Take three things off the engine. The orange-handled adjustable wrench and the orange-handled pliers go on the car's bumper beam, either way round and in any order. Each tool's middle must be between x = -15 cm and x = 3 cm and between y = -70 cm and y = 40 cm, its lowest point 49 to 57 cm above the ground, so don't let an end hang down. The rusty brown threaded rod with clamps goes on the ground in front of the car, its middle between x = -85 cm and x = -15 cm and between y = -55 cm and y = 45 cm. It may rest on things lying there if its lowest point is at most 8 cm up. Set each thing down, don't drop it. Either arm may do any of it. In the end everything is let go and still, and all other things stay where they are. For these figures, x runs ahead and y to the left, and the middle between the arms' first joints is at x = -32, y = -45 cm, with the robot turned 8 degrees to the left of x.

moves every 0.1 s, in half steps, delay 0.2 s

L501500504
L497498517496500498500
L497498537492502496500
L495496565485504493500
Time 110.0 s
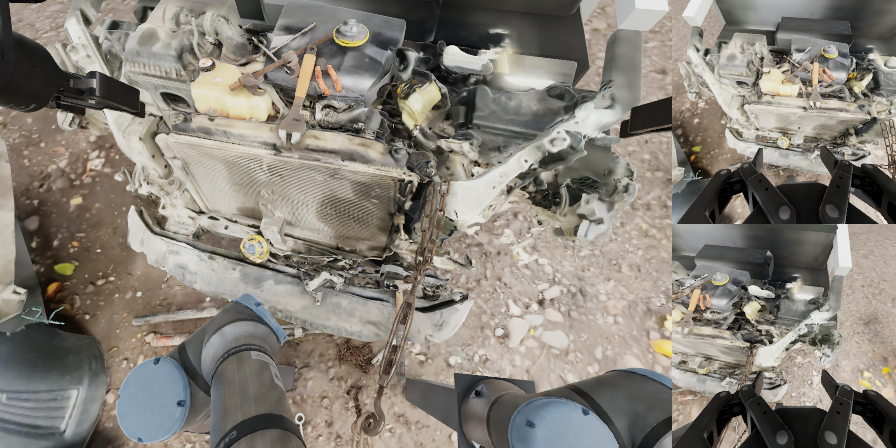C565 R596581317505587549600499492088 L416582334504588547600500490087

L498502597480506492500
L504512630474506491500
L516528663470508492500
L534550692467508494500
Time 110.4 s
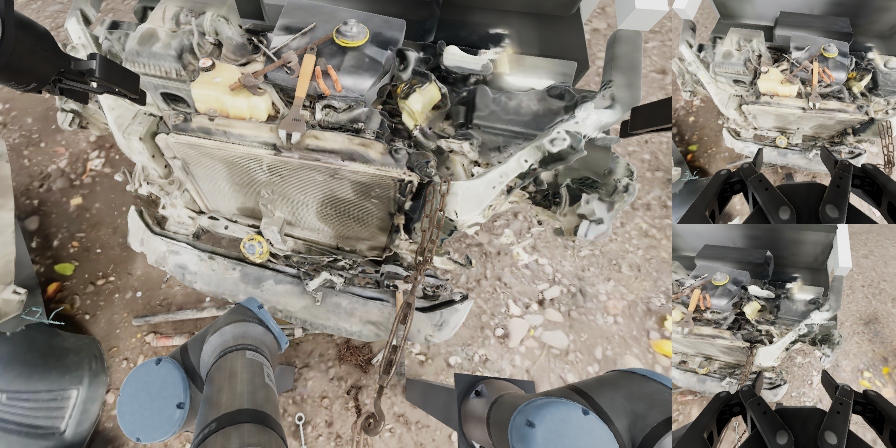C565 R596581317505587549600499492088 L416582340507590542599497489087

L557576717463508497500
L586606734461510501500
L576592685470508502500
L601616686469508505500
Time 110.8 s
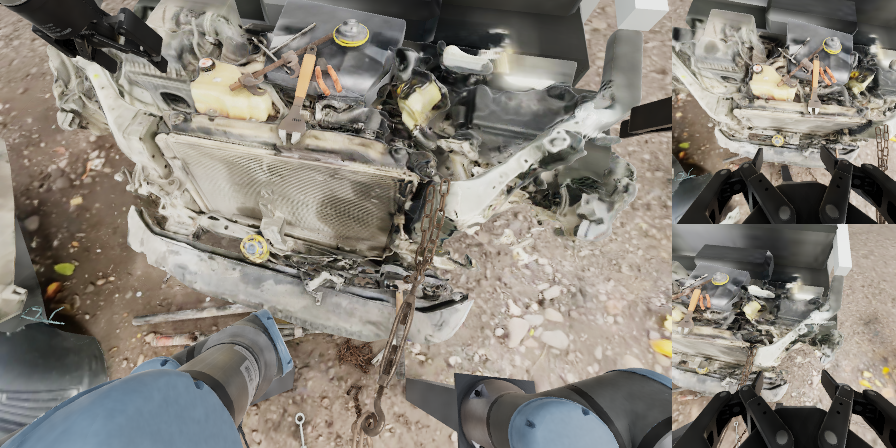C565 R596581317505587549600499492088 L419587362511595529599492487087

L626640686469508508500
L606616645476506507500
L632642649475508510500
L652662644477508512500
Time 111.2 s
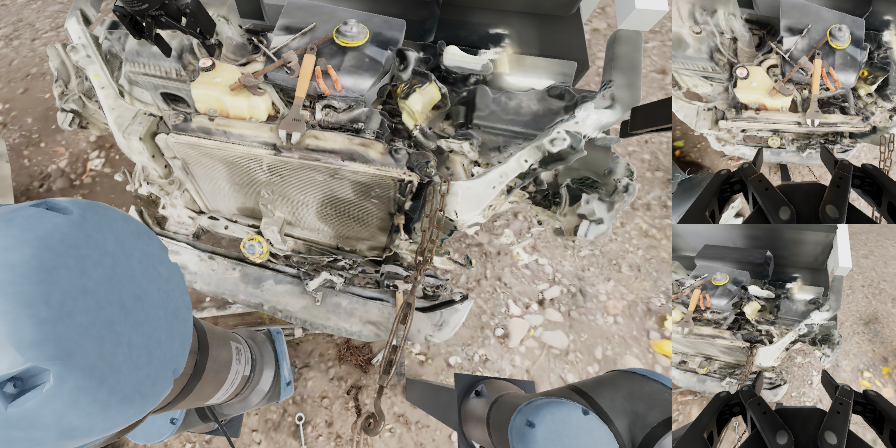C565 R596581317505587549600499492088 L430600385511598516598492484087

L625632610483508510500
L643648607482508513500
L648654593482508513500
L651658584483508514500
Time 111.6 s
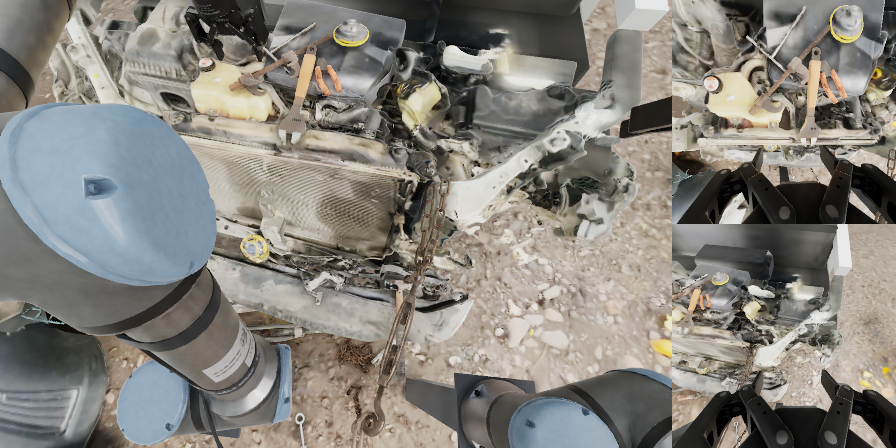C565 R596581317505587549600499492088 L446617402507600506598494482087

L641646569485506513500
L612618550490504510500
L577580531493504507500
L544548517
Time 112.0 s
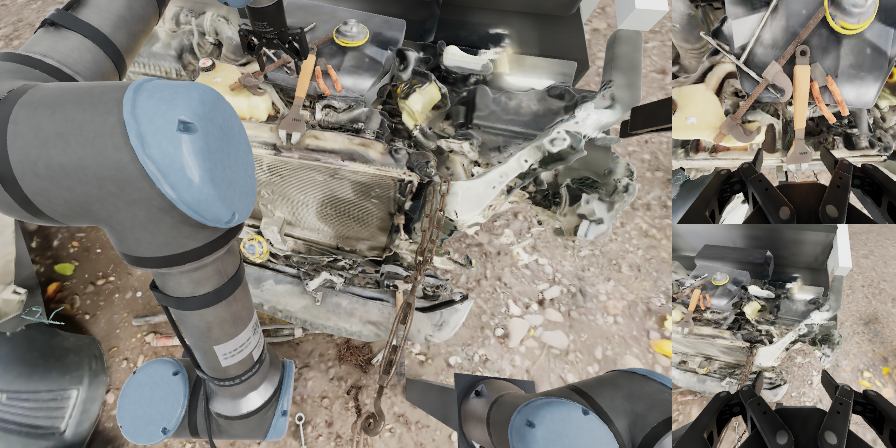C565 R596581317505587549600499492088 L462635412502600499598498479087

L523526508
L511512505
L505506504
L504502502
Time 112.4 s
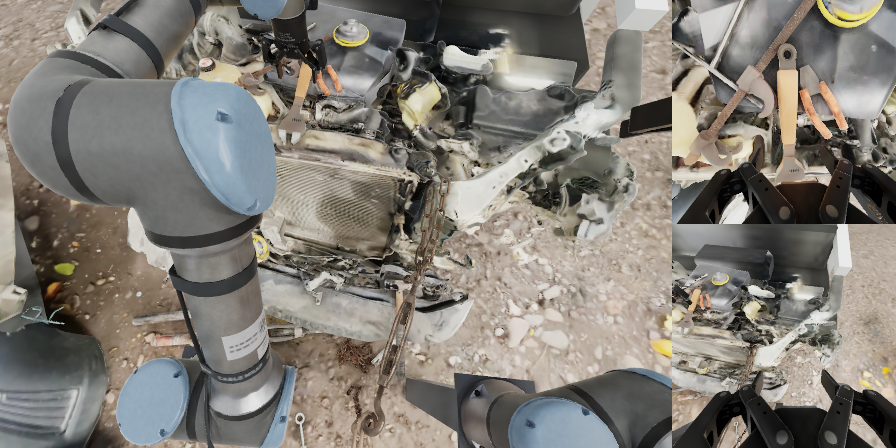C565 R596581317505587549600499492088 L469642415499600497597500478087

hold
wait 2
L500504500500500500460
L500504500500500500460
L500504500500500500460
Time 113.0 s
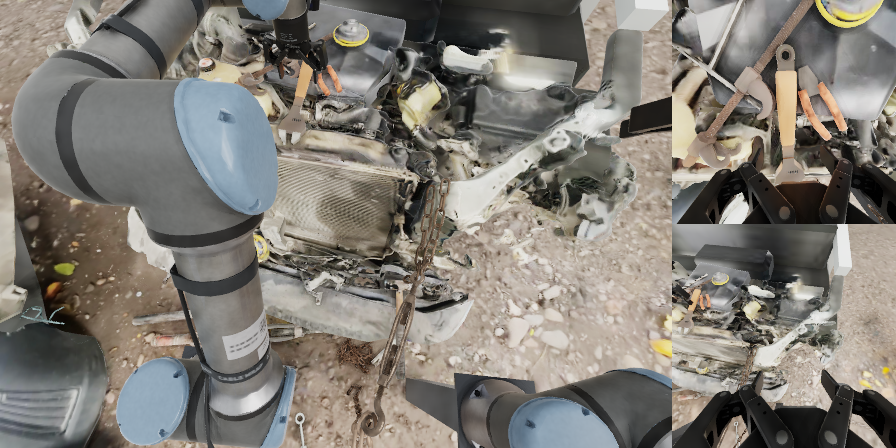C565 R596581317505587549600499492088 L470642415499600497597500477087

hold
L498514497500498500469
L495526493500498500484
L493534490
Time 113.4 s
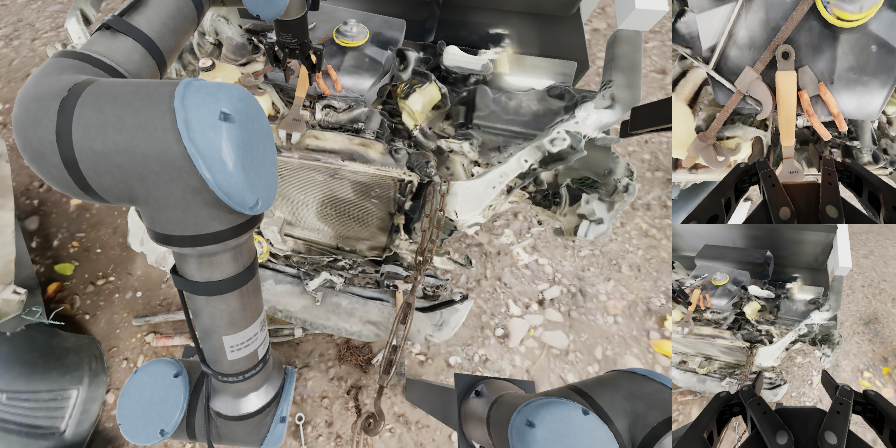C565 R596581317505587549600499492088 L470643415499600497597500477054

L490536490
L491538491
L494538495
L495536496
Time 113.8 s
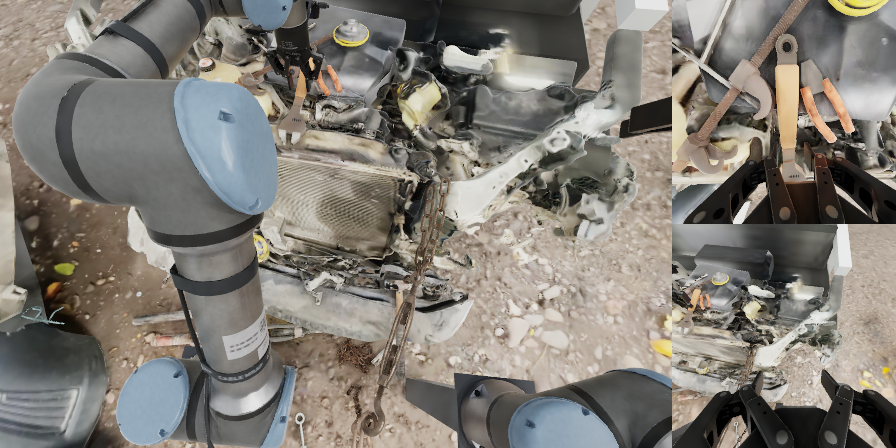C565 R596581317505587549600499492088 L470647414499600496598500478044

L499530498
L499526498
L499520498500498500460
L497514500500498500460
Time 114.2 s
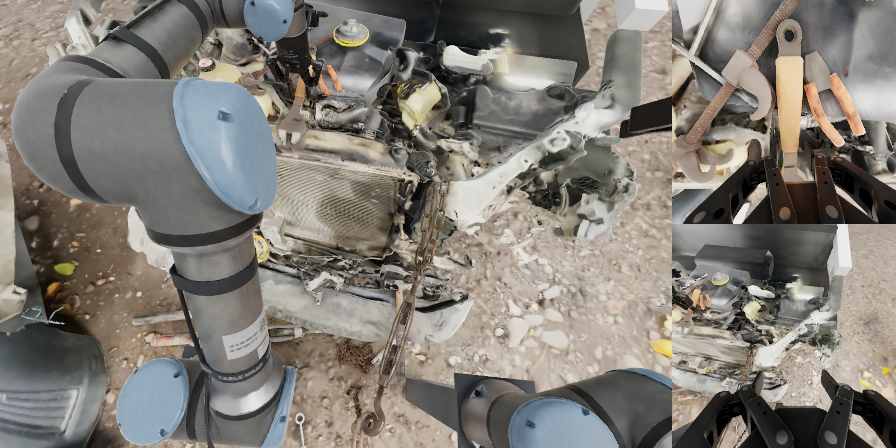C565 R596581317505587549600499492088 L469651413499600497598500478044

L498508501500498500460
L498504501
L498502501500500500469
L500502500499500498473
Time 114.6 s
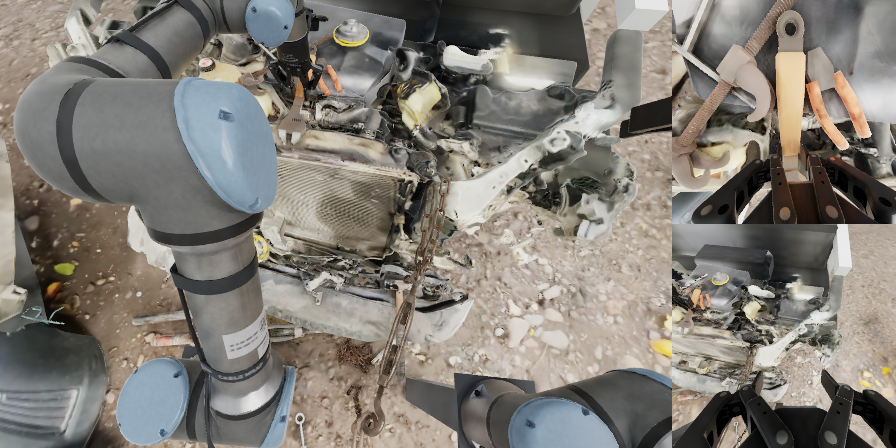C565 R596581317505587549600499492088 L469653413499600497598500479029

L499486498499500498473
L499470496499500498473
L498432494
L497394492
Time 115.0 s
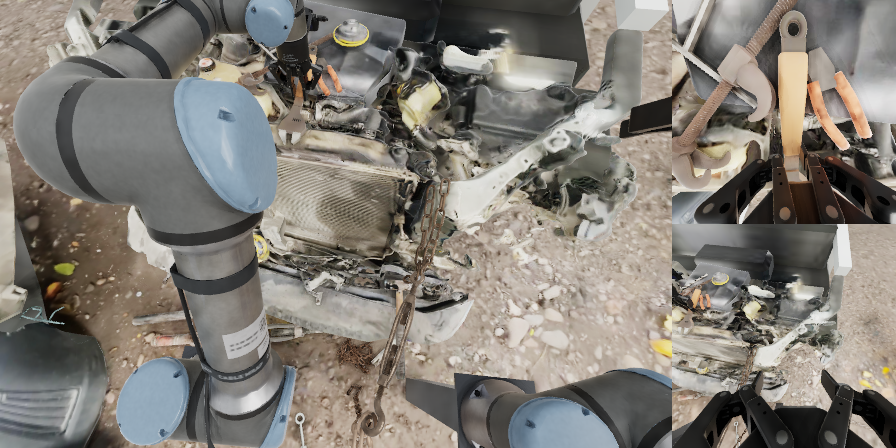C565 R596581317505587549600499492088 L469653413499600496598500479027

L497400495
L498420497
L499448498
L499468498
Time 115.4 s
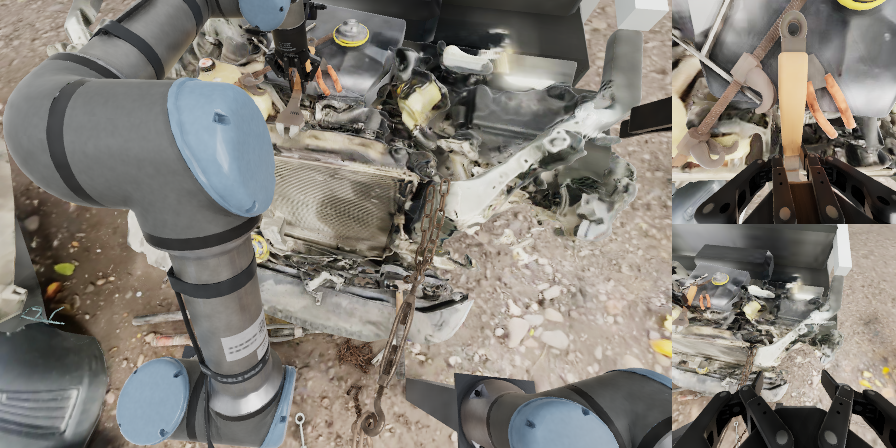C565 R596581317505587549600499492088 L469645412499600495598500479027

L500480500
L500486500
L498488501
L498488501
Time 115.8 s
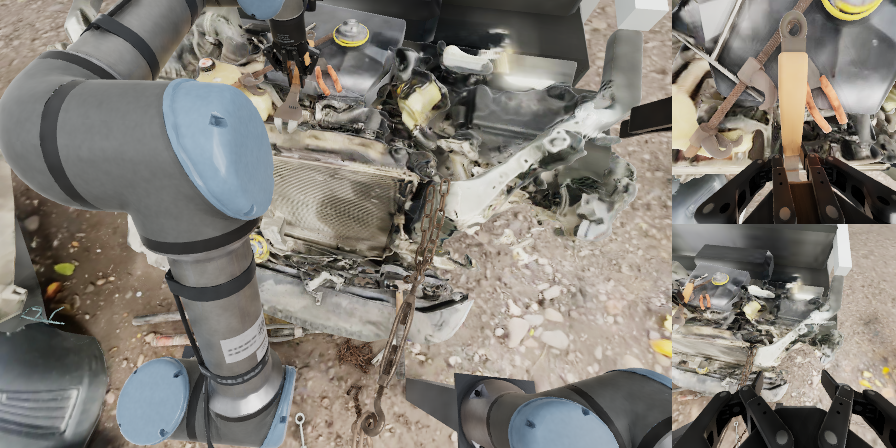C565 R596581317505587549600499492088 L469641412499600495598500479027

L498490501
L493488497
L482484486503498500490
L461478466503494500490
L438472441500490500490
L412468415500486500490
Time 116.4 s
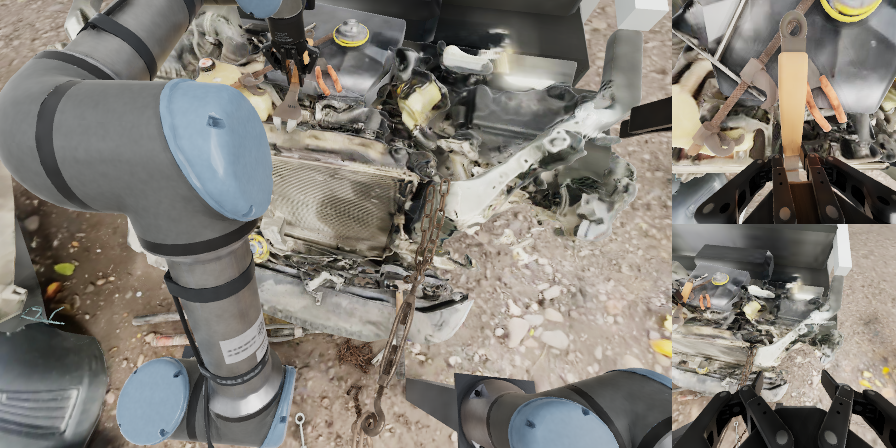C565 R596581317505587549600499492088 L468640411499600496598500479027

L393464385500482500490
L376466355500478500490
L370472325500474500490
L367482297500472500490
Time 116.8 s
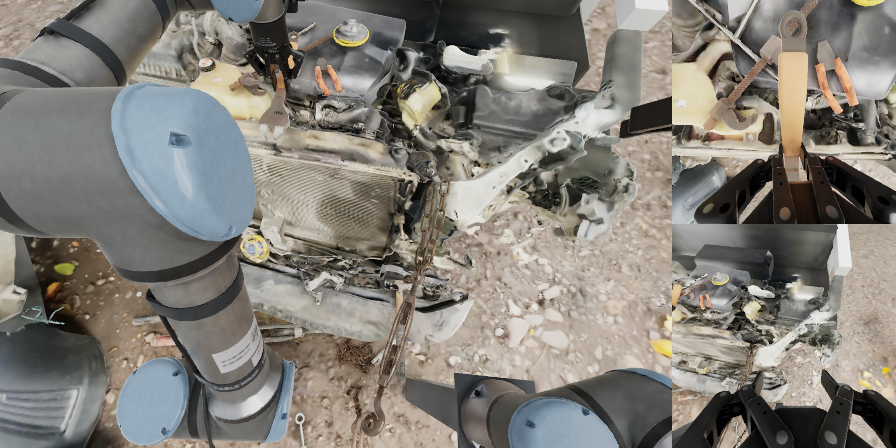C565 R596581317505587549600499492088 L459636402500600496599500484027

L371496275500470500490
L405502322500476500490
L414518308500474500490
L425532295500474500490
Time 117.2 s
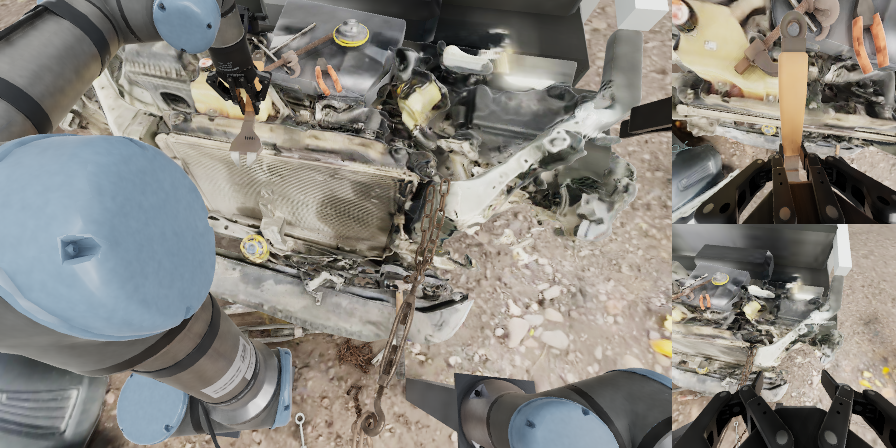C565 R596581317505587549600499492088 L443634380500600495600500495027

L430550272500472500490
L439570253500470500490
L459560308500476500490
L470574310500476500490
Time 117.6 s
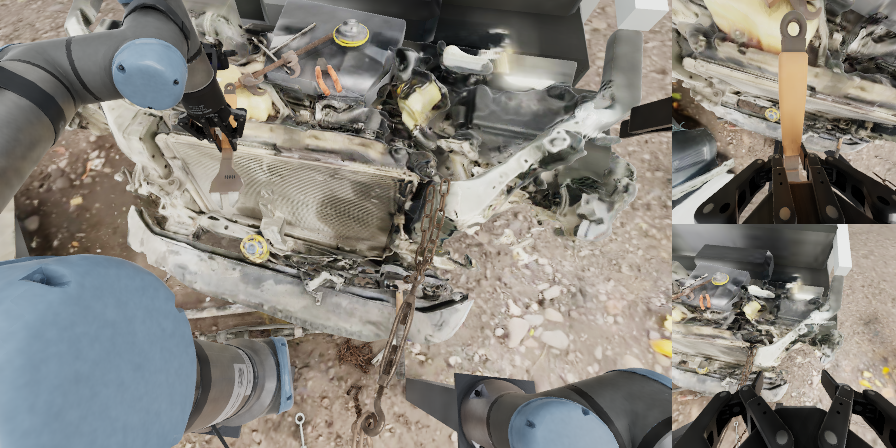C565 R596581317505587549600499492088 L433637355501600495600500506027

L480584315500476500490
L488598312500476500490
L498606315500476500490
L504608330500476500490
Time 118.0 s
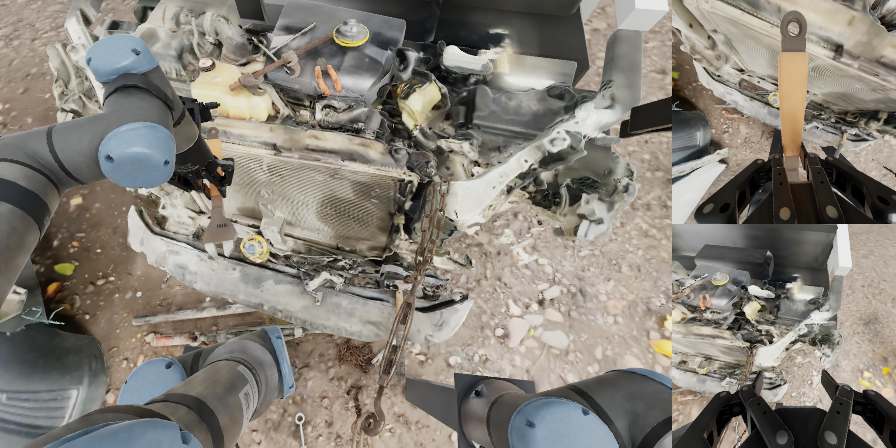C565 R596581317505587549600499492088 L428645331501600495599500517027

L508602354500480500490
L511588384500482500490
L509566417500488500490
L507544448501492502490
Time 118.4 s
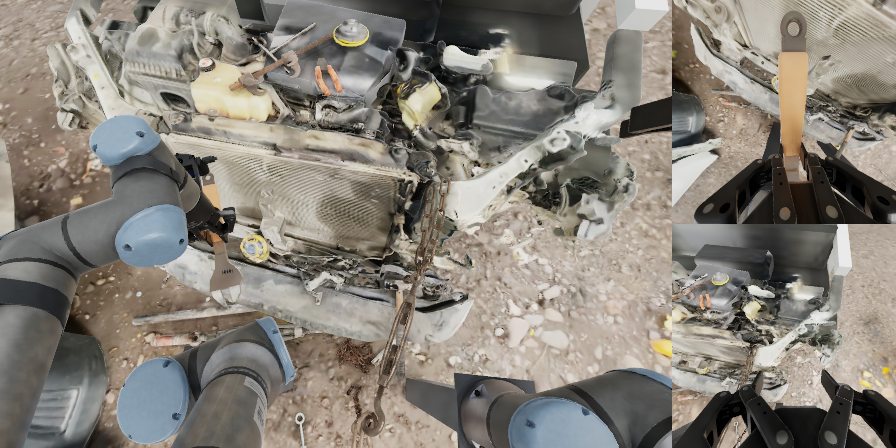C565 R596581317505587549600499492088 L428658310502600495597500526027

L503526470
L502512486
L500506493
hold
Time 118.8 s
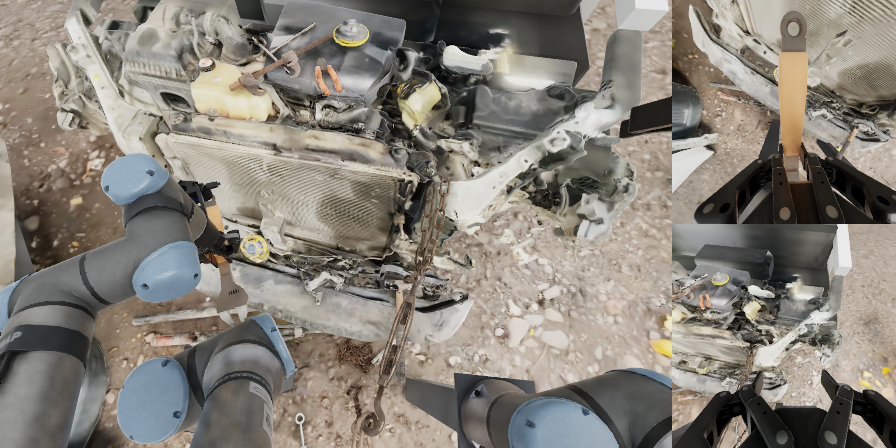C565 R596581317505587549600499492088 L429664302502600496595500530027

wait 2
L498502504
L494506512499496498490
L487514524500492497490
L481526538499488496490
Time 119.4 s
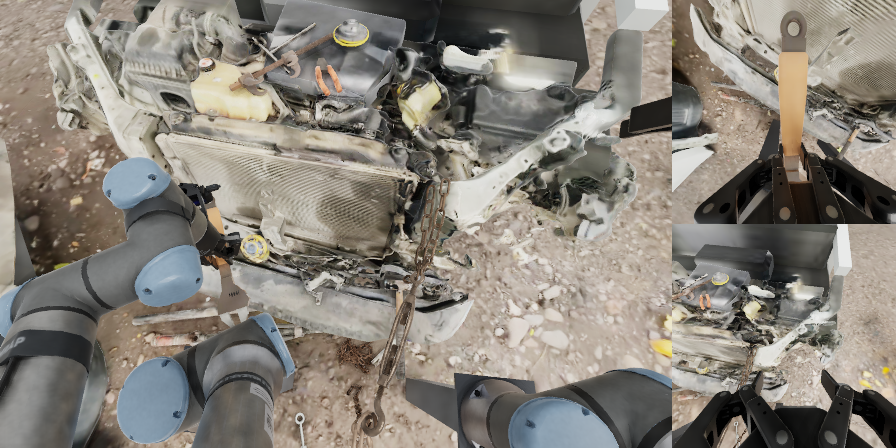C565 R596581317505587549600499492088 L429664302501600496595500530027

L472538557501482494490
L462552571501478494490
L453568583501472494490
L448586592501468492490
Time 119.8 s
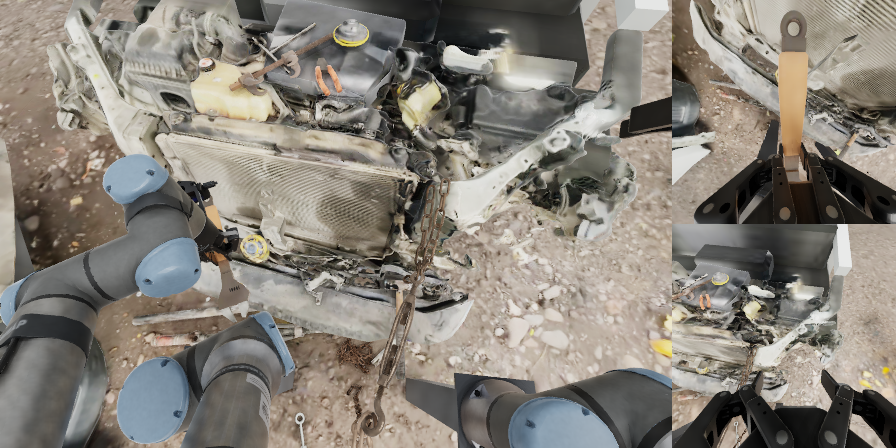C565 R596581317505587549600499492088 L427667306503600496594499535027

L443604595501464492490
L438622596500460490490
L436640593500456490490
L436658585500454490490
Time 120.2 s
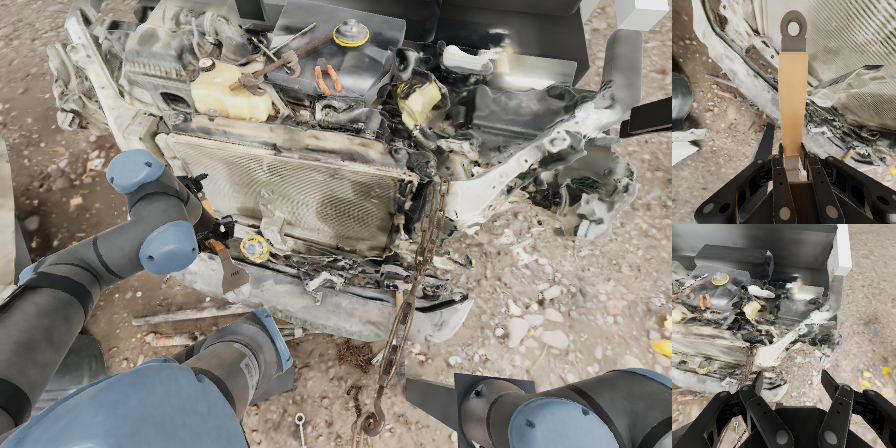C565 R596581317505587549600499492088 L421677316506600497589496546027

L438674574499452488490
L444688562499452488490
L451698548501452487490
L459704532501452487490
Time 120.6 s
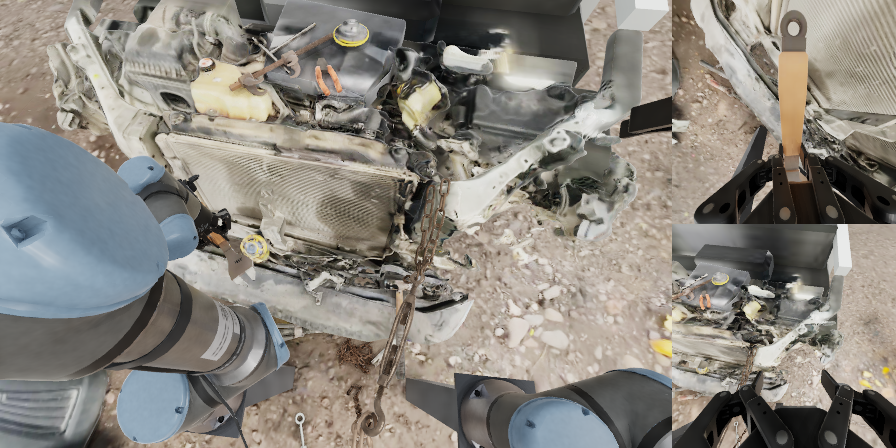C565 R596581317505587549600499492088 L413695326511599498578493562027

L469706515501452487490
L480704500499452488490
L492698486498454487490
L504688475499456488490
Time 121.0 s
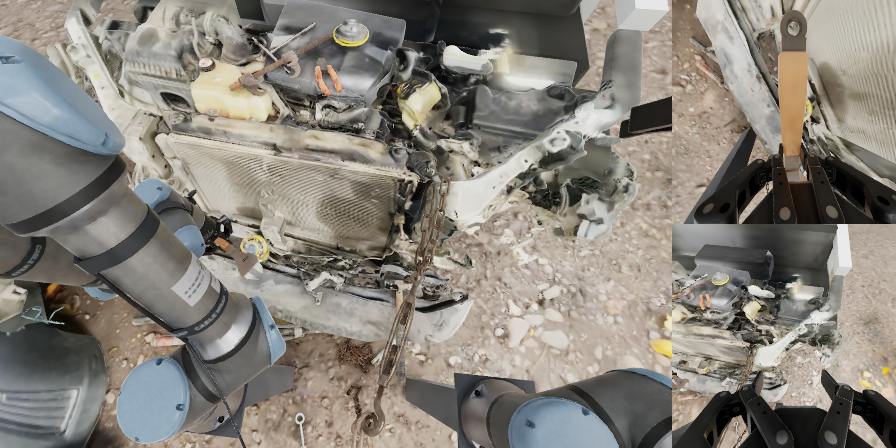C565 R596581317505587549600499492088 L408719331516599501564489576027

L514676465499458488490
L523660459499462488490
L529642455497464490490
L532622455499468491490
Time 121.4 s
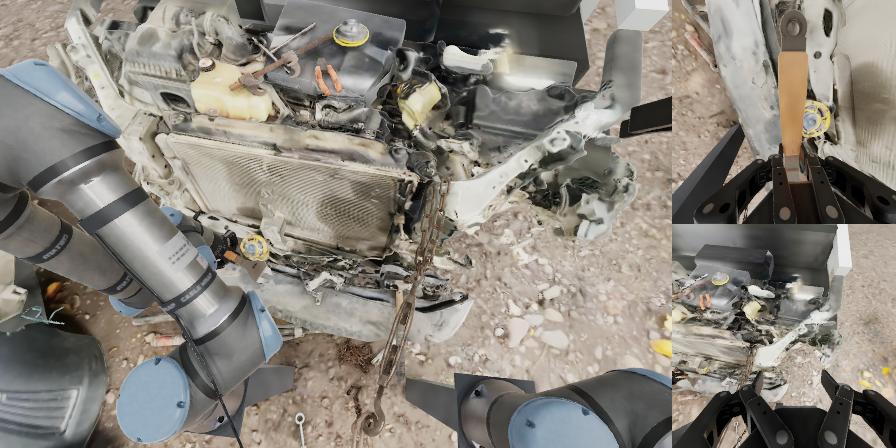C565 R596581317505587549600499492088 L407742329520598504548487587027

L531600458499474491490
L527578466498480494490
L521556475499486496490
L514536482500490497490
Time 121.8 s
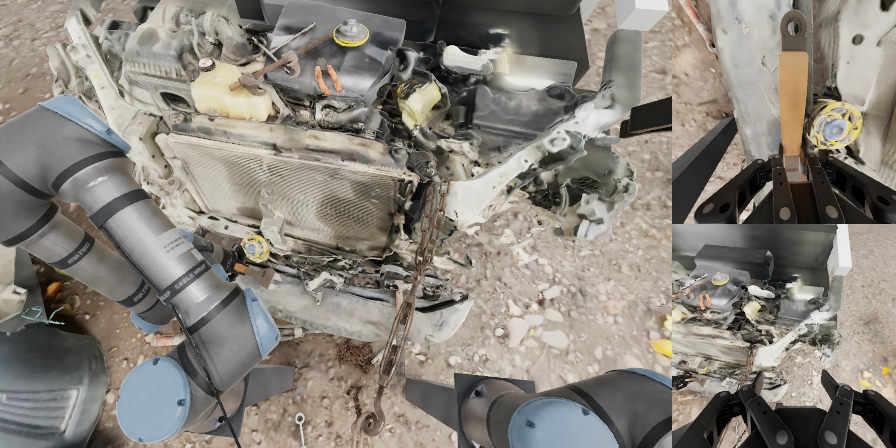C565 R596581317505587549600499492088 L411757324523597506535486593027

L509520491500494497490
L507512495
L503506498
L502504499
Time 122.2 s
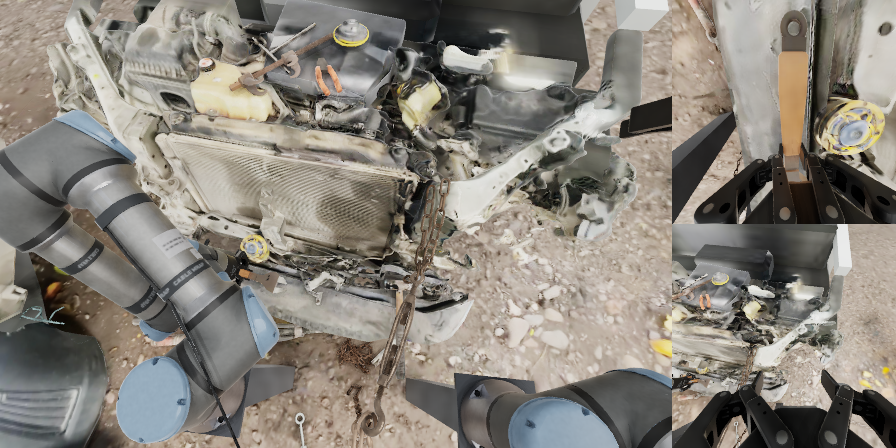C565 R596581317505587549600499492088 L412762321524597507531486594027

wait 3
L503512500
L503534498
L504546495
L502540496
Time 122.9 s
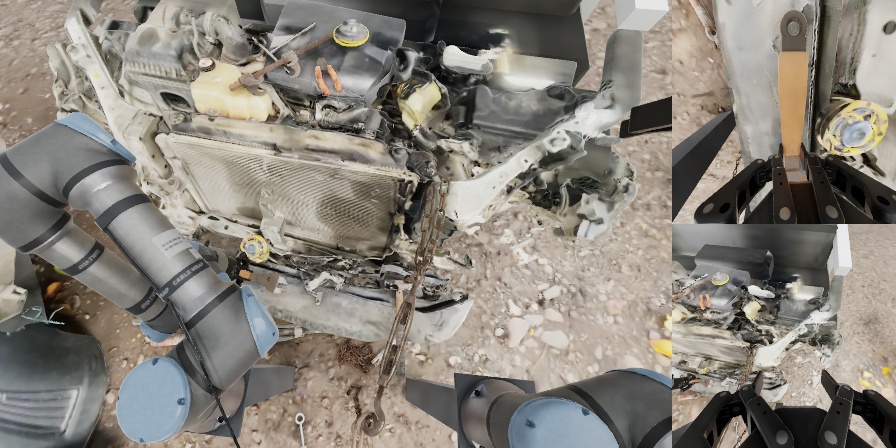C565 R596581317505587549600499492088 L413763321525597507530485594027

L502528496
L502516499
L502508499
hold
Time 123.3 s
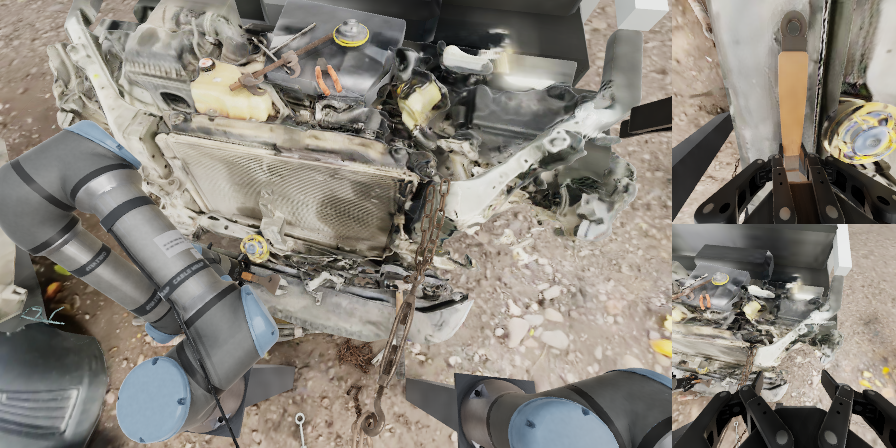C565 R596581317505587549600499492088 L413768320525597507530485594027

hold
hold
L500498500500500500521
L500498500500500500521
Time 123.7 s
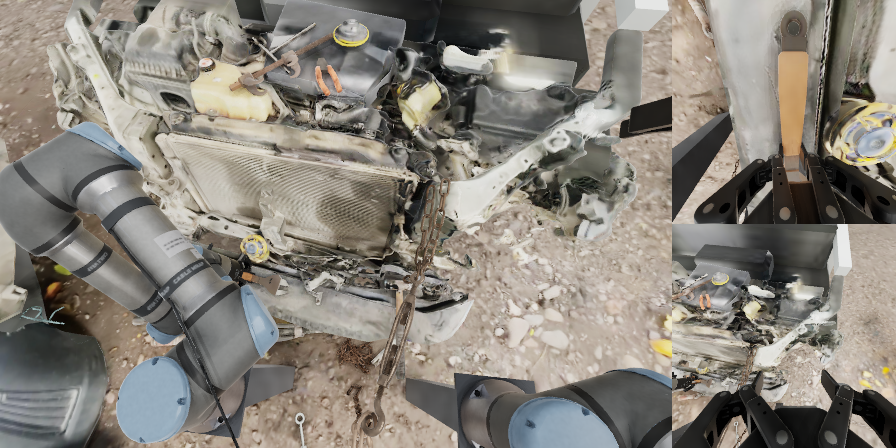C565 R596581317505587549600499492088 L413768320525597507530485594027

L500498500500500500521
L500498500500500500521
L498486501498500501517
L497476500
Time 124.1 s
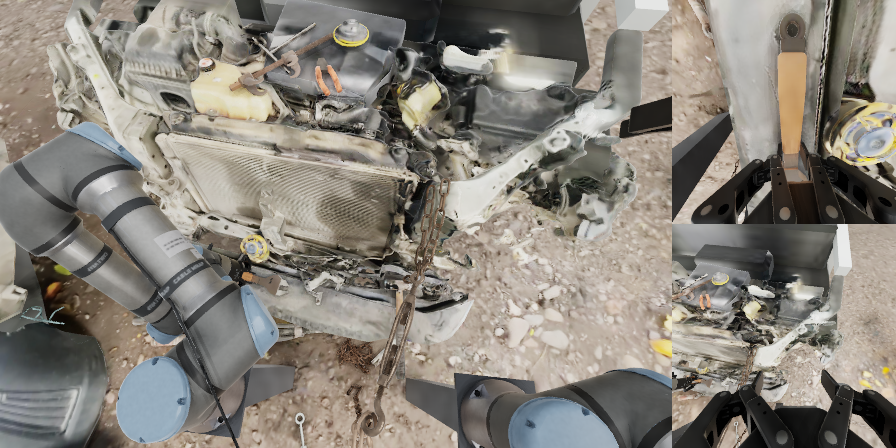C565 R596581317505587549600499492088 L413768320525597507530485594039

L493450497498500501527
L490426497500500500527
L492436496500500500527
L493452497500500500527
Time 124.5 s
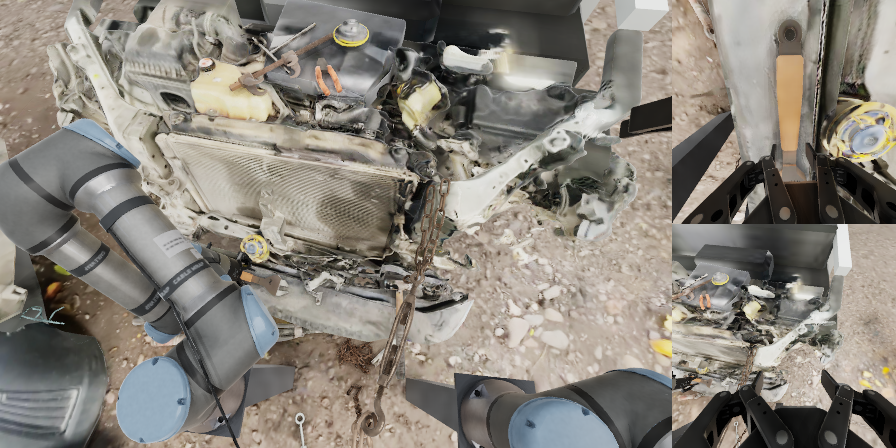C565 R596581317505587549600499492088 L413766320525597507530486594048

L496472498500500500515
L497486500
L499492498
L499496498
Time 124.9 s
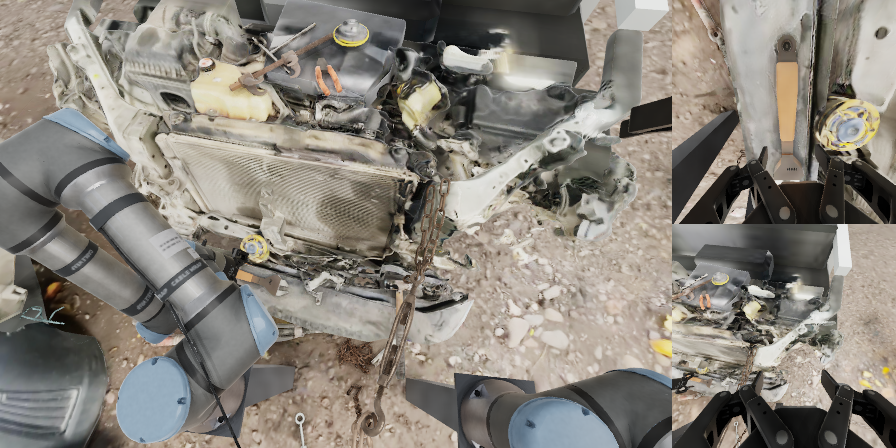C565 R596581317505587549600499492088 L412759320525597507530485594075

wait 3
L498496504
L495486511500502503500
L489472523501506504500
L482452537500510507500
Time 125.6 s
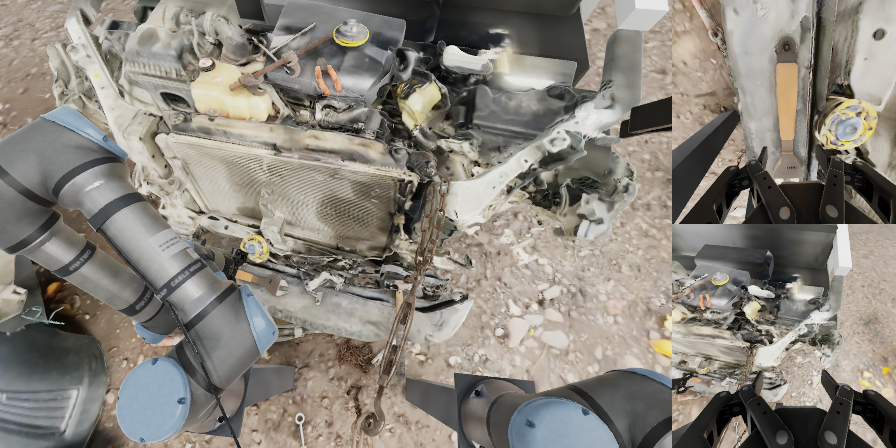C565 R596581317505587549600499492088 L412758320525597507530485594076

L478428552500514507500
L478402565500516510500
L479376574501520512500
L487352581500522514500
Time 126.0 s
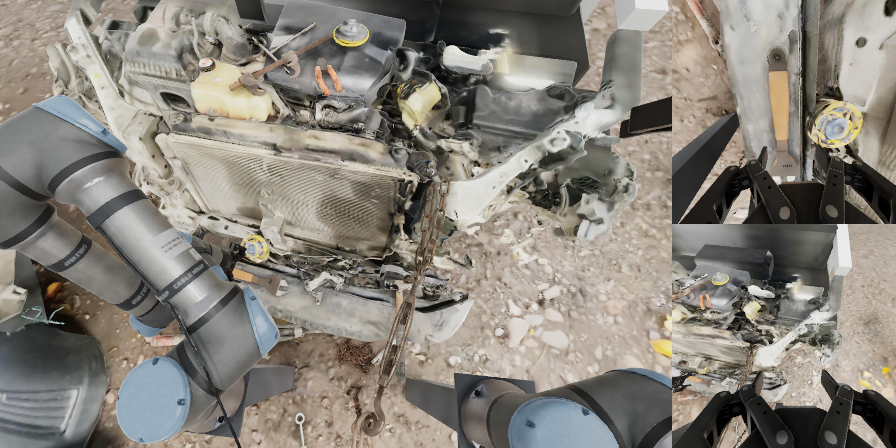C565 R596581317505587549600499492088 L410753324523597506533486593076

L497328581502524516500
L509306577503526518500
L524288569503528518500
L540274555503528518500
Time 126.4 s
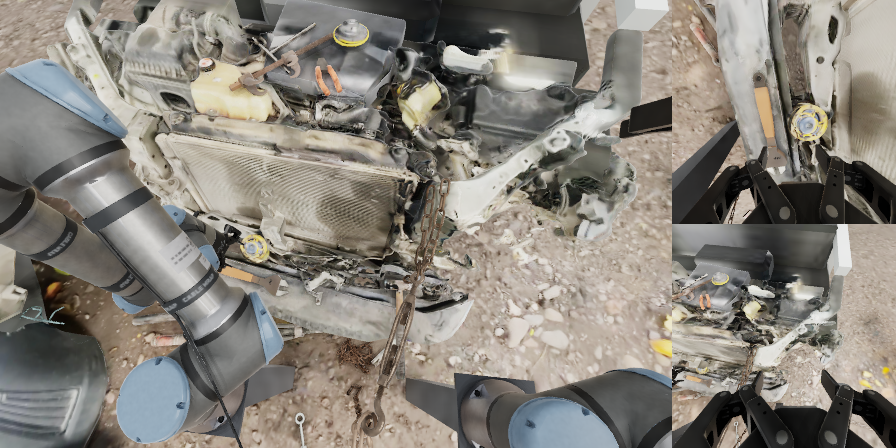C565 R596581317505587549600499492088 L408737333518598505542488590076

L552266539504528519500
L566262519504528519500
L573266499506528518500
L579276480506526518500
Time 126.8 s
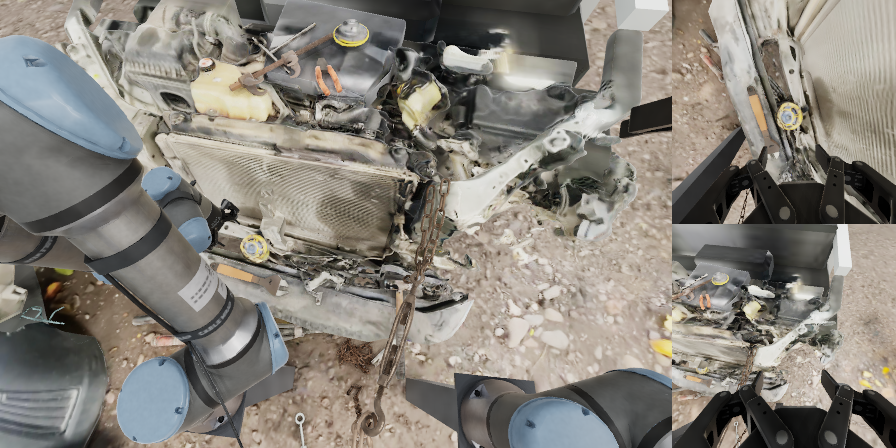C565 R596581317505587549600499492088 L412710340511599504553490584076

L580290465506524515500
L577310452505522514500
L571334444504520512500
L561360444505518511500
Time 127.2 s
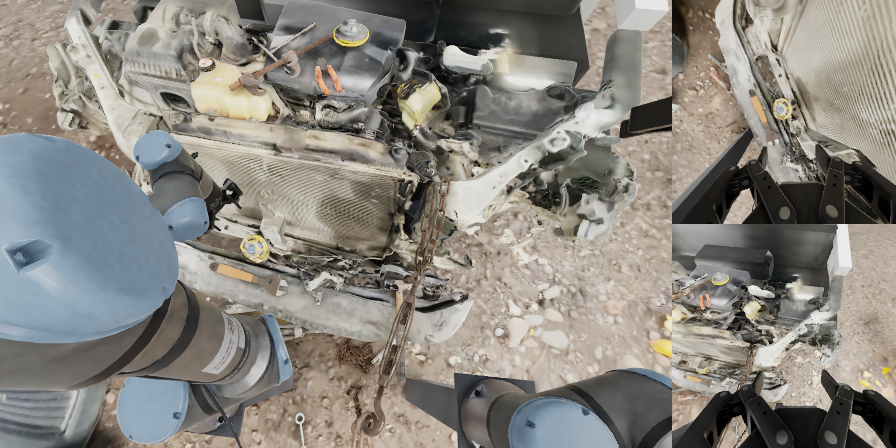C565 R596581317505587549600499492088 L420683339505600505563493578076

L550390449504514509500
L538422460503510508500
L524450475502506503500
L514472485
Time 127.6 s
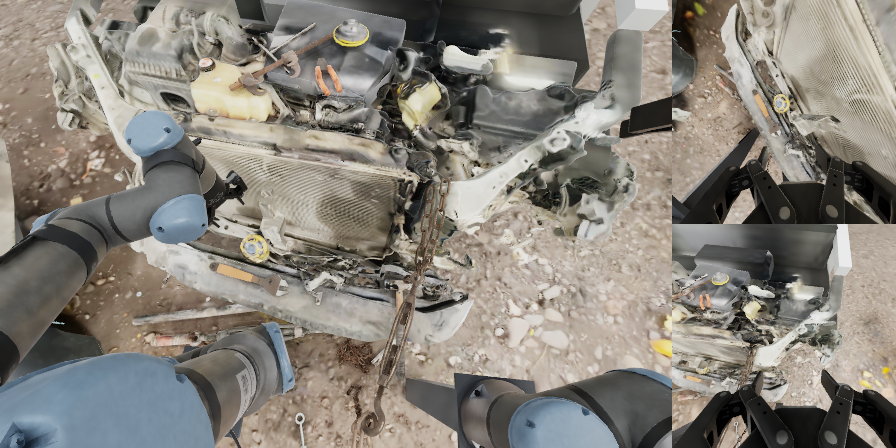C565 R596581317505587549600499492088 L428666333500600507569495572076

L507484493
L503492498
L503496500
hold
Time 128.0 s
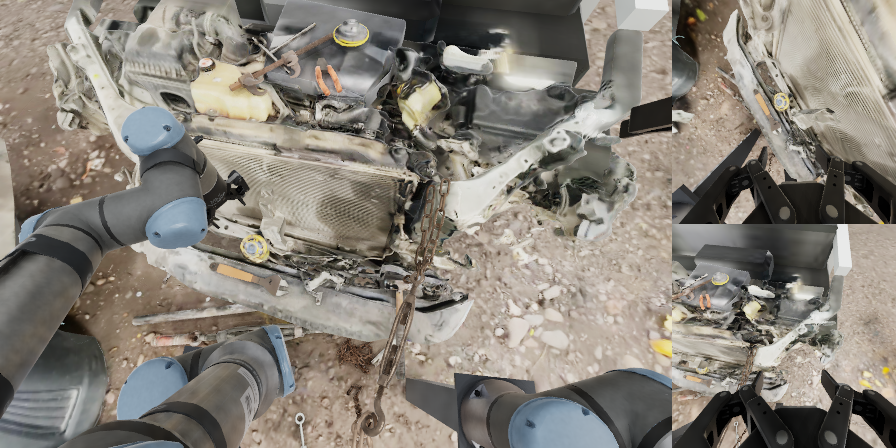C565 R596581317505587549600499492088 L430661330499600508570495571076

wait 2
L501494509
L503484528501504502500
L505470558502508503500
L509452595501512504500
L515436634502518506500
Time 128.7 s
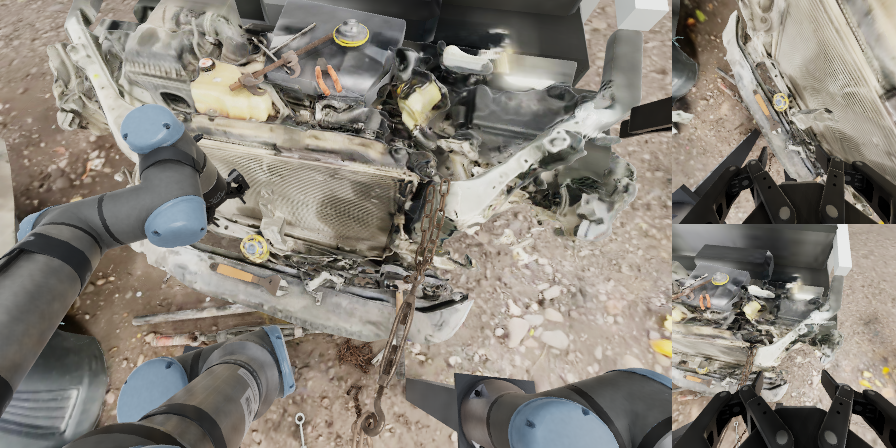C565 R596581317505587549600499492088 L431660331499600508571495571076

L527424672503522508500
L545418704504526509500
L564416730506528508500
L557436683505522507500
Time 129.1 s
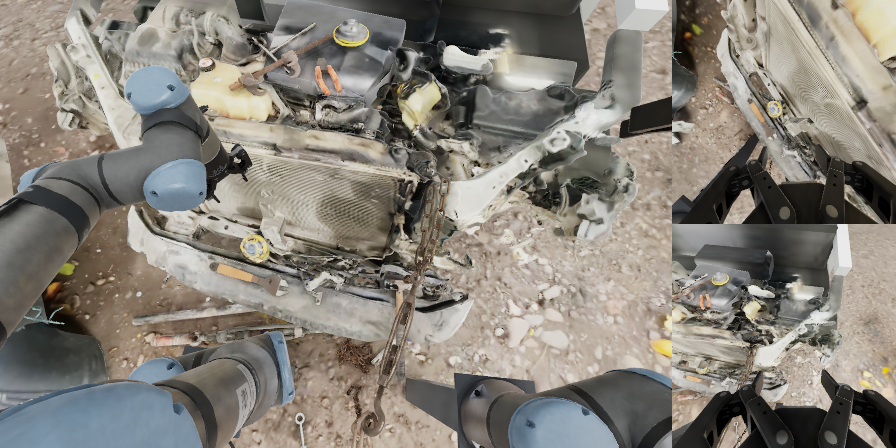C565 R596581317505587549600499492088 L432653346498600509575496566076

L575440695506524508500
L596446702506526508500
L624450721507530510500
L604464676505524507500
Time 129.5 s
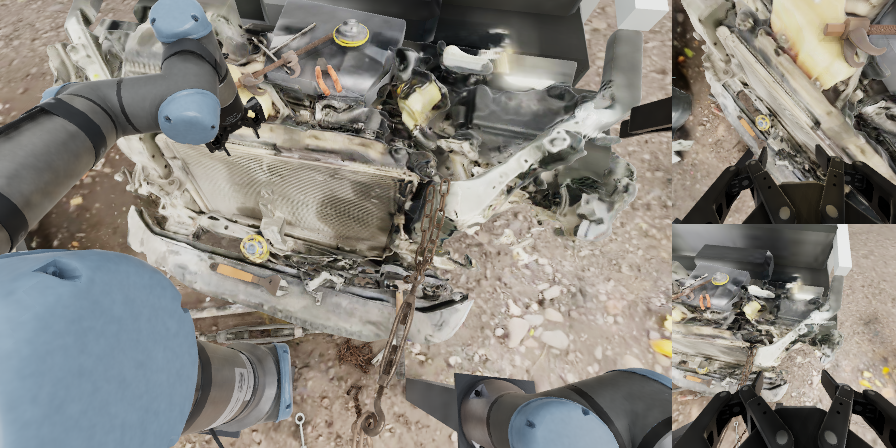C565 R596581317505587549600499492088 L439644370496599512582497557076

L622472678505526507500
L639480674506526505500
L660486676507526507500
L673494669507528507500
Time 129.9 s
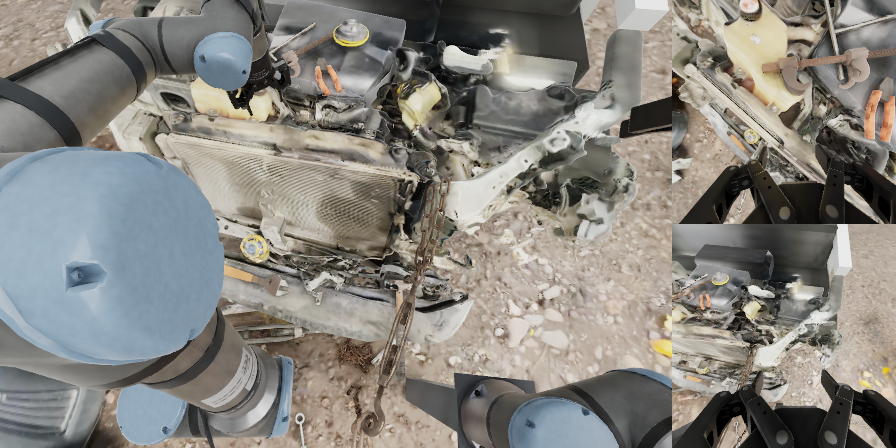C565 R596581317505587549600499492088 L453639394494599515588498548076

L674502651507526507500
L661508626506522505500
L637512599506518505500
L603512569505514504500
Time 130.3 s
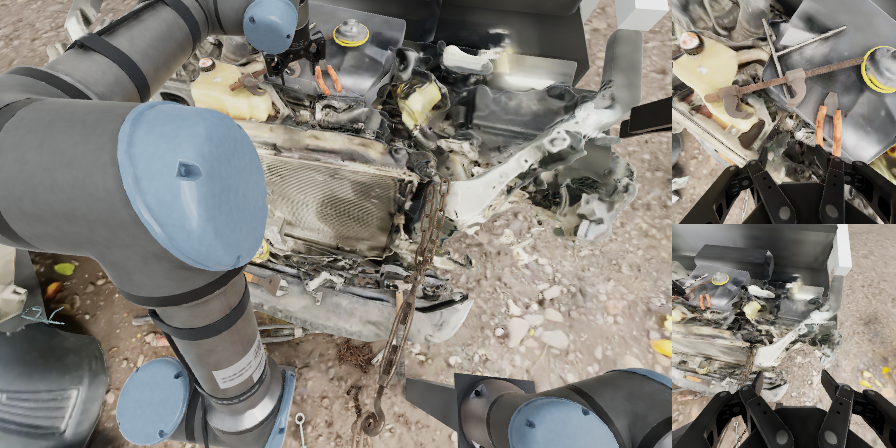C565 R596581317505587549600499492088 L472637414493598519593499537076

L567510543502508503500
L539506524
L520504510
L509504506
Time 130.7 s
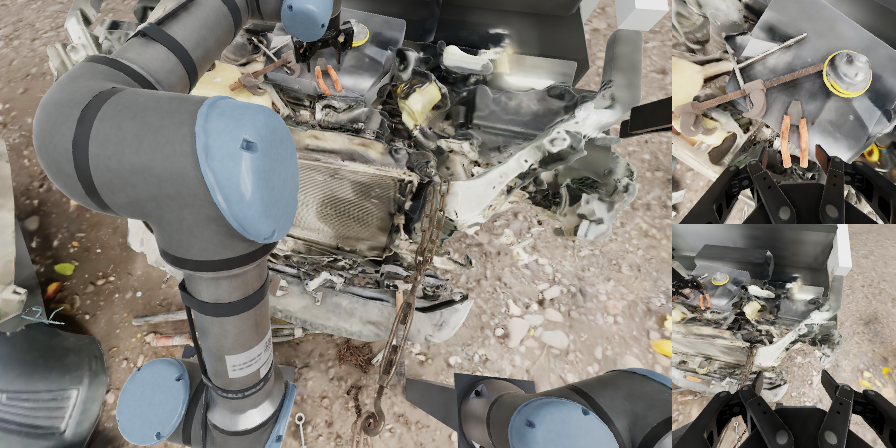C565 R596581317505587549600499492088 L486638424493597521595500531076

L504504502
L501504502
hold
hold
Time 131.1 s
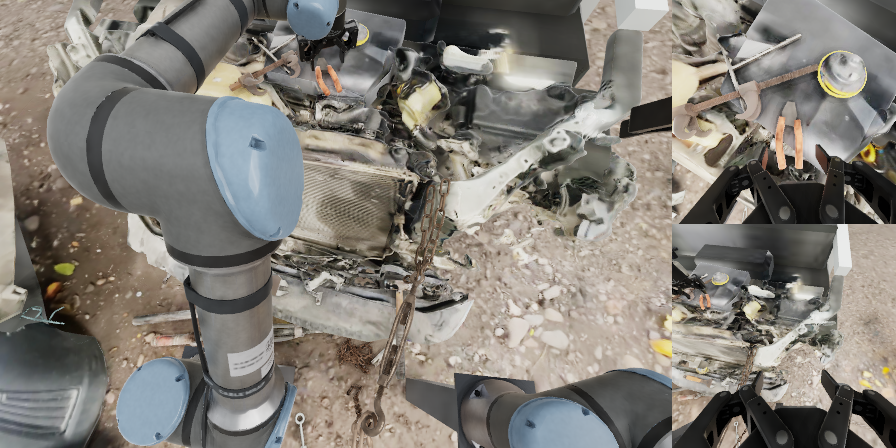C565 R596581317505587549600499492088 L488638425493597521595500531076

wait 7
L500510503
L497522507
L497534510
L497542512
L497546512500502497500
L495548513
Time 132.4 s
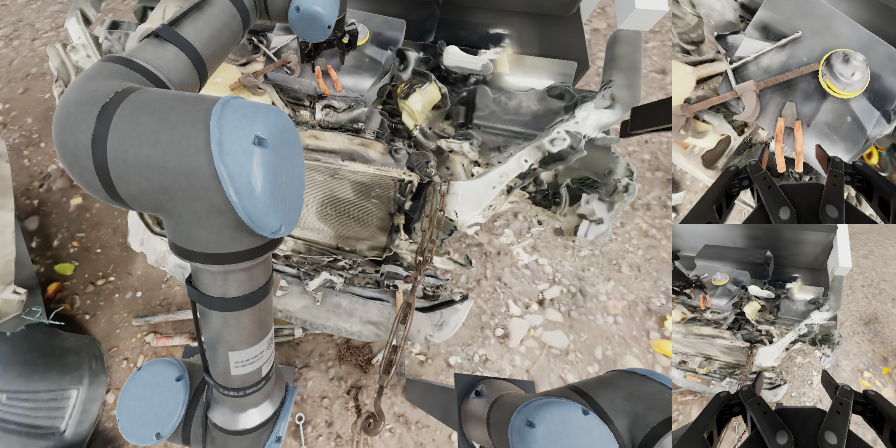C565 R596581317505587549600499492088 L488641425493597521595501531076

L495550513
L495544511
L497536510
L497528507
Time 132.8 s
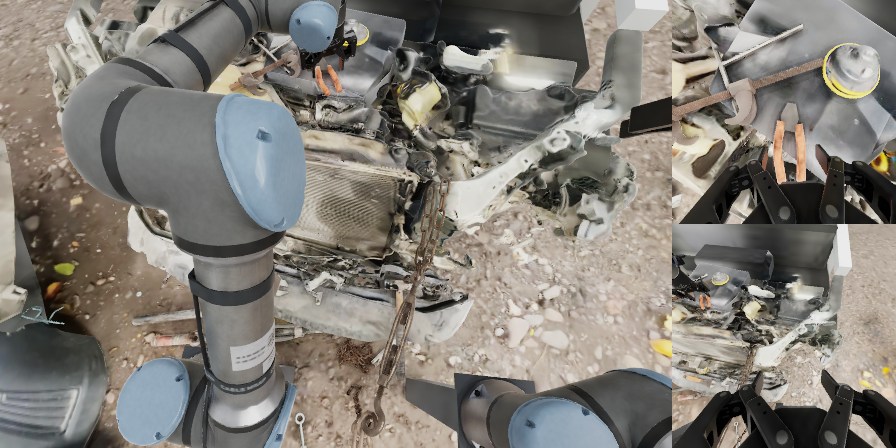C565 R596581317505587549600499492088 L487646427493597521595500530076

L498520504500500500460
L498514504500500500460
L498510501500500500460
L498506501
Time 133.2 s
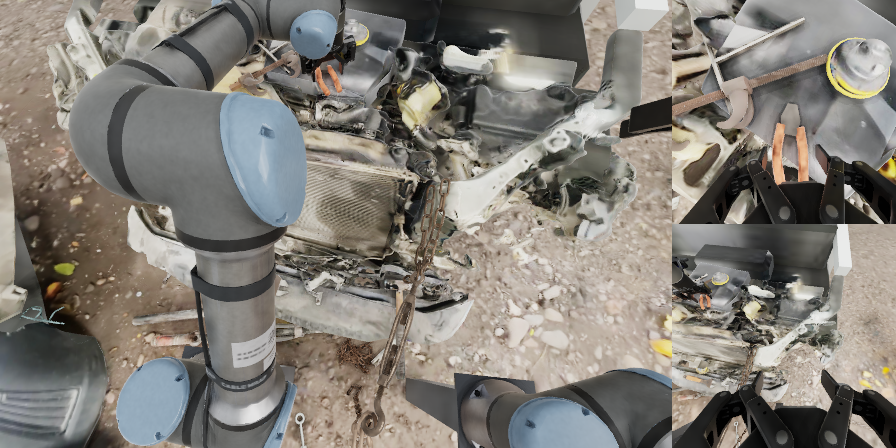C565 R596581317505587549600499492088 L487649428494597522595499530076

L498504501500500500460
L498498497500500500460
L498484497500500500460
L498470497500500500460
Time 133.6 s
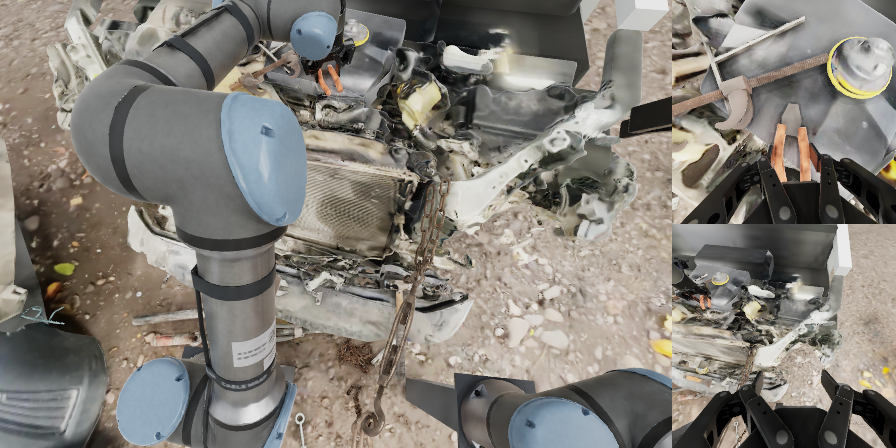C565 R596581317505587549600499492088 L487650428494597522595499530057

L498430497
L499390498
L498398501
L500422500
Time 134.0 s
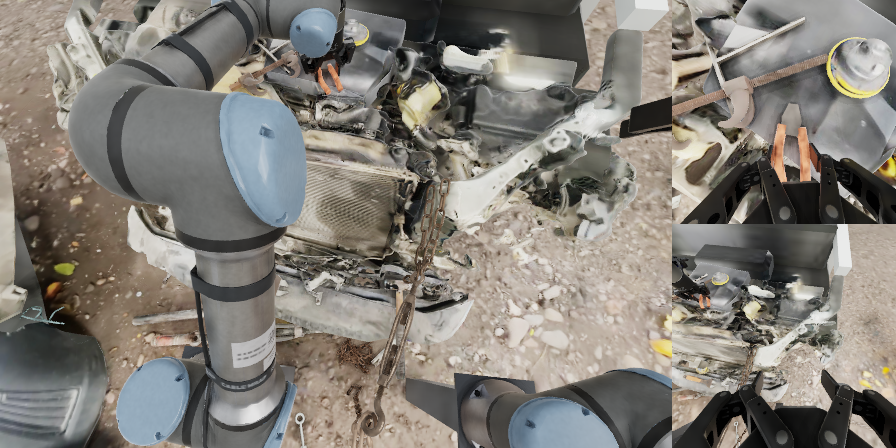C565 R596581317505587549600499492088 L487647428494598521595500530057

L500450500
L500472500
L498482501
L498488501
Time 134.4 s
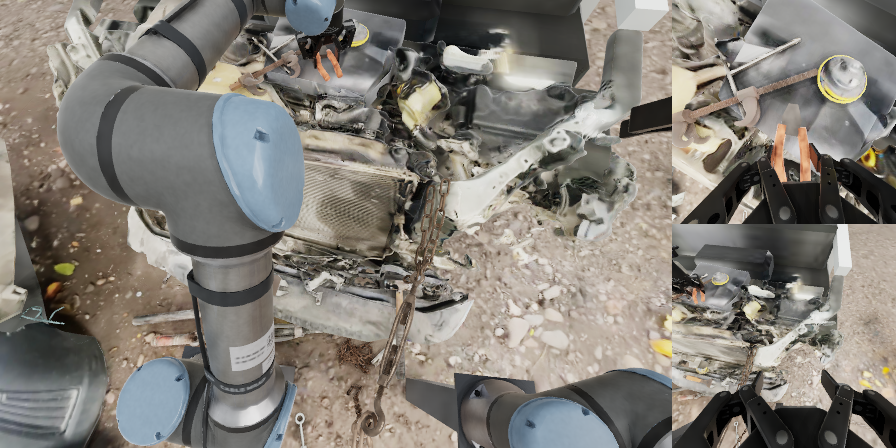C565 R596581317505587549600499492088 L487638428494598521595500530057

L498490501
L498492501
L500492500
L500492500
L500494500
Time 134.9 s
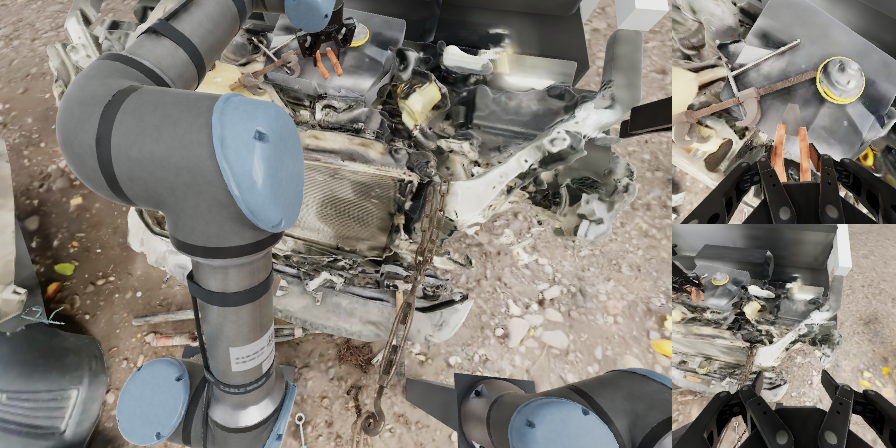C565 R596581317505587549600499492088 L487637428494598521595500530057

L500496500
hold
hold
hold
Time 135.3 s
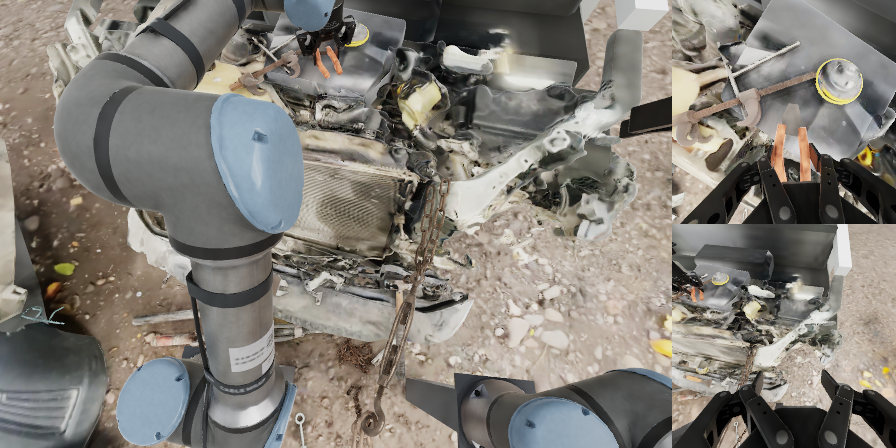C565 R596581317505587549600499492088 L487636428494597522595499530057

hold
L497502495
L493498483498506501490
L489496464498512501490
L481492440498520501490
L476490411497528502490
L468492383497534502490
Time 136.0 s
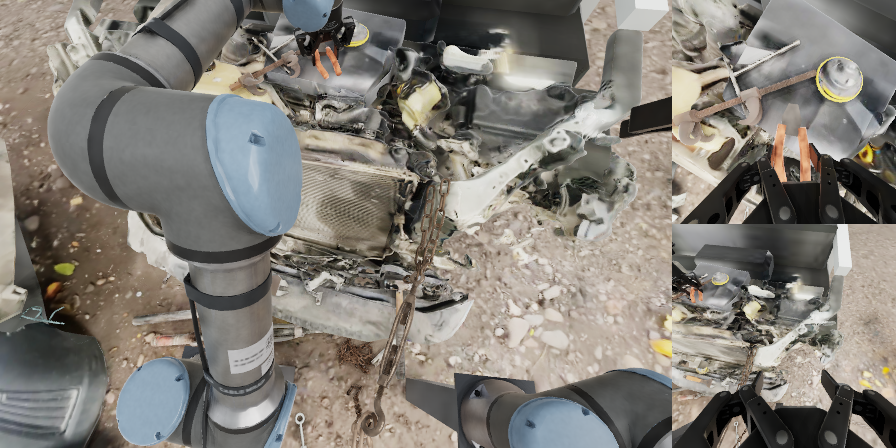C565 R596581317505587549600499492088 L486636426494597521596500528057

L462494355497542502490
L457502327497548502490
L454510302497552502490
L453522280497556502490
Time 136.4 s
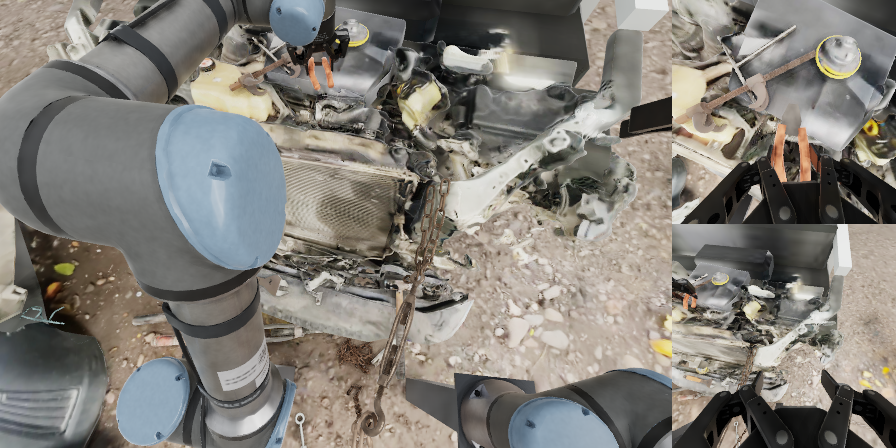C565 R596581317505587549600499492088 L483634413496598521599501515057

L454534260497560502490
L456550246497562502490
L467544302497548502490
L468556297498548501490
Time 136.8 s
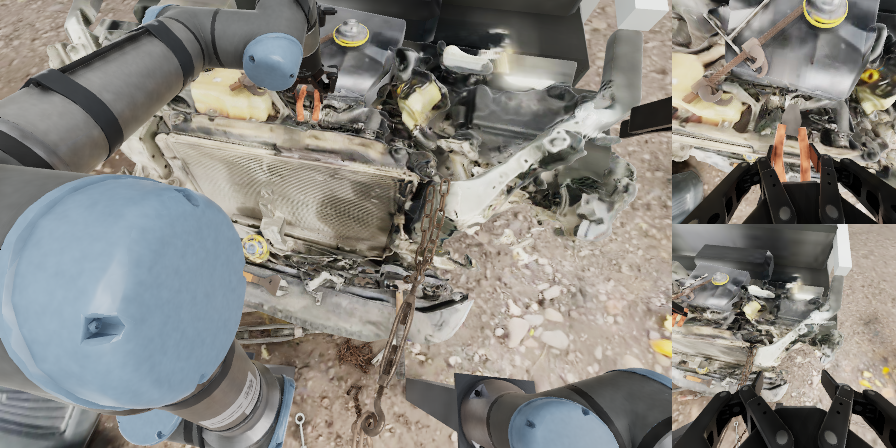C565 R596581317505587549600499492088 L477636388499598520600502492057

L471566292498548501490
L471580275500552503490
L473594263501554502490
L476602267501554502490
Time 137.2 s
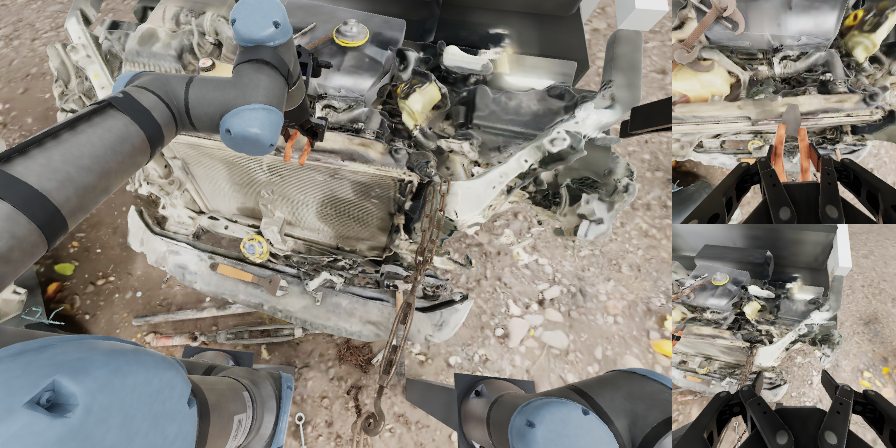C565 R596581317505587549600499492088 L473642362503598519596503471057

L479604279501550502490
L483602301501546502490
L488594329501540502490
L491580361500532500490
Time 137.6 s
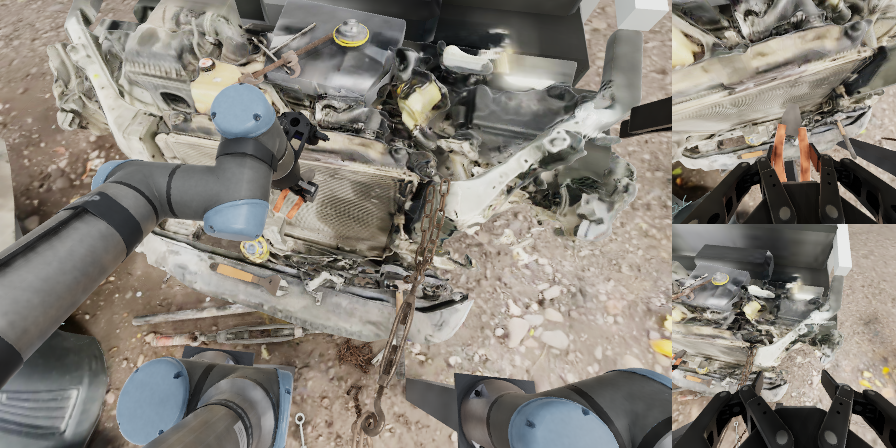C565 R596581317505587549600499492088 L470653335506598519587504451057

L494560399500524500490
L498540435500514500490
L498524462500508500490
L500514480
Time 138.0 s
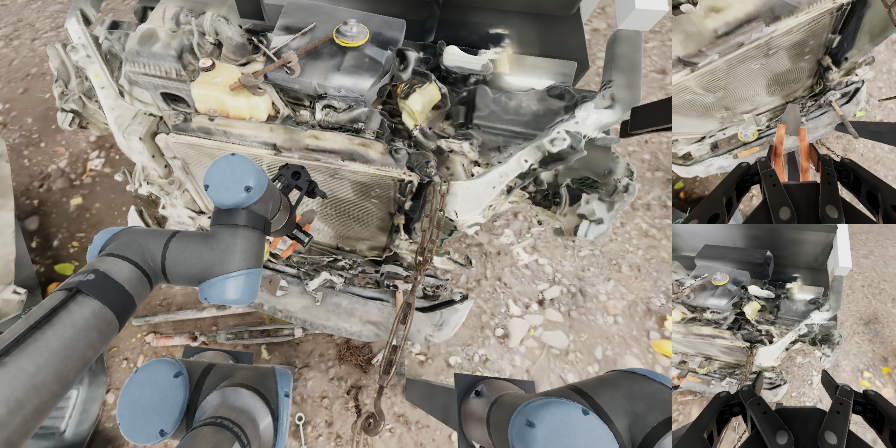C565 R596581317505587549600499492088 L468662317508598518579505439057

L500508490
L501504494
L500504497
hold
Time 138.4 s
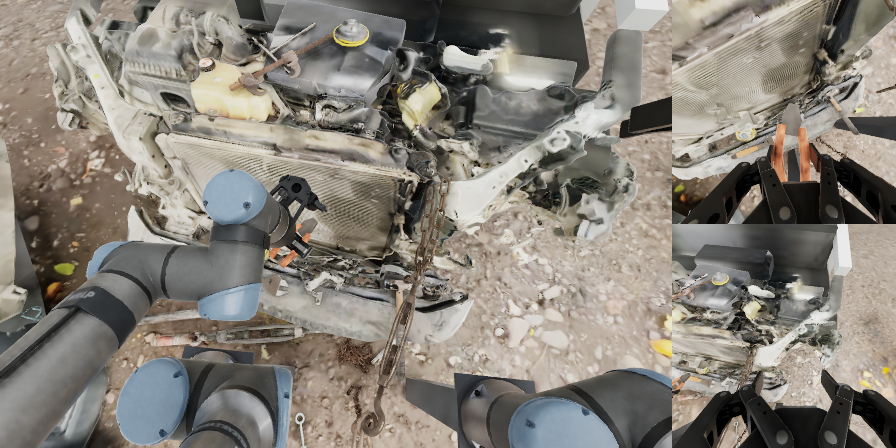C565 R596581317505587549600499492088 L468664314508598518578505437057

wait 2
L503504500500502500490
L507510507500506500490
L516520516500512500490
L529534526500518500490
L540548535502526499490
L554564545502532499490
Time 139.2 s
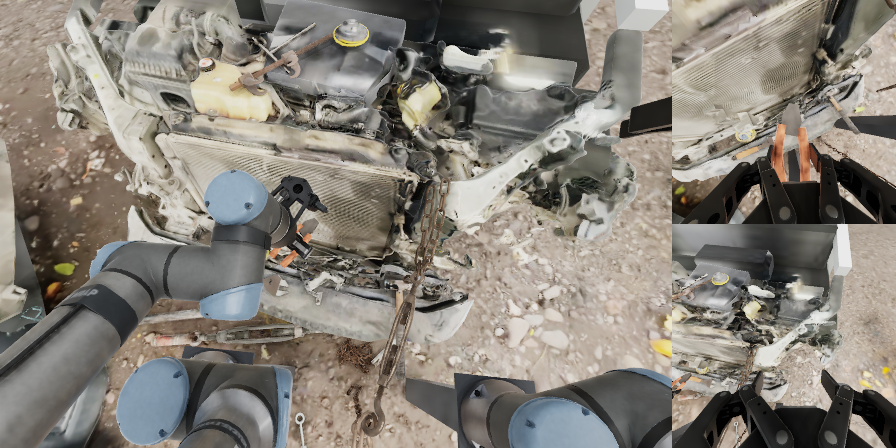C565 R596581317505587549600499492088 L469665314509598518576505436057

L565582549502540499490
L577602549503546500490
L587622546503552500490
L597642536503556500490
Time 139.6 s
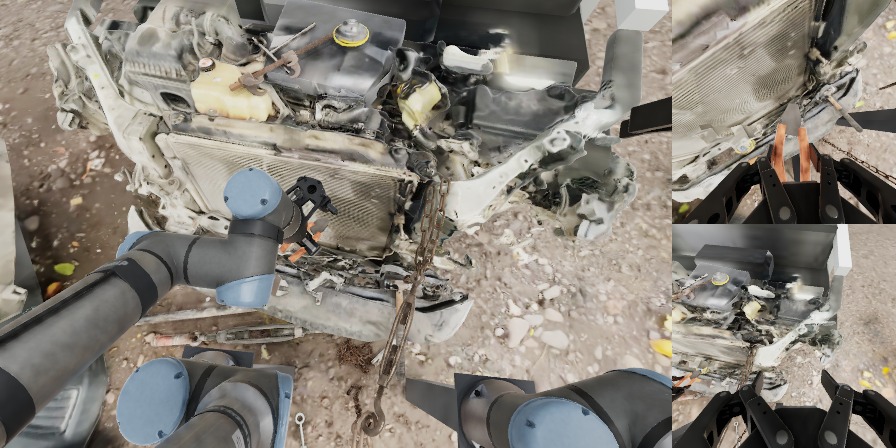C565 R596581317505587549600499492088 L475673319511598517568505427057

L603658524503560500490
L606674508504562499490
L607688488504564499490
L604698467504566499490
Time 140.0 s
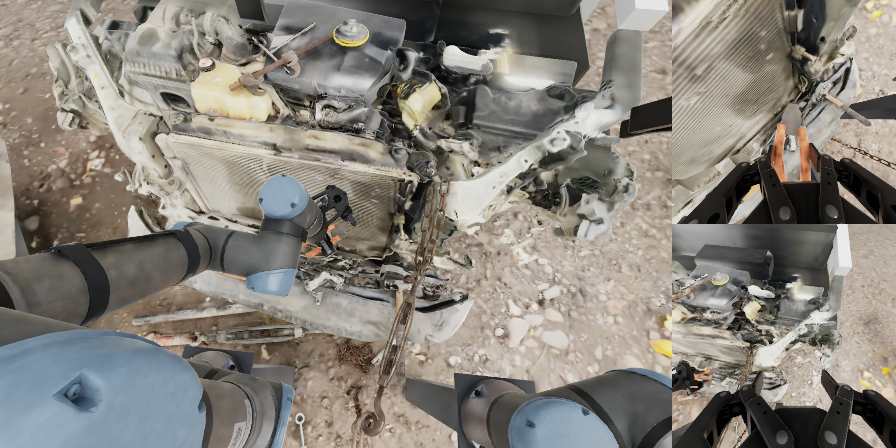C565 R596581317505587549600499492088 L486688324515598515550506413057

L598704447504566499490
L590706426504564499490
L578702410504564499490
L566696393506560498490
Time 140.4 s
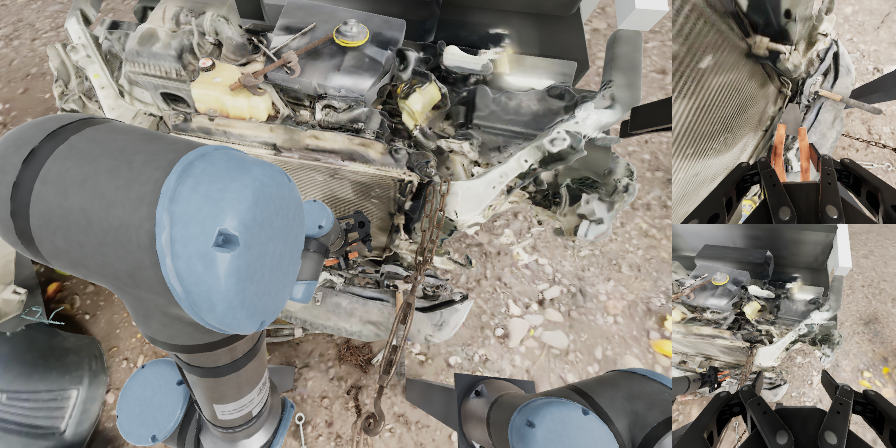C565 R596581317505587549600499492088 L498711322519597513525508403057

L552684384506558498490
L540668378506554498490
L528652377504550499490
L518630384503544498490
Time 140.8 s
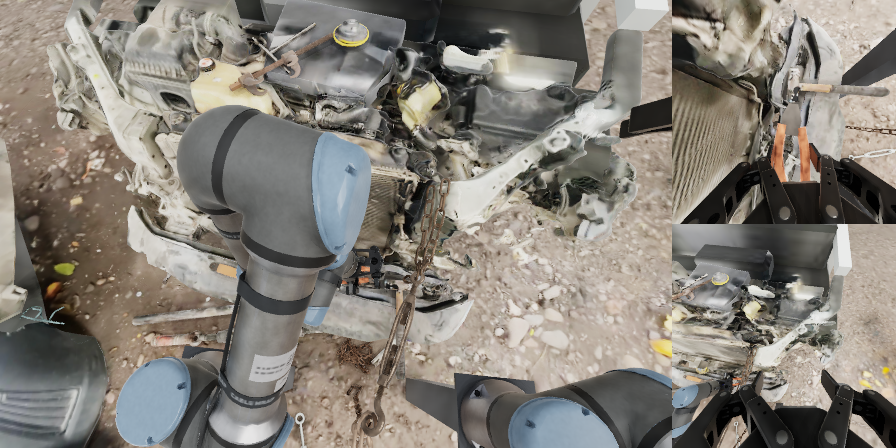C565 R596581317505587549600499492088 L507735311522597510500510400057

L509610395502538499490
L504586413502530499490
L501562436502522499490
L500540456502514499490
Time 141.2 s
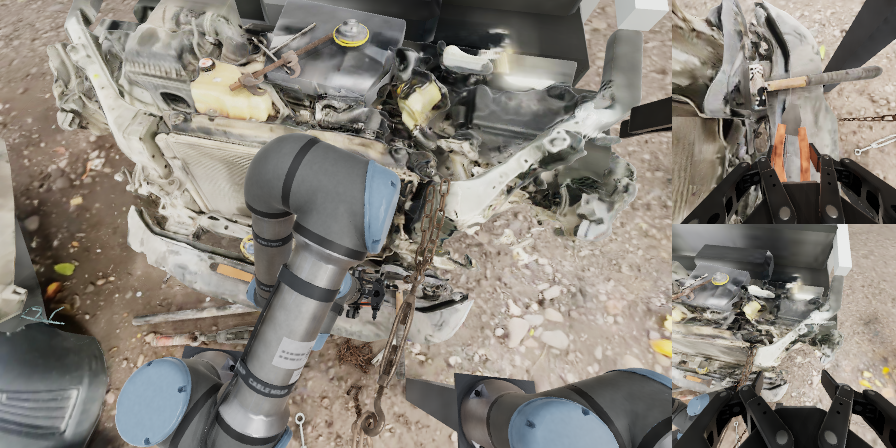C565 R596581317505587549600499492088 L509751297524597507481512403057

L499522474500508500490
L500512486
L500506493
L500504497
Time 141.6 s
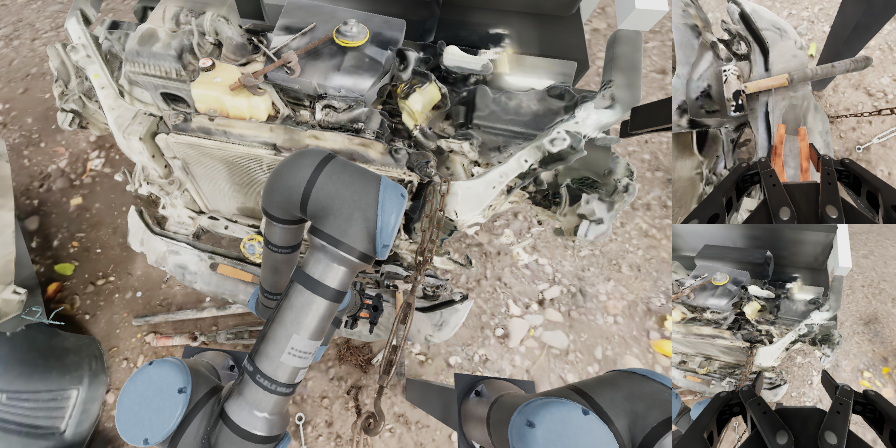C565 R596581317505587549600499492088 L509757291525597506474512404057

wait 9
L502520499
L503558500
L502578499
L501568502
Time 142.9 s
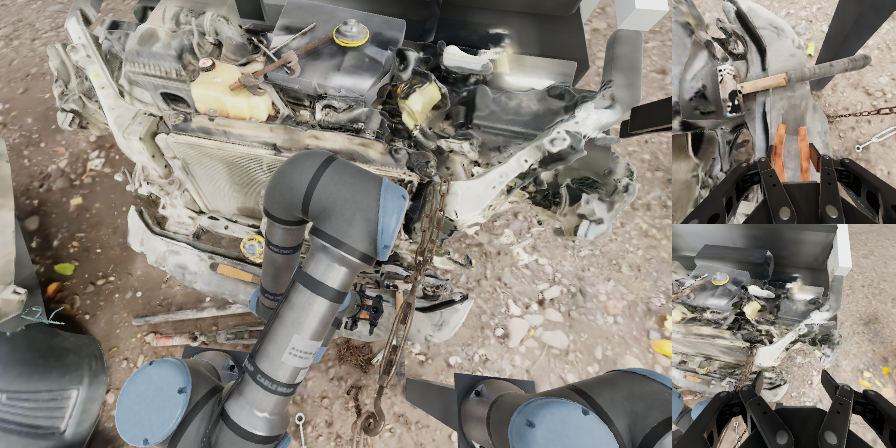C565 R596581317505587549600499492088 L509758290525597505473512404057

L500548500
L500528500
L500514500
L501506502
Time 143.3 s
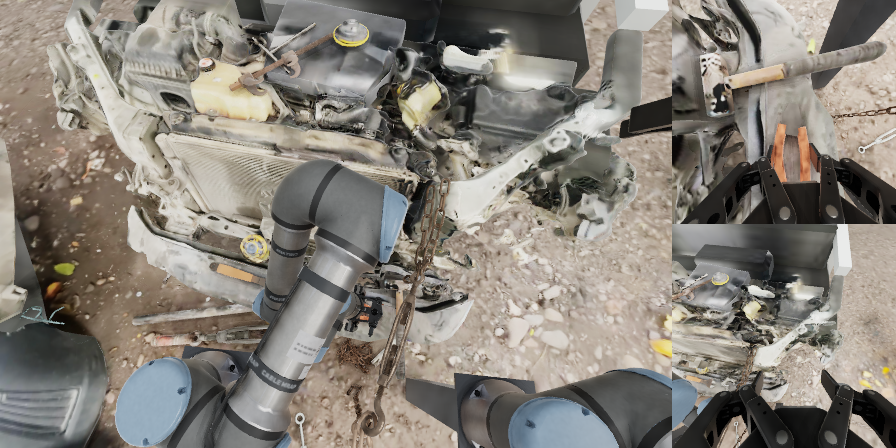C565 R596581317505587549600499492088 L510766290525597505473512404057

hold
hold
hold
L498498501502500499514
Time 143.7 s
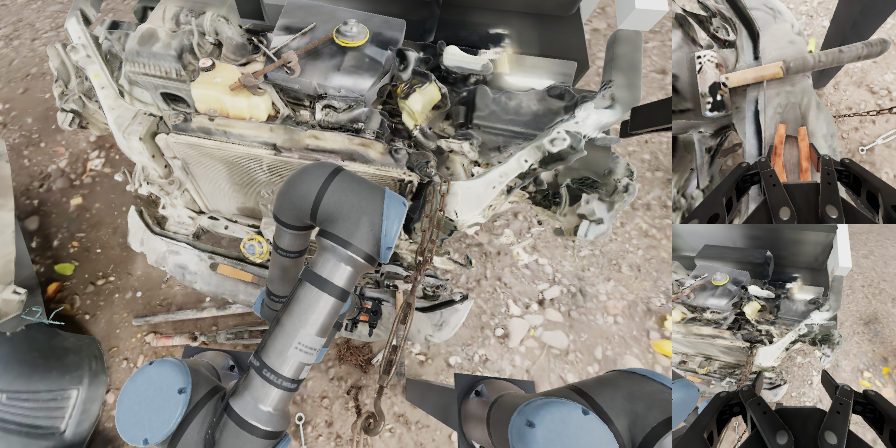C565 R596581317505587549600499492088 L510768290525597505473512404057

L498498501500500500513
L498498501500500500513
L498498501500500500513
L497488500500500500512
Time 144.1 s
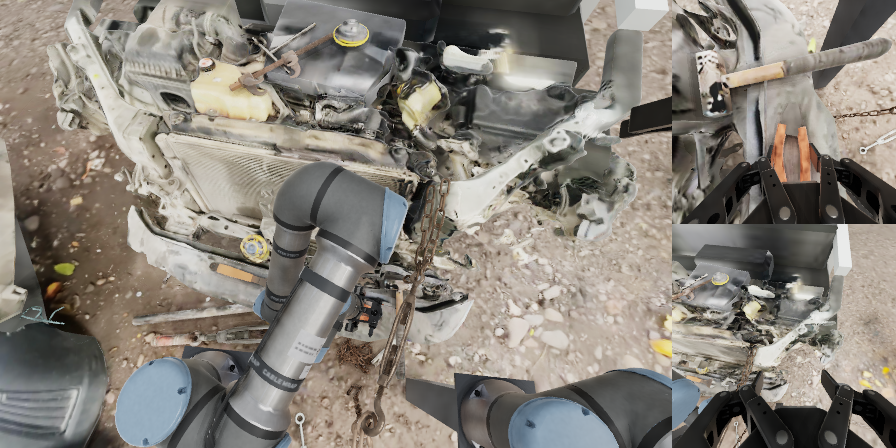C565 R596581317505587549600499492088 L510768290525597505473512404058

L497476500
L494448499
L492424499
L492434499
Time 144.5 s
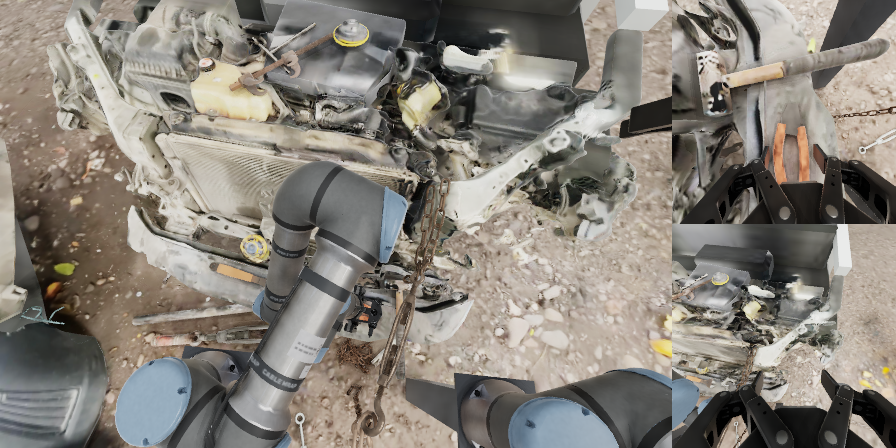C565 R596581317505587549600499492088 L509767290525597505473512404070

L493450500
L496470501
L497484500
L498490501
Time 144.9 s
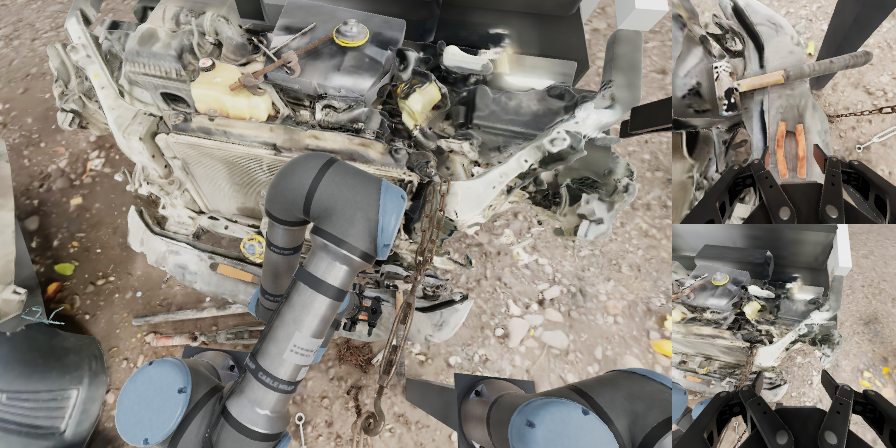C565 R596581317505587549600499492088 L509759290525597505473512404070

L500494500
L500496500
hold
hold
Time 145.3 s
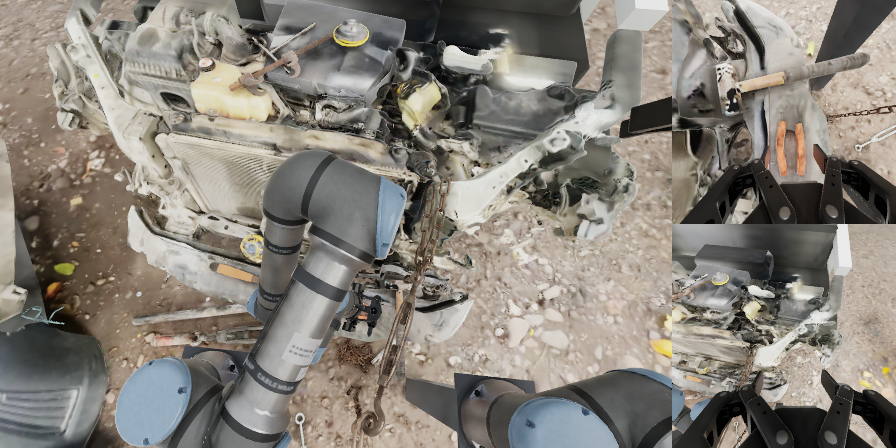C565 R596581317505587549600499492088 L508758290525597505473512404070

hold
L501494504
L502484516500496500500
L503468535500494500500
L502448555500490500500
L502424575500486500500
L499400594502482499500
L492378606503480500500
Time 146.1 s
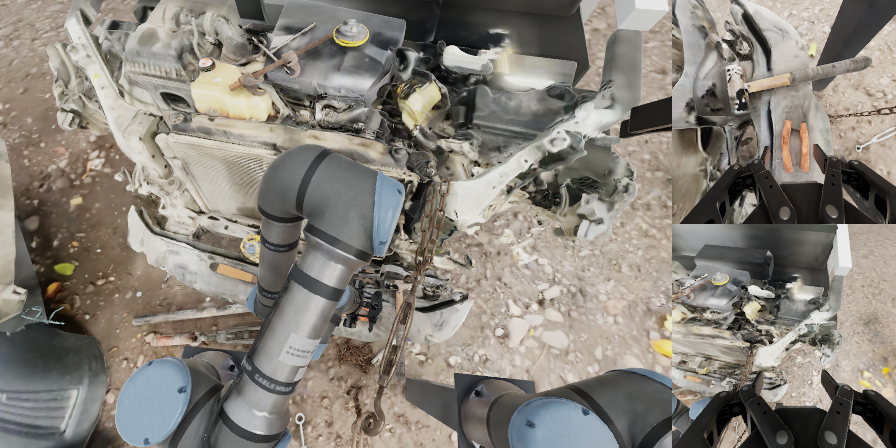C565 R596581317505587549600499492088 L509754293525597506475512404070

L484356615503476500500
L475336616501474502500
L463320613501472502500
L451306604500470500500
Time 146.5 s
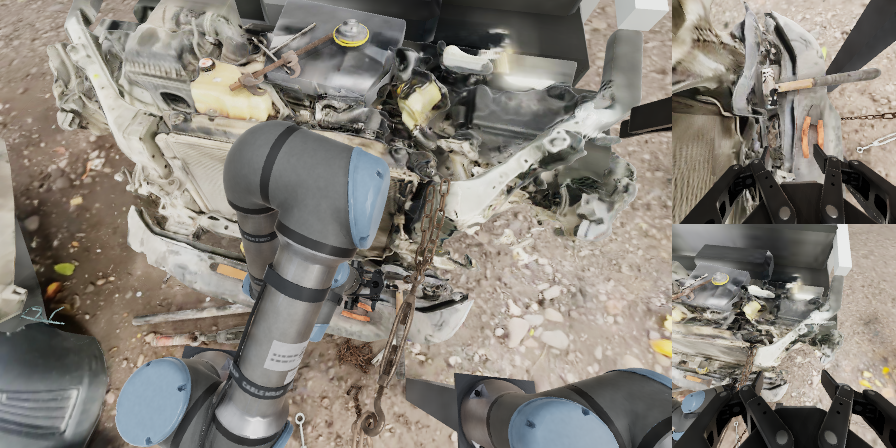C565 R596581317505587549600499492088 L509741305525597508483513402070

L438298591502468499500
L428292574502468499500
L419294555502468499500
L414298537503468500500
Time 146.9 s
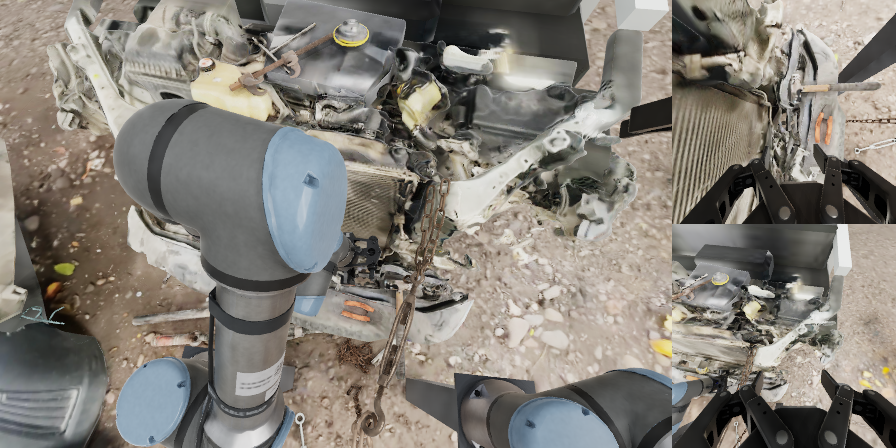C565 R596581317505587549600499492088 L504718318523597512495513401070

L411308517501468502500
L410322498501468502500
L411338482501470502500
L417356471500472500500
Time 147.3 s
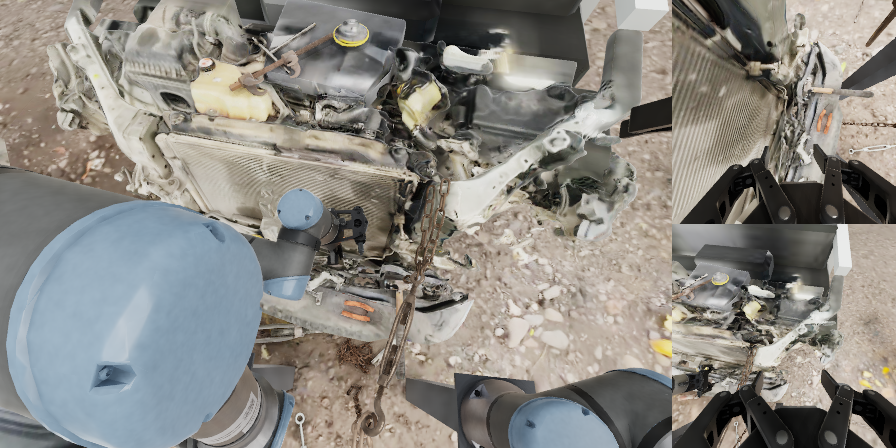C565 R596581317505587549600499492088 L494694324522596515508514401070

L424376463500474500500
L434396459500478500500
L445416461500480500500
L456436465500484500500
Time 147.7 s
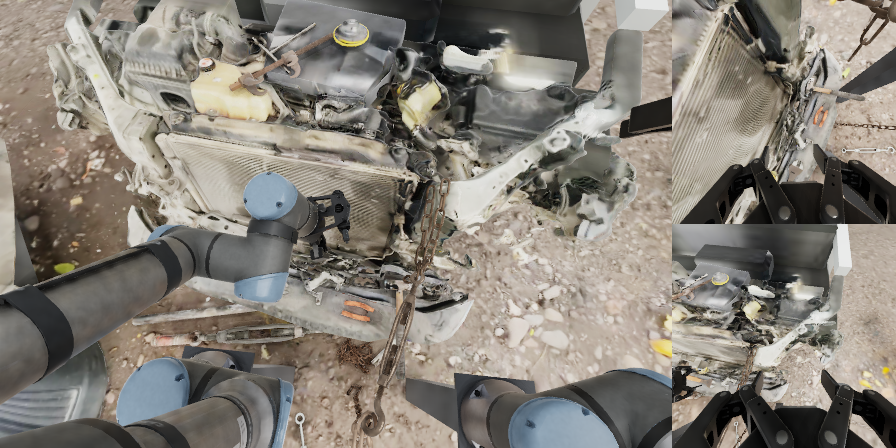C565 R596581317505587549600499492088 L484675321520596518520514403070

L467456474500488500500
L478472484500492500500
L487486489
L494492495
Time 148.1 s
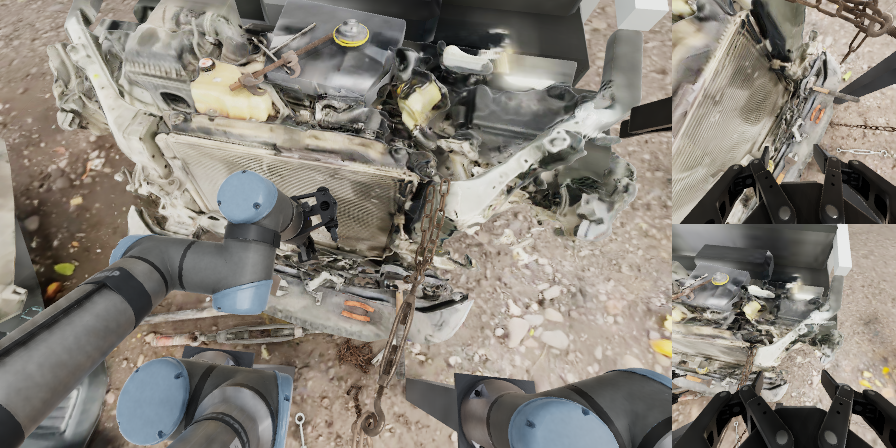C565 R596581317505587549600499492088 L478667317518596520526514405070

L496498498
hold
hold
L497498507
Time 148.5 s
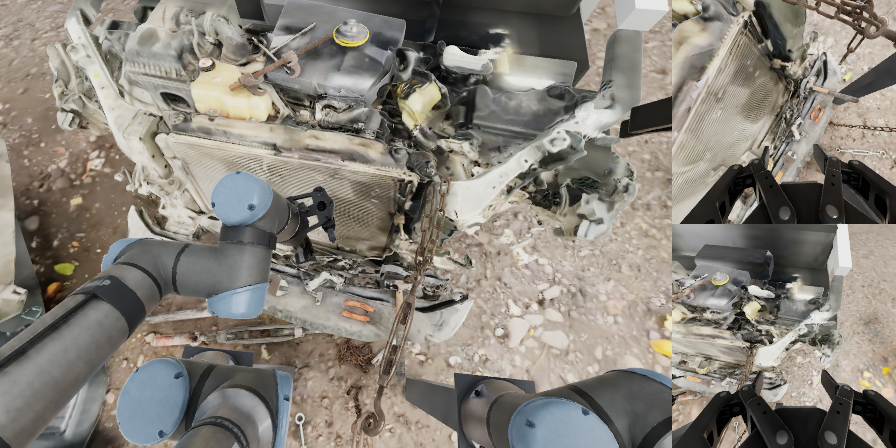C565 R596581317505587549600499492088 L477665316518596520528514405070

L496488525
L496474557501496502500
L494456595501494502500
L491438635501490502500
L486426673502486499500
L480416706502484499500
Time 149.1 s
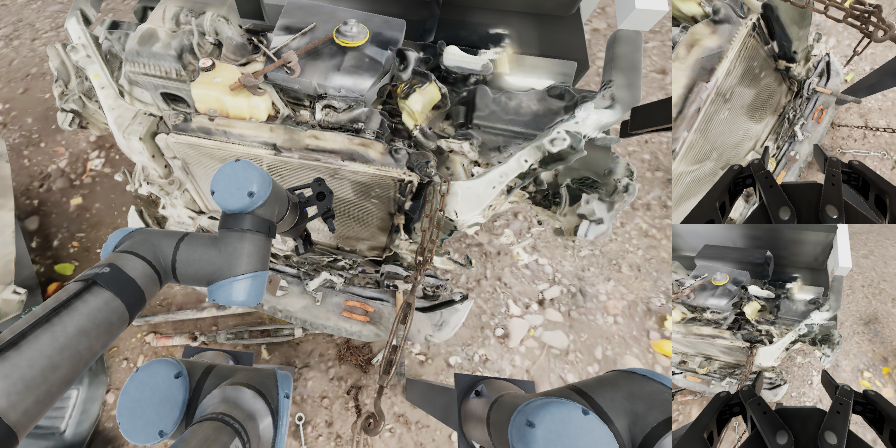C565 R596581317505587549600499492088 L477662322518596520529515405070

L474410735502482499500
L477430688502486499500
L471430703501484502500
L462434719501484502500
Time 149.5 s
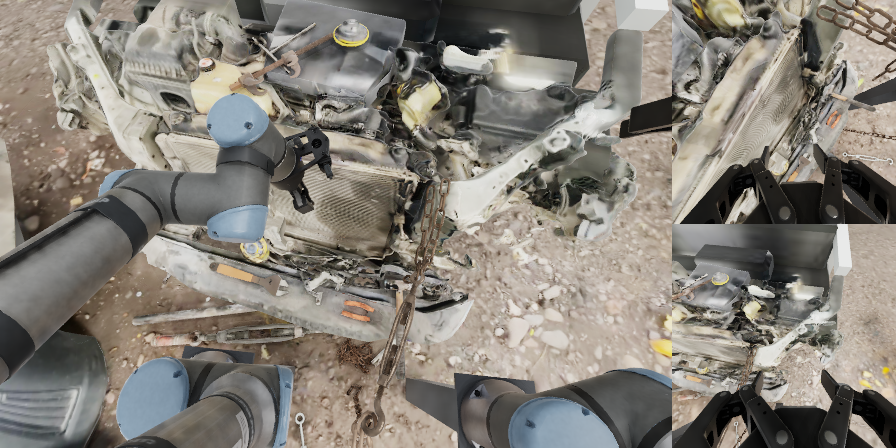C565 R596581317505587549600499492088 L475653345517596522534515407070

L452432746501480502500
L460448698500484500500
L453452709502484499500
L444458714502482499500
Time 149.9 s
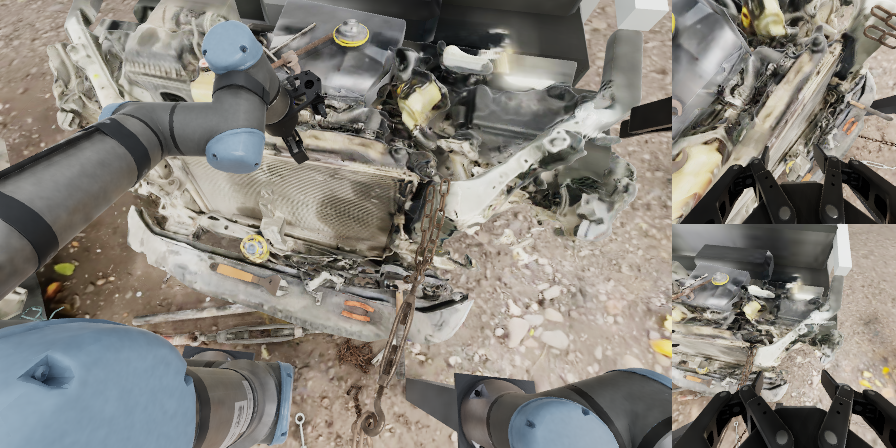C565 R596581317505587549600499492088 L471644370515596524541516410070

L435462729503482500500
L425468736503480500500
L422476728503480500500
L422486711500482500500
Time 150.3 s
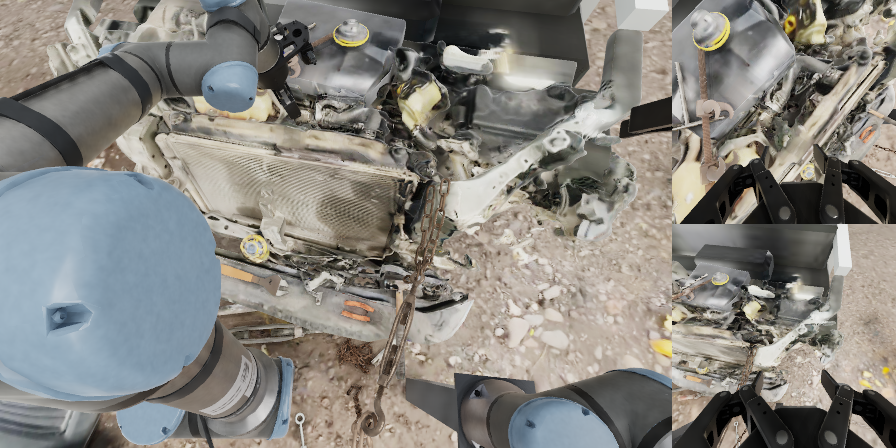C565 R596581317505587549600499492088 L465639396513596525547516413070

L426494686500482500500
L434498658500486500500
L444502624500488500500
L458504589500492500500
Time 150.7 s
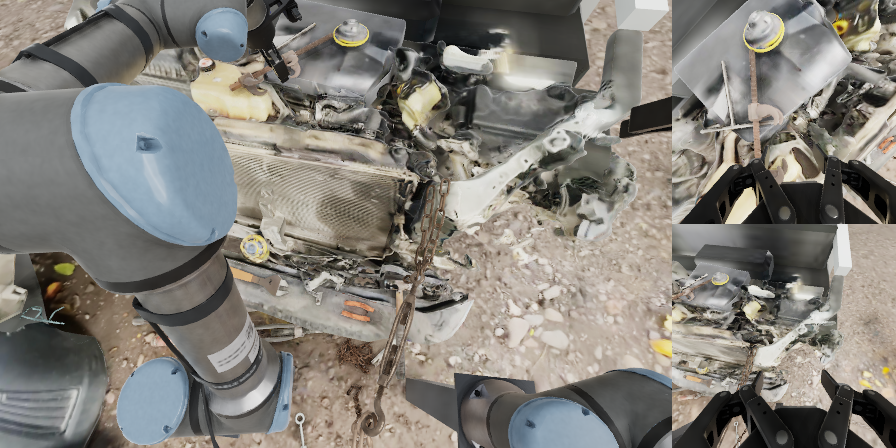C565 R596581317505587549600499492088 L456636421511596527554517417070

L472504557
L484504533
L490504517
L494504509
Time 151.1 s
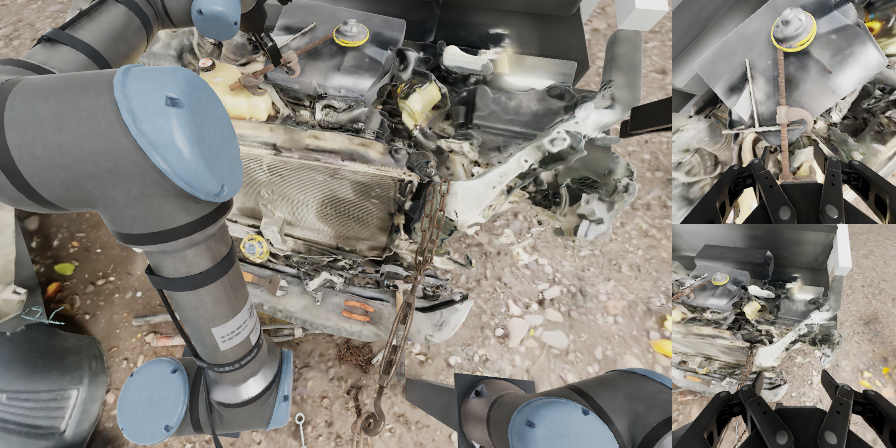C565 R596581317505587549600499492088 L451636433510596527557517419070

L496502505
L498502504
hold
hold
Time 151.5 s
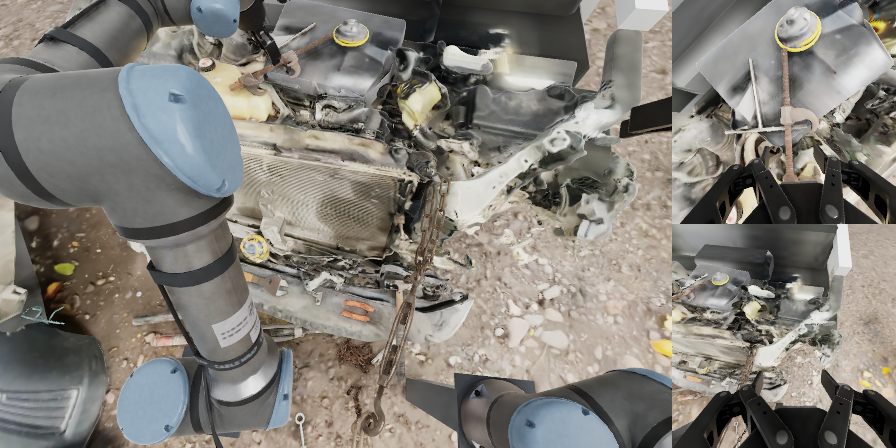C565 R596581317505587549600499492088 L450637435510596527557517420070

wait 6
L500512503500500500465
L501524504500498500465
L501534509501498502465
L503542510
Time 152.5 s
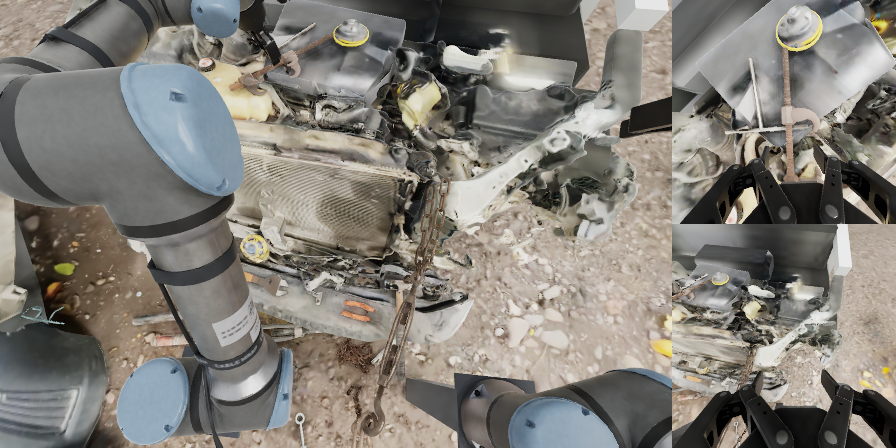C565 R596581317505587549600499492088 L450637435510596527557517420070

L504546509503500500478
L505548511502500499493
L505550511
L504540509
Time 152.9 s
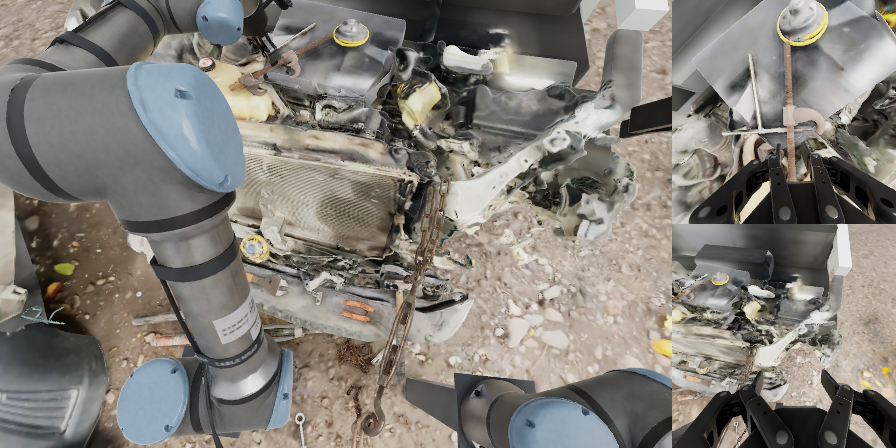C565 R596581317505587549600499492088 L450641437509596528558518420035

L505534507
L505526507
L505518504500500500465
L504514502500500500465
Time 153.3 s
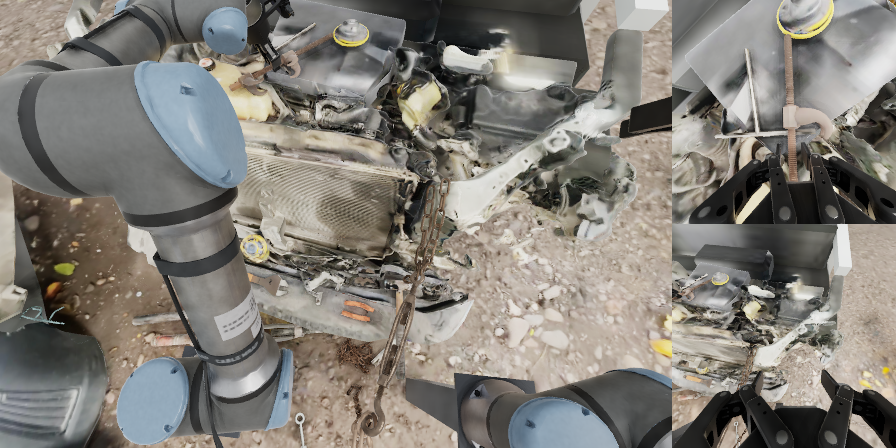C565 R596581317505587549600499492088 L450646438510595528558518420035

L506508501500500500465
L503506500
L503504500500500500478
L502502499500500500486
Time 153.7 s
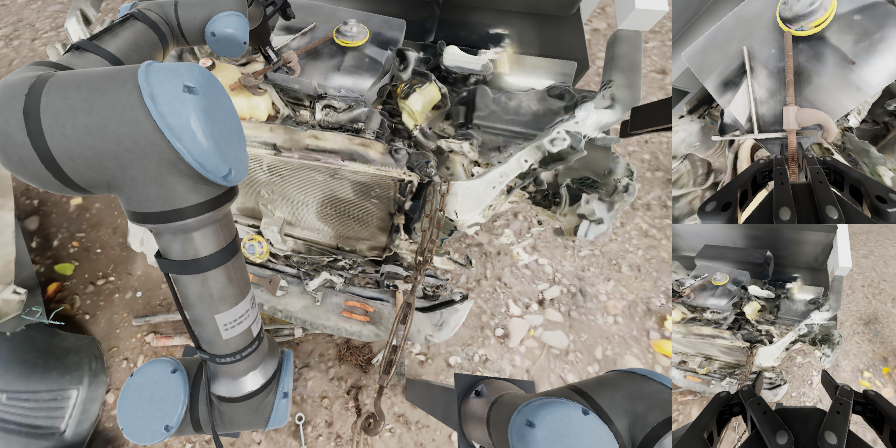C565 R596581317505587549600499492088 L450648438510595528558518420018

L502486499500500500486
L502470499500500500486
L497432495
L493394493
L492396496
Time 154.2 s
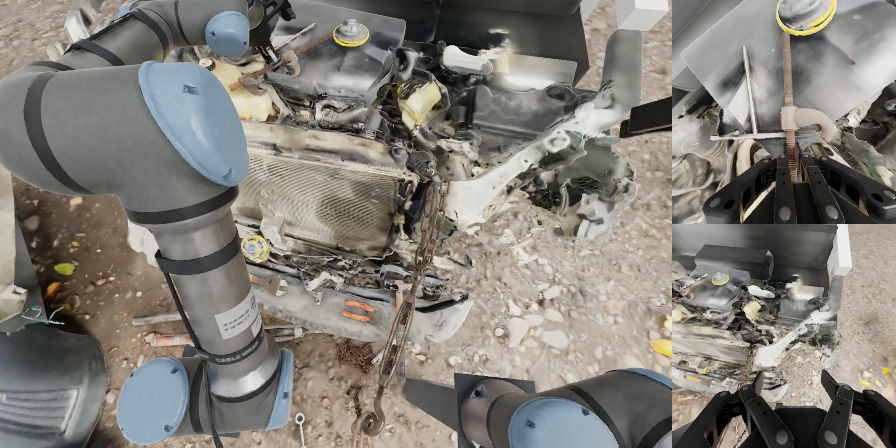C565 R596581317505587549600499492088 L450648438510596528558517420014

L493416497
L496446498
L500466500
L500478500
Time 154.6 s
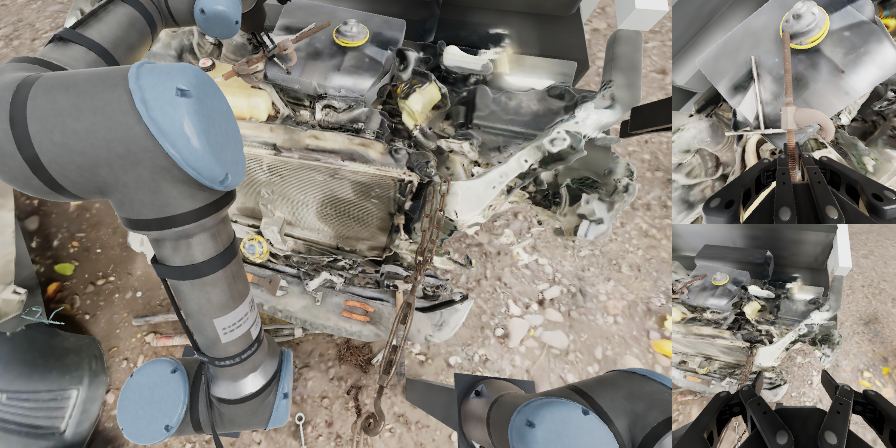C565 R596581317505587549600499492088 L449638437510596527558517420014

L501484502
L501486502
L501486502
L501486502
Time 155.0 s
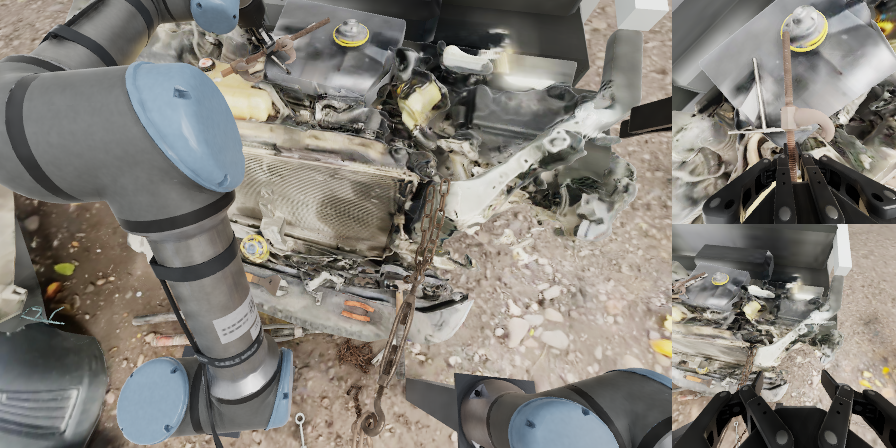C565 R596581317505587549600499492088 L449636437510596527558517420014

L482486498503498500490
L428482485501492502490
L348482463501484502490
L257482428498474501490
L286486434498476501490
L226486396498468501490
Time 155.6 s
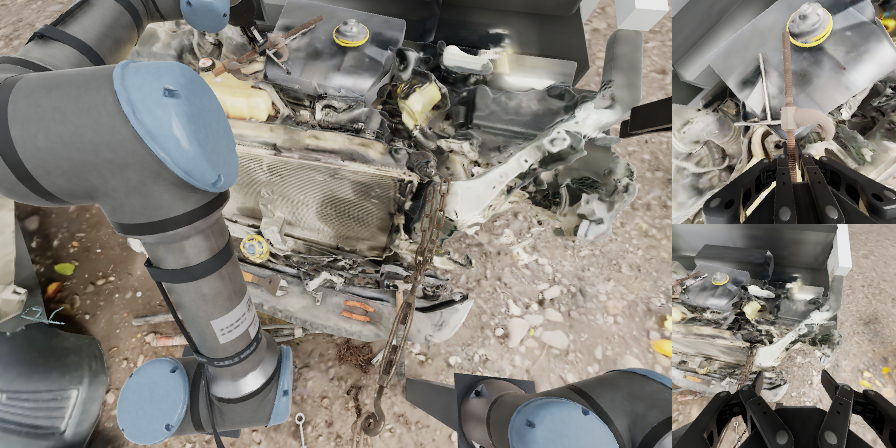C565 R596581317505587549600499492088 L441634436508596528560517422014

L296490415498476501490
L238492368498466501490
L300494392498474501490
L246496338498464501490
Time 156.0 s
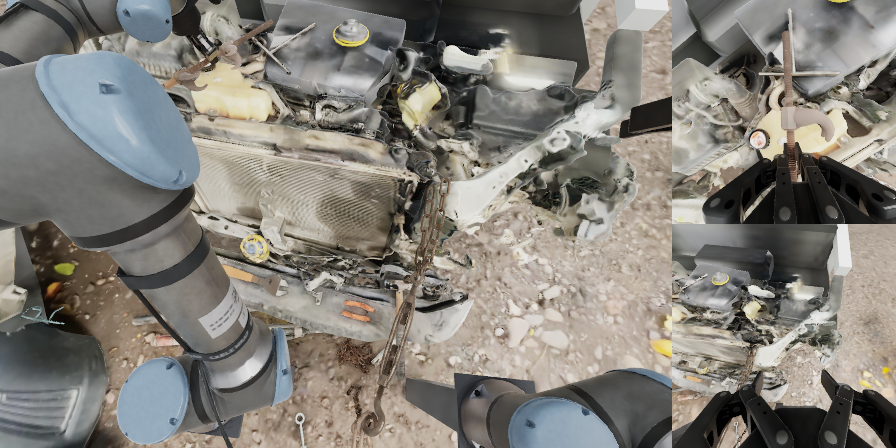C565 R596581317505587549600499492088 L412633426505596528569517430014

L307498368498472501490
L263502310497464500490
L323502349497472500490
L291508291497462500490
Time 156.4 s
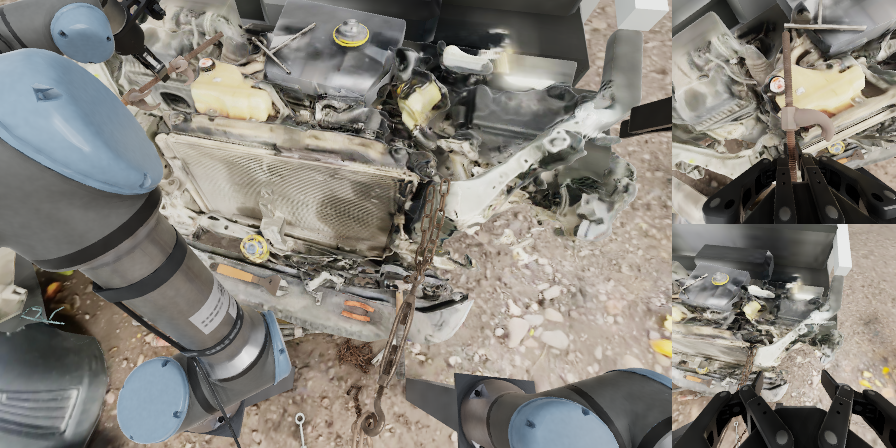C565 R596581317505587549600499492088 L384632409501596527578517439014

L345508335499472498490
L326514285497464500490
L376514333500472500490
L365520291498466501490
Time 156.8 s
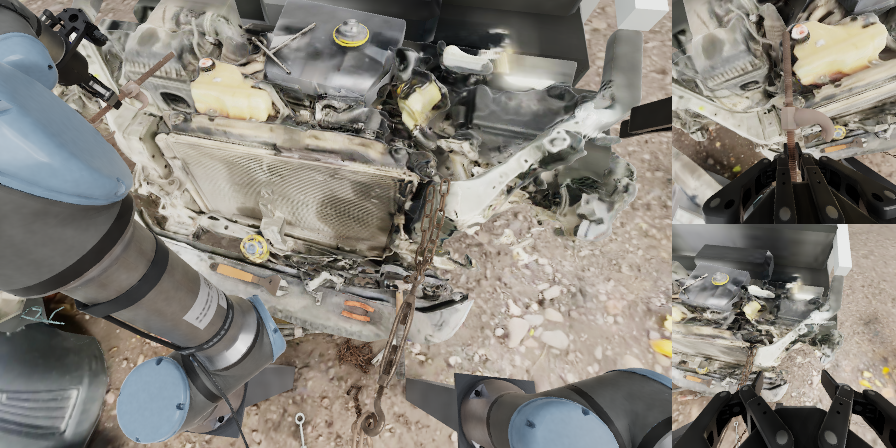C565 R596581317505587549600499492088 L360632388497596526585516450014

L373526268497462500490
L402522312497470500490
L416526307499468498490
L437524329499472498490
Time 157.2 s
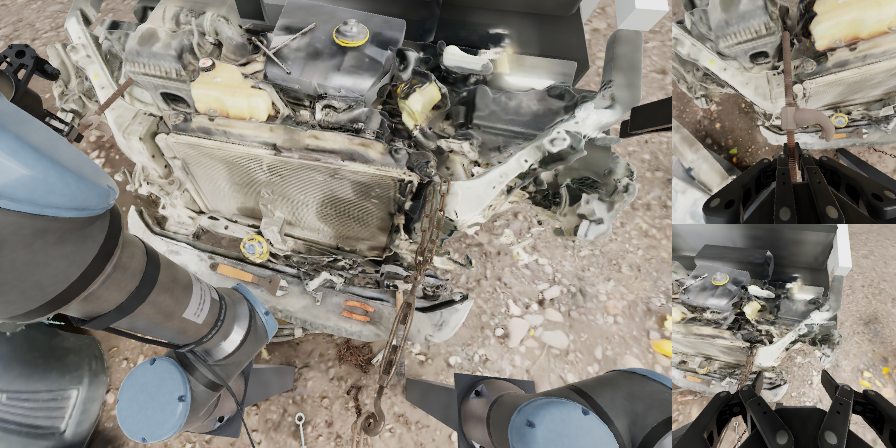C565 R596581317505587549600499492088 L344634364494597525591516462014

L451522360500478500490
L469516402500484500490
L482512441500490500490
L492508469
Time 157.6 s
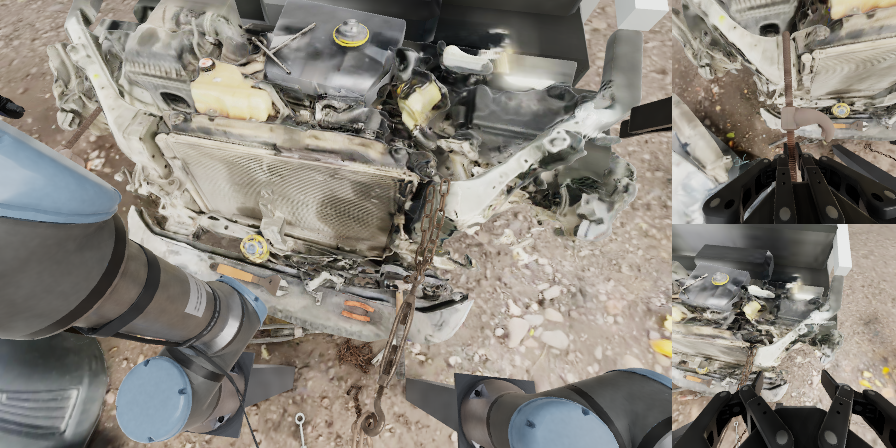C565 R596581317505587549600499492088 L335637343491597523595515473014

L497504485
L500504493
hold
hold
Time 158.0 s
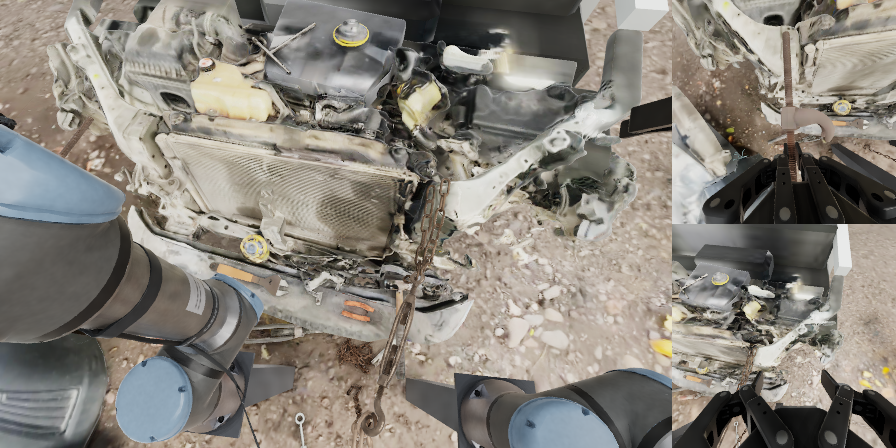C565 R596581317505587549600499492088 L333638338490597523596515476014

hold
L489512498
L459538490
L412580477500496500490
L361636454499494498490
L318692424499490498490
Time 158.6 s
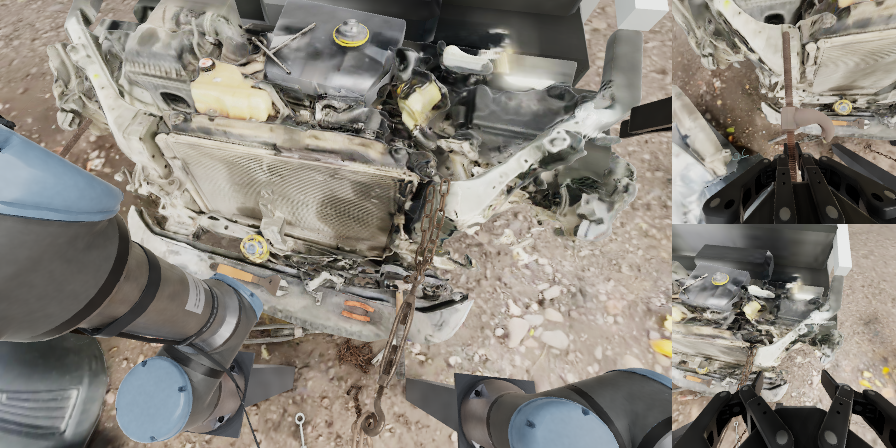C565 R596581317505587549600499492088 L332639337490597523596515477014

L348666432499492498490
L330708400499490498490
L379658420499492498490
L363706384499490498490
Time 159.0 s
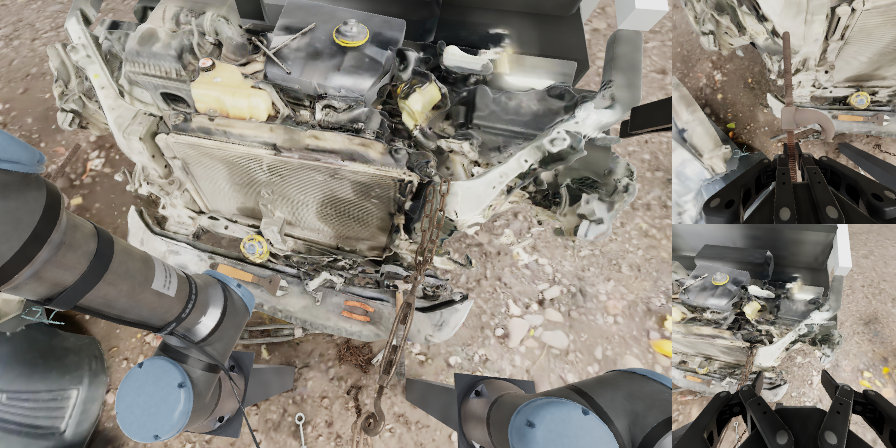C565 R596581317505587549600499492088 L313657330490597522597515480014

L399662407499492498490
L386716365499490498490
L417670395499492498490
L414722352499490498490
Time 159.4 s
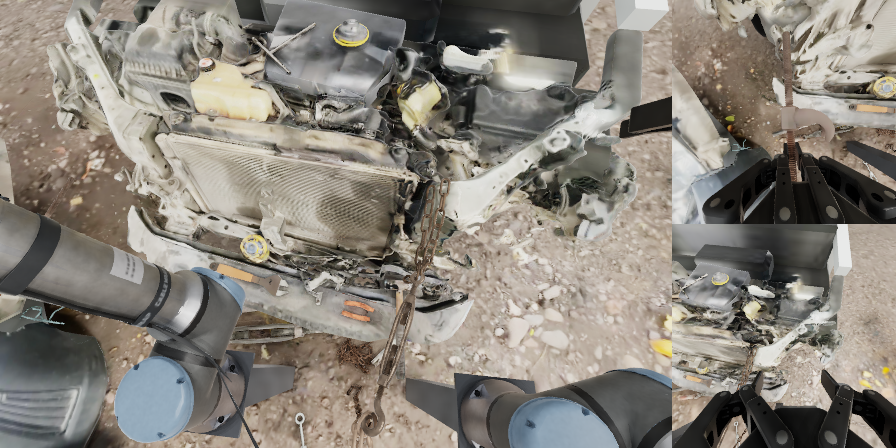C565 R596581317505587549600499492088 L297678319489597522598514483014

L439674384499492498490
L444722346499490498490
L464672381500492497490
L476712350500490497490
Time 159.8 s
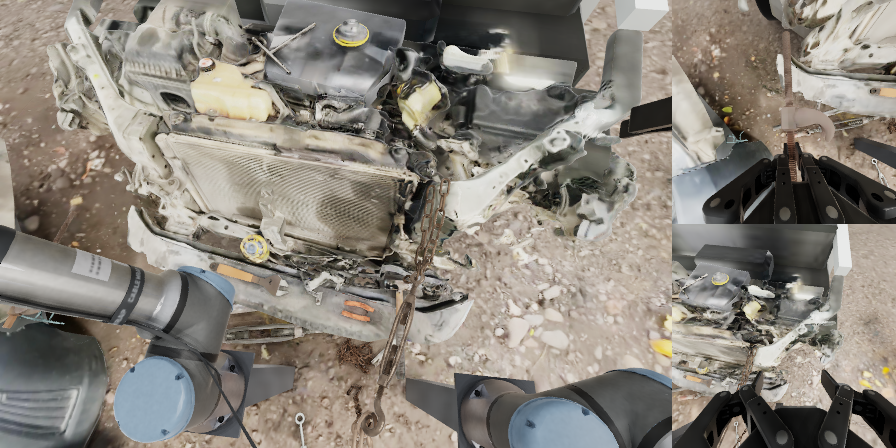C565 R596581317505587549600499492088 L287701304489597521598514487014

L495734331500488497490
L501692361502490499490
L521700354502490499490
L535688367502492499490
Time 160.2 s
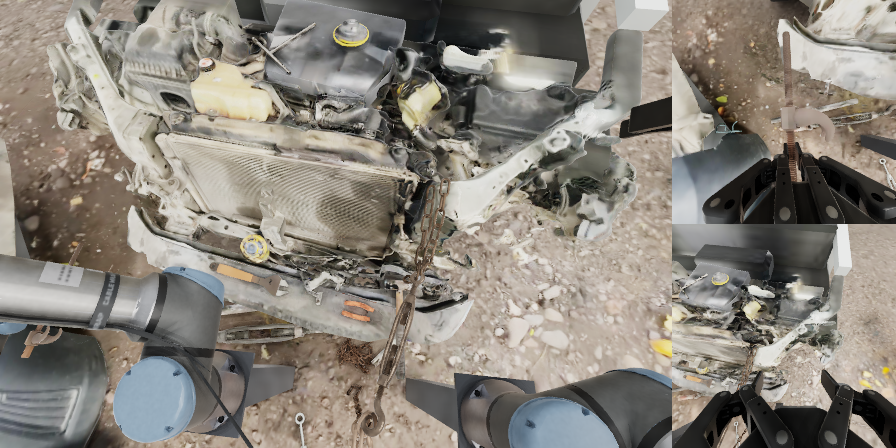C565 R596581317505587549600499492088 L282726286489597520599513491014

L543674378502492499490
L542640404502494499490
L533596437
L523558464
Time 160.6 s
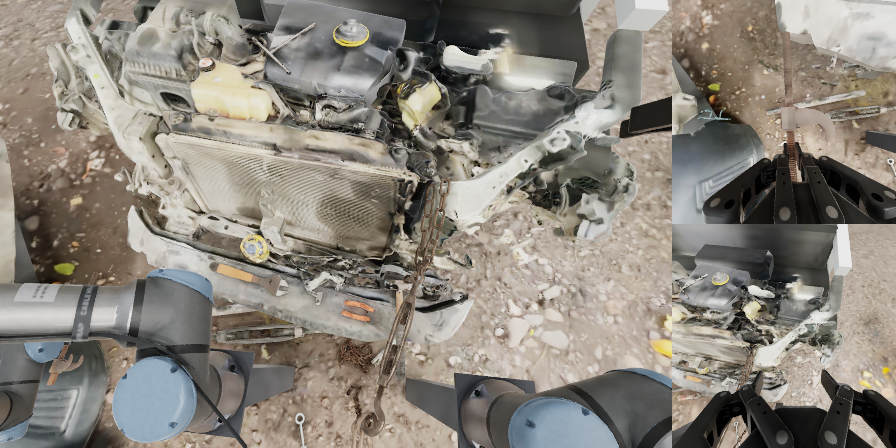C565 R596581317505587549600499492088 L285748270488597520599513495014

L514532482
L510516493
L506508498
hold
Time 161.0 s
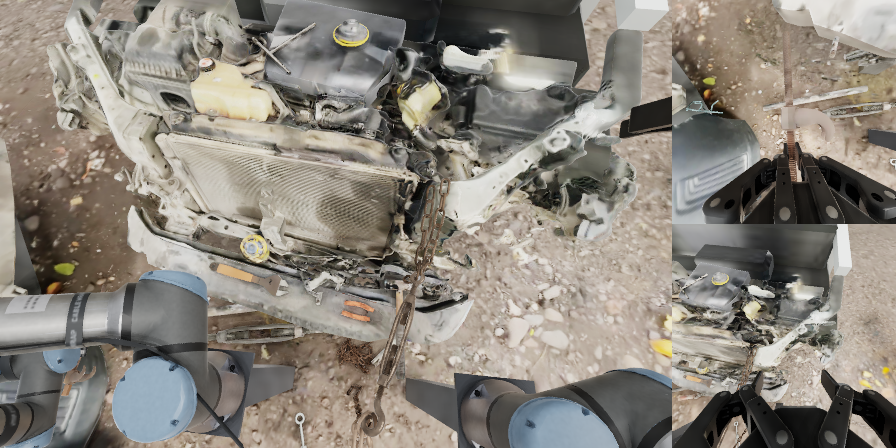C565 R596581317505587549600499492088 L288757263488597521599513496014

hold
L498496504
L498496504
L498496504
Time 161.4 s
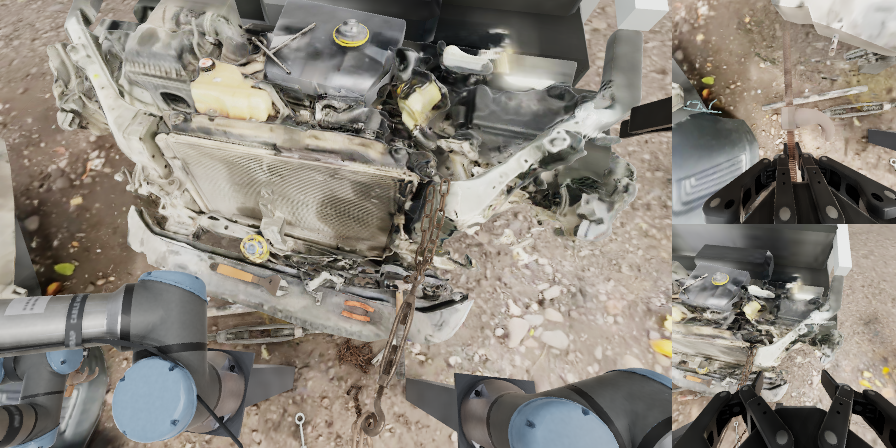C565 R596581317505587549600499492088 L289758263488597521599513496014

L494502499
L486522483500498500490
L473554458500494500490
L463596428500490500490
L454640395500488500490
L452682367500484500490
L460722341500482500490
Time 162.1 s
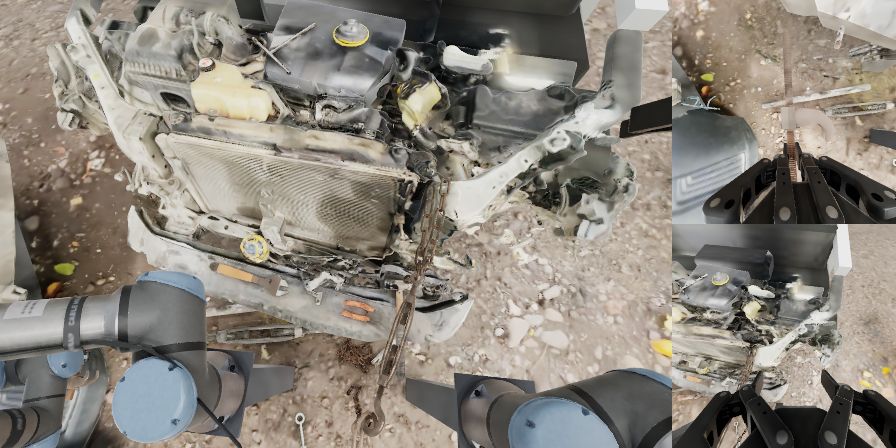C565 R596581317505587549600499492088 L286764259488597521599513498014

L474682371500484500490
L490708359500484500490
L514732352500482500490
L515690381500484500490
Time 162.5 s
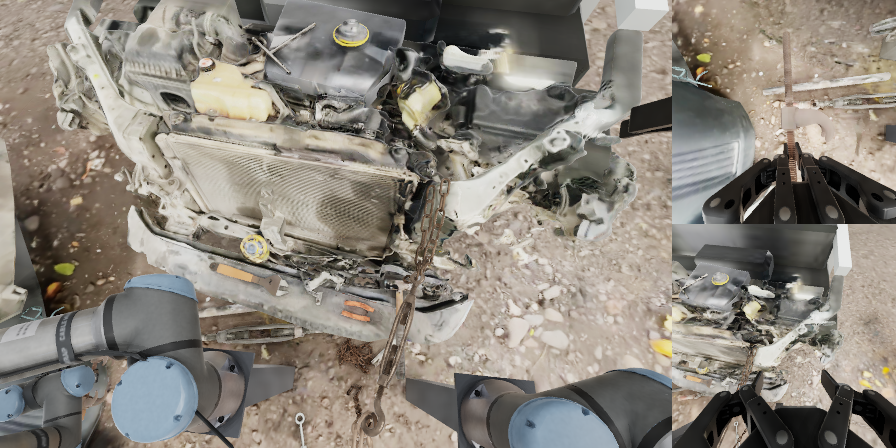C565 R596581317505587549600499492088 L281787242487597520599513505014

L540722370501482502490
L566746369501480502490
L561698397501484502490
L589724397501482502490
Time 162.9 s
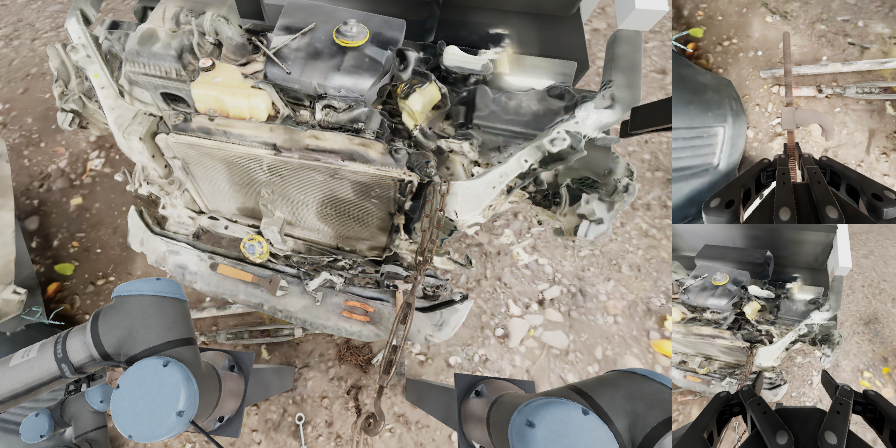C565 R596581317505587549600499492088 L283812226485597519598513512014

L615736406501480502490
L596688429500484500490
L621704438500482500490
L638704455500482500490
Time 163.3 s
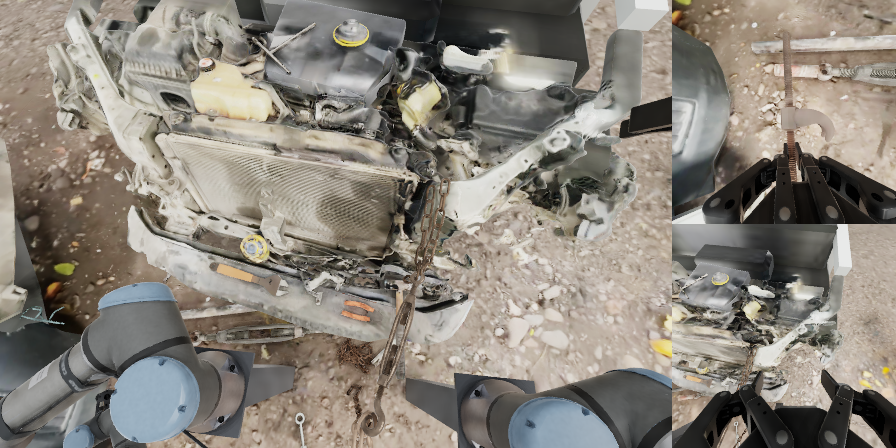C565 R596581317505587549600499492088 L293839213483597518597513519014

L656712470501480502490
L628664482501484502490
L630654496501484502490
L623636510501486502490
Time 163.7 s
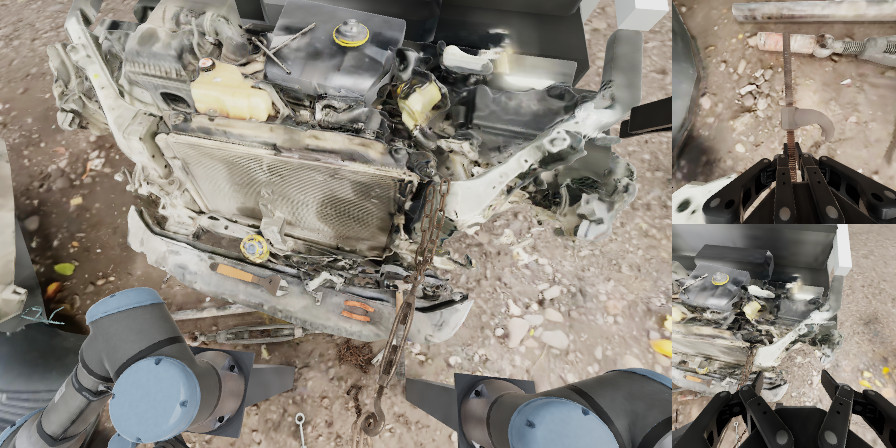C565 R596581317505587549600499492088 L308864207482597517595513527014

L619624518501486502490
L607606522500488500490
L581578521500490500490
L553550516500494500490
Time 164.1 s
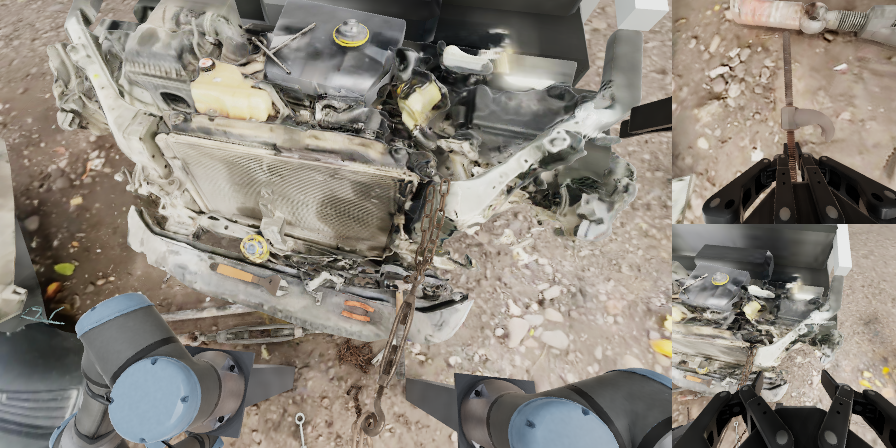C565 R596581317505587549600499492088 L324881207480597516593514533014

L531528509
L515514504
L506506501
hold
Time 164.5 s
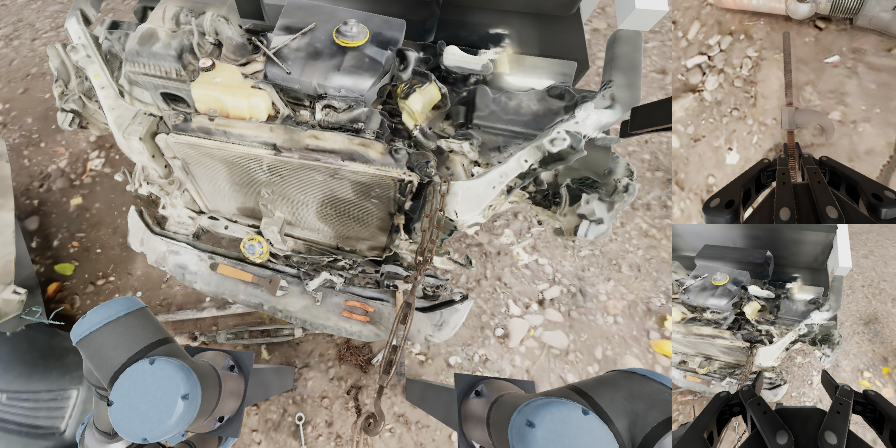C565 R596581317505587549600499492088 L331889210480597516592514536014

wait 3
L500512497
L504530495
L507538495
L505534497
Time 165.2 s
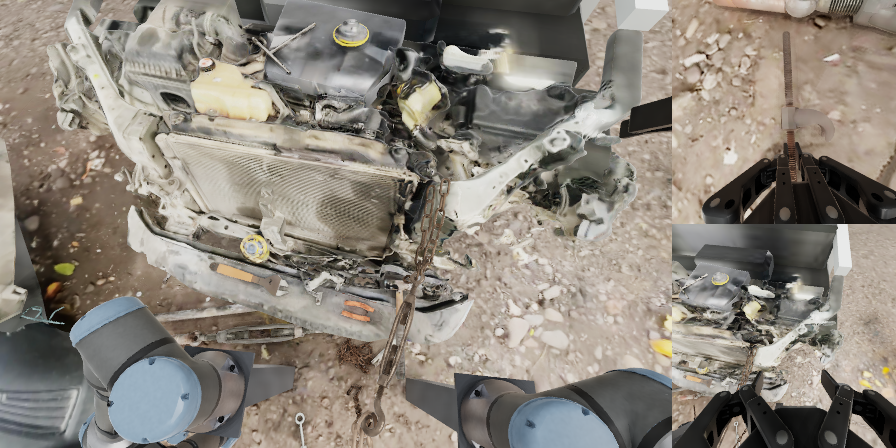C565 R596581317505587549600499492088 L332890209479597516592514536014

L503524498
L502514499
L502506499
L501504502
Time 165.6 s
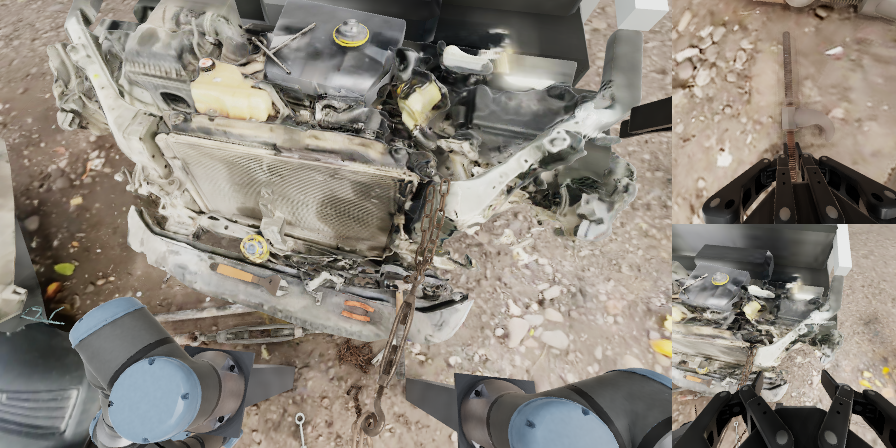C565 R596581317505587549600499492088 L332894209479597516592514536014

hold
hold
hold
L500498500500500500522
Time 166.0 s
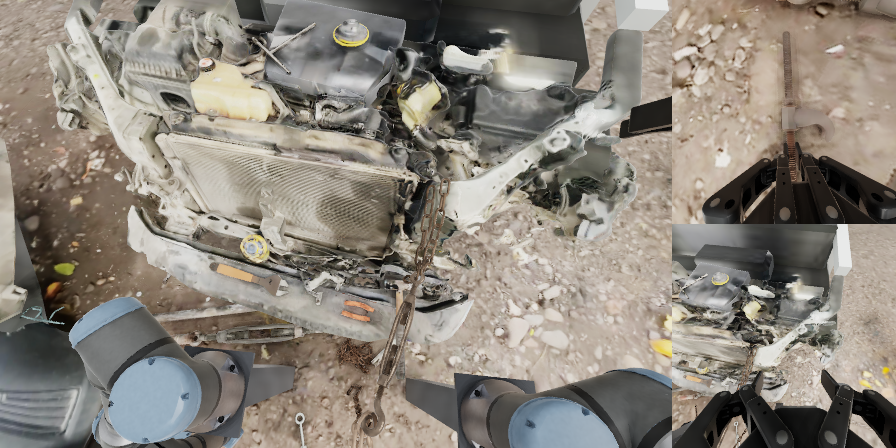C565 R596581317505587549600499492088 L332894209479597516592514536014

L500496500500500500522
L500496500500500500522
L500496500500500500522
L503464493500500500515
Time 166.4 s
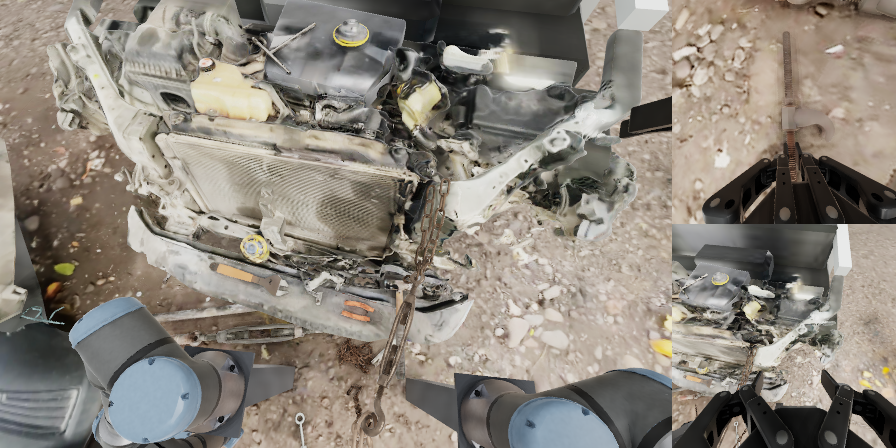C565 R596581317505587549600499492088 L333894209479597516592514536017

L507430493
L512388489500500500535
L514356485500500500535
L512378489500500500535
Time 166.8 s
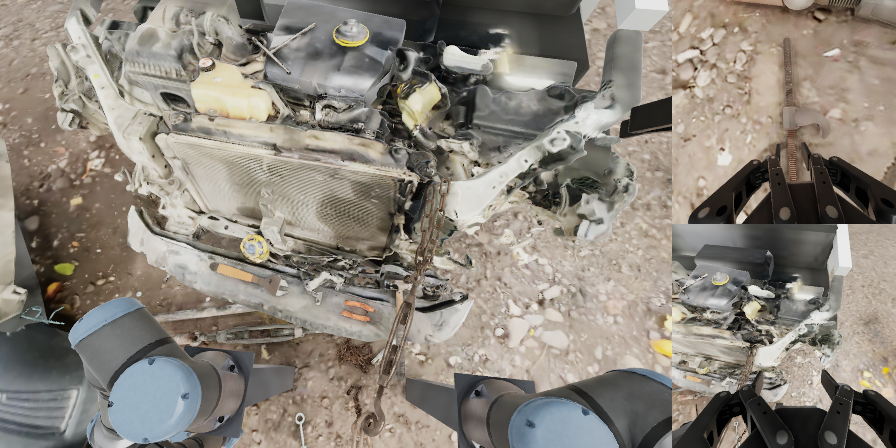C565 R596581317505587549600499492088 L333891209479597516592514536036

L509410491500500500535
L505446494500500500523
L502472496500500500507
L500488497
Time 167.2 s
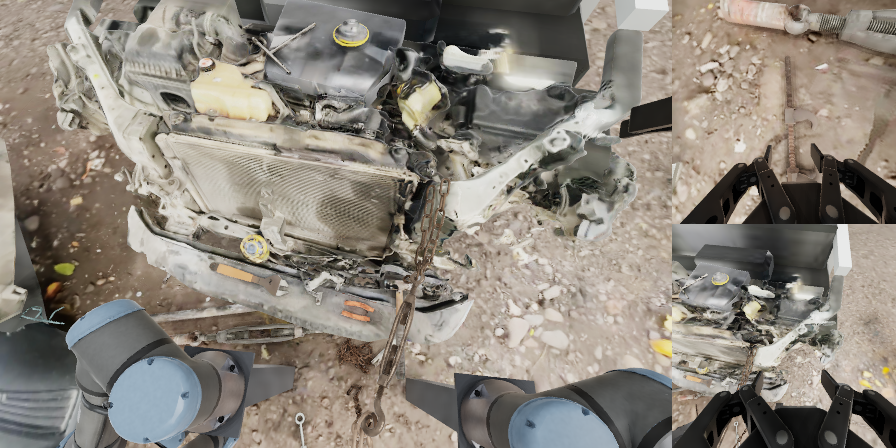C565 R596581317505587549600499492088 L334877208479597516592514536067

L500494497
hold
hold
hold
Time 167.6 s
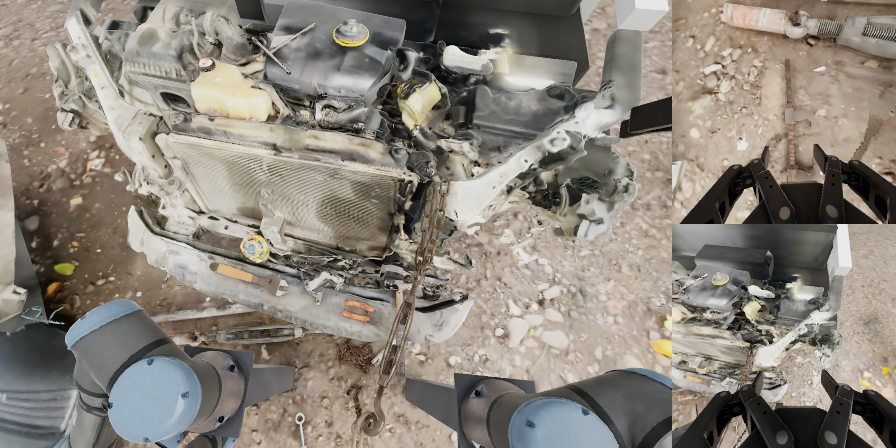C565 R596581317505587549600499492088 L335875208480597516592514536071

hold
hold
hold
hold
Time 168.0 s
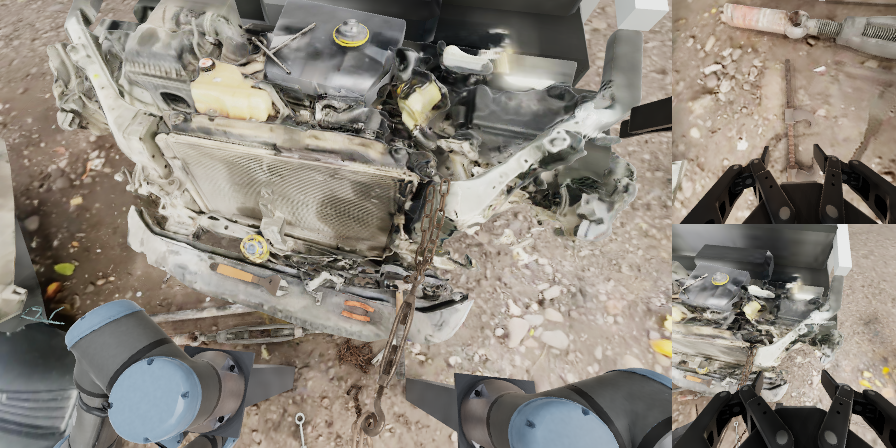C565 R596581317505587549600499492088 L335874208479597516592514536071

hold
hold
hold
hold
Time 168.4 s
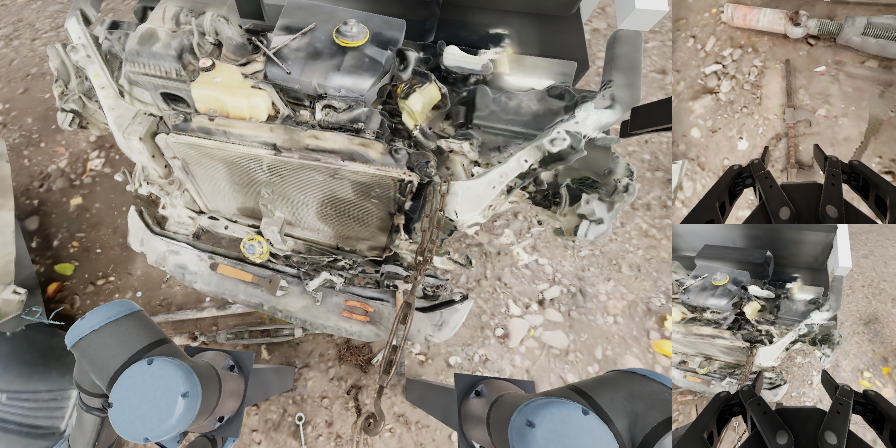C565 R596581317505587549600499492088 L335874207479597516592514536071

hold
hold
hold
hold
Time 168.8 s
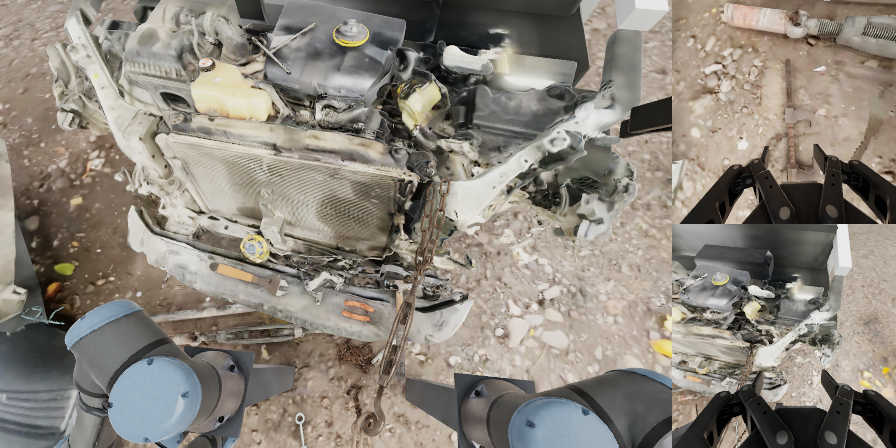C565 R596581317505587549600499492088 L335874207479597516592514536071

done
